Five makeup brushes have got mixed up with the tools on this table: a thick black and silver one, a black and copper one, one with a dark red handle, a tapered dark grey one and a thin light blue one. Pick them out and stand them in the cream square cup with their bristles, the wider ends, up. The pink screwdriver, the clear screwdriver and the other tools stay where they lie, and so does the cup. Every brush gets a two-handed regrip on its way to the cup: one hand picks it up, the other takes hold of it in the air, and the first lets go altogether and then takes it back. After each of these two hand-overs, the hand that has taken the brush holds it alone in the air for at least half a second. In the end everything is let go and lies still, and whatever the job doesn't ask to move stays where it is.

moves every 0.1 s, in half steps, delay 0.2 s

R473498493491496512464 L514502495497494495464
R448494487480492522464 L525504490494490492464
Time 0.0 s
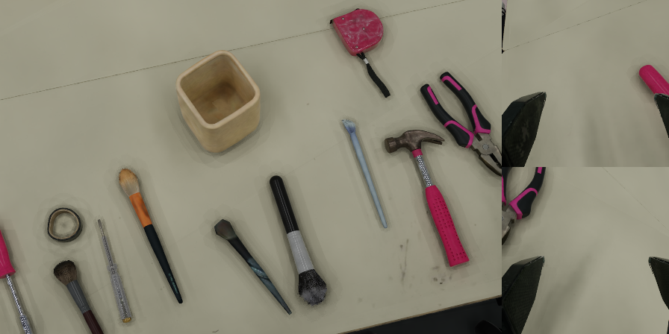C574 R598726332470560574566457562082e591687257 L402722287488551585597524499082e446689226

R424490481476490529477 L537498491494486490478
R418486480476492529494 L539488493498486491495
R428488482482494522500 L534490494500488492500
R426488484482494522500 L535490492500490492500
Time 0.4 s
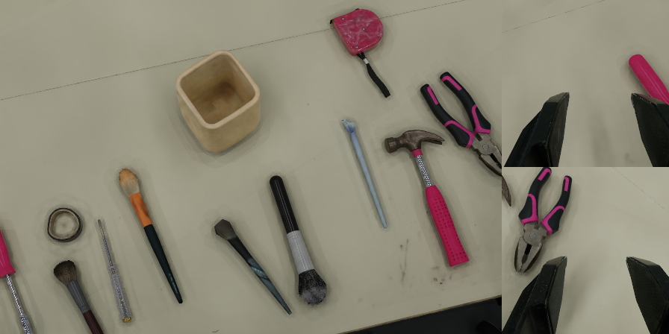C574 R587726329458564565567474569046e591687256 L408725284485557581598519504047e448691220

R422488481480492524500 L538494489498488491500
R427492480480492524500 L538496487498490491500
R424492481480492524500 L538494487498488493500
R418488482482492524500 L541496485496488493500
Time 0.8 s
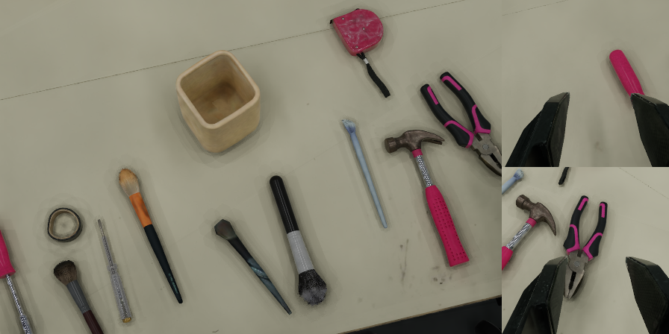C574 R577724326449565557567488573046e591687255 L414725282484559579598515509047e451693215

R424488483482492522500 L539496485496488493500
R422488481480492524500 L537496484496488493500
R418488480479492526500 L540498481496488493500
R425490479482492522500 L538500481496488493500
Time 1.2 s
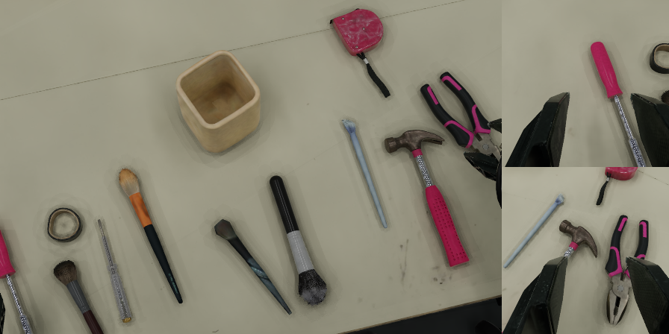C574 R563722323438563547564507576046e590689257 L422725280481563576598511515047e455695211

R425490479480492522500 L540500481496488493500
R421488478480492524500 L540502479494488492500
R425488479482492522500 L538502481493490494500
R425490479480492522500 L538502481493488494500
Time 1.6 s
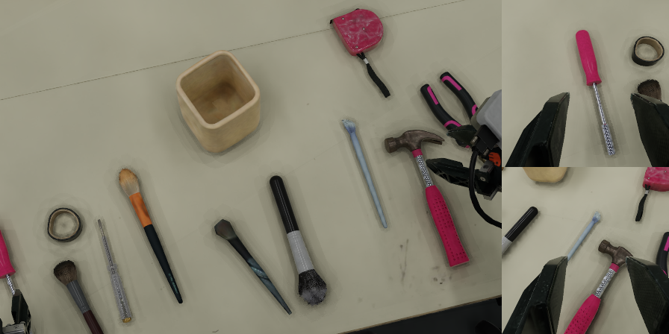C574 R549720320428559536559525577046e587690260 L430725277480566573597507521047e459698209

R421488478480492524500 L543504478494488492500
R425490479482492522500 L540504479494488492500
R423490477480490522500 L541506477494490492500
R421488478480490522500 L543506478492488492500
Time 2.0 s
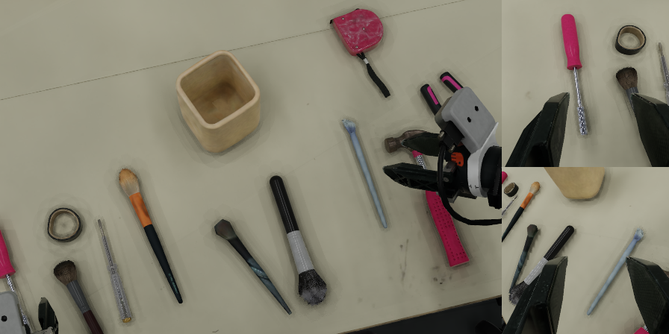C574 R537719316419552527551541575046e583693263 L437725274478569569596503527047e463701209

R427488480483492520500 L540504481494490492500
R427490480480492522500 L542506480491490494500
R421488478480490524500 L545506478493490494500
R427488480480490522500 L542504481494490492500
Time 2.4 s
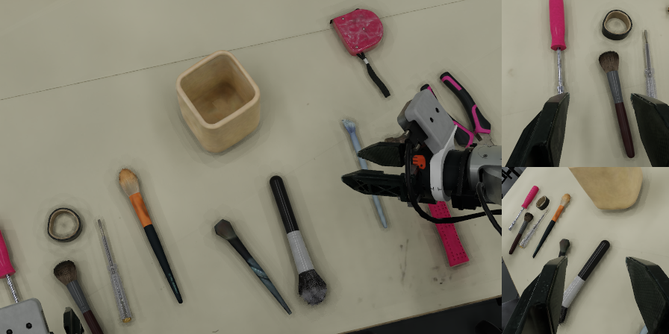C574 R524717313412544518542555572046e577696266 L444726271477573565594500533047e468704210

R433490479481492520500 L537504482494492492500
R436490482483492518500 L537506484492494490500
R440488483485492517500 L538506489495494488500
R450490486488492514500 L533506490495496488500
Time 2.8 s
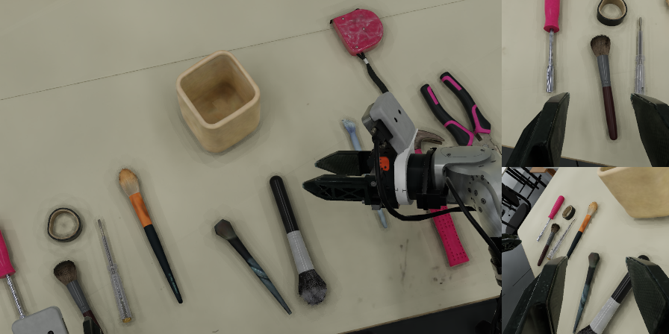C574 R513715310406534510532568567046e571699268 L449726269474575561592500539047e471705210

R468492488491494510500 L523506491496498493500
R472492489491494510500 L520506493496498493500
R469490490493494511500 L516506492496496493500e498492485
R467488490493492513500 L520508493496496491500e493490480
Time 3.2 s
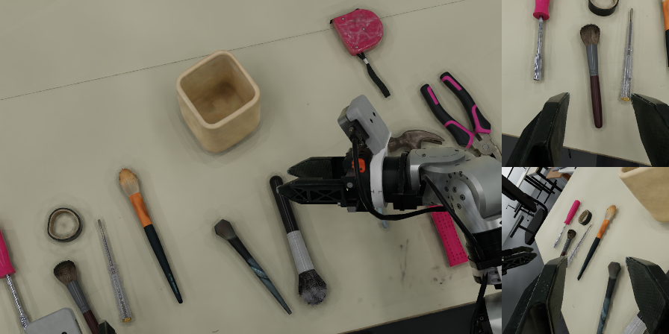C574 R508715309405529507527573563046e567700269 L452726268475577559591498542047e471705209

R469490490493492513500 L522508495498498491500
R472488489493492513500 L521506497498498491500
R470488488493494513500 L518506494498498493500
R472488489495494511500 L520506495498498493500e487484478
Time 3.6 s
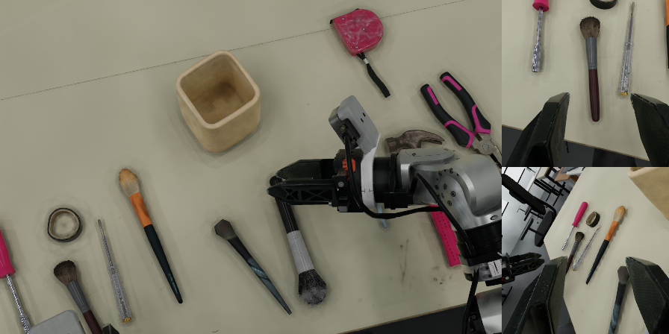C574 R504715308403524504522578559046e565700270 L454727267474578557590497544047e470703207

R475488492496494509500 L516506496498496493500e483480475
R483488494499494506500 L515504499500498494500
R485488492500494506500 L516502502502500492500
R485488492501494504500 L509504496
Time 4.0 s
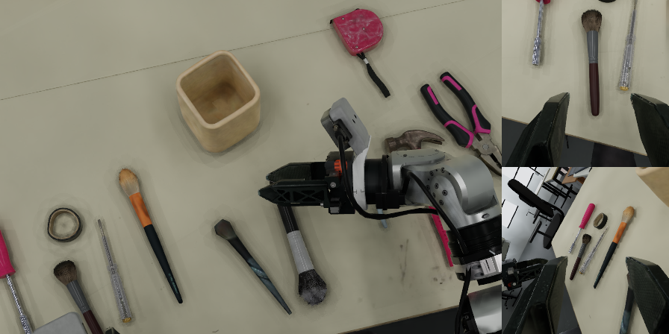C574 R502714308402521502519580557046e563701270 L455727266475579556589496546047e468701205

R487490493501496504500 L507504496
R487490493 L507504498
R491492494 L507502498
R493494496 L504502499
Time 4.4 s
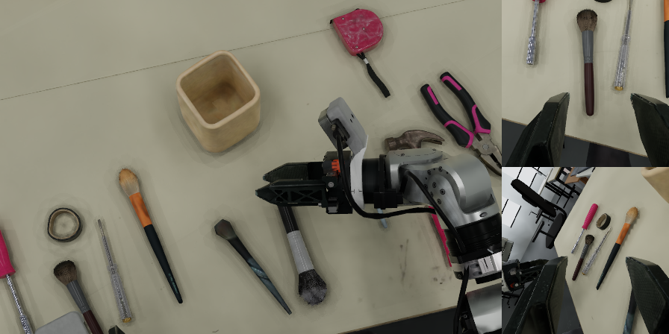C574 R501714307402519501517580557046e563701270 L456727266476579556589495546047e468701204

R494496499
hold
hold
hold
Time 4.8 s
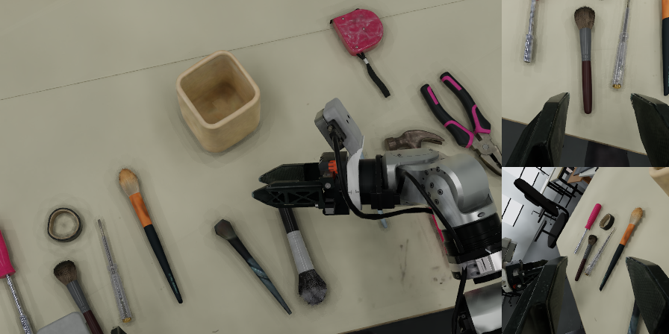C574 R500713307402519500516580558046e562701270 L456727266476580556589494546047e468701204

hold
L496530501496496501489
L491560504493494504489
L483582504490492508494
L481584503489492512500e504500499
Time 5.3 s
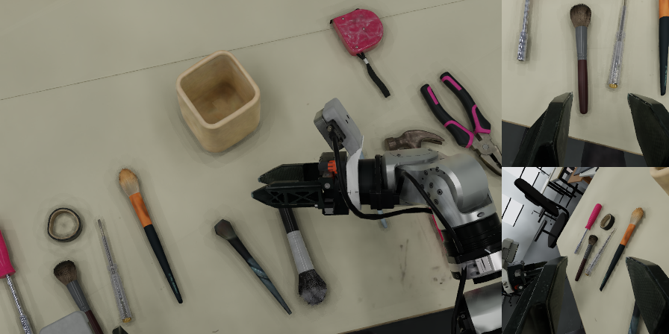C574 R500713307402519500516580558046e562701270 L457730267478580556588493546039e469702204

L487558503492494508500
L493542502495498505500
L495534503
L493526504
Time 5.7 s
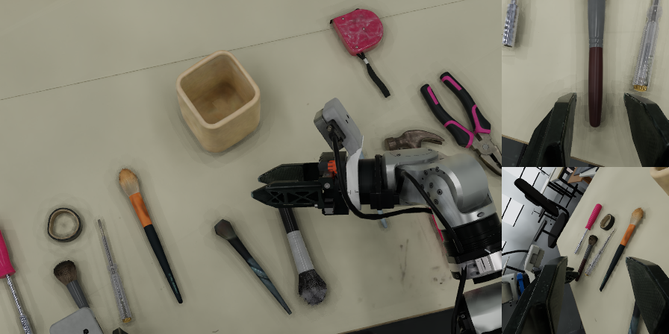C574 R500713307402519500516580558046e562701270 L455743267473582550587499550036e472703205

L493516502
L495506503501500502465
L497506497500500502465
L503506497498502500479
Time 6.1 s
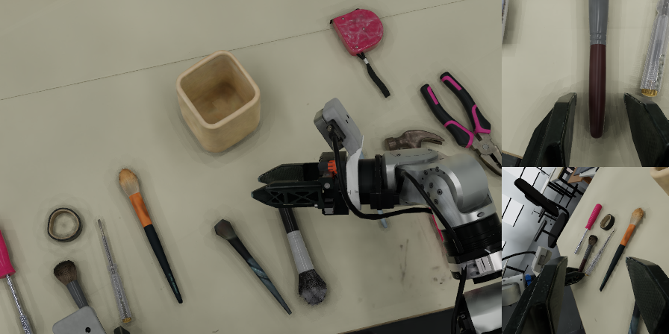C574 R500713307402519500516580558046e562701270 L454746268471582550586499551022e472703205

L503506497498502501490
L503506497498502501490
L501506494496502499490
L506478500
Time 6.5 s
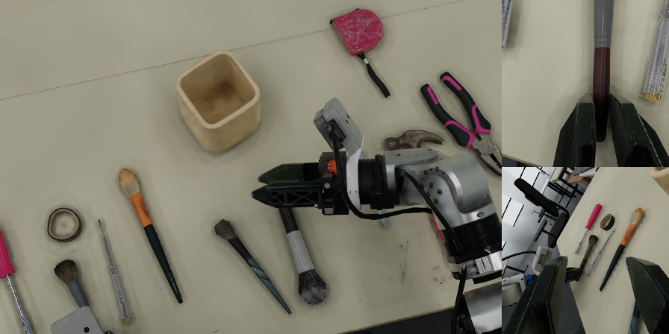C574 R500713307402519500516580558046e562701270 L454746268471581551586499551011e472703205

L512450503
L530422520511510499490
L541406541527518498490
L553432550531522499490
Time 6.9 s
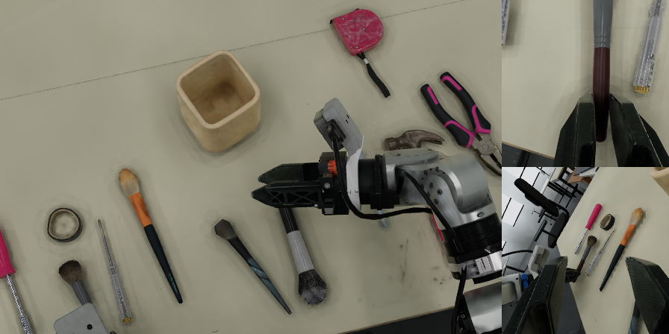C574 R500713307402519500516580558046e562701270 L456742268473583549587499549011e472704206

L560458558529520499490e500502508
L558480556527516498490
L560488558527516498490
L562494559527516498490
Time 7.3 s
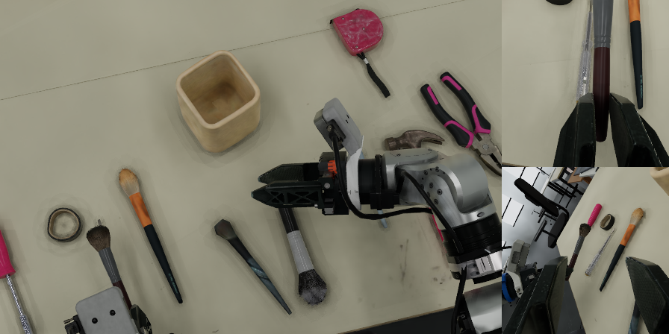C574 R500713307402519500516580558046e562701270 L466732276481575564592491538011e473705208

L560498556525516500490
L562492557525516498490
L564486559527518498490
L562484557525518498490
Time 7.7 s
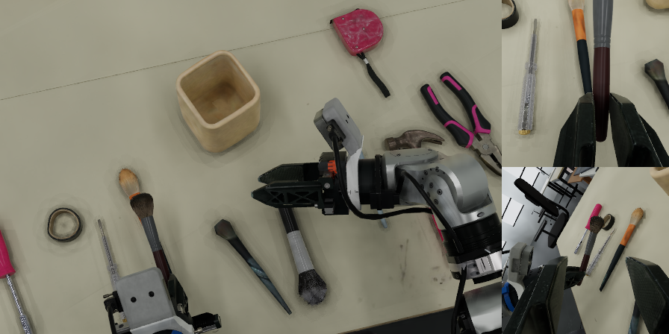C574 R500713307402519500516580558046e562701270 L476733285490565575595485527011e474706210

L564466557529520499490
L568446560533522498490
L559434552536524497490
L548434541536524495490
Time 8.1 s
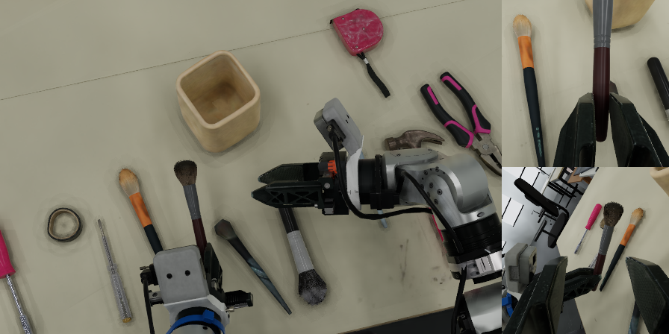C574 R500713307402519500516580558046e562701270 L488729296502552586597480510011e474707215

L525456523526516496490
L511474513515506499490
L504484507508502500490
L501486504
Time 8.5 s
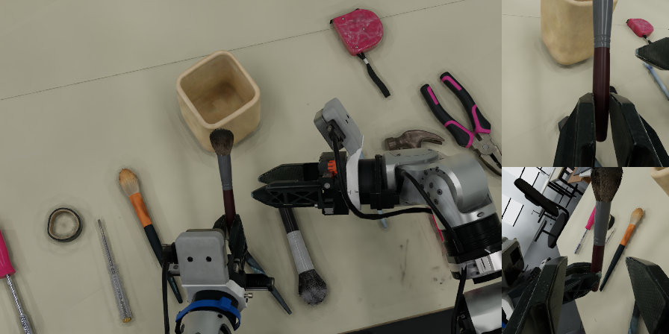C574 R500713307402519500516580558046e562701270 L494722300512540591597477497011e473708218

L500486506
L500488506
L501488504
L501492502
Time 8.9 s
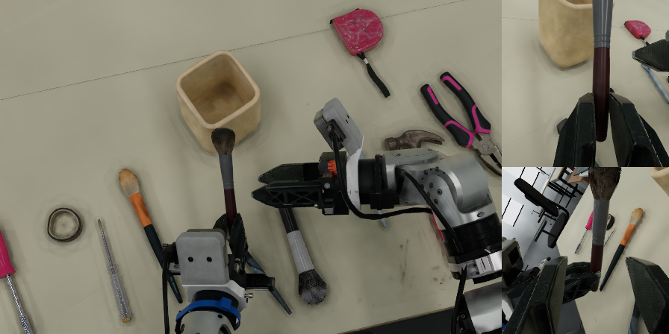C574 R500713307402519500516580558046e562701270 L494721301512538592597477496011e473708218

L501494502
hold
hold
hold
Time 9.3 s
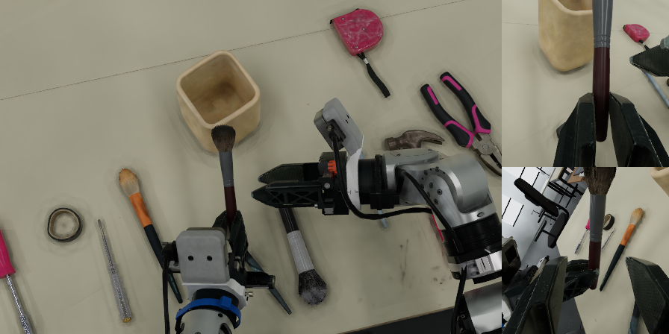C574 R500713307402519500516580558046e561701270 L494721301513537592597477496011e473708219

hold
R472508497
R443518496
R448518495
R459518500499500498485
R459516500499500498485
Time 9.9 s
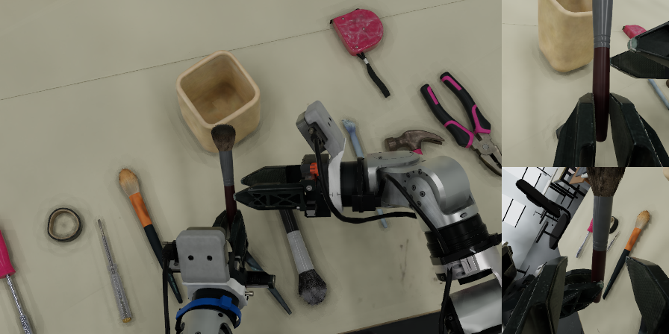C574 R493715306402518500515581557046e558701270 L494721301512537592597477496011e473708219

R467510498499500498461
R486508499499500498468
R498504500500500498482
R499504498500498498489
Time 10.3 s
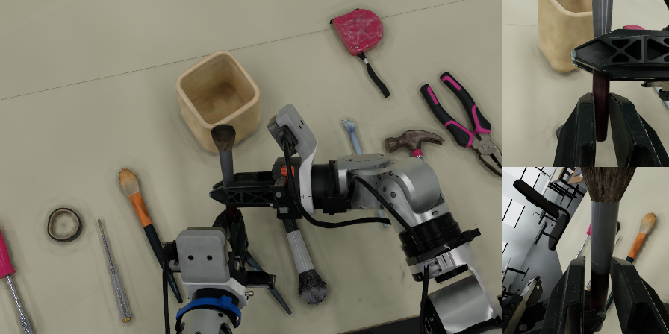C574 R488716306402518500516581557011e554701271 L494721301512537592597477496011e473708219

R499502498500500498489
R499502498500500498489
L500500498500500500517
L500500498500500500517
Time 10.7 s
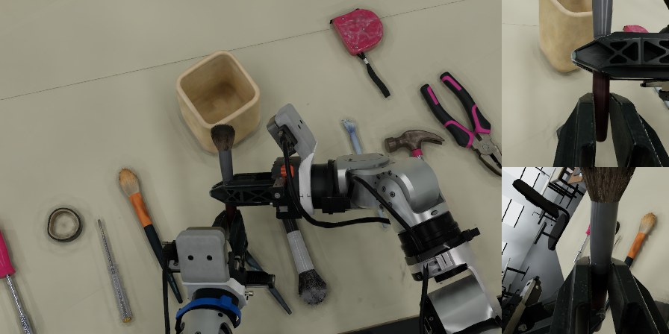C574 R488716306402519500516581557011e553701271 L494721301512537592597477496011e473708219

L500500500500500500513
hold
hold
hold
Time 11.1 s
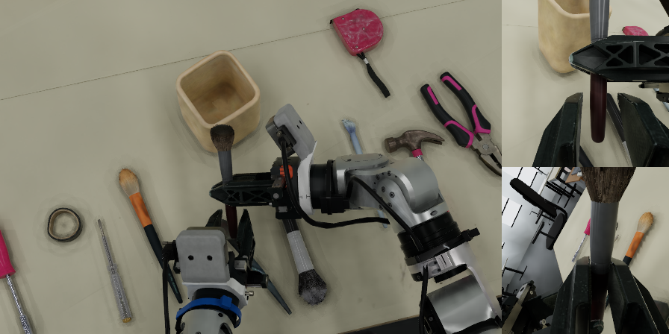C574 R488717306402520501517581557011e553701271 L494720301512537592597477496027e473708219

hold
L497490472495508503519
L491476446493516504519
L494474449493514502510
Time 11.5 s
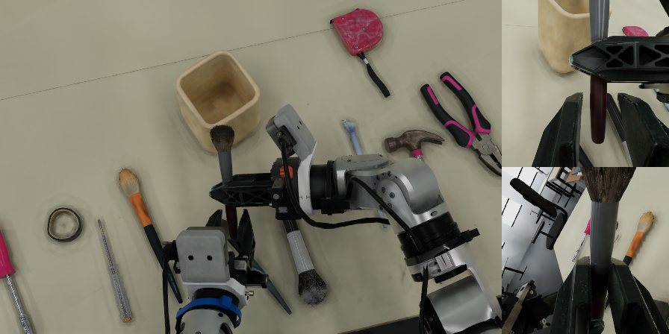C574 R488717306402520501517581557011e553701271 L494720301513537592597478496031e472707218

R500500500531492501490 L492454482496516501500
R500500500555488501490 L486444505494516500500
R500502502562488499490 L484448506493516502500
R498498501562488499490 L488464505491514502500
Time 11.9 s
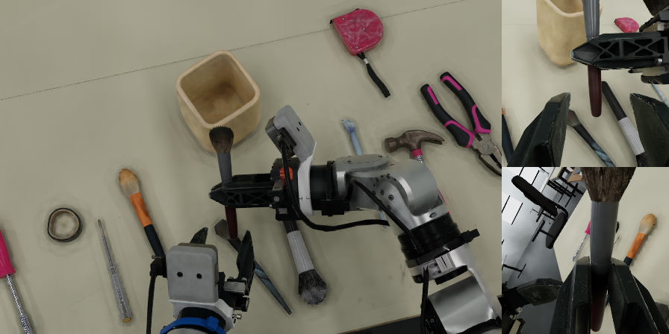C574 R488717306402519500514572568011e555701270 L492712296520540589597480487045e467705218

R500498502558490498490 L487474509491512504500
R501498502552490498490 L489478512491512502500e466482547
R501498502544492498490 L489488510489510501500e467480535
R501500504533494500490 L492492508492506500500
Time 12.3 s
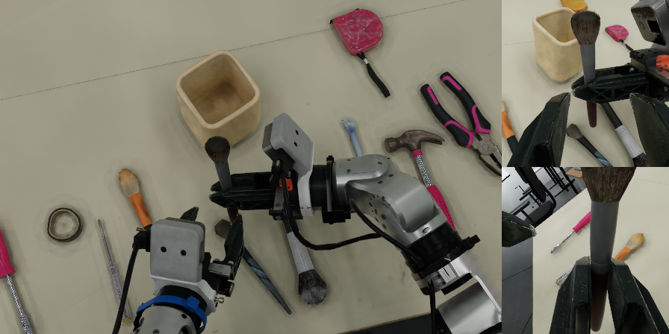C574 R488717306402519499508546588011e557702269 L490705298527543586596482479045e463704227

R501502504535494498490 L494490509494506499500
R503502505542494498490 L490490508494508500500
R505504505546494497490 L490488508493508502500
R505504505546494499490 L490488508493508502500
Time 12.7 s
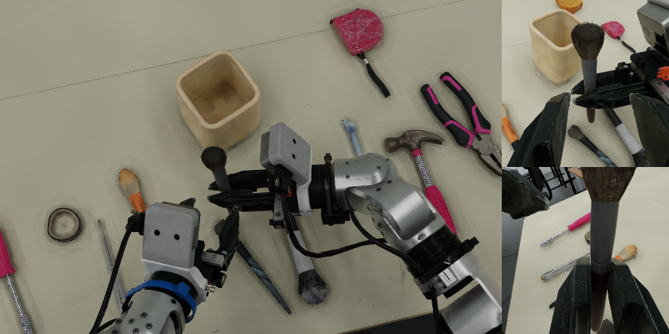C574 R487716306402519499504526597011e558702269 L490703300531546583595482475045e459701232

R503504505537494499490 L492492506494508500500
R503504505523496498490 L491496504e480482505
R505504505511500499490 L493498502e486488499
R505504505 L495496503
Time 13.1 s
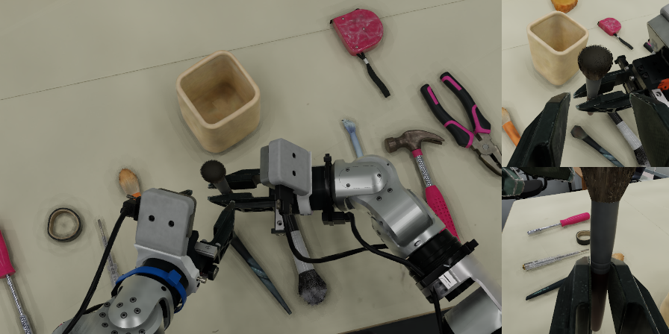C574 R487717306402519499499504600011e559702269 L489702300534549580594483470045e456699236

R505502505 L499496504
R505504505 L497496503
R505504505 L495496503
R505502505 L495498503
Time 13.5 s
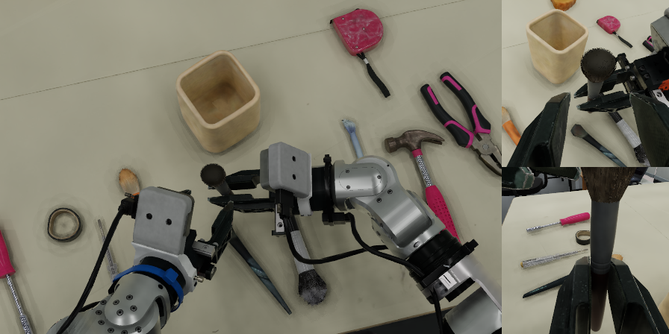C574 R487717306402519499499503600011e559702268 L489702300535550579594482470045e455698236

R503502505 L495498503
R501500504
hold
hold
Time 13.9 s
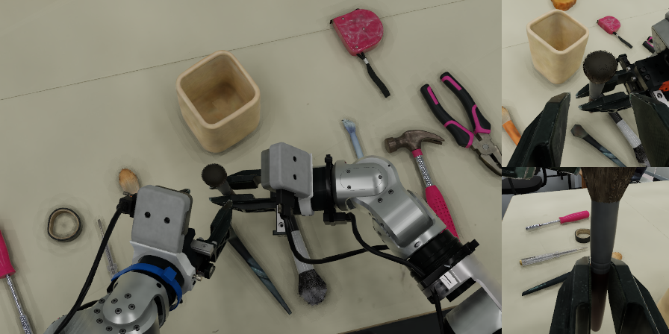C574 R488717306402520499499503600011e559702268 L488702301535550579594481470045e455697236

hold
L507512514
L516526529501498502500
L519534538501498502491
L518532537501500504491
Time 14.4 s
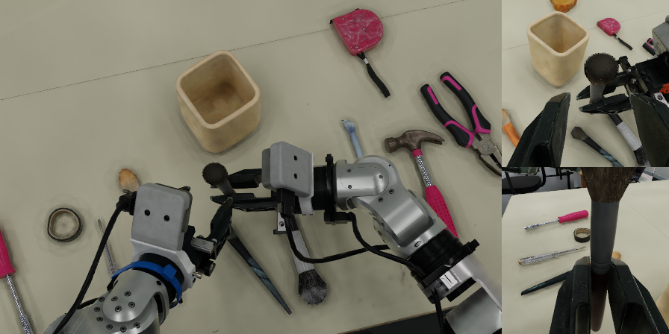C574 R488717306402520499500502600011e559702268 L489703303535549580594481471045e456698237

L514522528501500504495
L512516519
L508510508500502500464
L505504503500502500464
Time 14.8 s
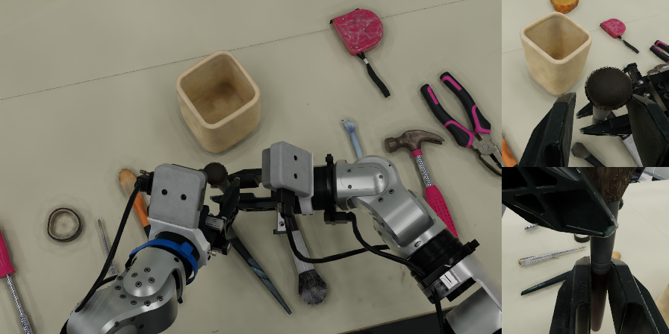C574 R488717306402520499500502600011e559702268 L491707308533549581594483471037e458699239

L504502499500502500478
L502502500500500502482
L502502500500500502482
L502502500500500502482
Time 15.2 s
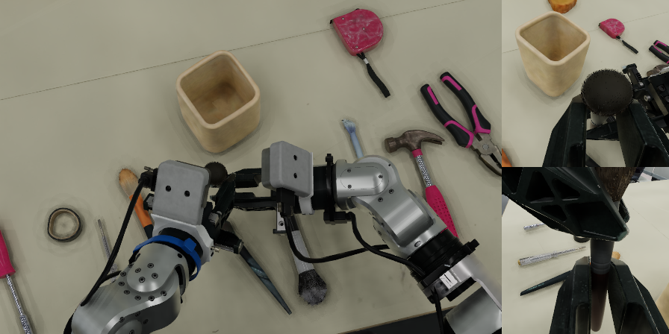C574 R488717306402520500500502600011e559702269 L492708309534549580594482470019e459699240

R500500498500500500521
R500500498500500500521
R500500498500500500516
hold
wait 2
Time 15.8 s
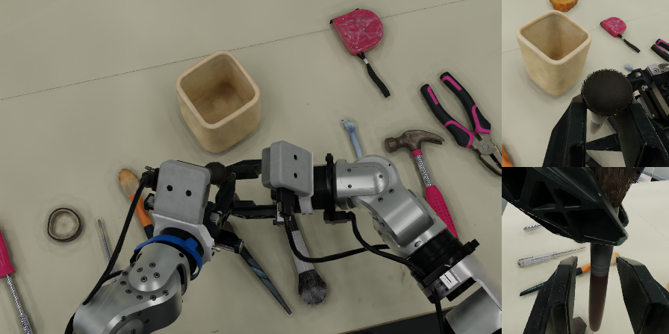C574 R488717306402520500500502600031e559702268 L492708309534549580594483471019e459699240

hold
R529496499499500498515 L501482515499498506490
R558488498500500498515 L499464529495496511490
R568472500500508502508 L498452541493496513490
R557462502500518506500 L493454546491494512490
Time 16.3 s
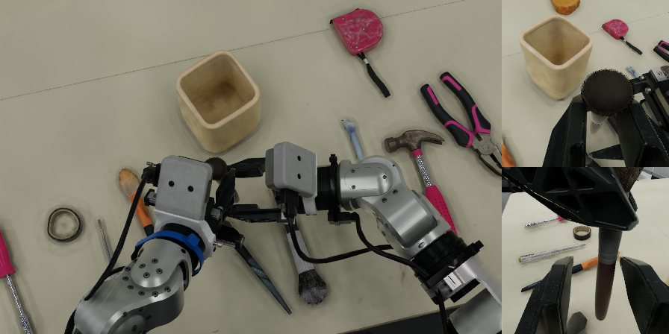C574 R491717306402521500500502600041e561702268 L492705311532549581595486471019e459698243

R545460503500522506500 L493462544492494508490
R538458505503524505500 L493470552490494508490e493440554
R533456506501526502500 L491474562490494508490e491430551
R530460505501526502500 L494476565492494508490
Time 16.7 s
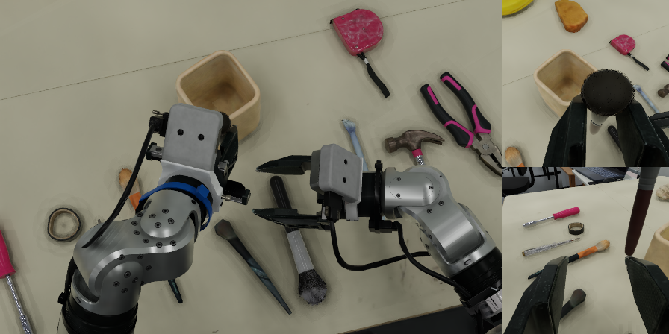C574 R502712306403520511511502599045e570703262 L492695321525554580596494474019e462689258

R525464506501524502500 L499492564492494506490
R521472505501522502500 L490500564494492509490
R517478504500520500500 L489504559494494509490
R516482504500518500500 L489502551496494507490
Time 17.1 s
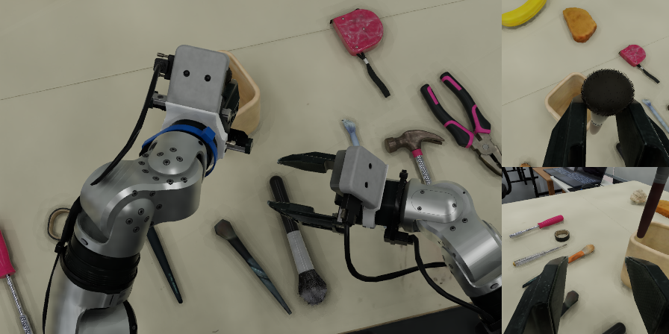C574 R505706307405519523524502597045e573703258 L492692331521558579597497476019e463680265

R510490502500512500500 L490502533499494506490
R507494504500512500500 L491500527499494504490
R507496504500512502500 L494496525501496504490
R508496502500512502500 L495494528501496504490
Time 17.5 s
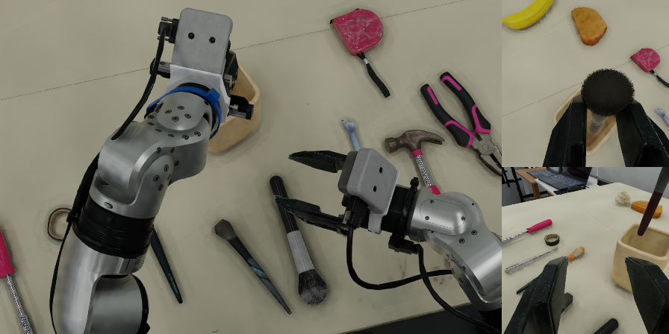C574 R507703307407519532533501594045e574703255 L491693338516562577598501479019e466673270

R507496504500512500500 L494494523
R505496503500512500500 L495494521501498504490
R506498501500510500500 L495494521501498504490
R508500502498510500500 L495494521501496504490
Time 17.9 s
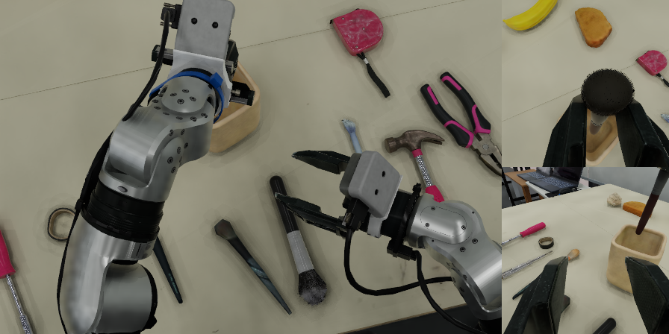C574 R508702307409518538539501592045e573704254 L491693342514563577598503480019e468671271

R507500504500508500500 L496492517
R505502503500506500500 L495492513
R504504501 L496490507
R504502501 L499490506
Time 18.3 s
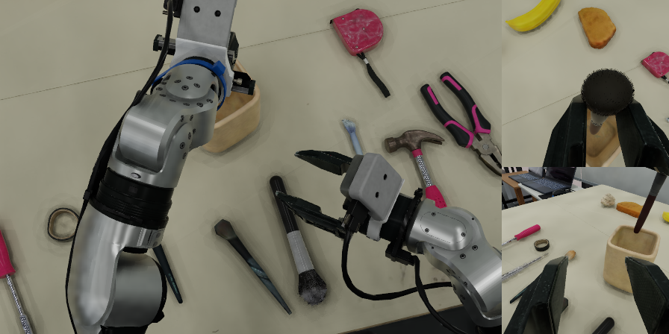C574 R508702307411518541542501591045e573704253 L490694344512564576598504481019e470668272

L499488504
L499488504
L499490504
L499492504
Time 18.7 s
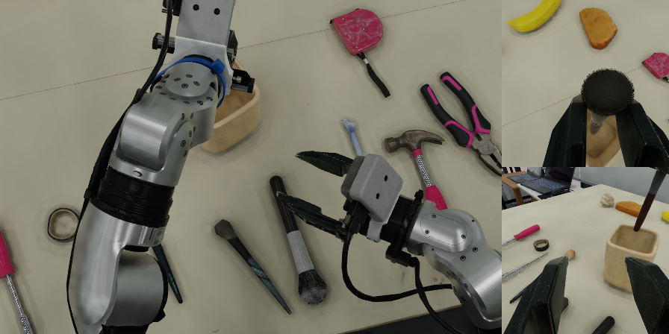C574 R508702307411518542543502590045e573704252 L490694344512564576598505481019e470668273

L498494501
L498500500
hold
hold
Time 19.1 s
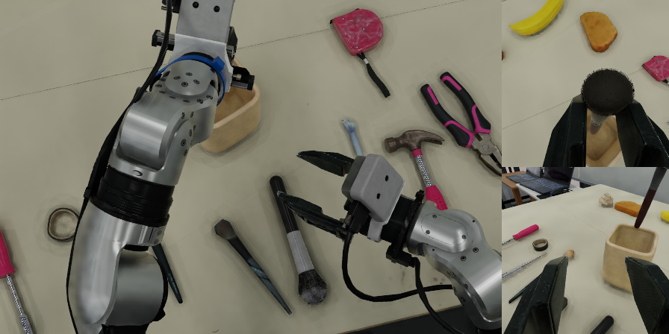C574 R509702307411518543543501590045e573704252 L490692345511563577598505481019e470668273

hold
L504522501502500500490
L506542501504500501490
L504558501
L504564501
L502568500
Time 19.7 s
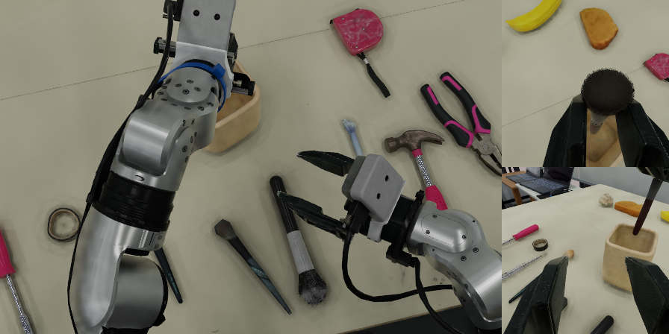C574 R509702307411518543543501590045e573704252 L490697345511562578598505482019e470671272

L502564500
L500546500
L498538500
L500536498
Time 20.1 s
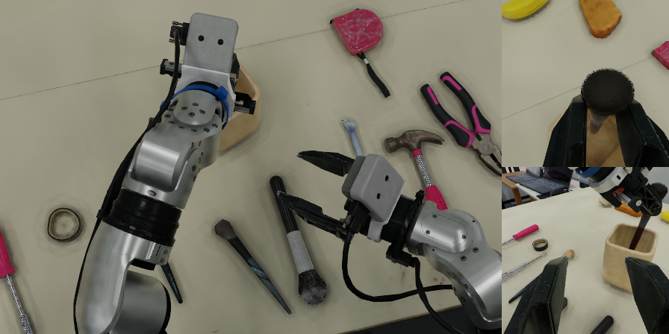C574 R509702307411518543543501590045e573704252 L490709344511561578598505482019e470678270

L500538498
L500532498
L498526500
L500524498
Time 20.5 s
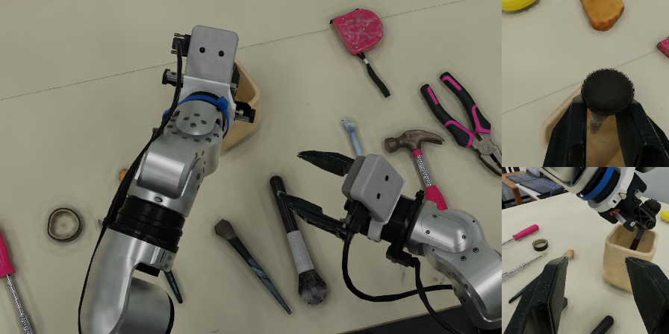C574 R509702307411518543543501590045e573704252 L490715344511561579598505482019e471680269

L500522498
L500524498
L500524498
L500522498
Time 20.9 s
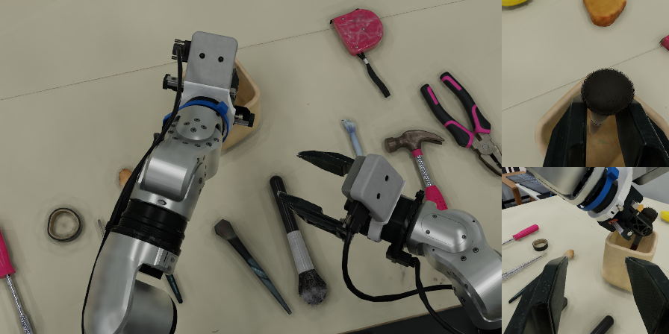C574 R509702307411518543544501590045e573704252 L490717344511561579598505482019e471682269

L500516498
L502510499
L503508497
L501508496
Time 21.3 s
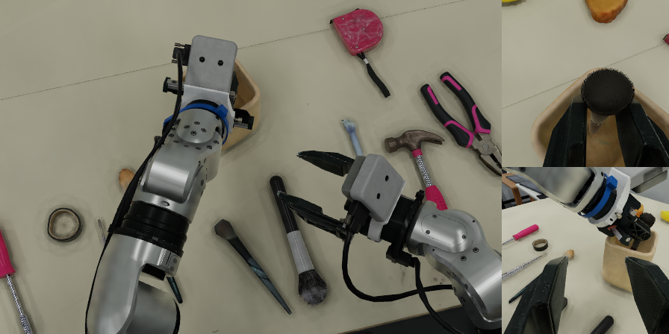C574 R509702307411518543544501590045e573704252 L490719344511561579598505482019e472682268

L503506497
L503506497
L502504499
hold
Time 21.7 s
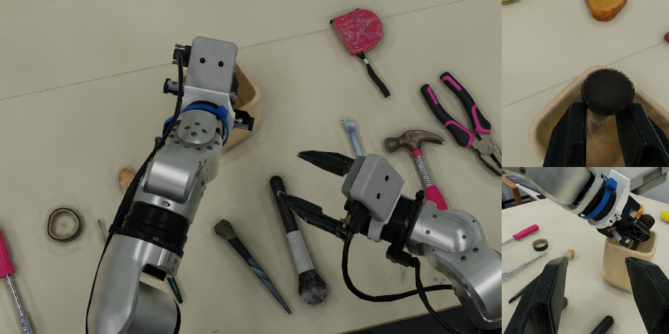C574 R509702307411518543544501590045e573704252 L490720344511561578598506482019e472682268

hold
hold
L500500500500500500514
L500500500500500500510
L500500500500500500507
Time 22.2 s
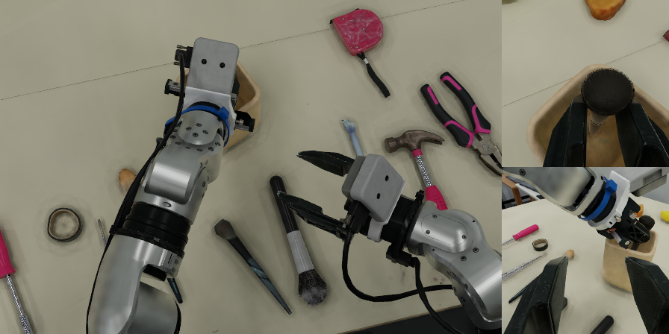C574 R509702307411518543544501590045e573704252 L490720344511561578598506482020e472683268

hold
hold
hold
R498508493492504492500 L497494487
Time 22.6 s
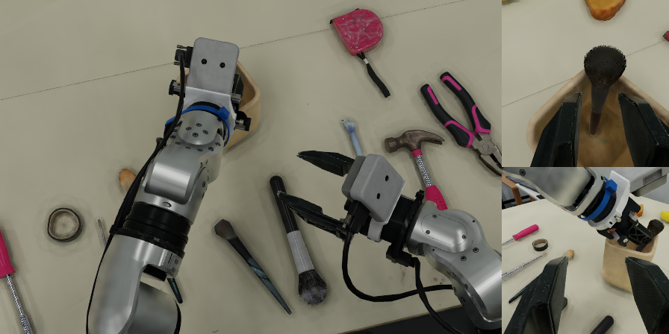C574 R509702307411518543544501590045e573704252 L490720344511561578598506482028e472683268

R498516485485508486500 L496486476
R496526476482508481500 L499476463498504483500
R492530467480506483500 L504466458498506465500
R491536463480508483500 L507462448497506454500
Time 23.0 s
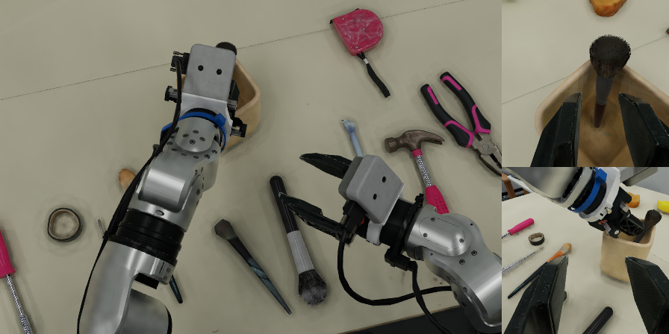C574 R509704306415527546548504588045e572705252 L489719340512561578598505481028e468685265

R492536459480508483500 L508460442498508450500
R492540457480508481500 L507462438500508451516
R493546453479506478500 L507462438500508451517
R493546453479506478500 L506470435500508451509
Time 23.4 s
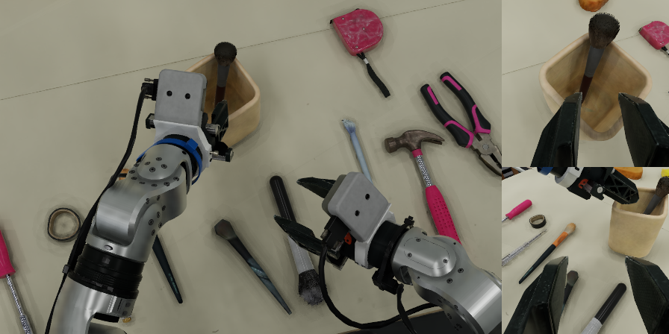C574 R508710301422540547555508583045e569706251 L487716330529558576596480480035e460689256

R495548453479506478500 L504472435500506451500
R495548453478508480500 L501478436500506451500
R495548453479508478500 L501478438502506449500
R495542455481508479500 L498480440502504451500
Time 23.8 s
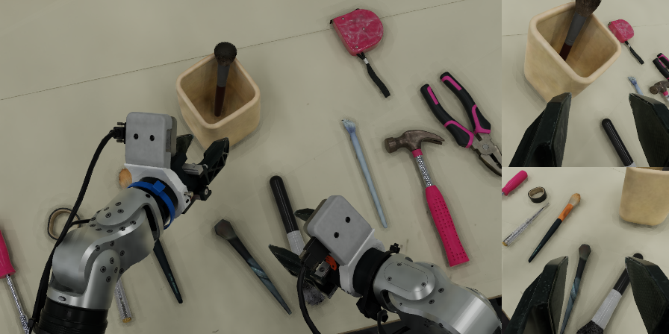C574 R508717293429554546560512579045e563708249 L488714318546550573586454478044e454693245

R496538460482504479500e486502499 L497482446503504455500
R496528468485502486500e500500510 L497480462504504468500
R488522464482496491500 L495484470503502472500
R493520471484500490500 L497488472501502471500
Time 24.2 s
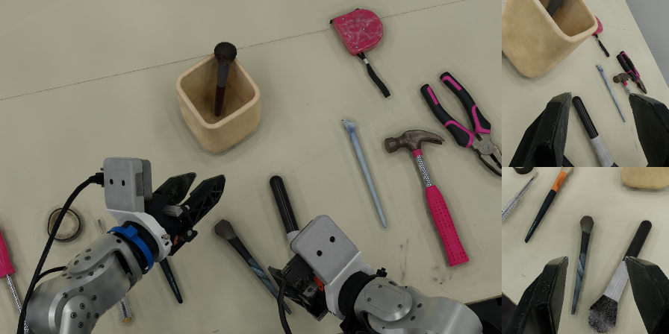C574 R508723288439566545567511574045e559709247 L488713308559537572571434476044e452695235

R490518473485500492500 L497492472499502471500
R489514477487498493500 L495490478499500477500
R491512479489498493500 L492494482499500479500
R489512479489498493500 L492494482499500477500
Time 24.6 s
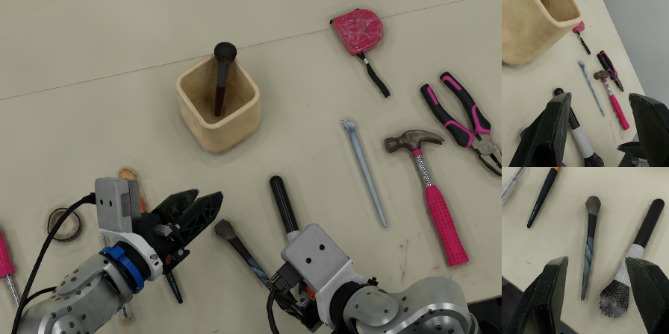C574 R508726286445572542570512570045e558709248 L488712304565528571561424475044e452696230

R489512477487498493500 L492496482498500475500
R491510479487498493500 L492496482498500475500
R490508481491496496500e514496520 L493496488499500481500
R490504483494496499500e517496516 L494496492499498487500
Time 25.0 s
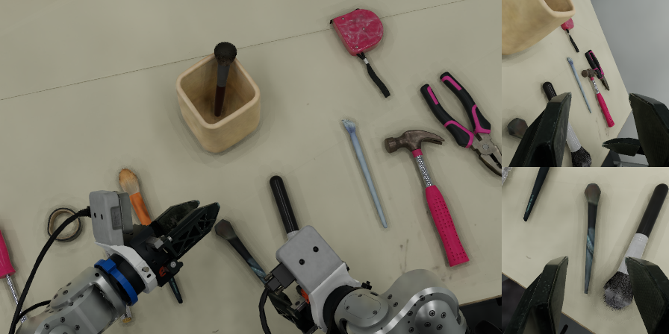C574 R508728284451577540573512567045e557709249 L488712301569521570551418474044e452696228

R489502487 L495496497500498494500
R486498488497496503500 L495496497
R490498491498494501500 L494496499
R492500492 L494496499
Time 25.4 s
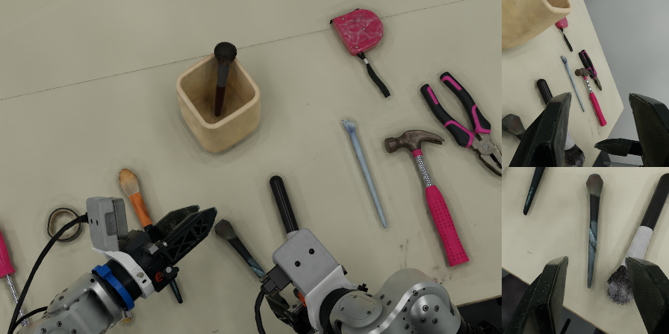C574 R508729283452578539573512567045e558709251 L488712300570518569548416474044e452696227

R492500492 L496498499
R496502493
R497500495
hold
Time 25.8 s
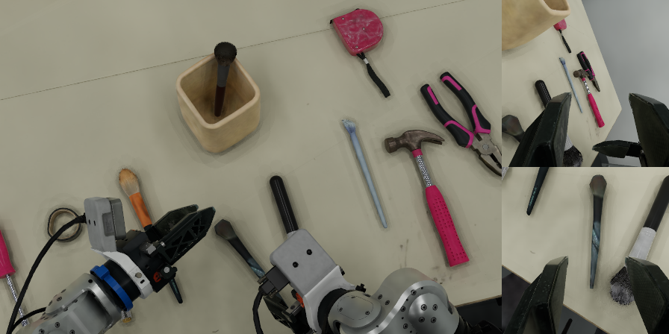C574 R507728283451579538572513568045e558709251 L487711300569517570546415474044e452696227

hold
hold
hold
R494530507500506490478
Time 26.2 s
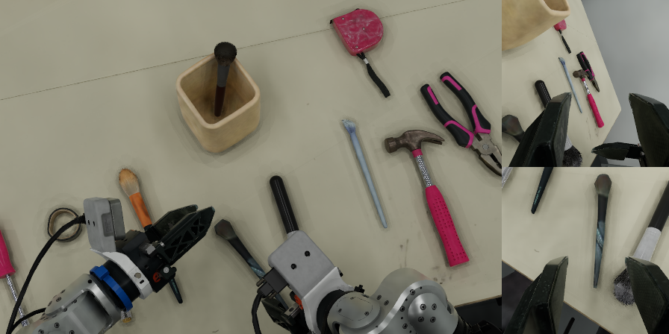C574 R507728282450579537571514569045e558709251 L487711300569517570546415475044e452696227

R487558511499512477478
R490580516499516469487
R495588513500516467500e489496518
R496558509501510478500e499496520
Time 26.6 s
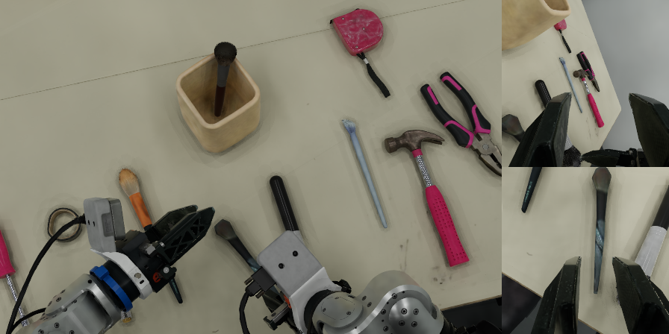C574 R505736283460583538575507565024e555709251 L487711300569517570546415475044e452696227

R497542505500506490500
R495534503
R499526506
R499514506
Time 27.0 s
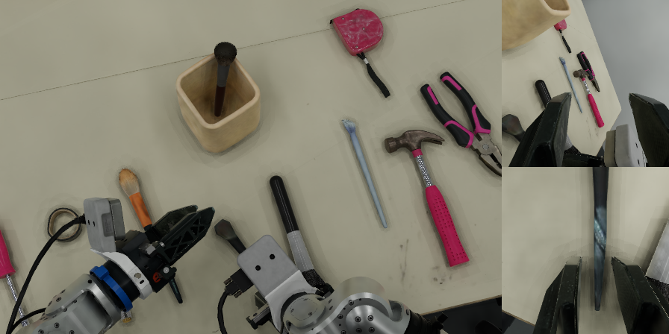C574 R505746284470587538578500562024e555709253 L487711300569517570546415475044e452696227

R503510503502500499477
R506510500501500496477
R510510500501500494489
R512508501501502494492
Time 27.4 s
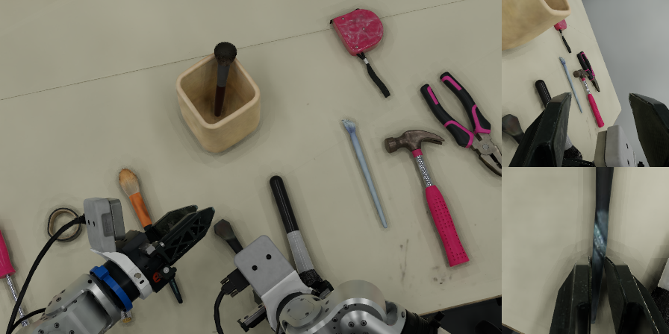C574 R502746284467586539578502562010e555708254 L487711300569517570546415475044e452696227

R512510501500502494492
R512510501500502494492
R512486501
R512462501
R502438515506498510492 L502502500
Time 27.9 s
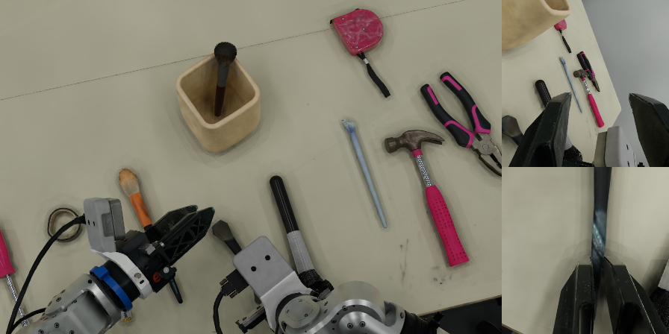C574 R503746284469586540578500563009e555708254 L487711300569517570546415475044e452696227

R489422526510494525492 L503502503
R493436529513494524492 L503502503
R486438538512494526492e524490535 L505502505
R486438548514494528492e530484547 L509500506
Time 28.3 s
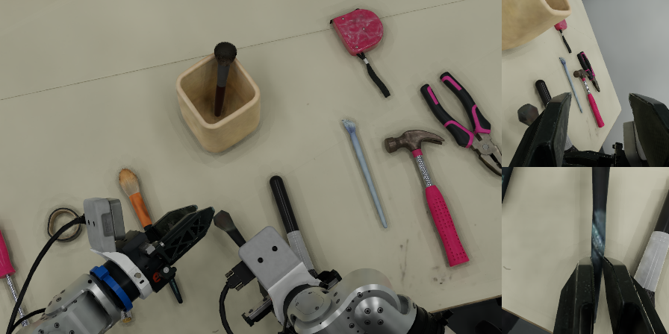C574 R503736287462582542576503564009e555708256 L487712300569517570546415475044e453696227

R485444546512496528492 L509500506
R480448538509496529492 L509502506
R486454540510496525492 L509500506
R489458543513498522492 L509502506
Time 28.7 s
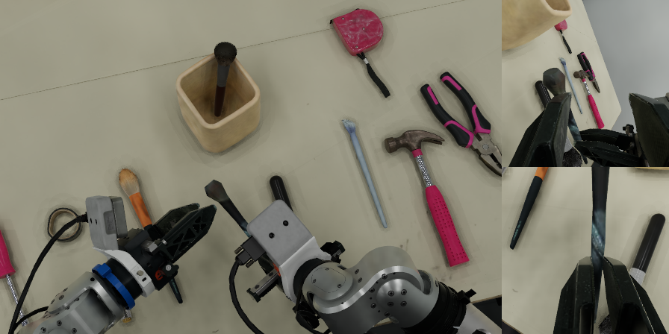C574 R500728293448573544572510569009e559706262 L488712301569517570546415475044e453697228

R493464537510500519492 L507500506
R495472528509502513492 L505500505
R496474526509502513492 L505500505
R498476524509500515492 L507500504
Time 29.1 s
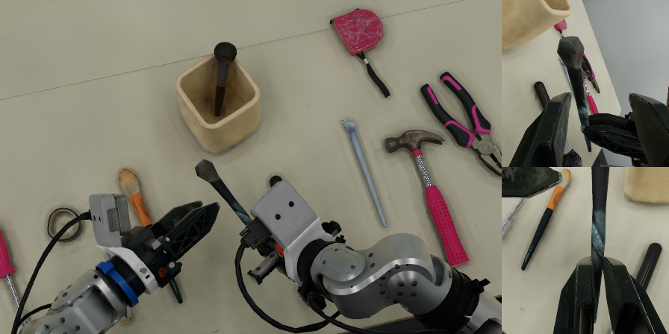C574 R499723298440566546569514571009e562704264 L488712301569517570546415475044e453697228

R498476526511500515492 L507500504
R496476524511500515492 L507500504
R496476524509500515492 L507500504
R497478520509500513492 L507500506
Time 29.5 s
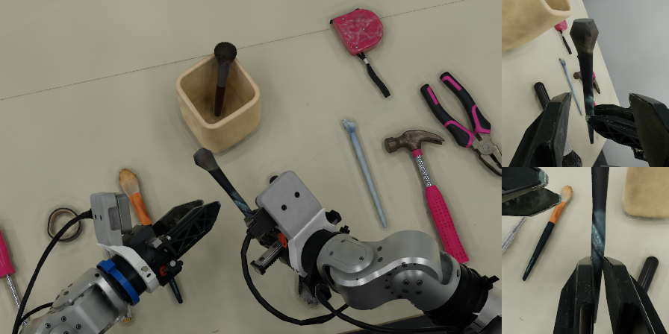C574 R498721301436561547568516572009e563703265 L489712302569517570546415476044e453697229

R498482518508500510492 L505500505
R501486515507502506492 L505500503
R501490511 L504500501
R504492509 L504498501
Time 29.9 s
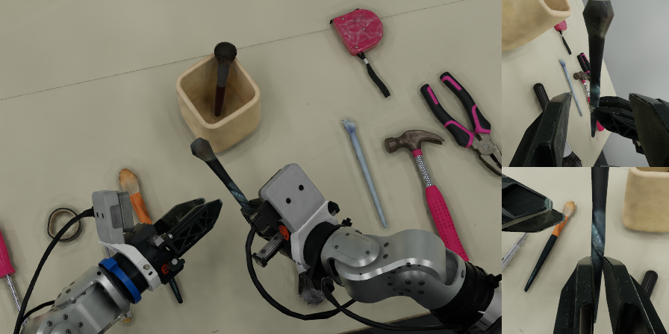C574 R497719303431555547565518574009e565703266 L489712302569517570546415476044e454697229

R504492509 L506498501
R504492509 L504498501
R504492509
R504492509
R502494507
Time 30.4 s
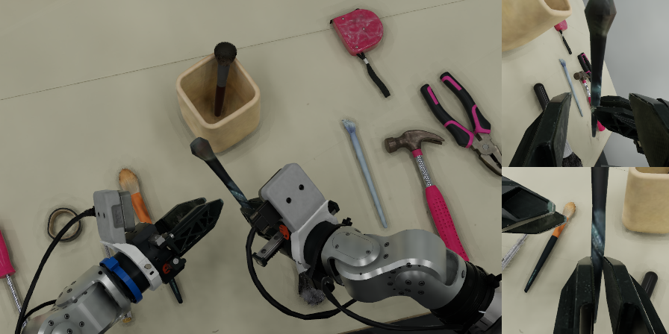C574 R497719303432555548565517574009e565703266 L489712302569518570546415476044e454698229

R501496504
hold
hold
hold
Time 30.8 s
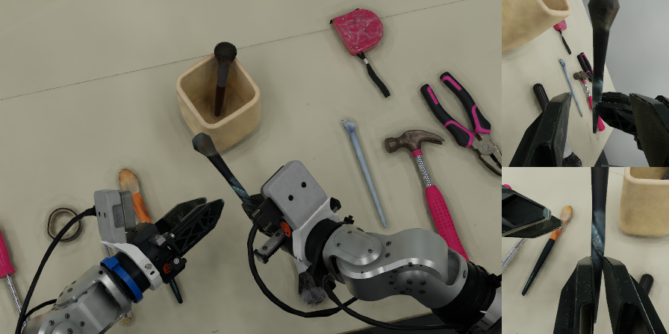C574 R498718304432554549566517573009e565702266 L490712302569517570546415475044e455698231

L521504522
L543506542
L533510535
L524518527497498503486
L524518527497498503486
L519512523498498501463
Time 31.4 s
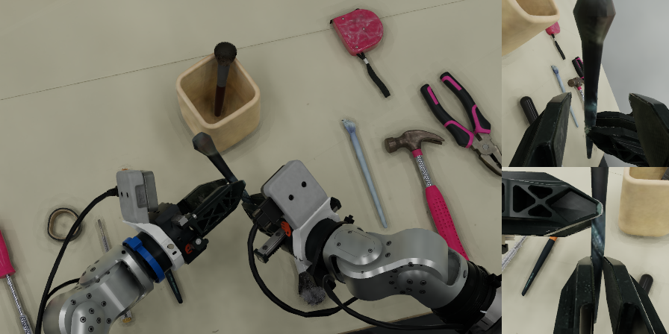C574 R498718304432554549566517573008e565702266 L496712308570516570546415474038e457700235

L506512510498498501469
L500506500498500500484
L504502499500502500491
L502502499498502500491
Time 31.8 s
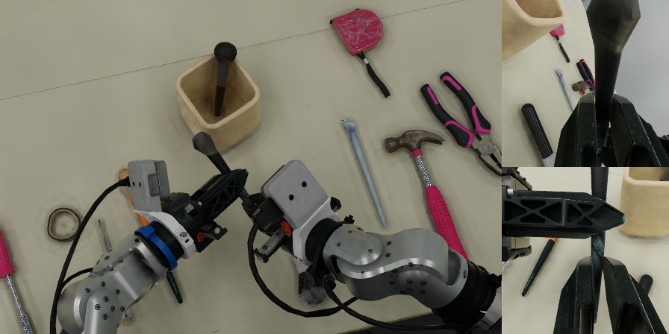C574 R498718304432554549566517573009e565702266 L498714311569517571547416475011e459700238

L502502499498502500491
R500502500500500500517
R500502500500500500517
R500500500500500500513
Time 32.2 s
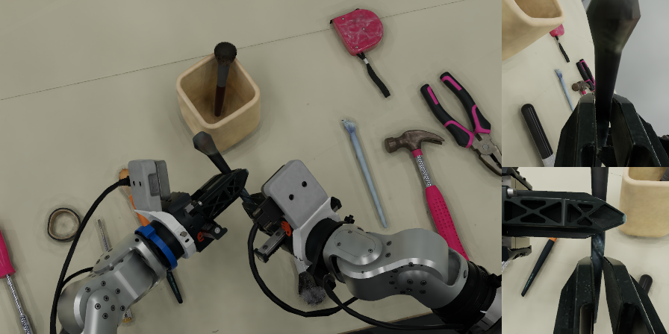C574 R498718304432554549566517573011e565702266 L498714311569518570547416475011e459700238

hold
hold
hold
hold
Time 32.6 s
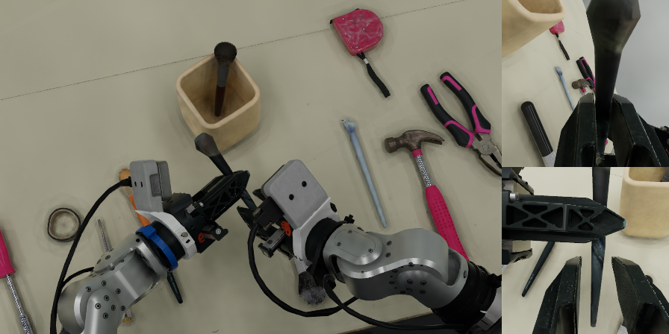C574 R498717304432554549566517573024e566702266 L498714311569518570547415475011e459700238

R520484486495490497520
R538466470491480494520
R534464471493480496511
R512452493493478496500 L500500500520504519491
R499448514493480496500 L500500500535506533491
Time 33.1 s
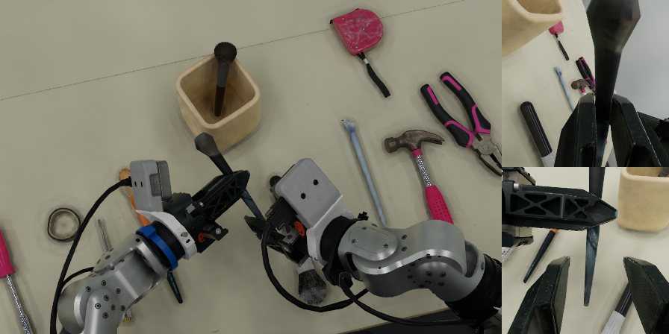C574 R502715302431557544562517576043e568700268 L498714311570518570547415475011e459700238

R499452520491482496500 L502500500538508538491
R500470518487484495500 L502502499536508536491
R495476519489486493500e503446544 L500504498533508535491
R493482519489486495500e505448538 L500500498531506532491
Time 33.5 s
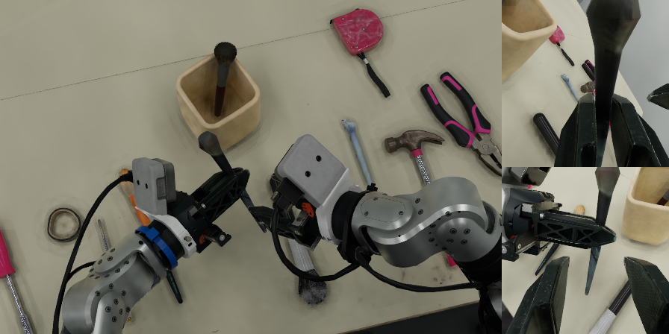C574 R502705304427561533552517584043e567693277 L498714311569517570559431458011e458700237

R494488515491490496500 L503502497526506527491
R494492509492492498500 L503500497520504519491
R499492514495492497500 L500504498521506522491
R499490514495490497500 L500502498525506525491
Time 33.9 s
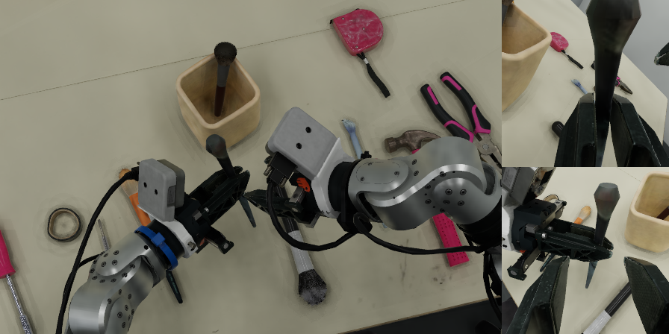C574 R500702306427564524545520587043e567685283 L498714311569517570567449446011e457699237

R500488516495490495500e503458519 L500504498528506530491
R500488516495490495500e505454520 L500504500528506530491
R499490514495492497500 L500502498523506524491
R496496507496496501500 L500502498515504516491
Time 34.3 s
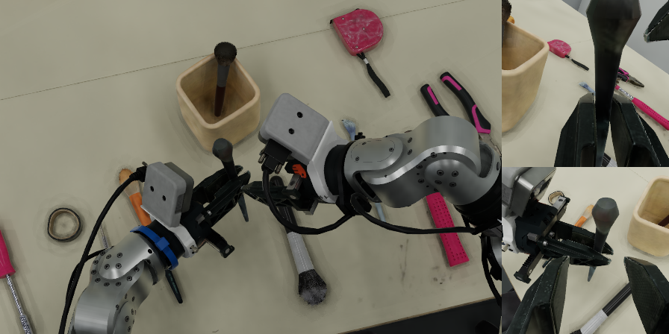C574 R500700308428567517539520590043e566681286 L498714311569516570571467438011e457699236

R502496509 L499502498506500508491
R502494509
R502494507
R502494507
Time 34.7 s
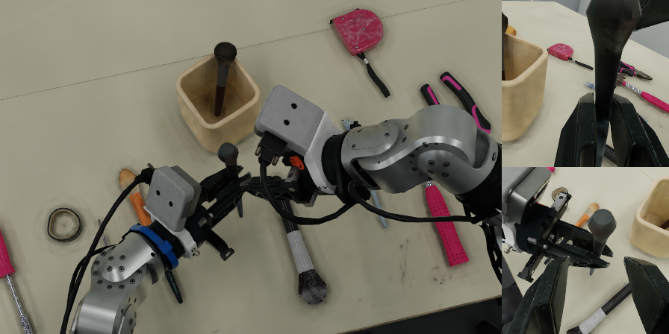C574 R499701308427568513537522590043e566678287 L498714311569516570572475435011e457699236

R502494507
R500494506
R501496504
hold
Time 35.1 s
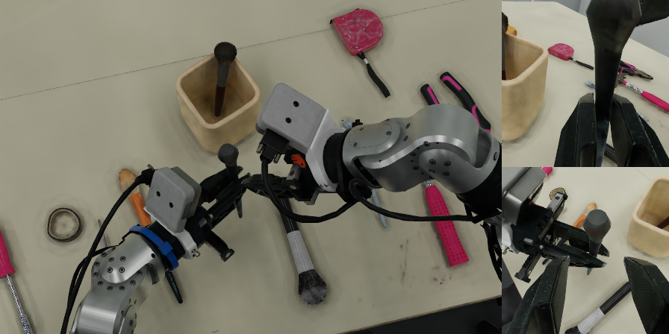C574 R499701309428567514538522590043e566678287 L498714311569517570572475435011e457699236

hold
hold
hold
R483516502
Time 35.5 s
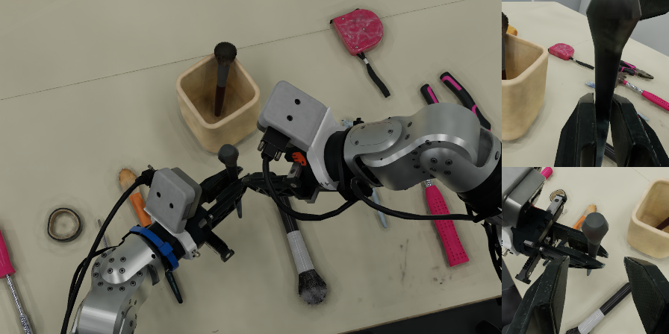C574 R499700309427567514538522590043e566678287 L498714311569517570572476435011e457699236

R468532504
R461542507498500501490
R465544508498502500490
R476536506498502500494
R481528501
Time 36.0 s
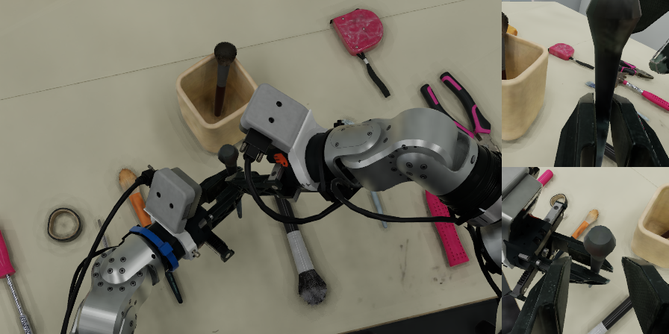C574 R494704310426566514537523590037e563680287 L498714311569517570572476435011e457699236

R492518500500500498466
R495512497500500498466
R499508498500500498480
R500508498500500498483
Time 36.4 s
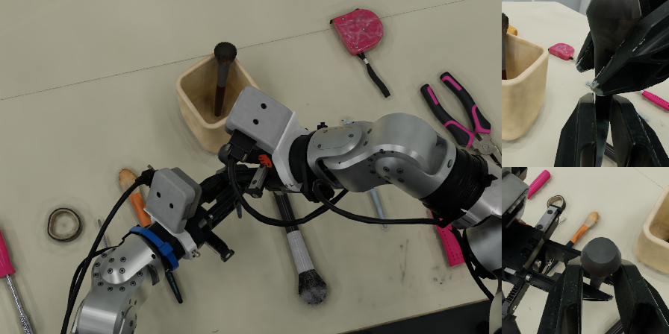C574 R491707311426565514538524590018e560681287 L498714311569517570572476435011e457699236

R500508498500500498483
R500508498499500498483
R500506498 L500500500500500500521
R500506498 L502498500500500500521
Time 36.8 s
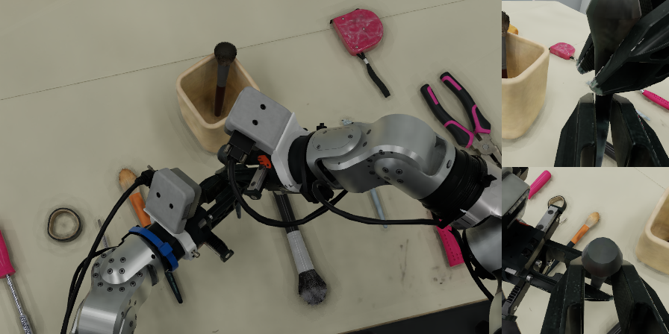C574 R491707311426565514538524590018e560681287 L497715311569517571572476435011e456699236

R500502498 L502498500500500500515
hold
hold
hold
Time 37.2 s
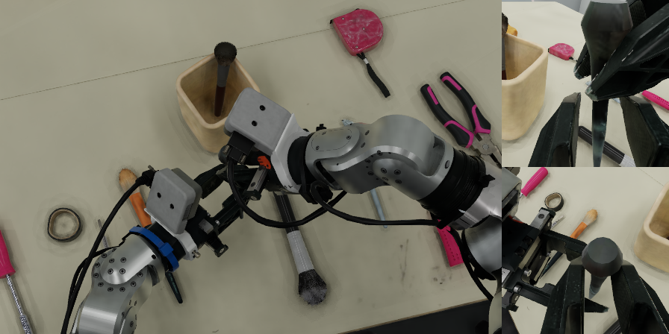C574 R491708311427567515539523589018e560681287 L498714311569517570572476435030e456699236

hold
R495478511508506500490 L482496483500500500515
R492460525517514498490 L464492464500500500515
R487438536521516499490 L457482458503496503508
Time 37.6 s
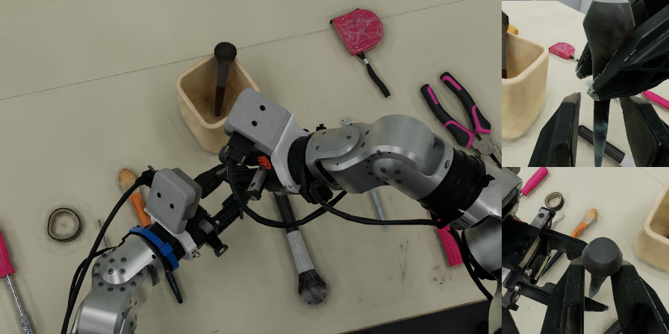C574 R491708311427567516540522589018e559680288 L497715310569518570572476435036e455698234

R487428542519516499490 L463470466509492506500
R490436541515514498490 L473468475511490507500
R490446547513516497490 L478466482511490507500
R486450556513516497490 L481464487510488509500
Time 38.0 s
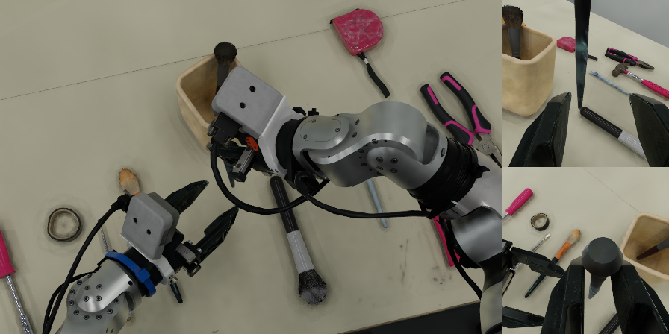C574 R489699317430565529547511588018e555677289 L491713304566520572575480437044e452696228

R487454561513516497490 L482466489510488509500
R488472567515516498490 L486472490508488510500
R487488563513514497490 L489476495506490510500
R487494561513512497490 L491480496506490508500
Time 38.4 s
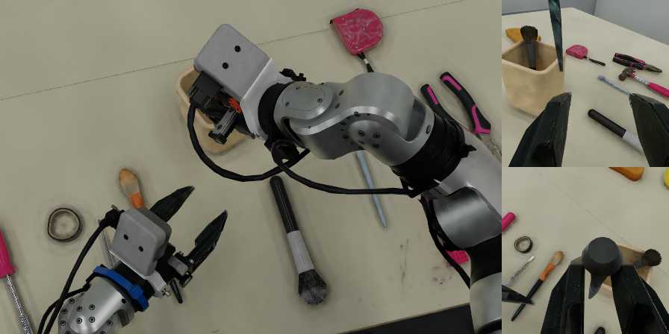C574 R486690326433563540554504584018e550670292 L488707301561518577579488441044e450693223

R491494553513510497490 L490486498505492505500
R497496536509508498490 L490494498503494505500
R497496528509508498490 L492496500502494507500
R494496525511508499490 L492498498502492507500
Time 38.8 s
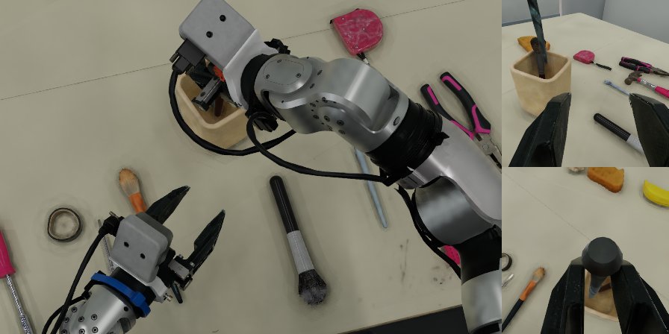C574 R483689336437562548560498580018e545666292 L487704301556518581582493444044e449692221

R494494525511506499490 L492498498502492507500
R496492526511506499490 L490500498502494507500
R496492524511506499490 L492500498502494507500
R495494521509506498490 L492500498502494507500
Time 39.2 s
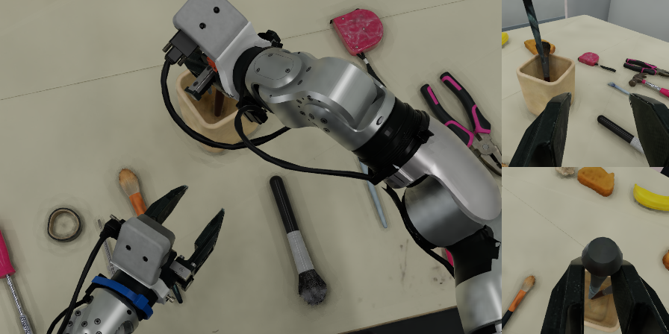C574 R483690339439560552562495578018e543665291 L487703301554518582584496446044e449692220

R497492522509506498490 L492500498502494507500
R498492518509504498490 L492502500500494506500
R501492513507502498490 L492502500
R500492506 L494504499
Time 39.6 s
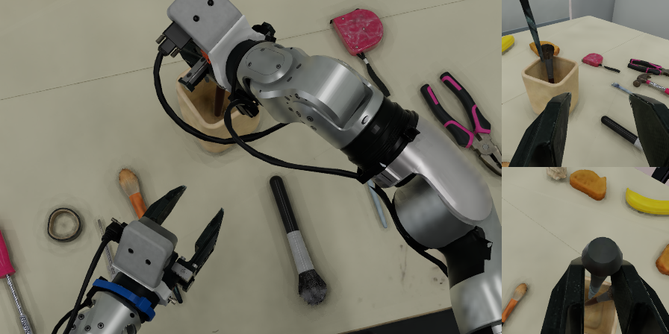C574 R482690342442559556565492576018e541664291 L487702301551517584586499448044e449692220

R499492504 L494504499
R499492504 L494502499
R499492504 L496502501
R500492502
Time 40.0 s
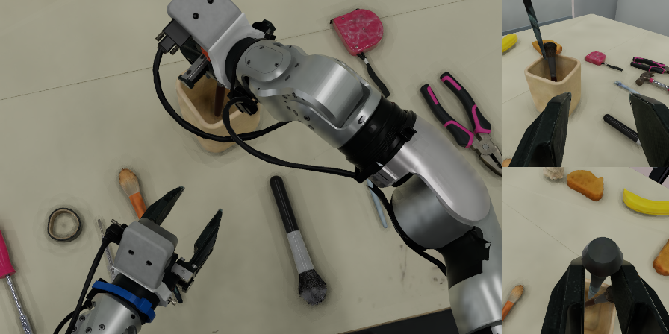C574 R482690343442559556565491576018e540664291 L486702300550519585586500449044e449692219

R500496502
hold
hold
hold
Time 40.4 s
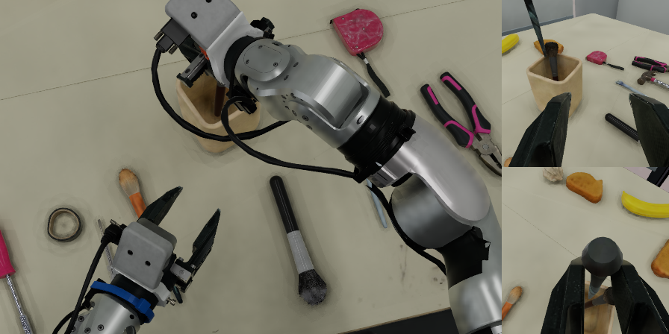C574 R482689343442558557565490576018e540664291 L486703300550519585586500449044e449692219

hold
R501522504502500500490
R500546508503500503490
R499568506
R496574499
R496572499
R498568500
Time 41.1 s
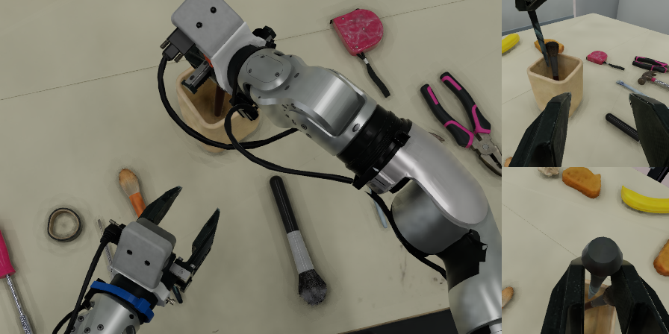C574 R482697344442557558565490575018e541669290 L486703301549519585586500450044e449692219

R501550502
R502544500
R500542498
R502542499
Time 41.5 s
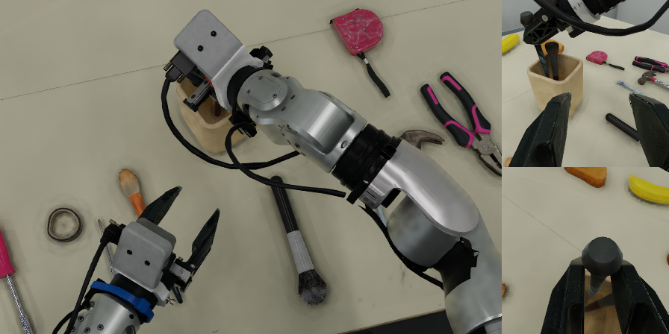C574 R482708344441556559565489575018e540675289 L486703301549519585586500450044e449692219

R502536499
R502528499
R500526498
R502526499
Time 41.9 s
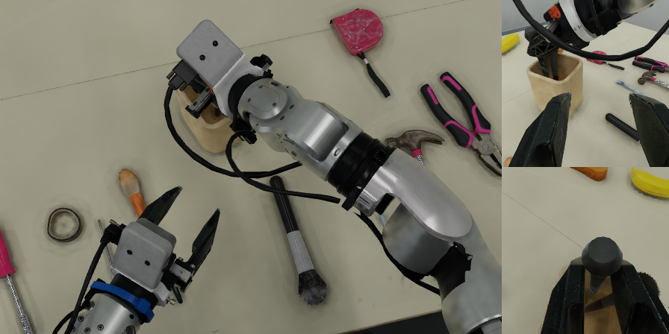C574 R482713344441556559565489575018e540677288 L486703301550519585586500450044e449692219

R503526497
R503526497
R501526496
R501520496
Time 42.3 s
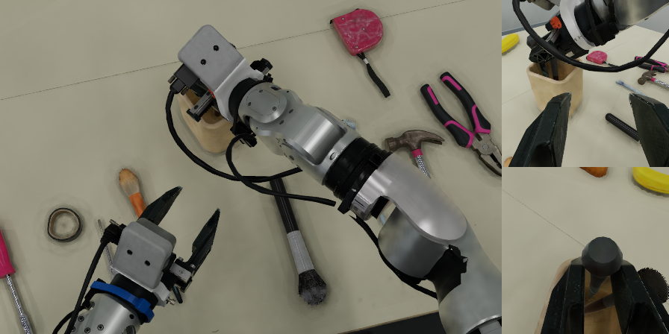C574 R482716344441556559565489575018e539678287 L486703301550519585586500450044e449692219

R503516497
R501512494
R501512494
R501510494
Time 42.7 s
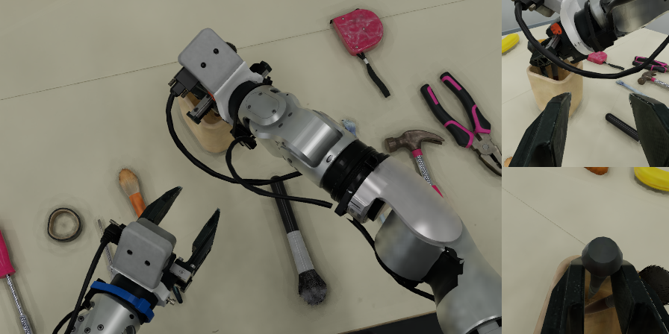C574 R482717345441556559565489575018e538678287 L486703301550519585586500450044e449692219

R500508494
R499506496
R500504498
hold
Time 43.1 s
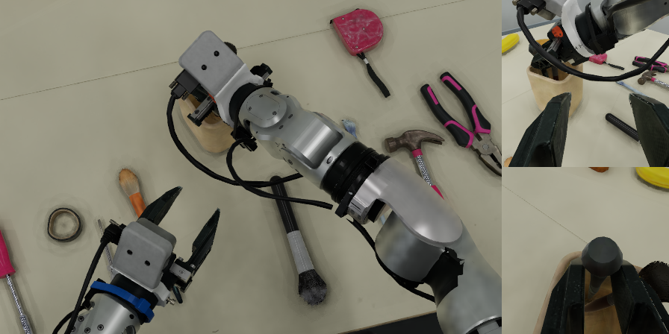C574 R482718344441556558565490575018e538679286 L486703301550519585586500450044e449692219

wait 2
R500502498500500500514
R500502500500500500508
R500502500500500498505
R503502503
hold
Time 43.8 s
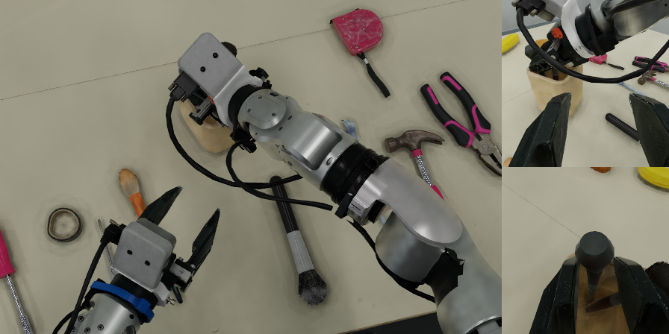C574 R481718344441556558564490576026e538679286 L486703301550519585586500450044e449692219

hold
R521488481 L504502501491504487500
R538474462 L509506504479506476500
R519472457 L507506504481506479500
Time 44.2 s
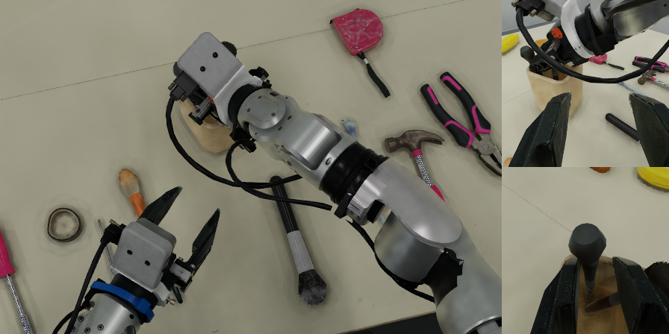C574 R483719344443557559565487575025e541680287 L486703301550519585586499449044e449692220

R510462453496502507500 L505508503482504479500
R531466456492512508500 L505508503482504479500
R549468450490516508500 L507508506481504477500
R551474453490514508500 L509508506479504476500
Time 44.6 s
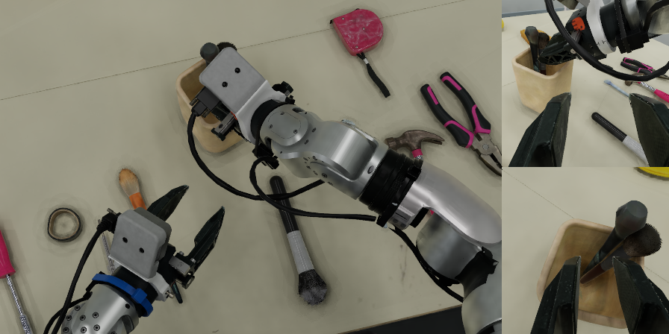C574 R492717337447561559568488573025e551683287 L488704301555521581583482447044e449692222

R556484458490516506500 L511510507479506476500
R559494461490518506500 L511510505479506476500
R561500463492518506514 L511512505477506476500
R562504468492518506514 L514512503477506476500
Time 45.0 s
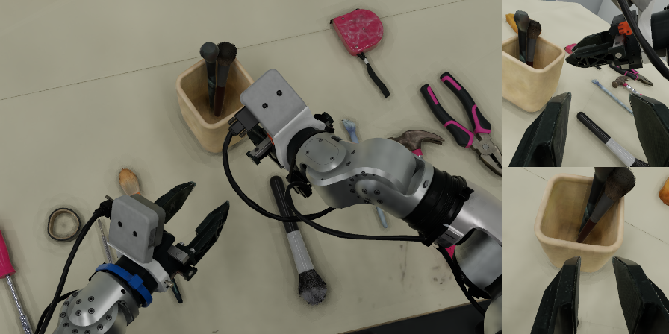C574 R502717329453565560574492567025e560687284 L489705303560522577579468448044e449693225

R561506472492518506509 L513512505477506476500
R563510472490518506500 L514512503477506476500
R564512473490520506500 L514510503477506476500
R564512473492520506500 L514510503479506476500
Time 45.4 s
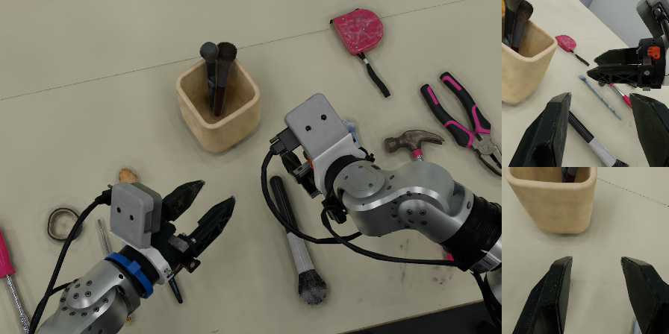C574 R515722322461570560582496558039e570692277 L491707304565523572572450451044e450694229

R562510474492520506500 L512508503480508474500
R557508477495518505500 L510506502481506477500
R548506481495516505500 L508504502482506479500
R541504485497514505500 L508502502486504482500
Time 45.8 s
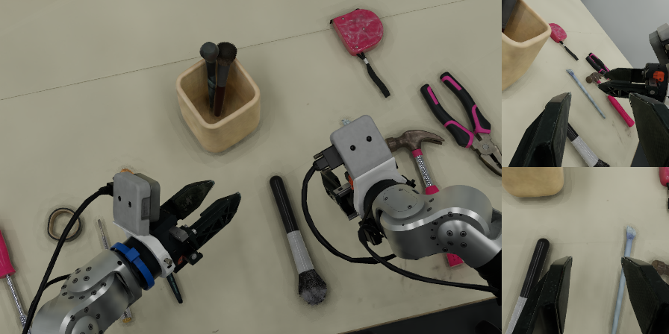C574 R528726317468574559588499548039e577694270 L493709305570522568563436456044e451694232

R524498494499510506500 L506500501491504487500
R519496497499510506500 L506498500491504487500
R519498497497510503500 L508498500491504487500
R522502493495512503500 L508498500491504487500
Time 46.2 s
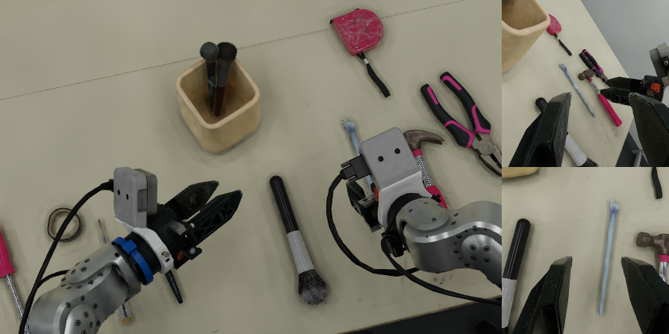C574 R533728314471575559590501543039e581693265 L494710305573521565557428460044e452695234

R520500495497510503500 L506498501493504488500
R518500494497510503500 L506496501493504488500
R517498496499510504500 L506496501492504490500
R516498496499510504500 L506496500492504490500
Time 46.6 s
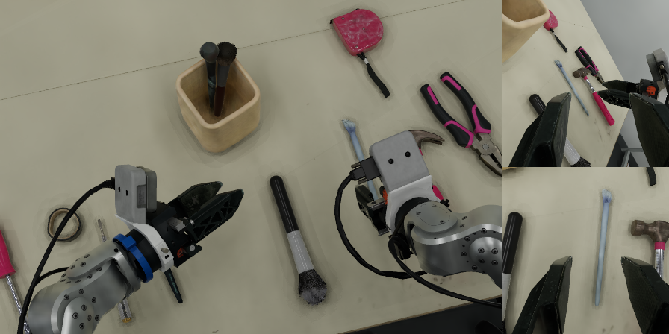C574 R536729313474577558592502539039e583693264 L494710305575520563552423463044e452695236

R515498498500508502500 L506496500494502490500
R511496499500506502500 L504494499496502491500
R508496500e500506492 L504492499500502494500
R506496501e498506493 L502494499
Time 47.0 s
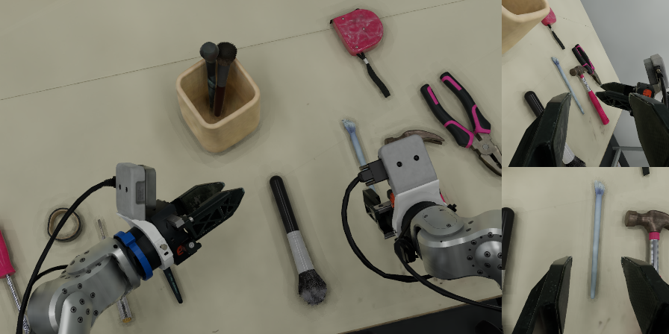C574 R538730312476578558593502536039e583694262 L495710305576520562549420465044e452695237

R504496501 L504492501
R505496503 L502494500
R503496503 L502494500
R501496502
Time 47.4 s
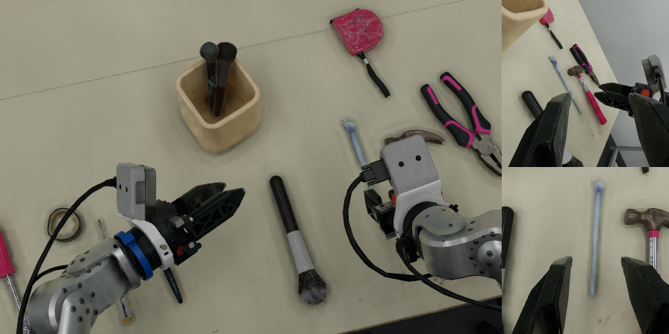C574 R538730312476578557593503536039e583694262 L495710305577519562548420465044e452695237

hold
hold
hold
hold
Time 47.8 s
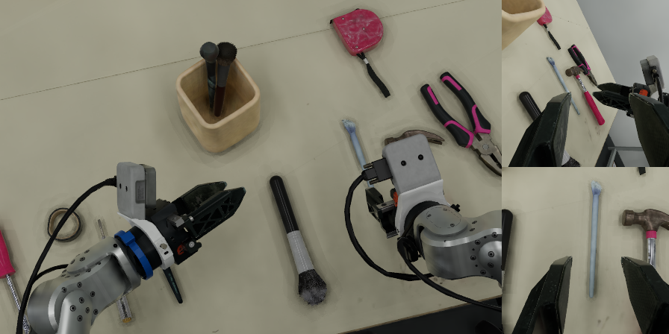C574 R539729312476578558594503535039e582695261 L495710305577518561547419465044e452695237

R500528502498504500491
R497556505497506497491
R500580508493508494494
R502586509494508492500
R502570509497504495500
R500552510
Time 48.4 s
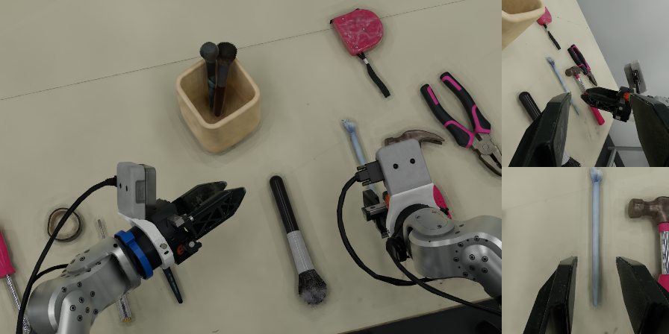C574 R538740313479580556595504530031e580697261 L495710305577518561547419465044e452695237

R500530506
R497518503
R499512498499498498470
R500512494497498497470
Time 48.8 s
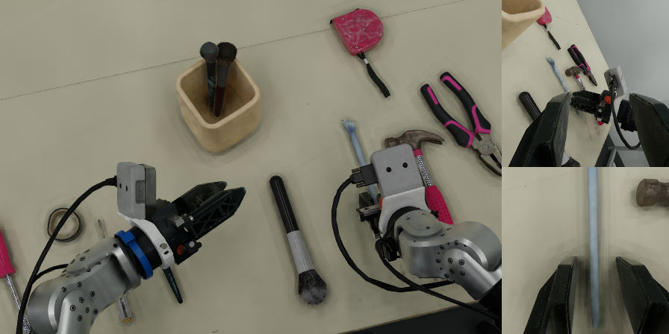C574 R538746315480579558596503528030e578699260 L495710305577518561547419465044e452695237

R495512488494496499483
R497512489495496497495
R497512489495496497495
R497512489494496499495
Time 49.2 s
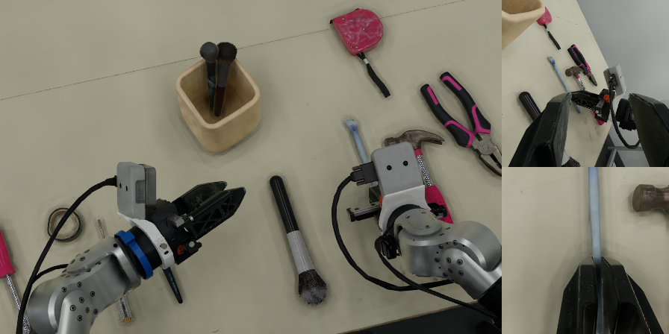C574 R539746316481578559596502528006e578699260 L495710305577518561547419465044e452695237

R493486488494498499495
R487462486494498499495
R469430484506490510495
R453406490521482522495
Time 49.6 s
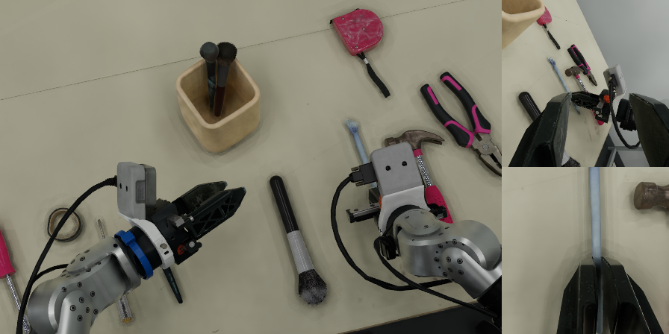C574 R539745314482580557596501528006e578699260 L495710305577518561547419465044e452695237

R436424484527480525495
R422448481525482523495
R428468484522486518495
R427474480520484517495
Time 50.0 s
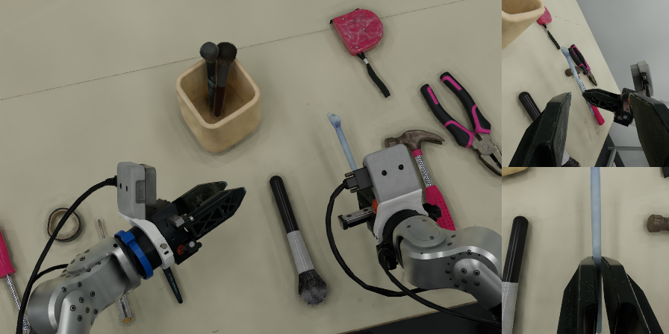C574 R529731312467569564592509537006e579699259 L495710305577518561547419465044e452695237

R425476477520482517495
R429478478518484517495
R429462478522482520495
R425446477527480523495
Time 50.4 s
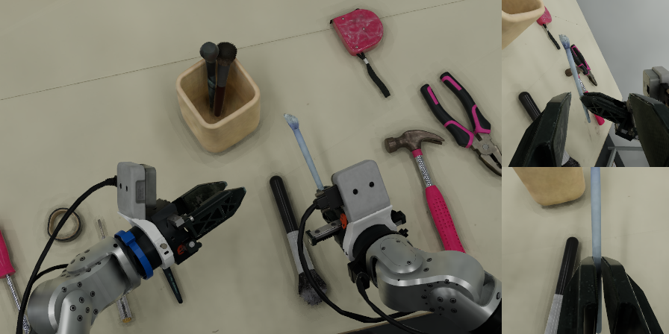C574 R518728310457559568588514545006e576702257 L495710305577518561547419465044e452695237

R432440477531478526495
R443442480530476528495
R465462485520484517495
R482482489510490509495
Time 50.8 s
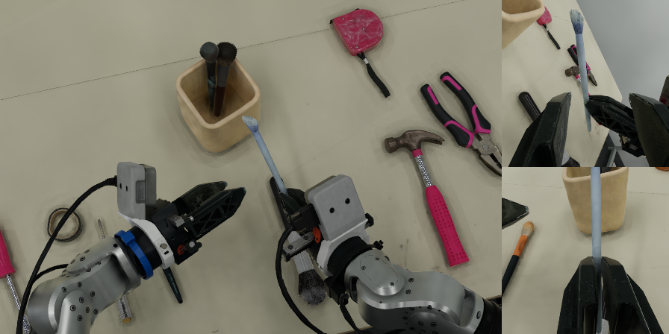C574 R506718307441538571580518557006e574703256 L495710305577518561547419465044e452695237

R488494491503494503495
R492498492
R494500492
R494500492
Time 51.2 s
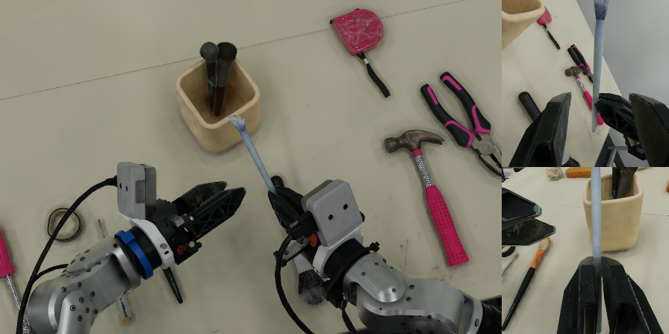C574 R505716307437533571578518560006e574703256 L495710305577518561547419465044e452695237

R495500495
R497500495
hold
hold
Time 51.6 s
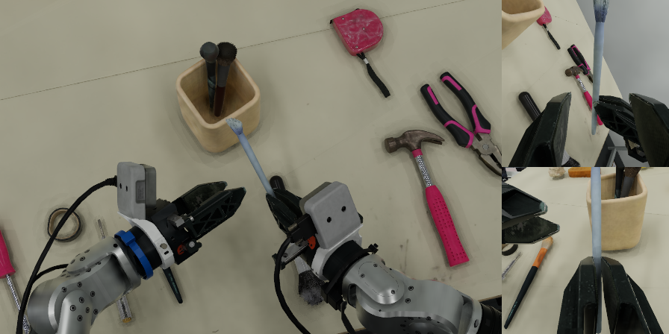C574 R504716306436533570577518561006e574703256 L495710305577518561547419465044e452695237

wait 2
L524506518
L547510534
L540516530
L529522524497498505483
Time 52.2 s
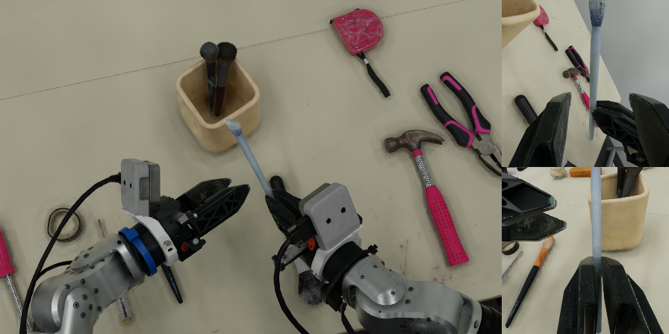C574 R504716306436532570577518562006e574703256 L500709308578516561546419463044e454695239

L529520526499498506483
L524514520499500504464
L508514508499498504472
L502510500500500502486
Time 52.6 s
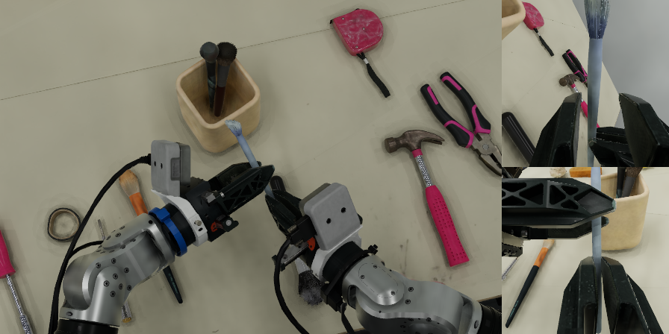C574 R504715306436532570577518562006e574703256 L505711313577518561547420464014e458697244

L505506497500502502495
L505506497500502502495
L505504497500502500495
R500502500498500500517 L505504497
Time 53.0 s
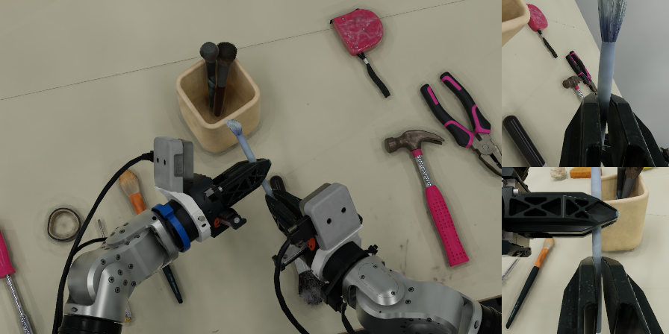C574 R504715306436532570577518562006e574703256 L504711313576518562548420464007e458697244

R498500501500500500517 L505504497
R498500501500500500513
hold
hold
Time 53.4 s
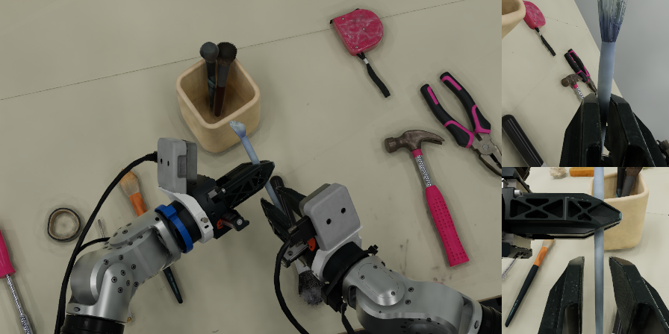C574 R504716306436533570577518562021e574703256 L505712313577518561547420463007e459697244

hold
hold
R519488480497492497518
R537476460493486494518
R532472461495486497510
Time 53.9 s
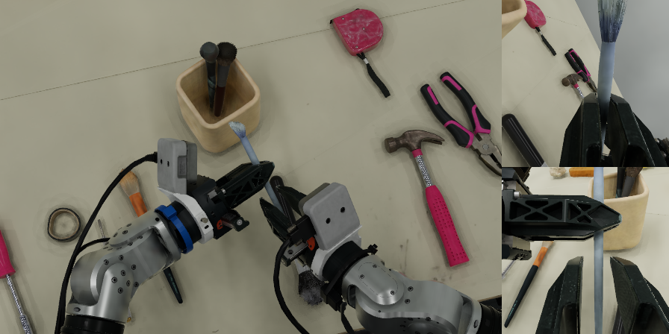C574 R505716305436534569576517562029e576702256 L505712313577518561548420464007e459697244

R515452487494484499500 L500500502524504520495
R507444512495484497500 L500498502543508535495
R506446518495486495500 L502498500548510539495
R502458517493488496500 L504496499547512536495
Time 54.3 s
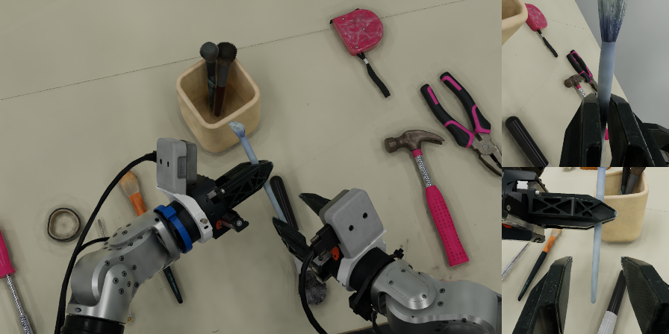C574 R509708302430537561570517569039e581697258 L504712313576519562554429455007e458697244

R500468518493488496500 L502498499543510533495
R501476521493490494500 L502498499540510530495
R503484521493494494500 L502496499535508525495
R504488517495496497500 L502498499526506519495
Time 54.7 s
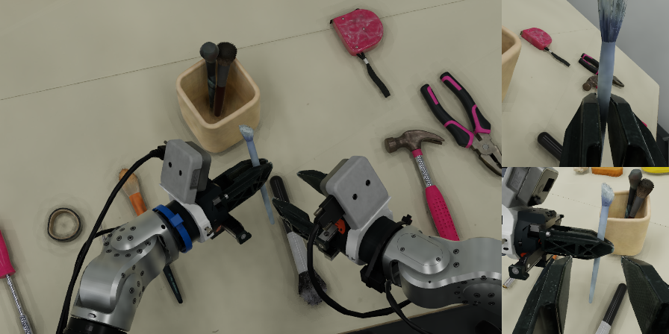C574 R508702305426541554564517575039e581693267 L504713313576519562562455436007e457697243

R504488516497496497500 L502496499528506521495
R504486516497494497500 L502496499531508524495
R504484517497492497500 L502496499536510528495
R504486517495492497500 L502498500538510528495
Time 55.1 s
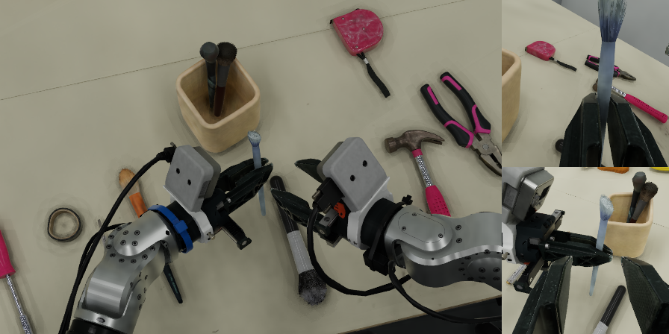C574 R507700306425544549561518577039e581689271 L504713313576518562564474428007e457696243

R504488516497494497500 L500498500531506524495
R505490514 L498498501519504515495
R505494512 L500496500509502506495
R506494510
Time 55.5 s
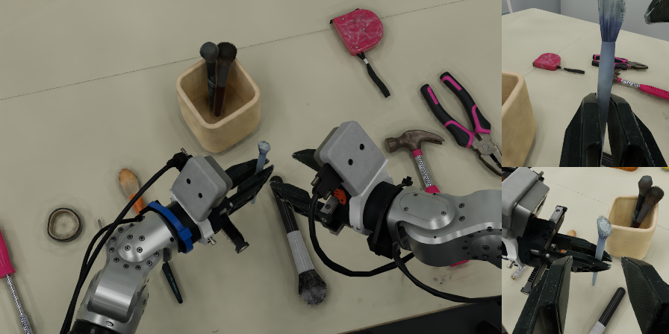C574 R507698307423546544557519580039e581687274 L504713313577518561563494423007e456696243

R506494510
R506492510
R506492510
R504494507
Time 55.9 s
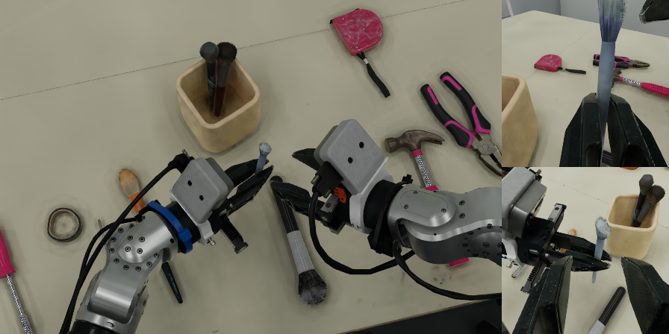C574 R507698308423546544557519580039e581686274 L504713313577518561563496422007e456696243

R503496505
R501498502
hold
hold
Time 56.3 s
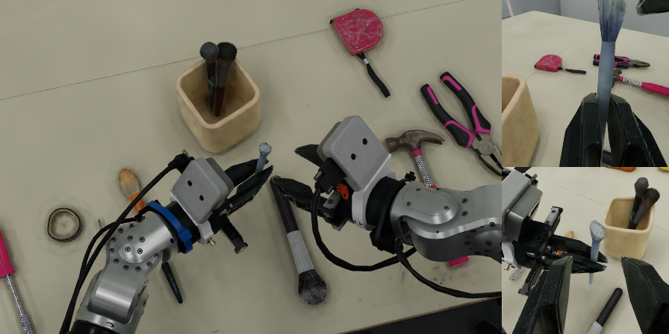C574 R508698309423546545557519580039e580686274 L504712313577518561563497422007e456696243

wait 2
R485514509
R471530518503502503500
R463534524506502501491
R465532524506502501491
R475524518504502499494
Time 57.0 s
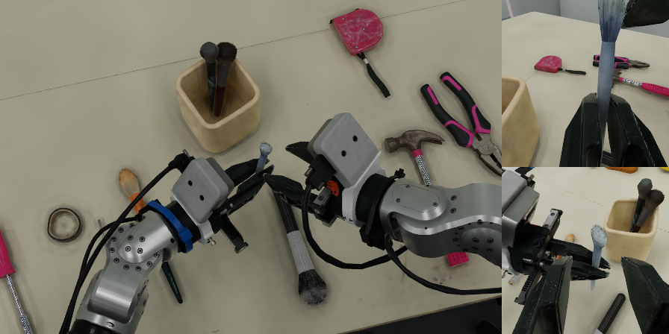C574 R504700311422544545557519580036e578688275 L504712313577518561562497422007e456696243

R481516512
R488508505502500499470
R492504500500498500470
R494502499500498500483
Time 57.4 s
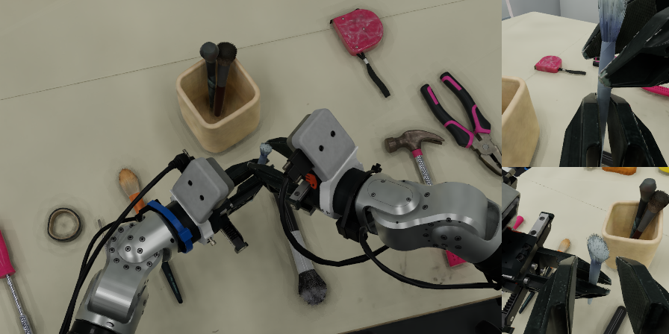C574 R501704313423544547558518579024e574691275 L504712313577518561562497422007e456696243

R498502500500500500494
R498500500502500500494
R498500500502500500494
L500502500500500500522
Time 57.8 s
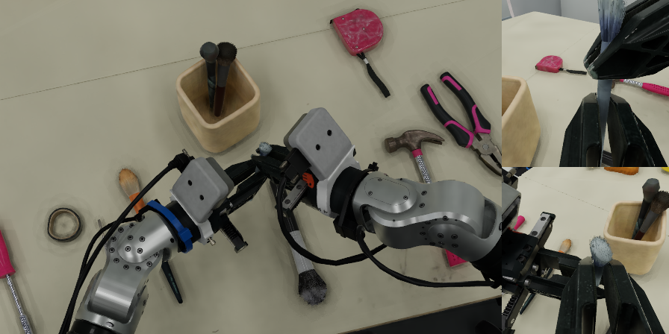C574 R500704313423544546558518580007e574691276 L504712313577518561563497422007e456696243

L500500500500500500522
L500500500500500500515
R499502496
hold
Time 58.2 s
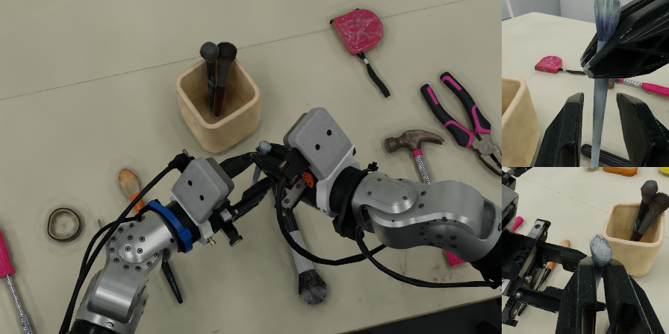C574 R500704314423543547558517580007e574691276 L504712313577517561563497422027e456696243

hold
hold
R489480512502502492494 L479496485500500500513
R479462526504506484494 L459492467500500500513
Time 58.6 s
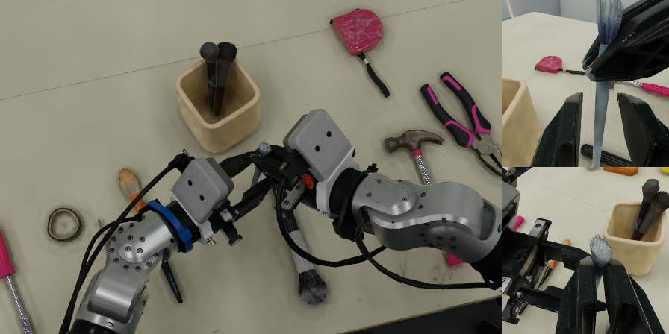C574 R500704313423543547558518580007e572690277 L504712313577517561563497422027e455696241

R469450535502506482494 L452484461500492500508
R470454540500508482494 L461472468503486497500
R471458540499508481494 L466470473503482497500
R468466546499508481494 L468472478503482497500
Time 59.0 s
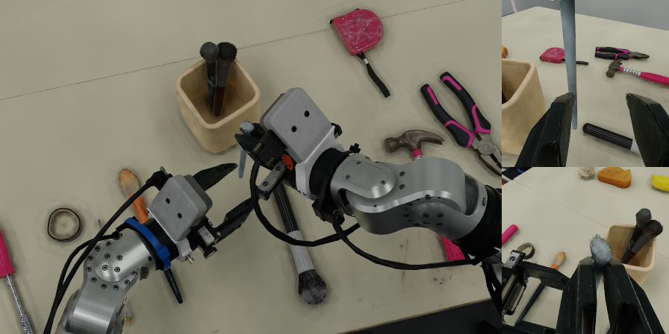C574 R495695318427546551561510579007e566686283 L498712308575520563564498424040e452694237

R464474553500508484494 L471472483500480498500
R461478558500508484494 L475472484500480498500
R459488564502508484494 L479474486500480498500
R464496563502508484494 L482478489500482498500
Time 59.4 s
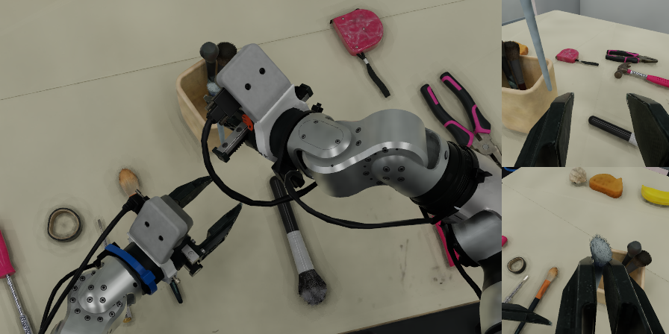C574 R486687327433552554564502577007e553675290 L492707303566519572574499432040e448691228

R471504559501508486494 L485482492500484500500
R477500550503508488494 L487488493500486500500
R489500534502508492494 L491494494500490500500
R493500529504506493494 L491496496500490500500
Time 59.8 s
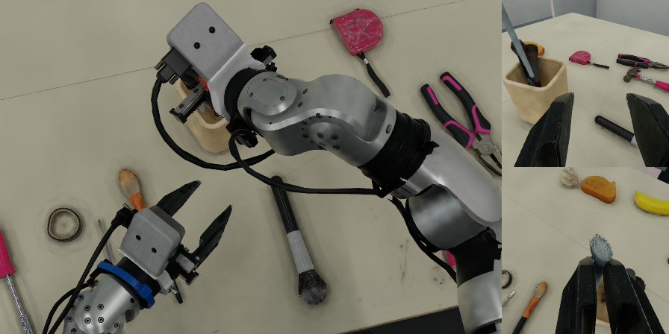C574 R479687335439557555565496576007e543667291 L489704302559518578580500440040e447690224

R489496526504504493494 L490498498500490500500
R487492526506504493494 L493498496498490500500
R492494525503506495494 L492500498498492500500
R497496522503504495494 L495500497498492500500
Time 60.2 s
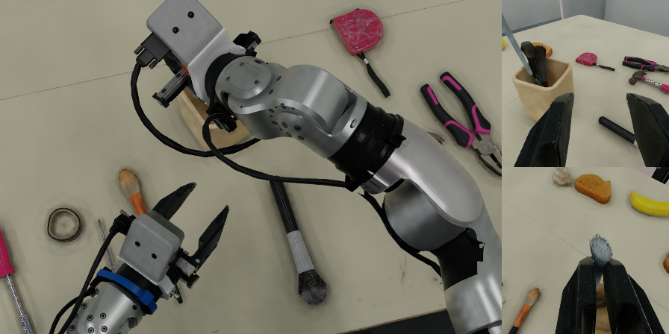C574 R477688338442559557567494574007e538663290 L489703302556518581582501443040e447690223

R497494522503504495494 L493502496498492500500
R495494521506504493494 L493502496498492500500
R495492519505504495494 L493502496498492500500
R504492517505504495494 L495502497
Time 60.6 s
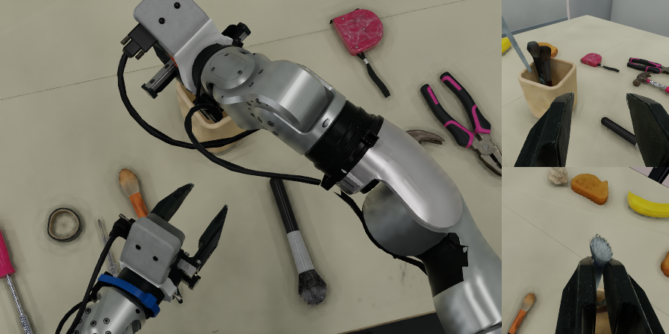C574 R475689341444560558567492574007e533660288 L488702301552518583585501447040e447690222

R509492515505504497494 L497502497
R506490510 L496504499
R502488507 L496504499
R503490505 L496504499
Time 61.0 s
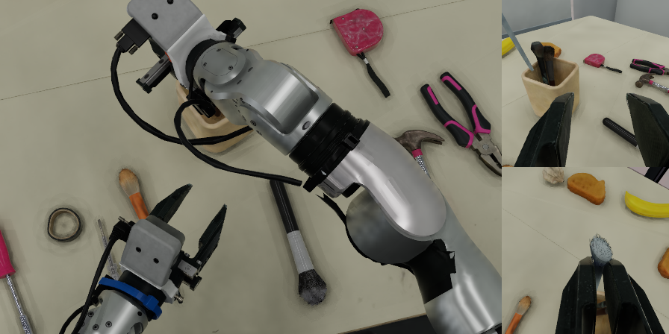C574 R474689342446560559568490573007e529658287 L488702301550518585586501449040e447690221

R501488504 L498504500
R501490502
R501494502
hold
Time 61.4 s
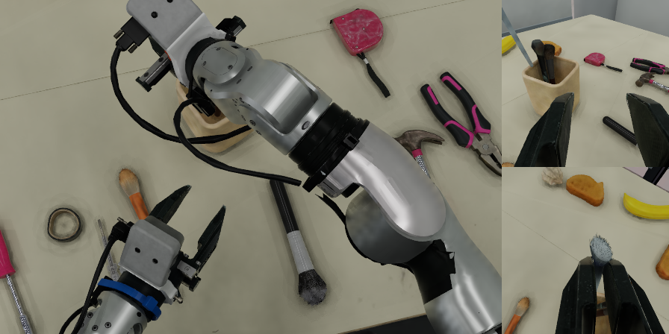C574 R474688343446560560568489572007e529658287 L488702301550518585586500449040e447689221

hold
R506520500500500502494
R511542497500500506494
R508560494500498506494
R500562490500498506494
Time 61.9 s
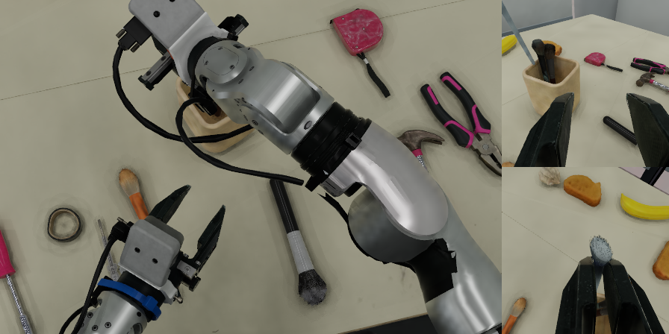C574 R476690344447560561569488572007e531659287 L488702301550518585586500449040e447689221

R500560494
R504562499
R503540503
R502534500
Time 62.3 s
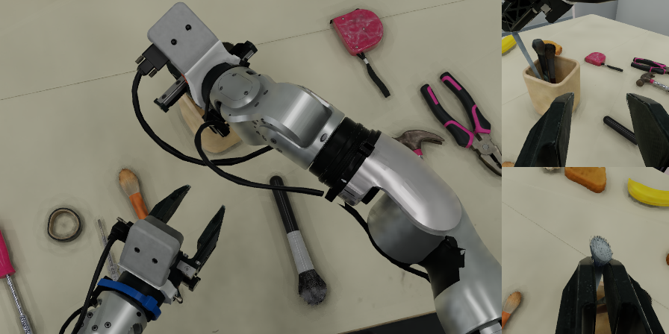C574 R478704342446559560569490572007e536669288 L488703301550518585586500449040e447690221

R502536499
R503540497
R500532498
R500526498
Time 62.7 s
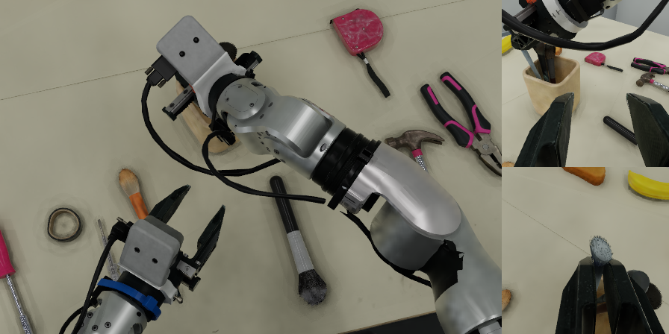C574 R478708343446558561569489572007e536673288 L488703301550518585586500449040e447690221

R500522498
R503522497
R501524496
R501524496
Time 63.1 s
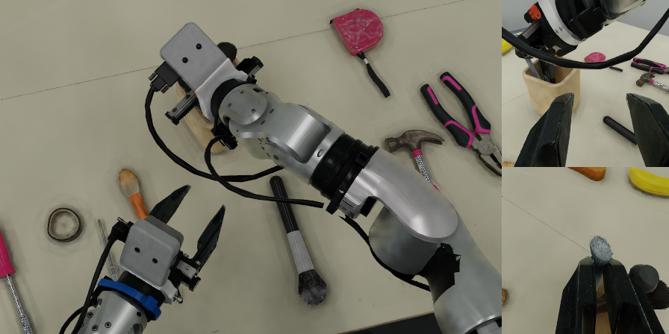C574 R479712343446558561569489572007e536675287 L488703301550518585586500449040e447690221

R502520499
R501516496
R499510496
R499508496
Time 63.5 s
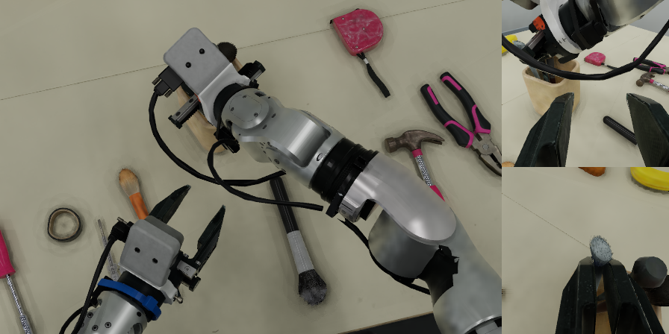C574 R479714343446558561569489572007e536676287 L488703301550518585586500449040e447690221

R499508496
R499508496
R499506498
R499504498
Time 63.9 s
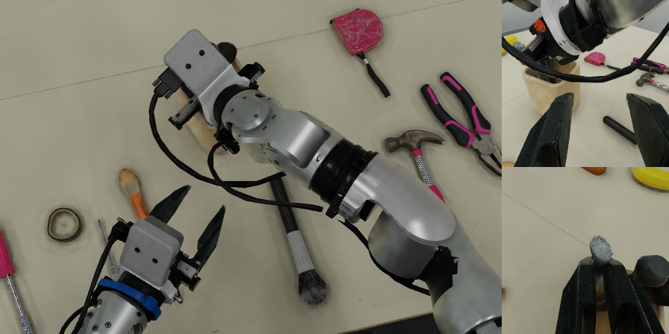C574 R479715343445558561569489572007e536676287 L488703301550518585586500449040e447690221

hold
hold
hold
hold
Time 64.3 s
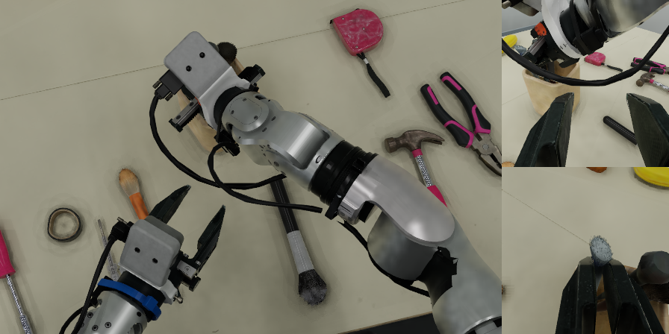C574 R479716342446558560569490572007e536676287 L488703301550518585586500449040e447690221

R498498500500498500514
R500498500500498500514
R500498500500500500511
hold
hold
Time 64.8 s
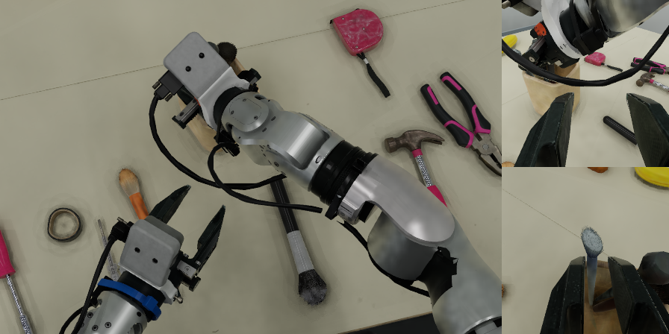C574 R479716342445558560568490572019e536676287 L488703301550518585586500449040e447690221

hold
hold
R508494492 L501500496509506513512
R515486483 L504502493519510523512
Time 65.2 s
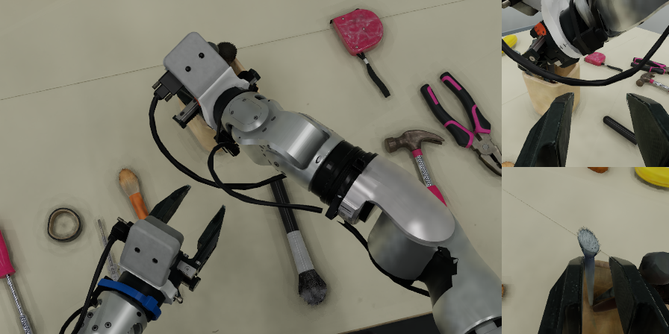C574 R479716342445558560568490572020e537677287 L488703301550518585586500449040e447689221

R523480473498504501500 L504502491525512533506
R518476459493504502500 L506502491527514533500
R522472452491506504500 L507502489528514536500
R527470449488506505500 L507504489528514536500
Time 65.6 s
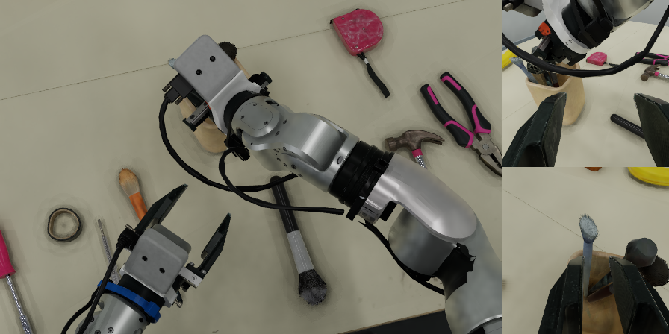C574 R484713339448559562570489570020e543679288 L488703300553516584581519445051e447689220

R530474446488508505531 L507506487528514536500
R529474443490508506531 L509506488526514535500
R531480442490508506519 L509510490526514535500
R532482444490508506500 L508512492526516535500
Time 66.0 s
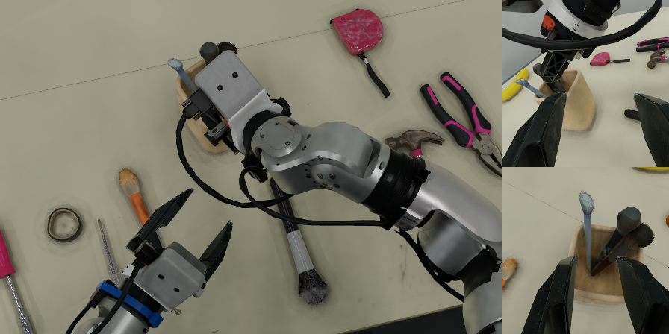C574 R490709331451562561575494566048e550682287 L489704299556514582570544444051e447689220

R532488444490508506500 L507514498529516534500
R533492442491510504500 L507512504529516534500
R535502443491510504500 L504514507529514534500
R534506445490510506500 L504514507526514535500
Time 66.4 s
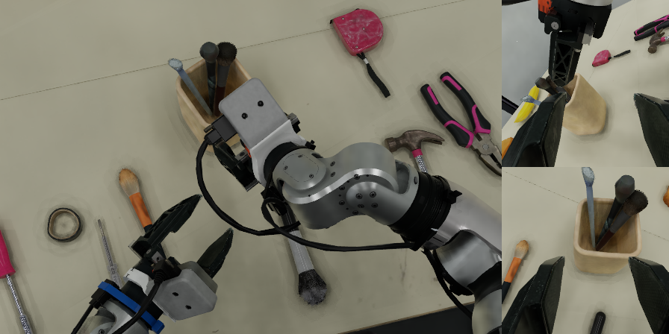C574 R496708322454564561579498562050e555688284 L490706298560513579554566447051e447689221

R532514446490510506500 L502514509526514535500
R531520448490510506500e518540461 L502512509527514533500
R531526450491510504500e519540457 L502512509527514533500
R530530452491510504500 L502510509527514533500
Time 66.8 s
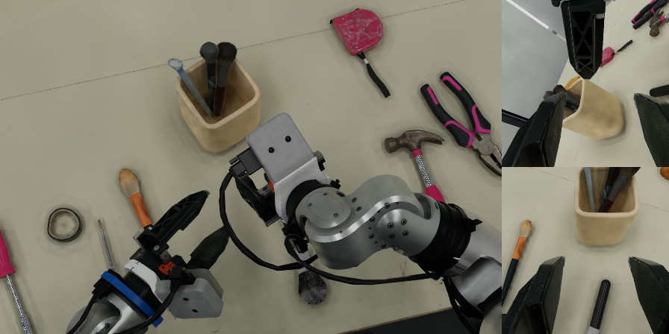C574 R502710312456566561582502556050e559694278 L490708300564514576535583456051e447689224

R526534453491508504500 L502510509527514533500
R526538455491510504500 L500510508527514533500
R526540461493510502500 L500510508527514533500
R522536462493510502500 L500508508523512531500
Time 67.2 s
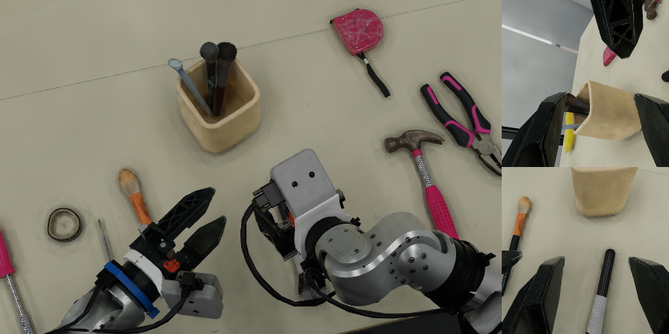C574 R507716304459569559586508551050e563700271 L490710302567515573513594468051e447689228

R514526470495506503500 L500506506517510523500
R511522474495504503500 L501504504516508520500
R508522475493504502500 L501502504516508518500
R510524476494504500500 L500500506514506518500
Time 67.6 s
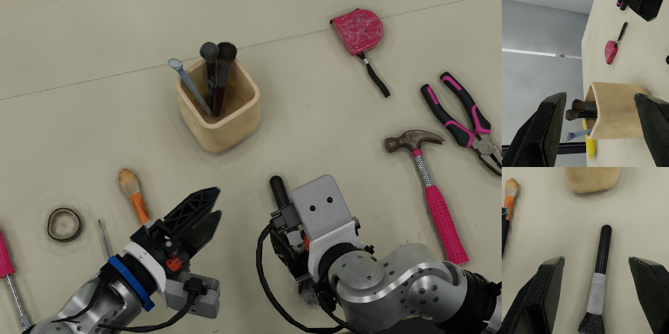C574 R511721300461570560588509546050e566703264 L490711303569518570496598479051e447689230

R505520479494504500500 L499500506513506515500
R503518478494502500500 L499500506513506514500
R505516481493502502500e512502486 L497500505513506515500e503504505
R505516479493504502500 L499500506513506515500
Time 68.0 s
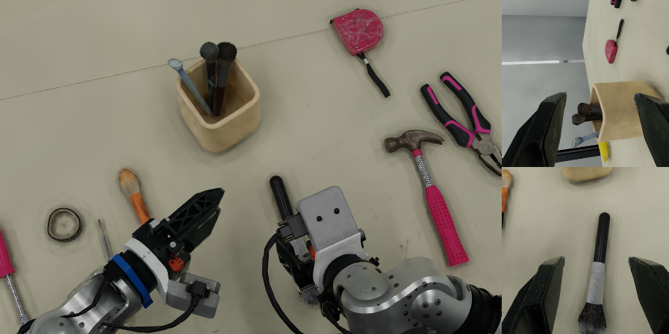C574 R513724298464571560590510543050e568704261 L490711304570519569486598487051e447689231

R505518479493504502500 L496498507515506516500
R501514480493502502500 L494498507511504513500
R498510485 L497494505507502506500
R497506487 L497492503
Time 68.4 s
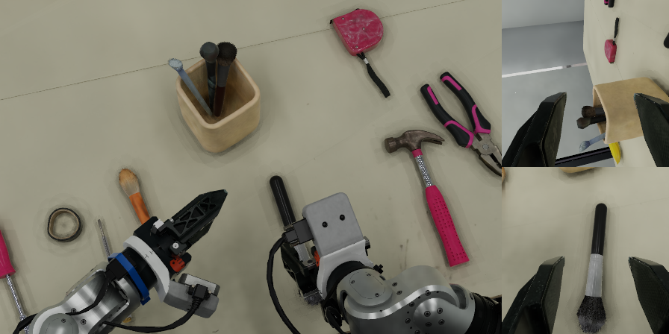C574 R514725296465572559591512540050e569704259 L490712304571521567477597494051e447689232

R497508487 L497492503
R499508487 L497492503
R499508487 L497492505
R498504491 L499492504
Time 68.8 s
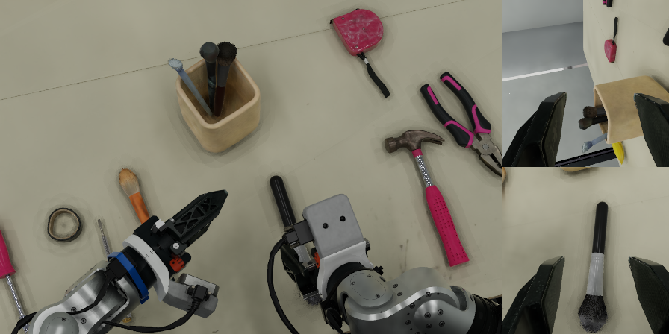C574 R514726296464573559591512540050e569704259 L490712304571521567476597495051e447689232

R498502493 L499494504
R499502496
hold
hold
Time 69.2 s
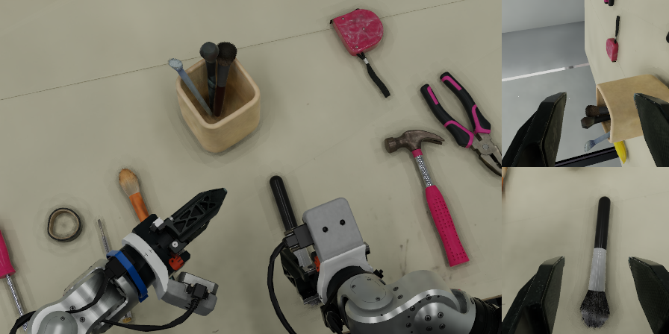C574 R514726294464573558591513540050e569704258 L490712305571521567476597496051e447689232

hold
hold
R499530506496506493491
R498560510493512486491
R500556510493510486494
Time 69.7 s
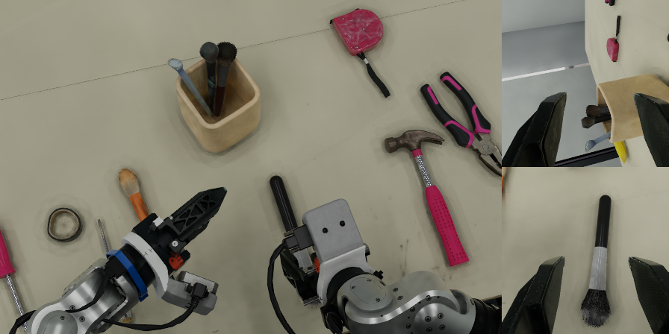C574 R514727294464573558591513540049e569705258 L490711305571521567476597496051e447689232

R501560511494510484500
R500568510494512484500
R500558510495510486500
R501544511498506491500
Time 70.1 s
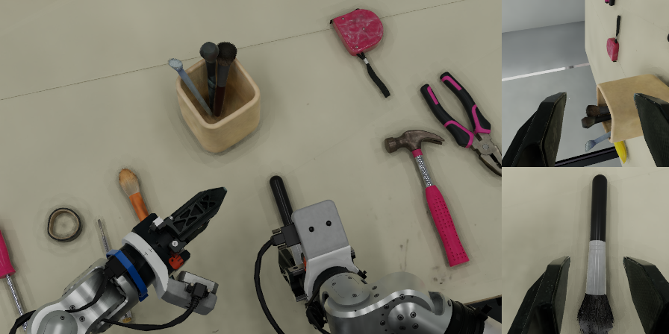C574 R513738295475579556594507532042e565706257 L490711305571521567476597496051e447689232

R500536510
R496526507
R497516505
R495506503502498500460
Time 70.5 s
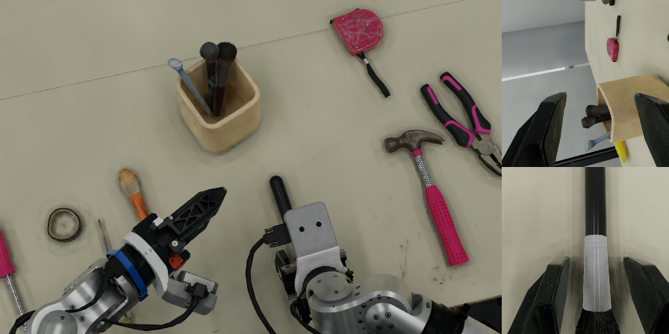C574 R514746297480581555595503530042e563707256 L490711305571521567476597496051e447689232

R498504501500498500460
R497504497498498500472
R499504498498498500482
R499504498498498500482
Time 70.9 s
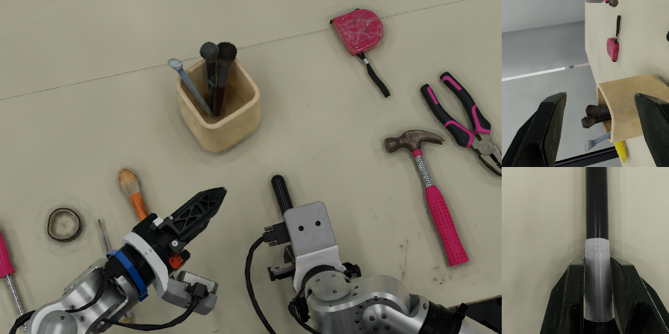C574 R514746297480580557596503529018e563707256 L490711305571521567476597496051e447689232

R499504498498498500482
R499488498
R499472498
R496450499500488508490
R490432508503480519490
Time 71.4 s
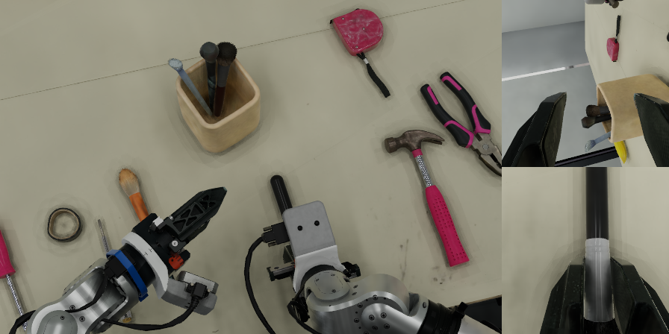C574 R514745296480581555595502531018e564706257 L490711305571521567476597496051e447689232

R481422512504472526490
R470420513502470527490
R464420514502470527490
R463424516502470527490
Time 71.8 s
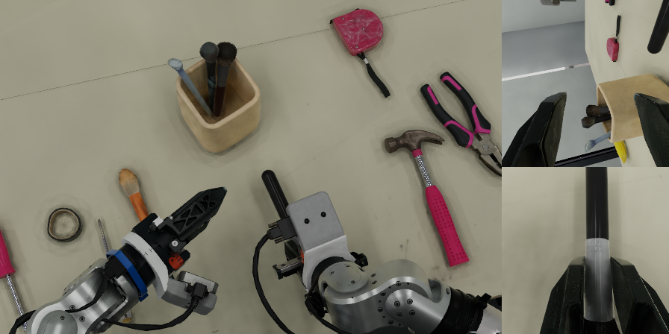C574 R511734298464578552589512544018e567704261 L490711305571521567476597496051e447689232

R467432517502470527490
R469438517502470527490
R474446514502470527490
R478454515500472527490
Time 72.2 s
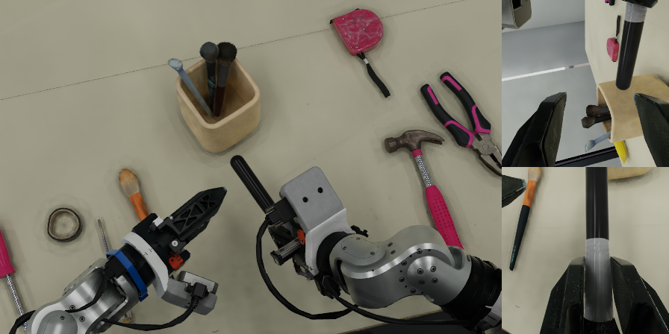C574 R505723300443570543576524561018e569700268 L490711305571521567476597496051e447689232

R488470514500484516490
R496480516502496509490
R501486513
R503488513503502503490
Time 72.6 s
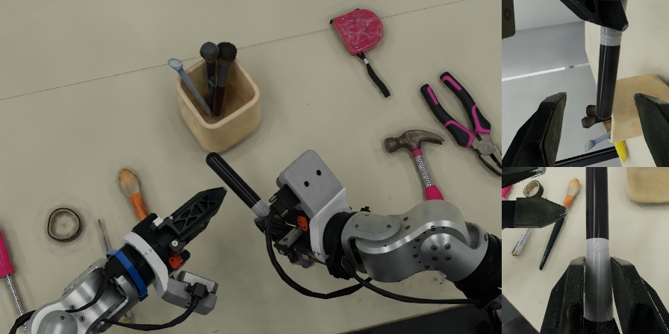C574 R502719300431565533564533569018e571697271 L490711305571521567476597496051e447689232

R503488513505504503490
R503488513505504503490e496504499
R501490511
R501494504
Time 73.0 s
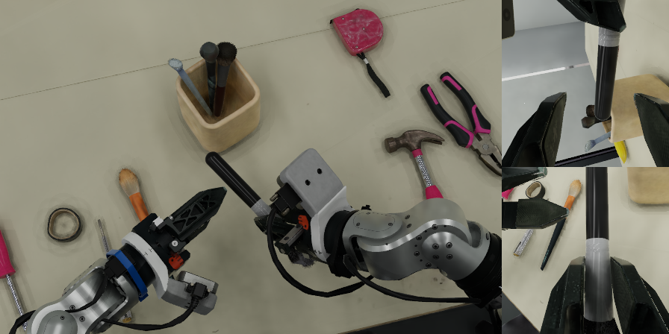C574 R502718301431564533564533569018e571697271 L490711305571521567476597496051e447689232

hold
hold
hold
hold
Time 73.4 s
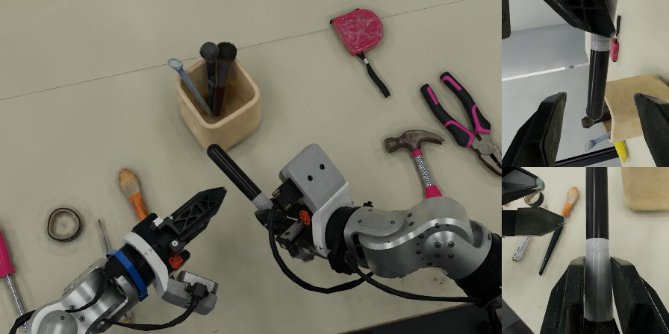C574 R502717302430563535564533569018e571697271 L490711305571521567476597496051e448690234

L522508520502500500500
L544514538503500503500
L535518533
L525522525498500508485
L525522525499500506485
L522516520501500504460
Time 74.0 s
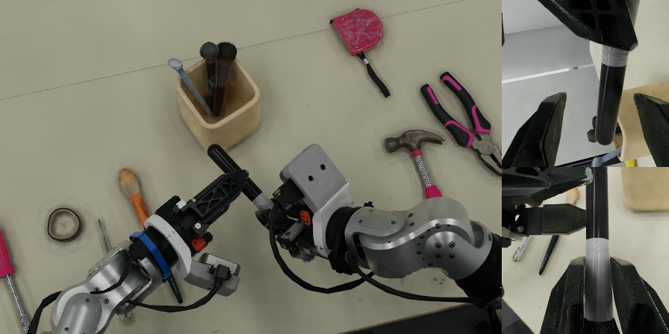C574 R502717302430563535564533569018e571697270 L496712310571519567476597498045e451692238

L506516508499500504463
L500508500499500504478
L502504500500500502484
L502504499500500502485
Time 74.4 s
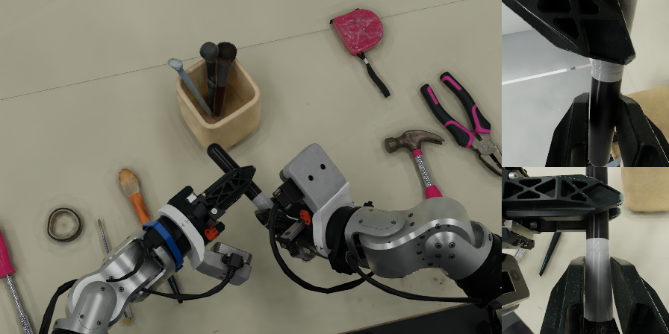C574 R502717302430562535564533569018e571697270 L499714313571520567475597498017e452693241

L502504499500500502485
R500502500499500498516
R500502500499500498516
R500502498498500500513
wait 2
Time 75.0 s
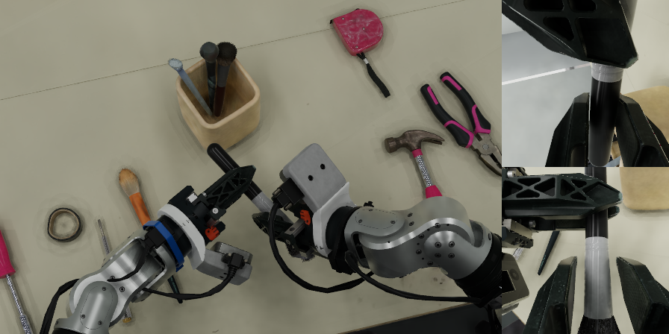C574 R502718302431563535565532569032e570697271 L499714313571521568473596498017e452693241

hold
hold
R514486493505498503532
R529472484511498507532
R534450486516498510520 L500500500474494473490
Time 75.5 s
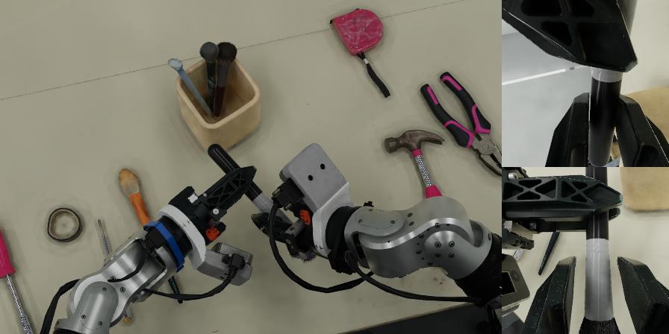C574 R503717301431563535564532569045e572697270 L499714313571521568474596498017e453694240

R529436493517498513500 L500500500447486448490
R517430508516498510500 L498498501427480428490
R504434517514498510500 L493494504425476428490
R500456518511500507500 L495492505448484450490
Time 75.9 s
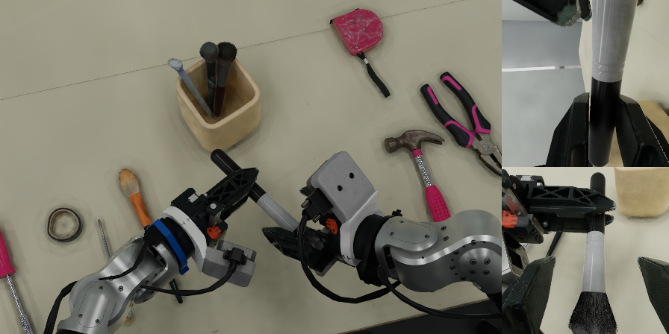C574 R508710300427557539562530572065e577695268 L500715312571521567491597478017e454695240

R500466518509500506500 L493494504452484453490
R497468520511500507500 L497494503452486451490
R497468522511500505500 L497494503452484451490
R499476520509502504500 L497494503454486454490
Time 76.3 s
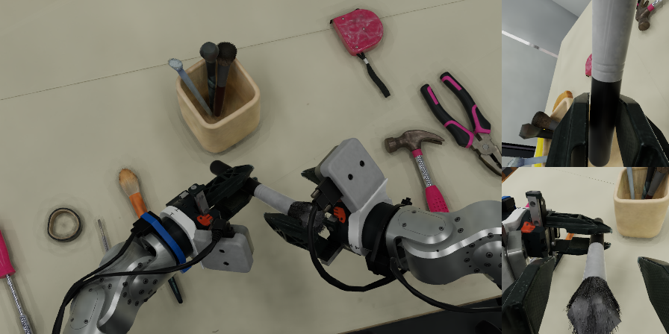C574 R507701303424549541559528576065e578693270 L500716312571521567529578444017e455697239

R499480520509502504500 L498494501457488458490
R501482519509502504500 L498494501461488459490
R501482519509502504500 L498496501464490464490
R501482519509502504500 L500496502457488458490
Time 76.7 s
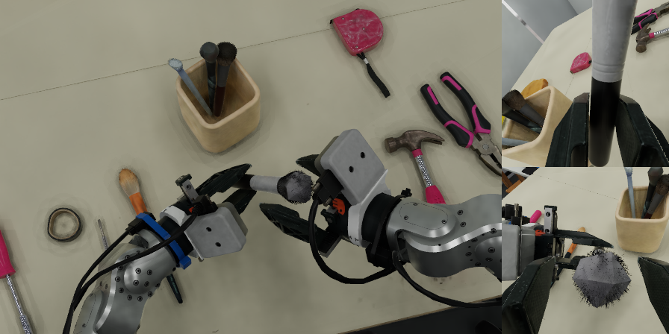C574 R506698304422545542557526578065e577692272 L499716312570521568551551431017e457698238

R501480519511502505500 L500496500450486451490
R501482519511502505500 L500496498450486451490
R501486515509504504500 L500496498468492470490
R501492511505504503500 L500496500487498486490
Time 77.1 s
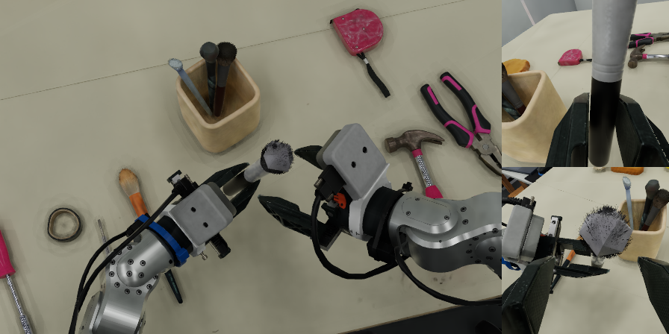C574 R506696306420542544556525579065e577692272 L500716312570521568565521427017e458699237

R502494507
R504498507
R504498507
R504498507
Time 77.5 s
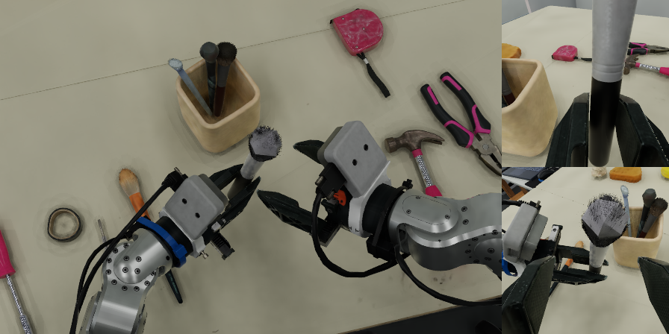C574 R505694307420540545556524579065e577692272 L500716312570522568568508427017e458700237

R503498505
hold
hold
hold
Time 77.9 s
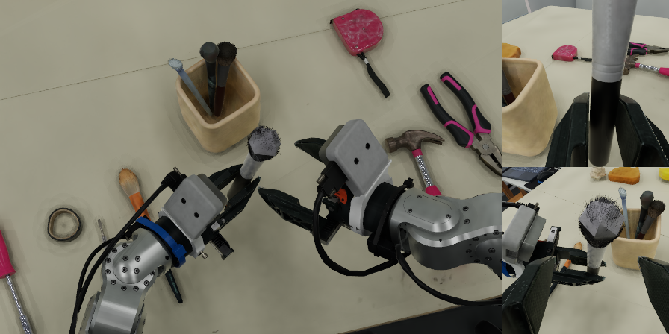C574 R506694307420539546557523579065e576693272 L500715312570521568568507427017e458700237

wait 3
R485510511
R468522521501500502500
R459528525501500502476
R461524525504500501476
R469514519504498501486
R478510513
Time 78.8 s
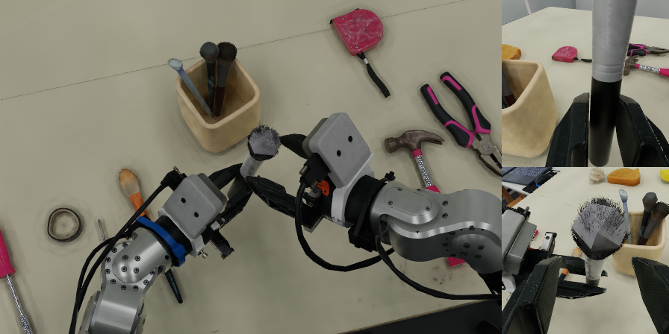C574 R500698311420537547557524578043e572694273 L500715312570521568568507427017e458700237

R486506505502498499460
R492500500502498499460
R494498499502498500473
R498498501502500499482
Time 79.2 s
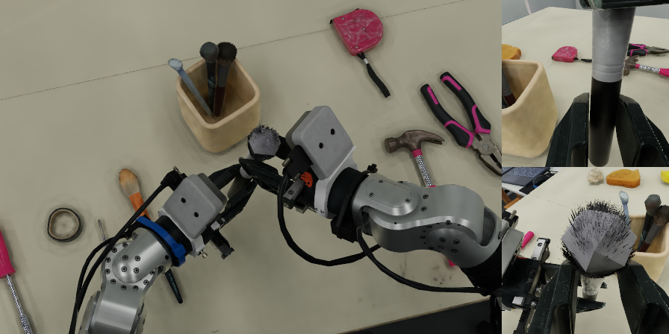C574 R498699313419537547557524579019e570695274 L500715312570521568568507427017e458700237

R498498501502500499482
R498498500500500498482
L502500499500500500521
L502500499500500500521
L502500499500500500515
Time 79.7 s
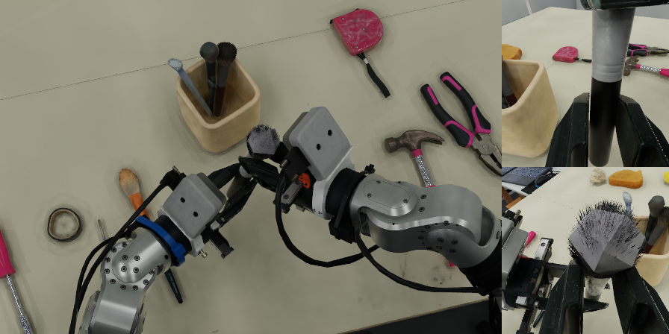C574 R498699313420537547557523579019e570695274 L499715312570521568569507428020e458700237

R497498497
hold
hold
hold
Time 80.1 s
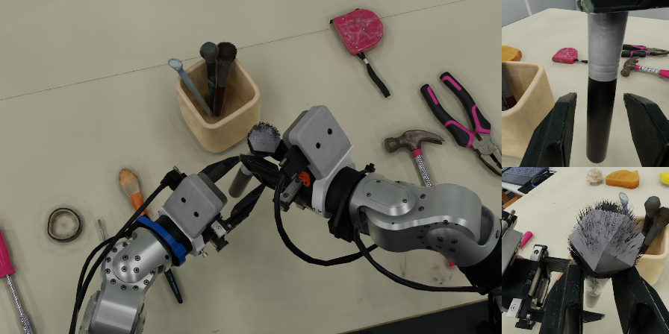C574 R498699313421537548558522578019e569695274 L500715312570520568568507427036e458700237

R499486514503502497490 L478496480498500500516
R499472531506506493490 L457490458498500500516
R499476529506508493490 L460484463500500500509
R503470540503510495490 L469468474503492497500
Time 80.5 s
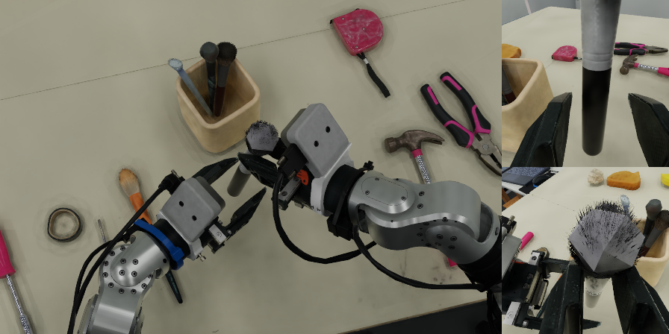C574 R497697314421537548558521579019e569694276 L498715310570522568568507427047e457699235

R502460552504510493490 L470458478502482492500
R501456556504510493490 L468462478500478494500
R503468556502510492490 L477460486501478494500
R503476556501510494490 L483464494501480496500
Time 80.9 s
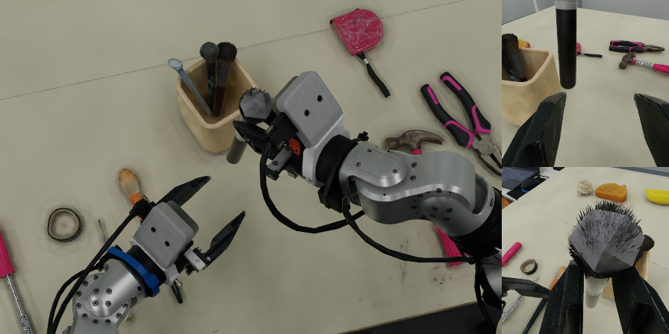C574 R496689323425539553562514577019e565688282 L491711303565521573574504433052e453697227

R503478554503510495490 L485470494499482496500
R503484546503510495490 L489476495499484498500
R503490530503506495490 L490486498499490498500
R502496527503506497490 L492490500500490498500
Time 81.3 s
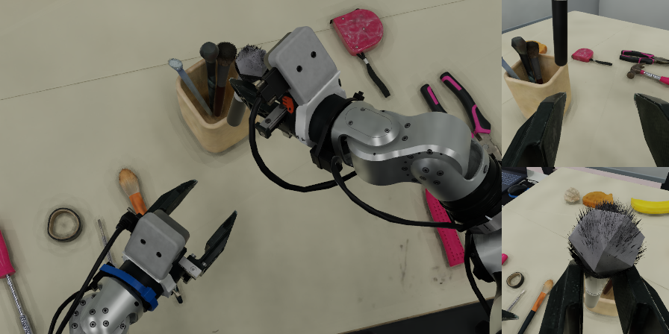C574 R496685331428540557566511575019e561682286 L489705302558519579581503441052e452696223

R502498527503506495490 L490494500499488498500
R503496530505506497490 L492494498499488498500
R502494525505504497490 L494496499499490498500
R502494523505504497490 L494496499498490500500
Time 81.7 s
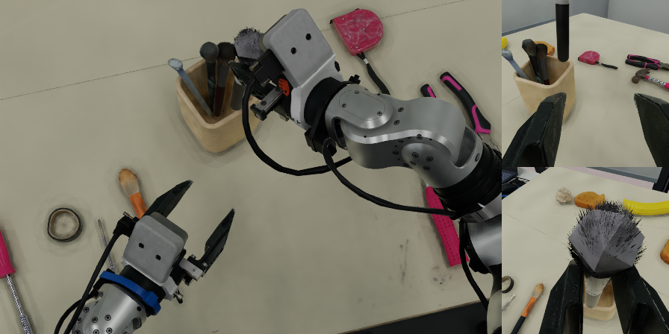C574 R495685335431542559567509573019e560680288 L489704302553518583584501445052e453696221

R502492523505506497490 L494496499498490500500
R502494523505506497490 L494496499498490500500
R501494519504506499490 L494498500499492498500
R501492513 L494500500
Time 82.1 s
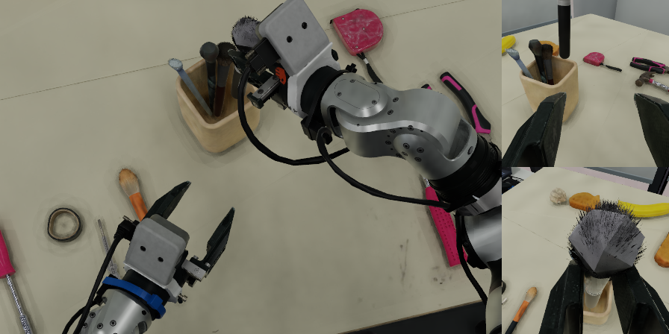C574 R496686338433543560569507572019e559679289 L489703301549518585587501450052e453696220

R502492509 L494502500
R502490507 L494502499
R502490507 L496502499
R502492507
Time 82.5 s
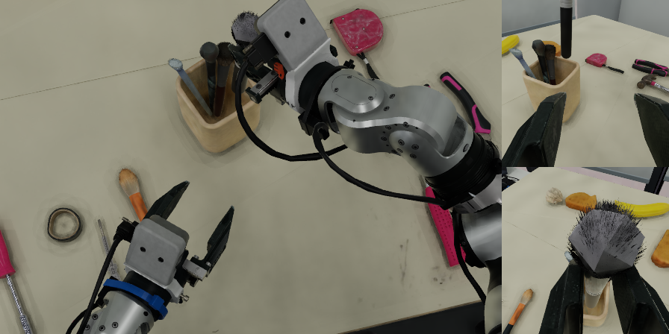C574 R495686338433543561570507572019e558678289 L488702301548518586587500451052e453697220

R501494504
R501494502
R501496502
hold
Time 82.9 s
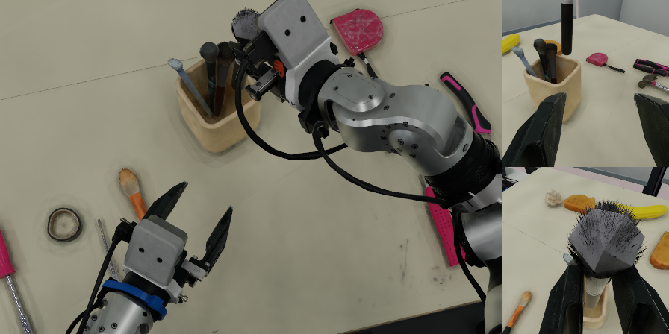C574 R496685339434542562570506571019e558678289 L488703301547518586588500452052e453697220

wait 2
R500522500
R498548501501500502490
R494570500
R488576497
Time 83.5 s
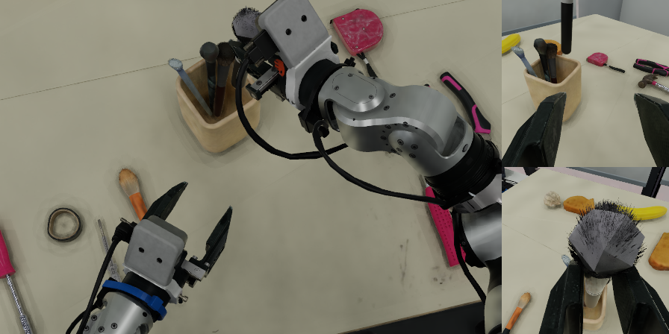C574 R496688340434541563571506570019e559680288 L488703301547518586588500452052e453697220

R488576497
R492576500
R494554499
R494546499
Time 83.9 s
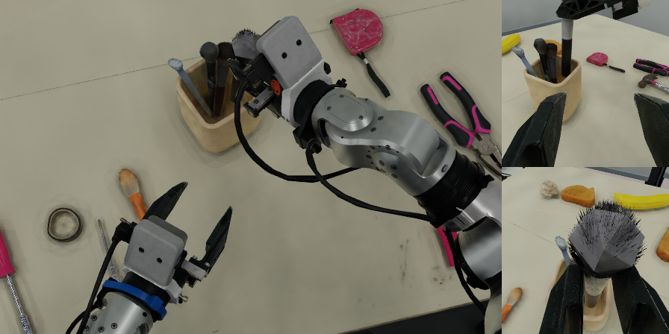C574 R495701340433541563570506571019e559685285 L488703301547518586588500452052e453697220

R495544497
R495546497
R495538495
R495530495
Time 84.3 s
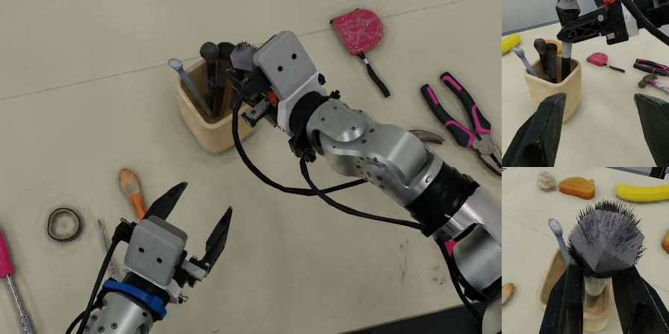C574 R494708340434540563571506571019e559688283 L488703301547518586588500452052e453697220

R495528495
R496526493
R498528493
R496526493
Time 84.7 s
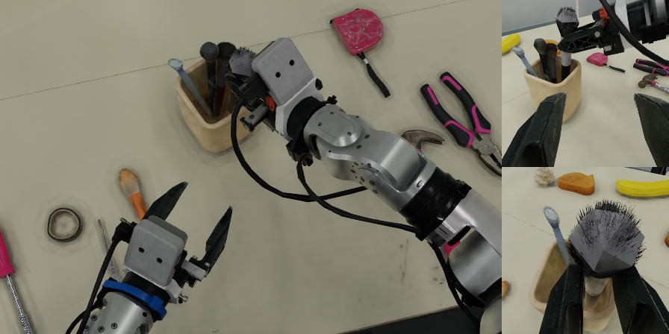C574 R494711341434540563571506571019e558690283 L488703301547518586588500452052e453697220

R496526493
R496522493
R498516493
R496512491
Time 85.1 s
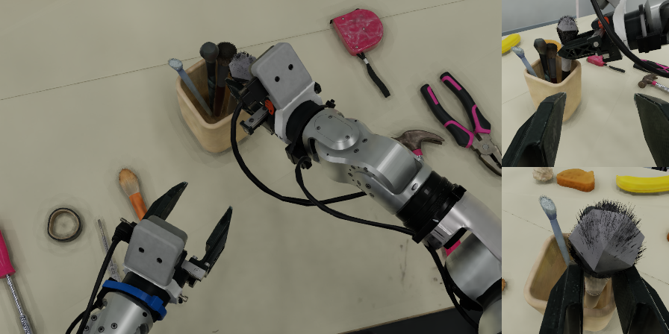C574 R494714341434540563571506570019e558690282 L488703301547518586588500452052e453697220

R496512491
R496510491
R496510491
R498508493
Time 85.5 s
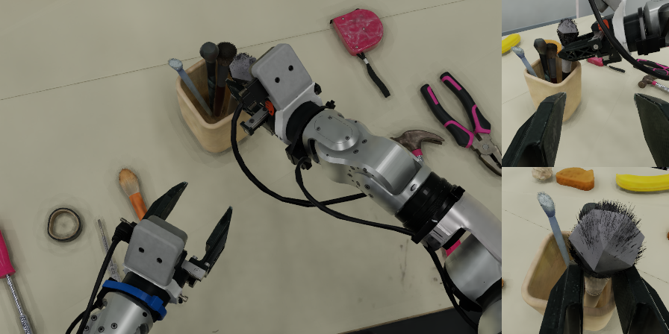C574 R494714341434540563571506571019e557691282 L488703301547518586588500452052e453697220

R497504495
R497500497
hold
hold
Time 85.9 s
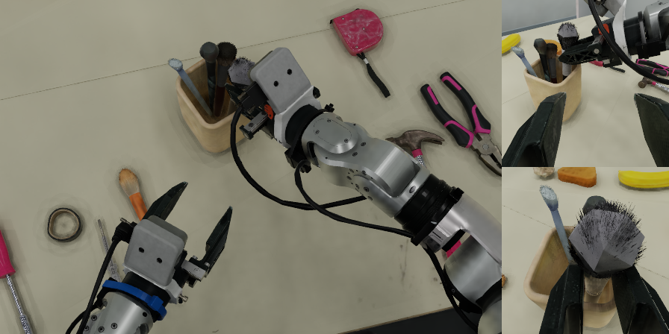C574 R494715340433541562570506571019e557691282 L488703301547518586588500452052e453697220

hold
R500500500500500502523
R500500500500500500523
R500500500500500500518
hold
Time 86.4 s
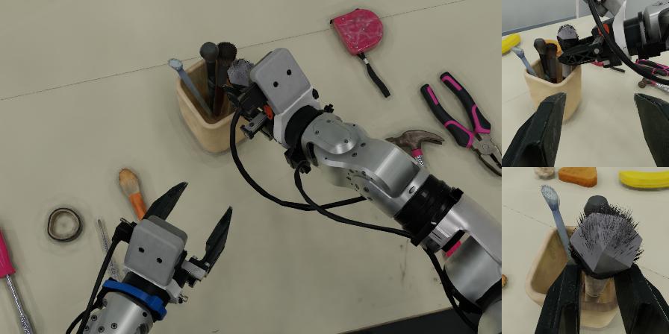C574 R494715340433541562570506571030e557691282 L488703301547518586588500452052e453697220

hold
hold
hold
R508496492 L492510498491488502495
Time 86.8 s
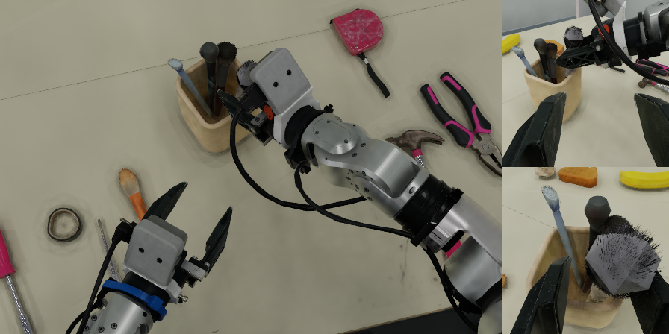C574 R494715340433541562570506571040e558691281 L488703301547518586588500452052e454697220

R516492485 L487518495481476501495
R523486475489494510500 L484528490475468500500
R528482472477488519500 L483532487474468498500
R530478464469484525500 L477540486471468499500
R528476455469484527500 L475544485471468499500
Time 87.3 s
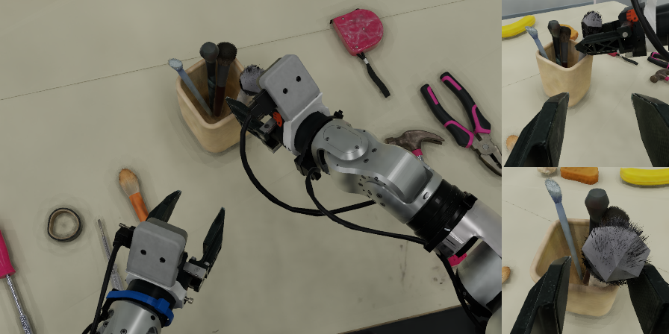C574 R498714336430542558568511573040e563691280 L485707300532530590595495468047e455698219

R525474449469484527506 L473546483471466499500
R520472445469484527506 L474548481471466499500
R514472444468484529500 L474548481471468501500
R508474442468484529500 L474550481471468501500
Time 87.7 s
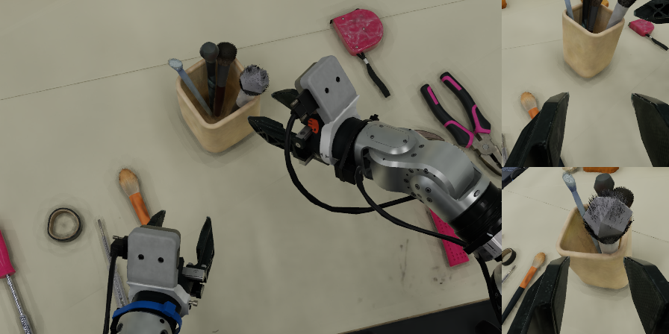C574 R503711328420541544558534574045e570691277 L480714297513544589599491490047e459701219

R504478443469484527500 L476548482471468499500
R500480451471486524500 L477542486473470500500
R498484465479490519500 L484530490481480501500
R499486471481492518500 L488526491484482500500
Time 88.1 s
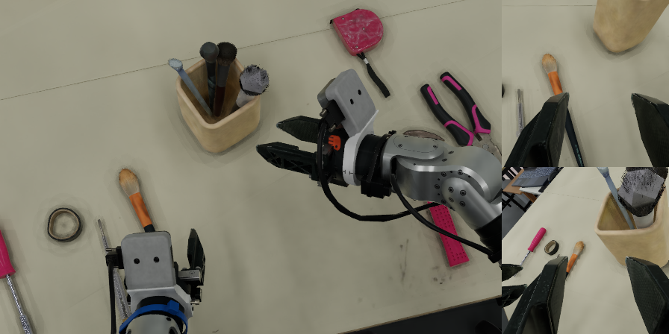C574 R503708318411535529544555571045e575691275 L476721294496558581599491511047e463704220

R500490475482492516500 L492524492484482500500
R501490478482492514500 L496522493484484498500e510506517
R502492484485494513500 L496518493485488501500e505504514
R503496486483496512500 L498518493486488499500
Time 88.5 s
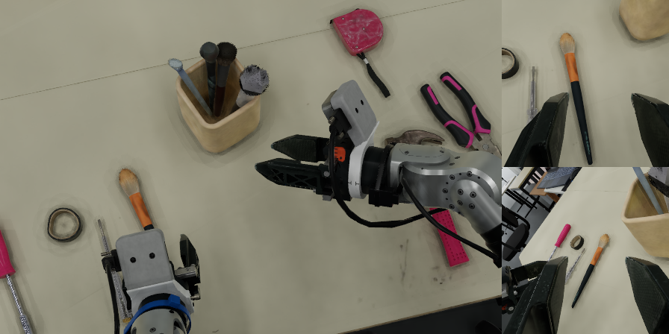C574 R502706312406529520535565567045e576692273 L473725293486565575597493524047e467706222

R503496486482494514500 L503516497486486497500
R503494486480494514500 L499516496484484498500
R503496486482494514500 L499516496484486498500
R502496492487498509500 L501512496490492500500
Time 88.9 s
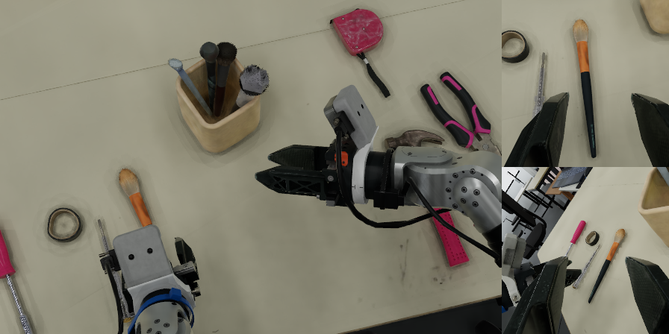C574 R502705310404525514528573563045e576692273 L472727292479571568594495534047e469707225

R502498499492500506500 L505506497
R504498501495502503500 L506502500
R503498503 L508502502
R503498503 L510502502
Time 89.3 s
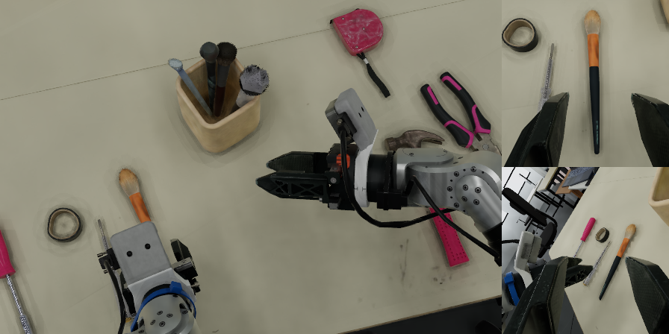C574 R502705308403522511524576560045e576692273 L471728291476573563592497539047e470707226

R503498503 L510502502
L508502502
L506500501
hold
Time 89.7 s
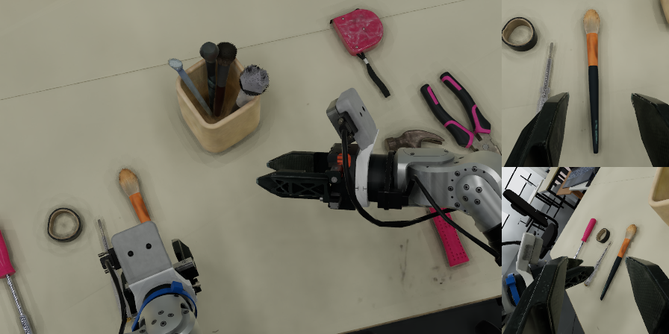C574 R502705308403522511524577560045e576692273 L472728291476574563592497538047e471708227

hold
hold
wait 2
L499530504496498501488
L496558509493494502488
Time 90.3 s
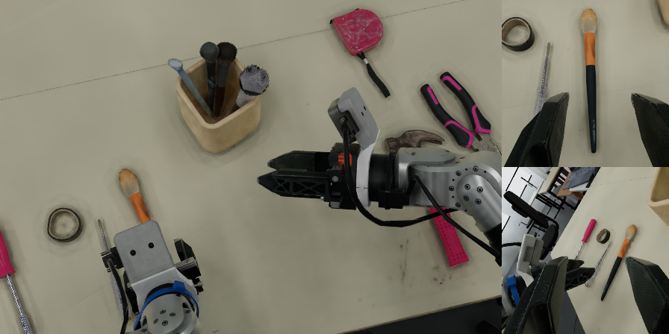C574 R502705309403521511524577559045e576692273 L472728292477574564593496538047e471708227

L489578512491490504494
L489584512491490504500
L490556506495494505500
L492538506
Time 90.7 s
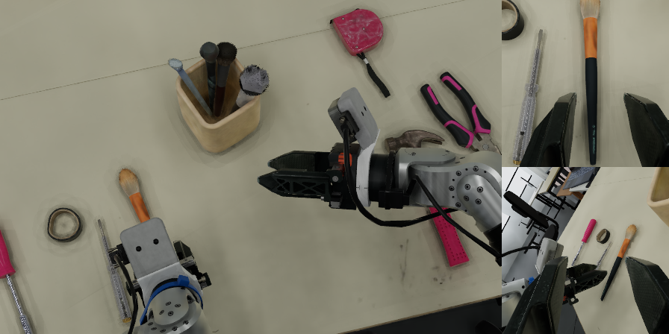C574 R502705309403521511524577559045e576692273 L472740293475577559591498541036e472708227

L494530507
L493526504
L493516502
L494510499500498502465
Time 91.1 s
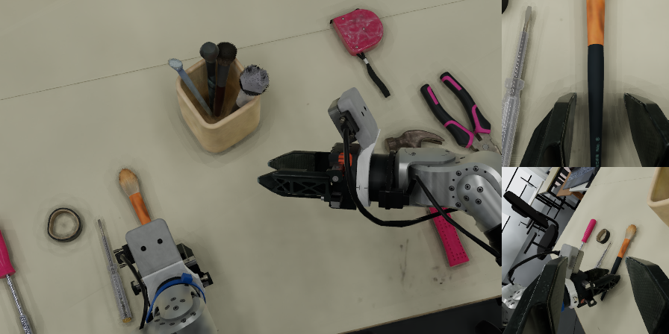C574 R502705309403521511524577559045e576692273 L472745294474577558591499541036e472708227

L495508495498500501465
L501508494496502499479
L502508492496502499490
L502508492496502499491
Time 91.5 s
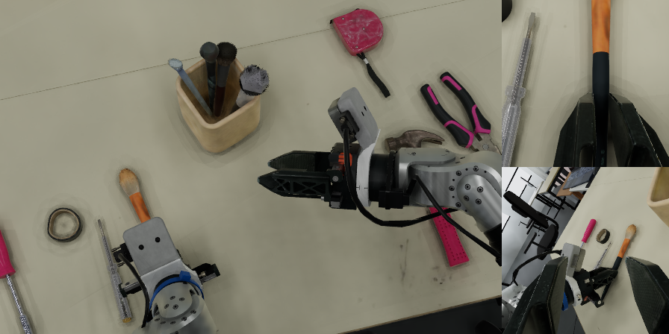C574 R502705309403521511524577559045e576692273 L471746295472576559590500543011e472708227

L501508494496500499491
L504490491
L507470489
L513444489511510499491
L514424495526518496491
L527416500536522497491
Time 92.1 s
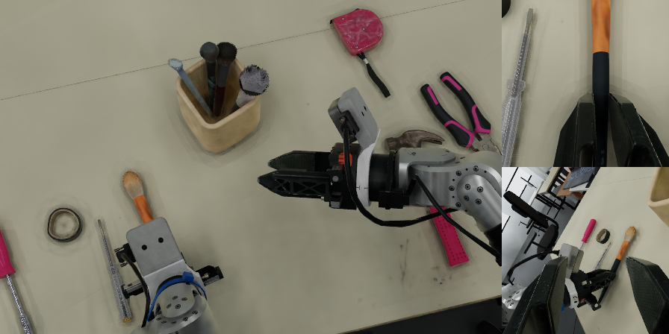C574 R502705309403521511524577559045e576692273 L472743294474577558591500541011e472708226

L544414507539524493491
L558426514539524493491
L565438520538524495491
L545462517525514498491
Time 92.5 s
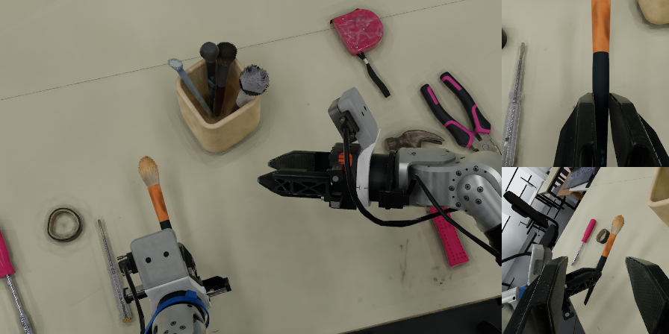C574 R502705309403521512524577559045e576692273 L479730294487564576596489526011e470707221

L540460520525514498491
L547450528530518497491
L551440535538524495491
L545440536538524495491
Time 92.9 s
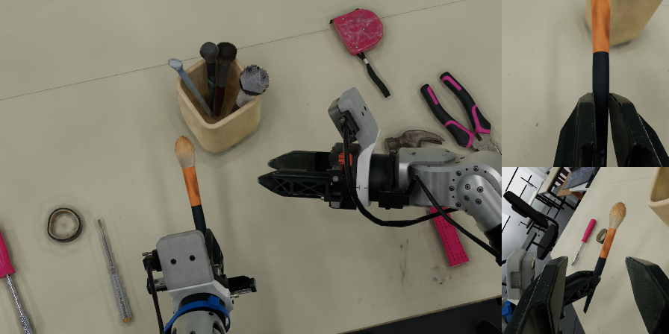C574 R502705309403521512524577559045e576692273 L488723298498551586598483513011e469707221

L535448531538522495491
L528456528538522495491
L515472516525514498491
L504484507515506499491
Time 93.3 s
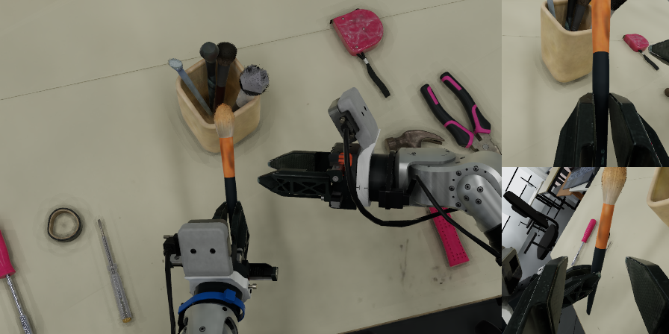C574 R502705309403521512524577559045e576692273 L496714304513531594597478494011e468706223

L500490502506500501491
L496494501
L496496501
L496496501
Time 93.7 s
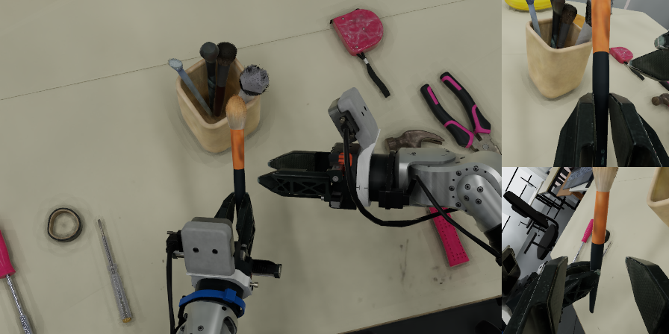C574 R502705309403521512524577559045e576692273 L497713305516527595597478490011e467706223

L498496501
L498496501
hold
R473512502
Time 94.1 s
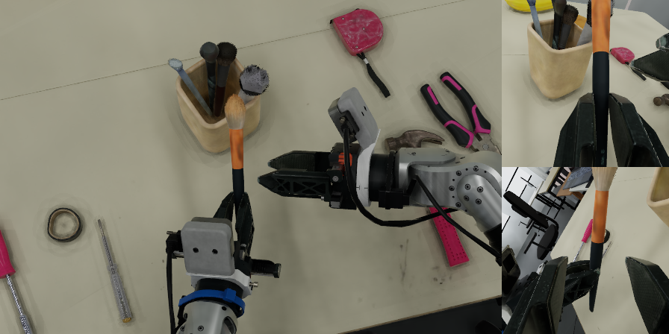C574 R502705309403521512524577559045e575692273 L496713305515526595597479490011e467706223

R446524503498500501500
R450524504
R457522506499500496487
R457516506499500496487
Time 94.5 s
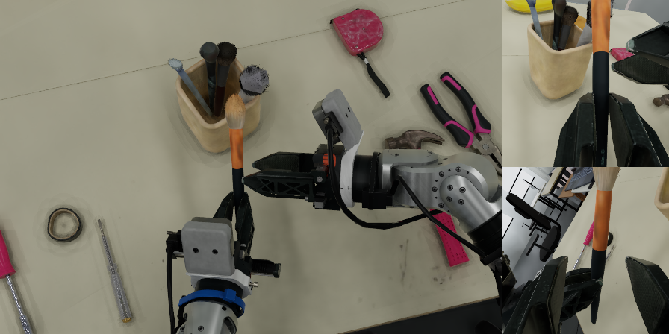C574 R496707309403520511522579558045e571694274 L496713305515526595597479490011e467706223

R464508503500500498460
R484508500500500498466
R494502499502500499480
R496504501503500497489
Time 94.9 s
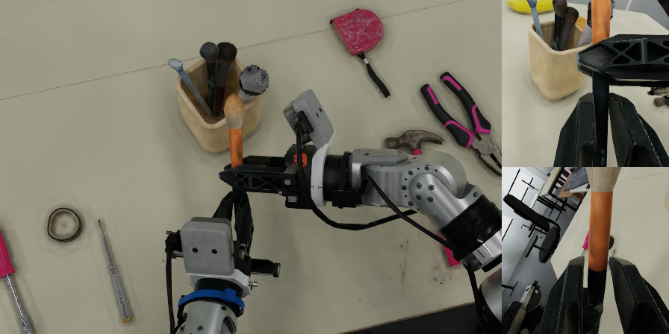C574 R491709309403520511523579557012e567695275 L496713305515526595597479490011e467706223

R496504501503500497489
R496504499501500496489
L502500499500502498517
L502500499500502498517
L502500499500502498513
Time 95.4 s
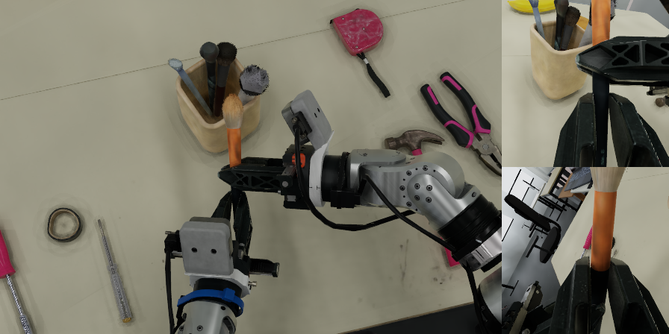C574 R490709310403521512524579557012e567695276 L496713305515526595597479491014e467706223

R499494498 L500506498
R499494498 L500504498
R499496498 L500504498
hold
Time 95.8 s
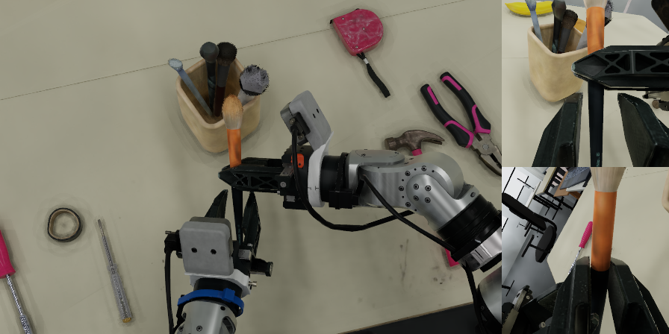C574 R490710310403523512525578557012e566695276 L496712305516525596597479489027e467706222

L495494472495508503520
L489482444491516504520
L492478449493516502511
R500498500532492498490 L492452482494518499500
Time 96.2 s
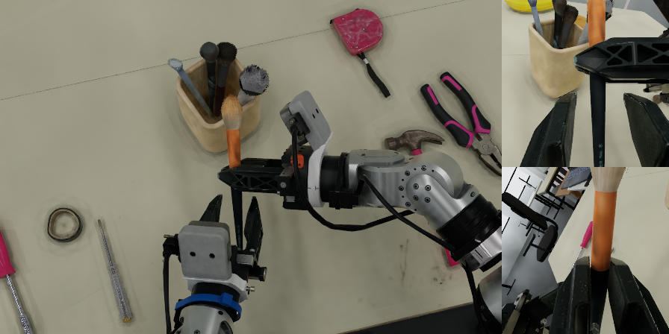C574 R490710310403522511525578557012e566695276 L495712302517528595597480488041e466705221

R500498500557488496490 L486442505494516499500
R500500500564486491490 L484444508492516500500
R500502500560488492490 L487460511492514500500
R502506500554488491490 L488468514491514502500
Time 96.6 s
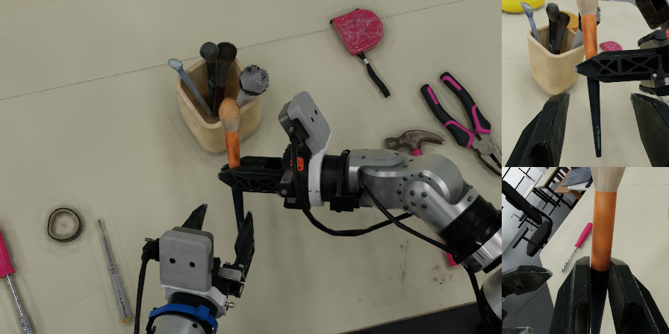C574 R490709310403521511522566572012e567694276 L493704298527531591596481479047e458701222

R502502500551490492490 L485474517492510500500
R502504500543492492490 L486482515492508500500
R500502500534494496490 L487486511494504499500e478476521
R502504500534492496490 L487488511494506500500e479474519
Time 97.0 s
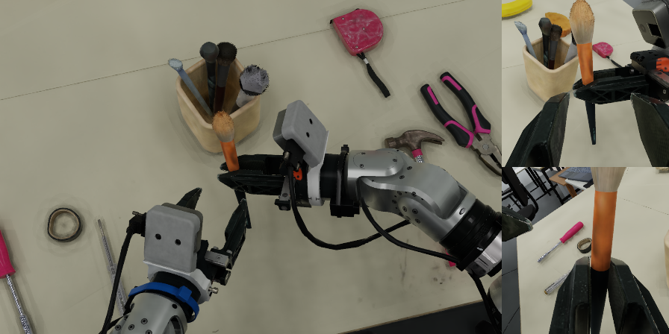C574 R490709310403522511519540590012e569694276 L492698301534535587594481471047e453697229

R504504501539492493490 L489486512494506500500
R504506501545492493490 L490484514494508499500
R504504501547492493490 L489484512494508500500
R502502499540492496490 L487486511494506500500
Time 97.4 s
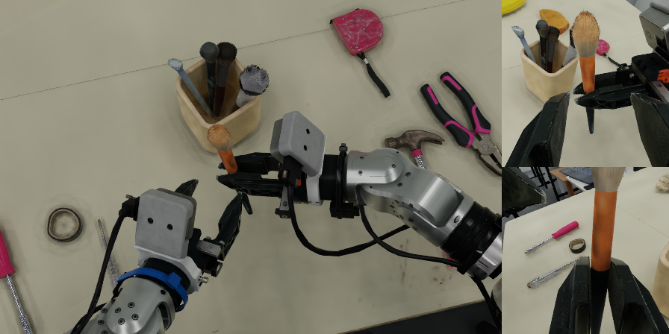C574 R490709310403522511514516598012e569693276 L491696302539539583592480466047e450693233

R504504499524496496490 L490490508
R502506500509498496490 L490494508
R504506501 L490494506
R504504501 L490492508
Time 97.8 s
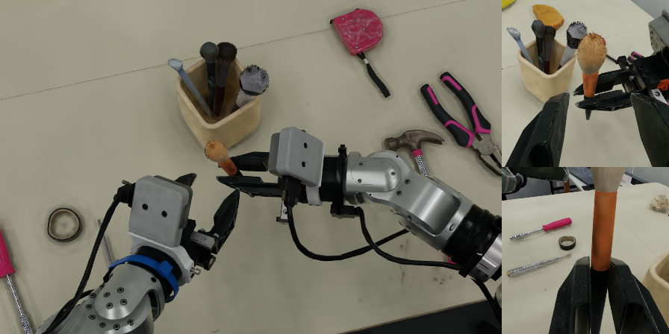C574 R490709310403522510510499599012e570693276 L491695302542542581591479463047e448690235

R503504503 L490492508
R503504503 L490492508
R503502503 L493494504
L497496503
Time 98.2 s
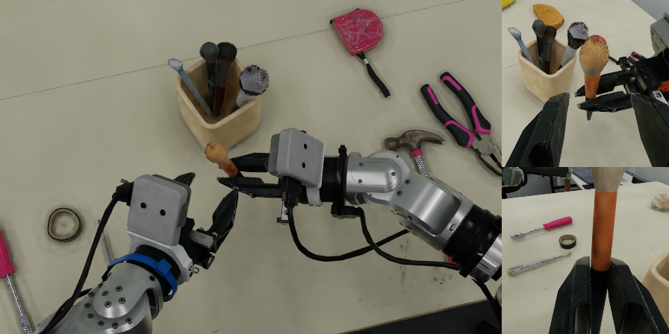C574 R490709310403522510510499599012e570693276 L490695303542541581591479464047e448690235

hold
hold
hold
hold
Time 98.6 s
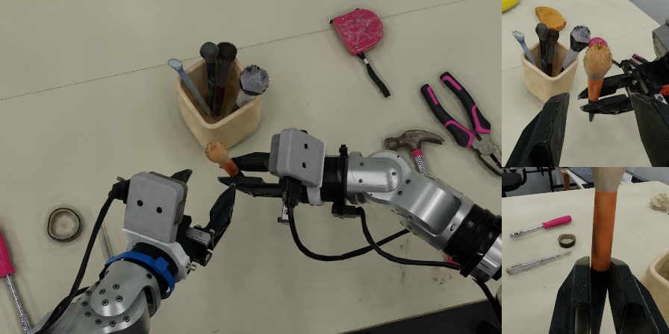C574 R490710310403523510510499599012e570693276 L489694303542541581591479464047e448690236

L510514517
L519526533
L522532545500500502490
L518530544499500504490
L515522532500500502494
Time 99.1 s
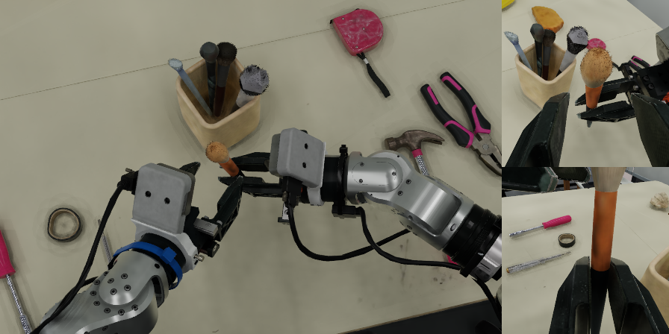C574 R490710310403523510510499599012e570693276 L492697308542541581591478463043e450692239

L511518523
L505510512501500502463
L503502505501500502464
L504498501502500500478
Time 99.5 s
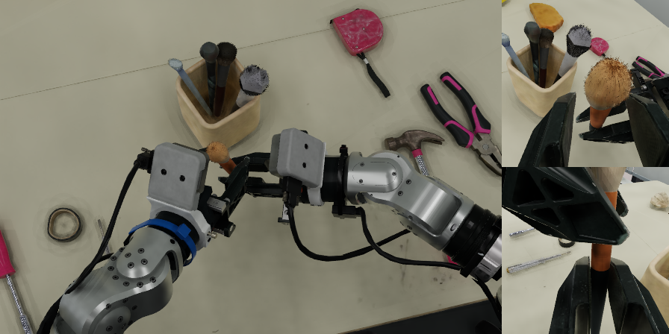C574 R491710310403523510510499599012e570693276 L494700312542542581591479464023e453693243

L502498500502500500487
L502498500502500500487
L504498501502500500487
R498500500502500500521
R498500500500500500521
R499500498500500502516
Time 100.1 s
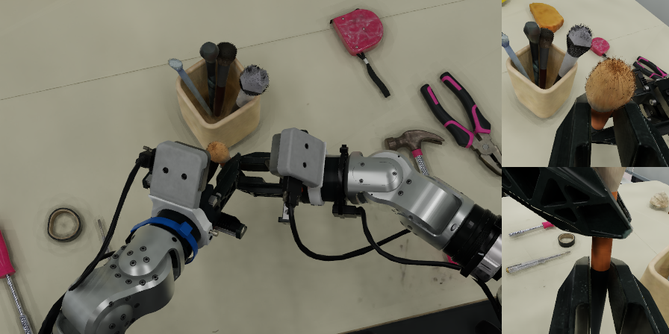C574 R491710310403523510510499599015e570693276 L494701312541542581591479464015e453693243

hold
hold
hold
hold
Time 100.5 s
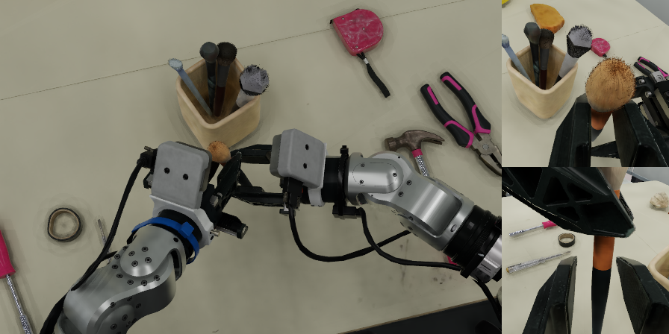C574 R491710310403522510510499599031e570693275 L494700312542541581591479464015e453693243

R527494498500500500515 L495480511501496504490
R555488495500500500515 L488460522502492507490
R560480492500510502508 L484446531500492508490
R548472491499522506500 L477442535499490506490
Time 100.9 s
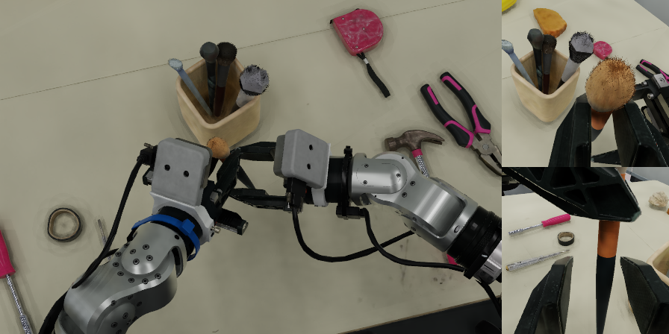C574 R493710310403523511511498599041e572693274 L494698314540541582592482465015e453692245

R534474494499524506500 L478450532497492505490
R525474498499524506500 L478460532497492503490
R518476500500524506500 L477466534497492503490
R516482500499522504500 L475468535497492503490
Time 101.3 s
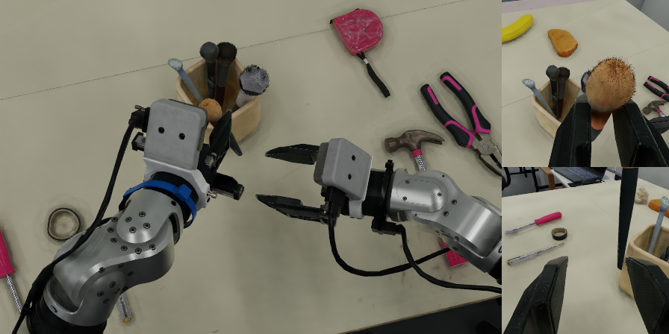C574 R502707309405522522522499597045e581691269 L492687320534540585594487468015e453685253

R515486499500518502500 L478474530497494503490
R510490500500512500500 L485486517
R508494500498512501500 L486498515498496501490
R508498502498512501500 L485500519499496504490
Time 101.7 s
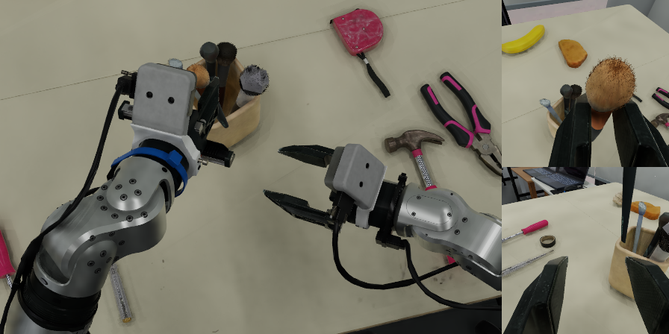C574 R504704309408519534534499594045e583691266 L489681326530541586595490471015e454680258

R508498502498512501500 L485498521499494504490
R506498501498512500500 L487496519
R504498499498512500500 L487498517500496502490
R505500497498510501500 L487496517
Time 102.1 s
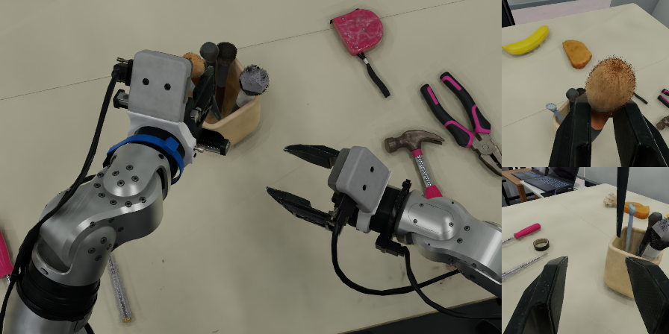C574 R506703309410519540541500591045e584691265 L487680328528542586596491473015e454678259

R504500499498510501500 L487496519501496502490
R504500499498508501500 L490496514
L492498508
R502504499 L495498503
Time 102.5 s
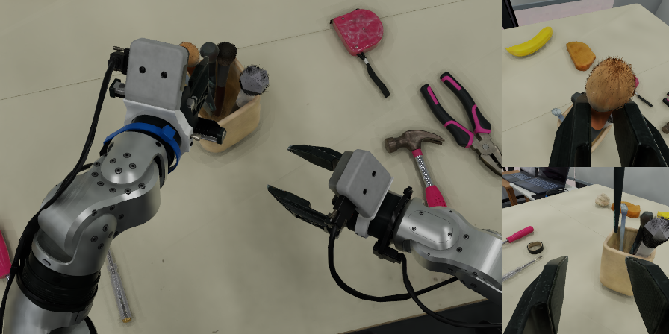C574 R506702309413518546546500589045e584692264 L486680331527542587596492474015e454677260

R500504498 L495496503
R500504498 L495496503
R502504499 L495496503
L495496503
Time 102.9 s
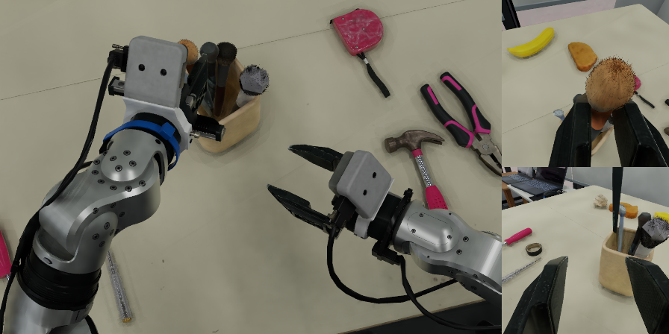C574 R506702309413518547548501588045e584692263 L486680331526542587596492474015e455677261

L498498501
hold
hold
hold
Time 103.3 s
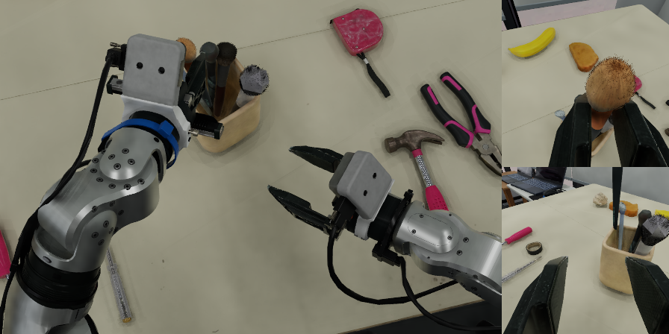C574 R506702309413518547548501588045e584692263 L485680332526542587596492475015e455677260

L500520500
L500540502
L506558501500500498490
L512562503
L512564503
L512564503
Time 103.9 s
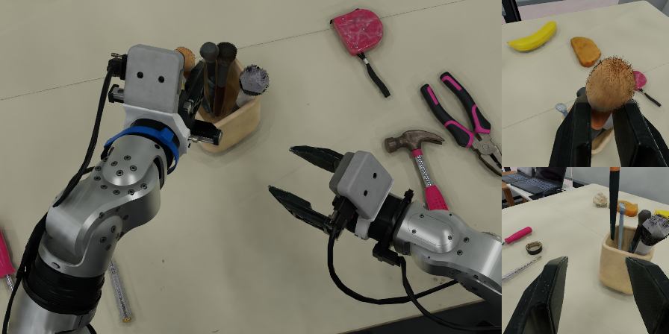C574 R506702309413518547548501588045e584692263 L485689332526543587597491476015e455681258

L512564503
L509560504
L505544503
L506538501
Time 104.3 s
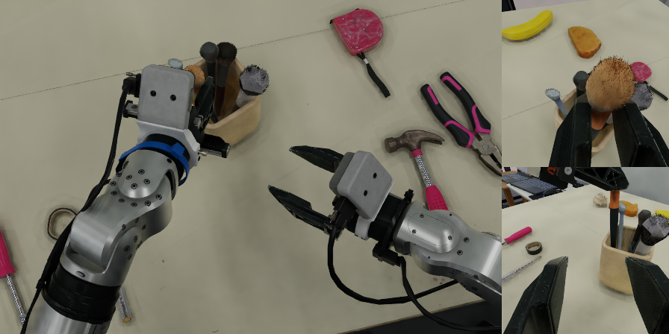C574 R506702309413518547548501588045e584692263 L486699332526542587597491476014e456686256

L508534500
L508534500
L506530500
L504524499
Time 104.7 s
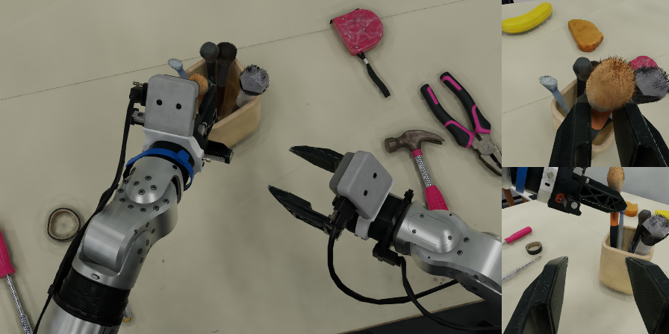C574 R506702309413518547548501588045e584692263 L487705333526542587597492476014e457689255

L505522497
L507522498
L509522498
L509522498
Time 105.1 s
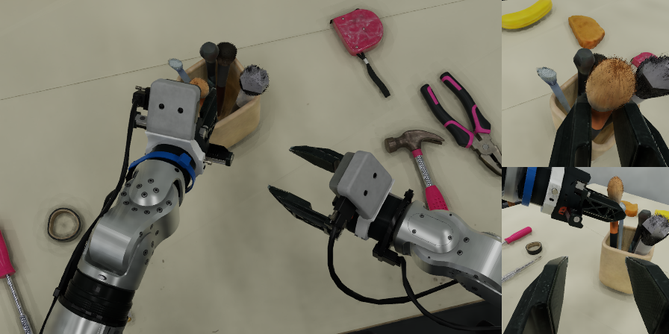C574 R506702309413518547548501588045e584692263 L487709333525542587597492476014e458690254

L507518498
L505512497
L505508495
L507506496
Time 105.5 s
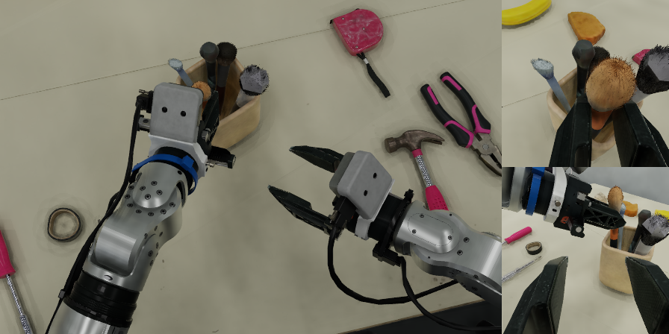C574 R506702309413518547548501588045e584692263 L487711334525541587597492476014e459691254

L507506496
L507504496
L505504497
L505502497
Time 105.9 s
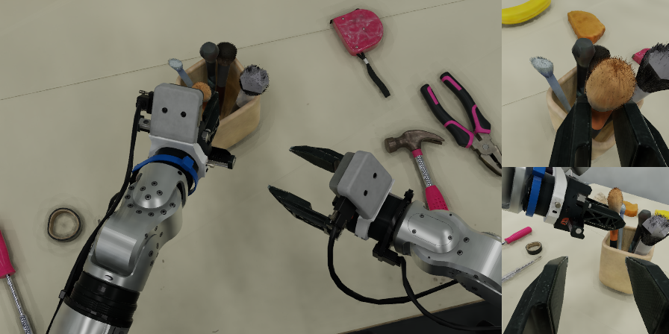C574 R506702309413518547548501588045e584692263 L487711333525542587597492476014e459691254

hold
hold
hold
hold
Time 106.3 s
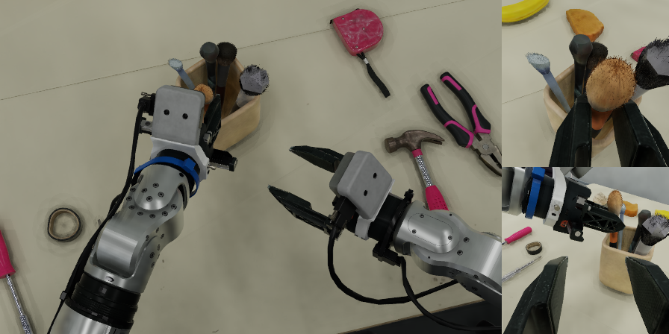C574 R506702309413518547548501588045e584692263 L488712333526542587597491475014e459691253

L500500500498500500521
L500500500498500500521
L500500500498500500516
hold
hold
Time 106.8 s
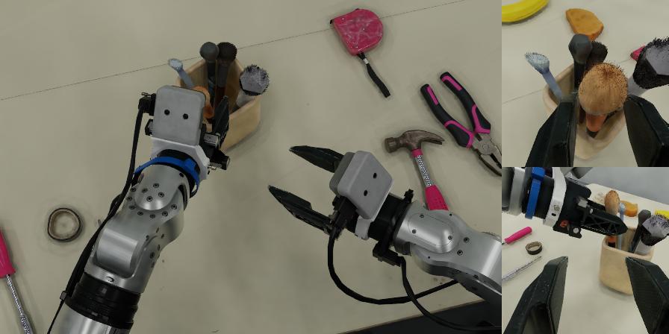C574 R506702309413518547548501588045e584692263 L488712333526542587597492475034e459691253

hold
hold
R510492500500500500525 L491490479
R522484501500500500525 L484482457
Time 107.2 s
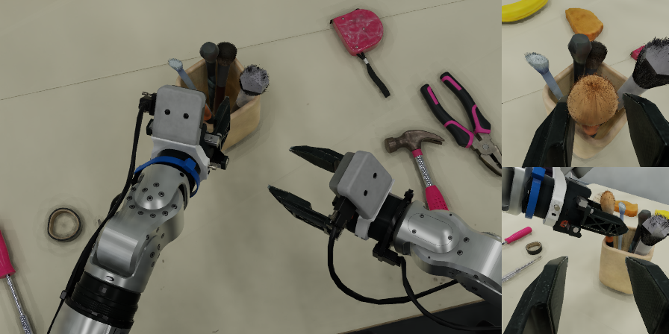C574 R506702309413518547548501588045e585691263 L488712333526543587596492475034e458691252

R533474502500500500514 L480470437
R537468501 L478464433
R531470501 L481466444
R533468502 L473462450
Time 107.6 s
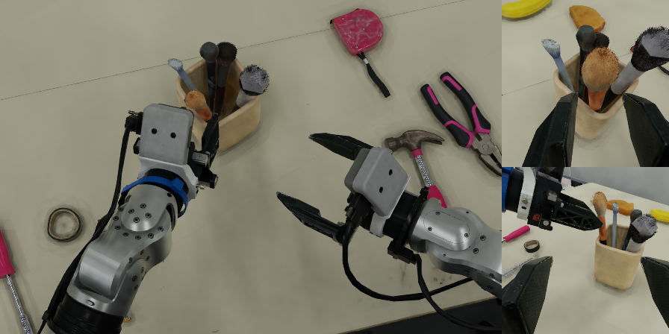C574 R512699309414520547548501588069e588688261 L484708324525543587597492476034e453691247

R538464503 L462458454
R538468503 L459462459
R530470503 L465464467501502496536
R524472504 L466466473501502496536
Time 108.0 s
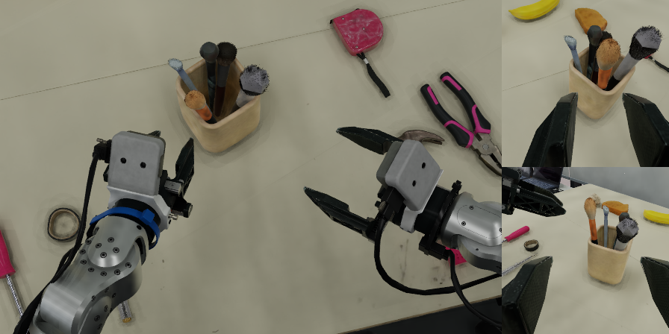C574 R519695310414520547548501588069e593682259 L477701316525543587597492476034e447687239

R522478503 L463472476500500498522
R519482505 L469476482500500498505
R514488503 L480486489
R511490505 L482488491
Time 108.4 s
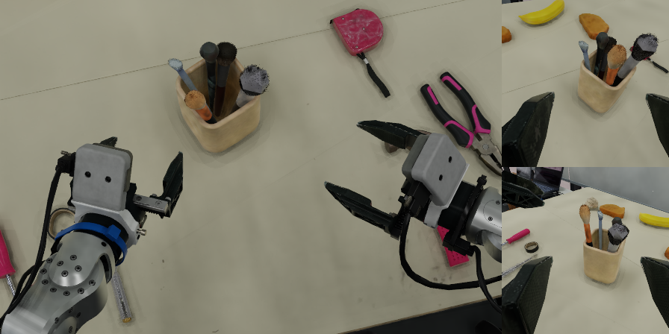C574 R522691310414519547548501588069e595678257 L471696312527541587596491475070e444683234

R511492505 L480492491
R511492505 L478492490
R511494505 L482494491
R511494505 L482496491
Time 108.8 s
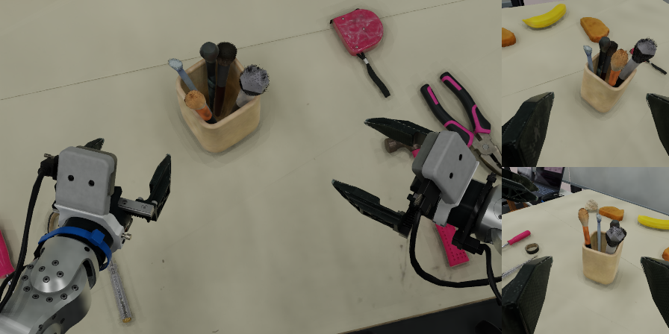C574 R524689310413518547548501588069e596677256 L469693311527541587596491474070e443681232

R511496505 L480496491
R511496505 L479496493
R509498506 L483498494
R507500506 L486502497
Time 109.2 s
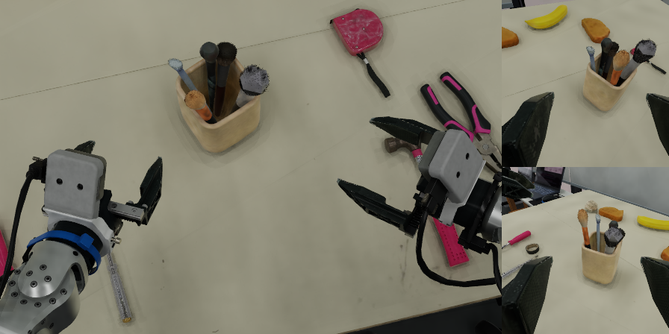C574 R525688310413518546547501588069e597676256 L468692310528541587596491474070e442680231

R504500507 L488504497
R506500508 L490506498
R506502508 L490506500
R505500505 L490506500
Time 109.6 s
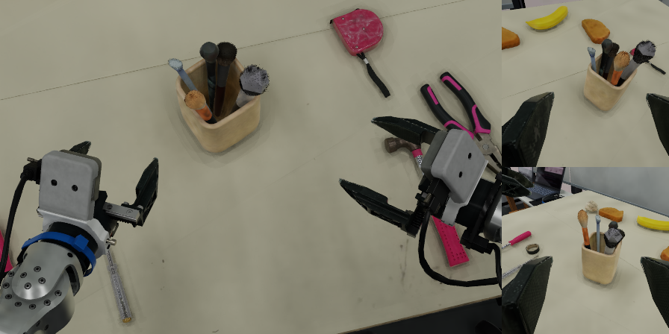C574 R525688310413518546547501588069e597676255 L467691310528541587596491474070e442679231

L492504500
L496502499
hold
hold
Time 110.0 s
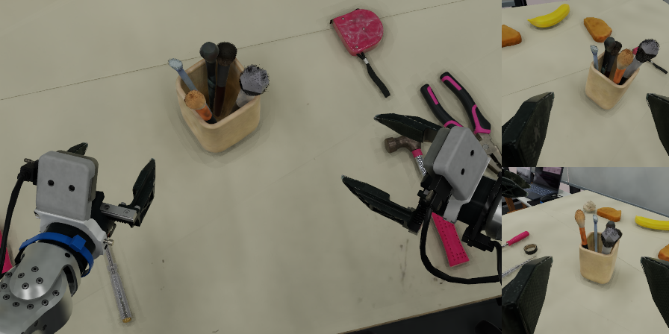C574 R526688310414518547548501588069e597675255 L466692309527541587596491475070e442679230

hold
hold
hold
hold
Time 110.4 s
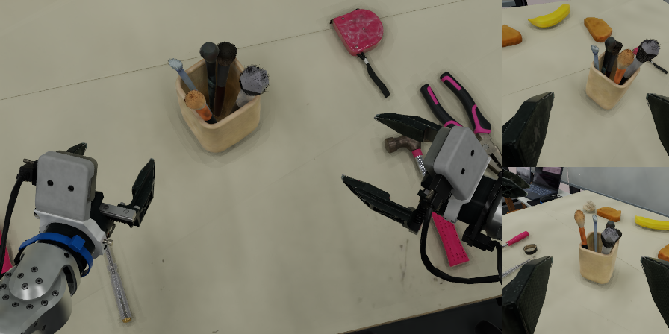C574 R526688310414518547548501588069e597675255 L466692309527541587596491475070e442679230

hold
hold
hold
hold
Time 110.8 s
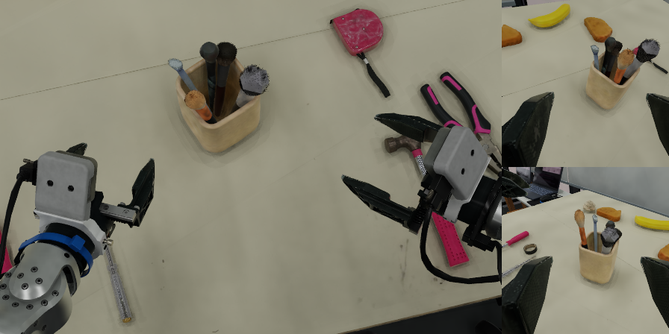C574 R526688310414518547548501588069e597675255 L466692309527541587596491475070e442679230

hold
hold
hold
hold
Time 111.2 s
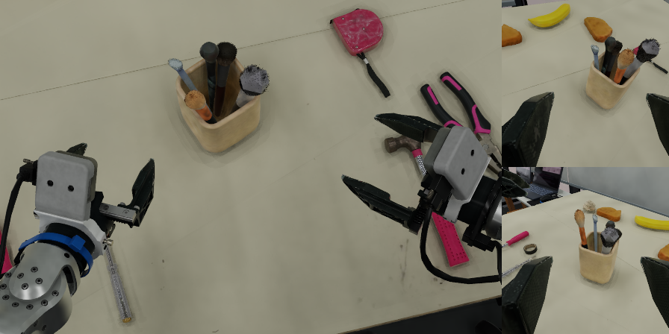C574 R526688310414518547548501588069e597675255 L466692309527541587596491475070e442679230

done
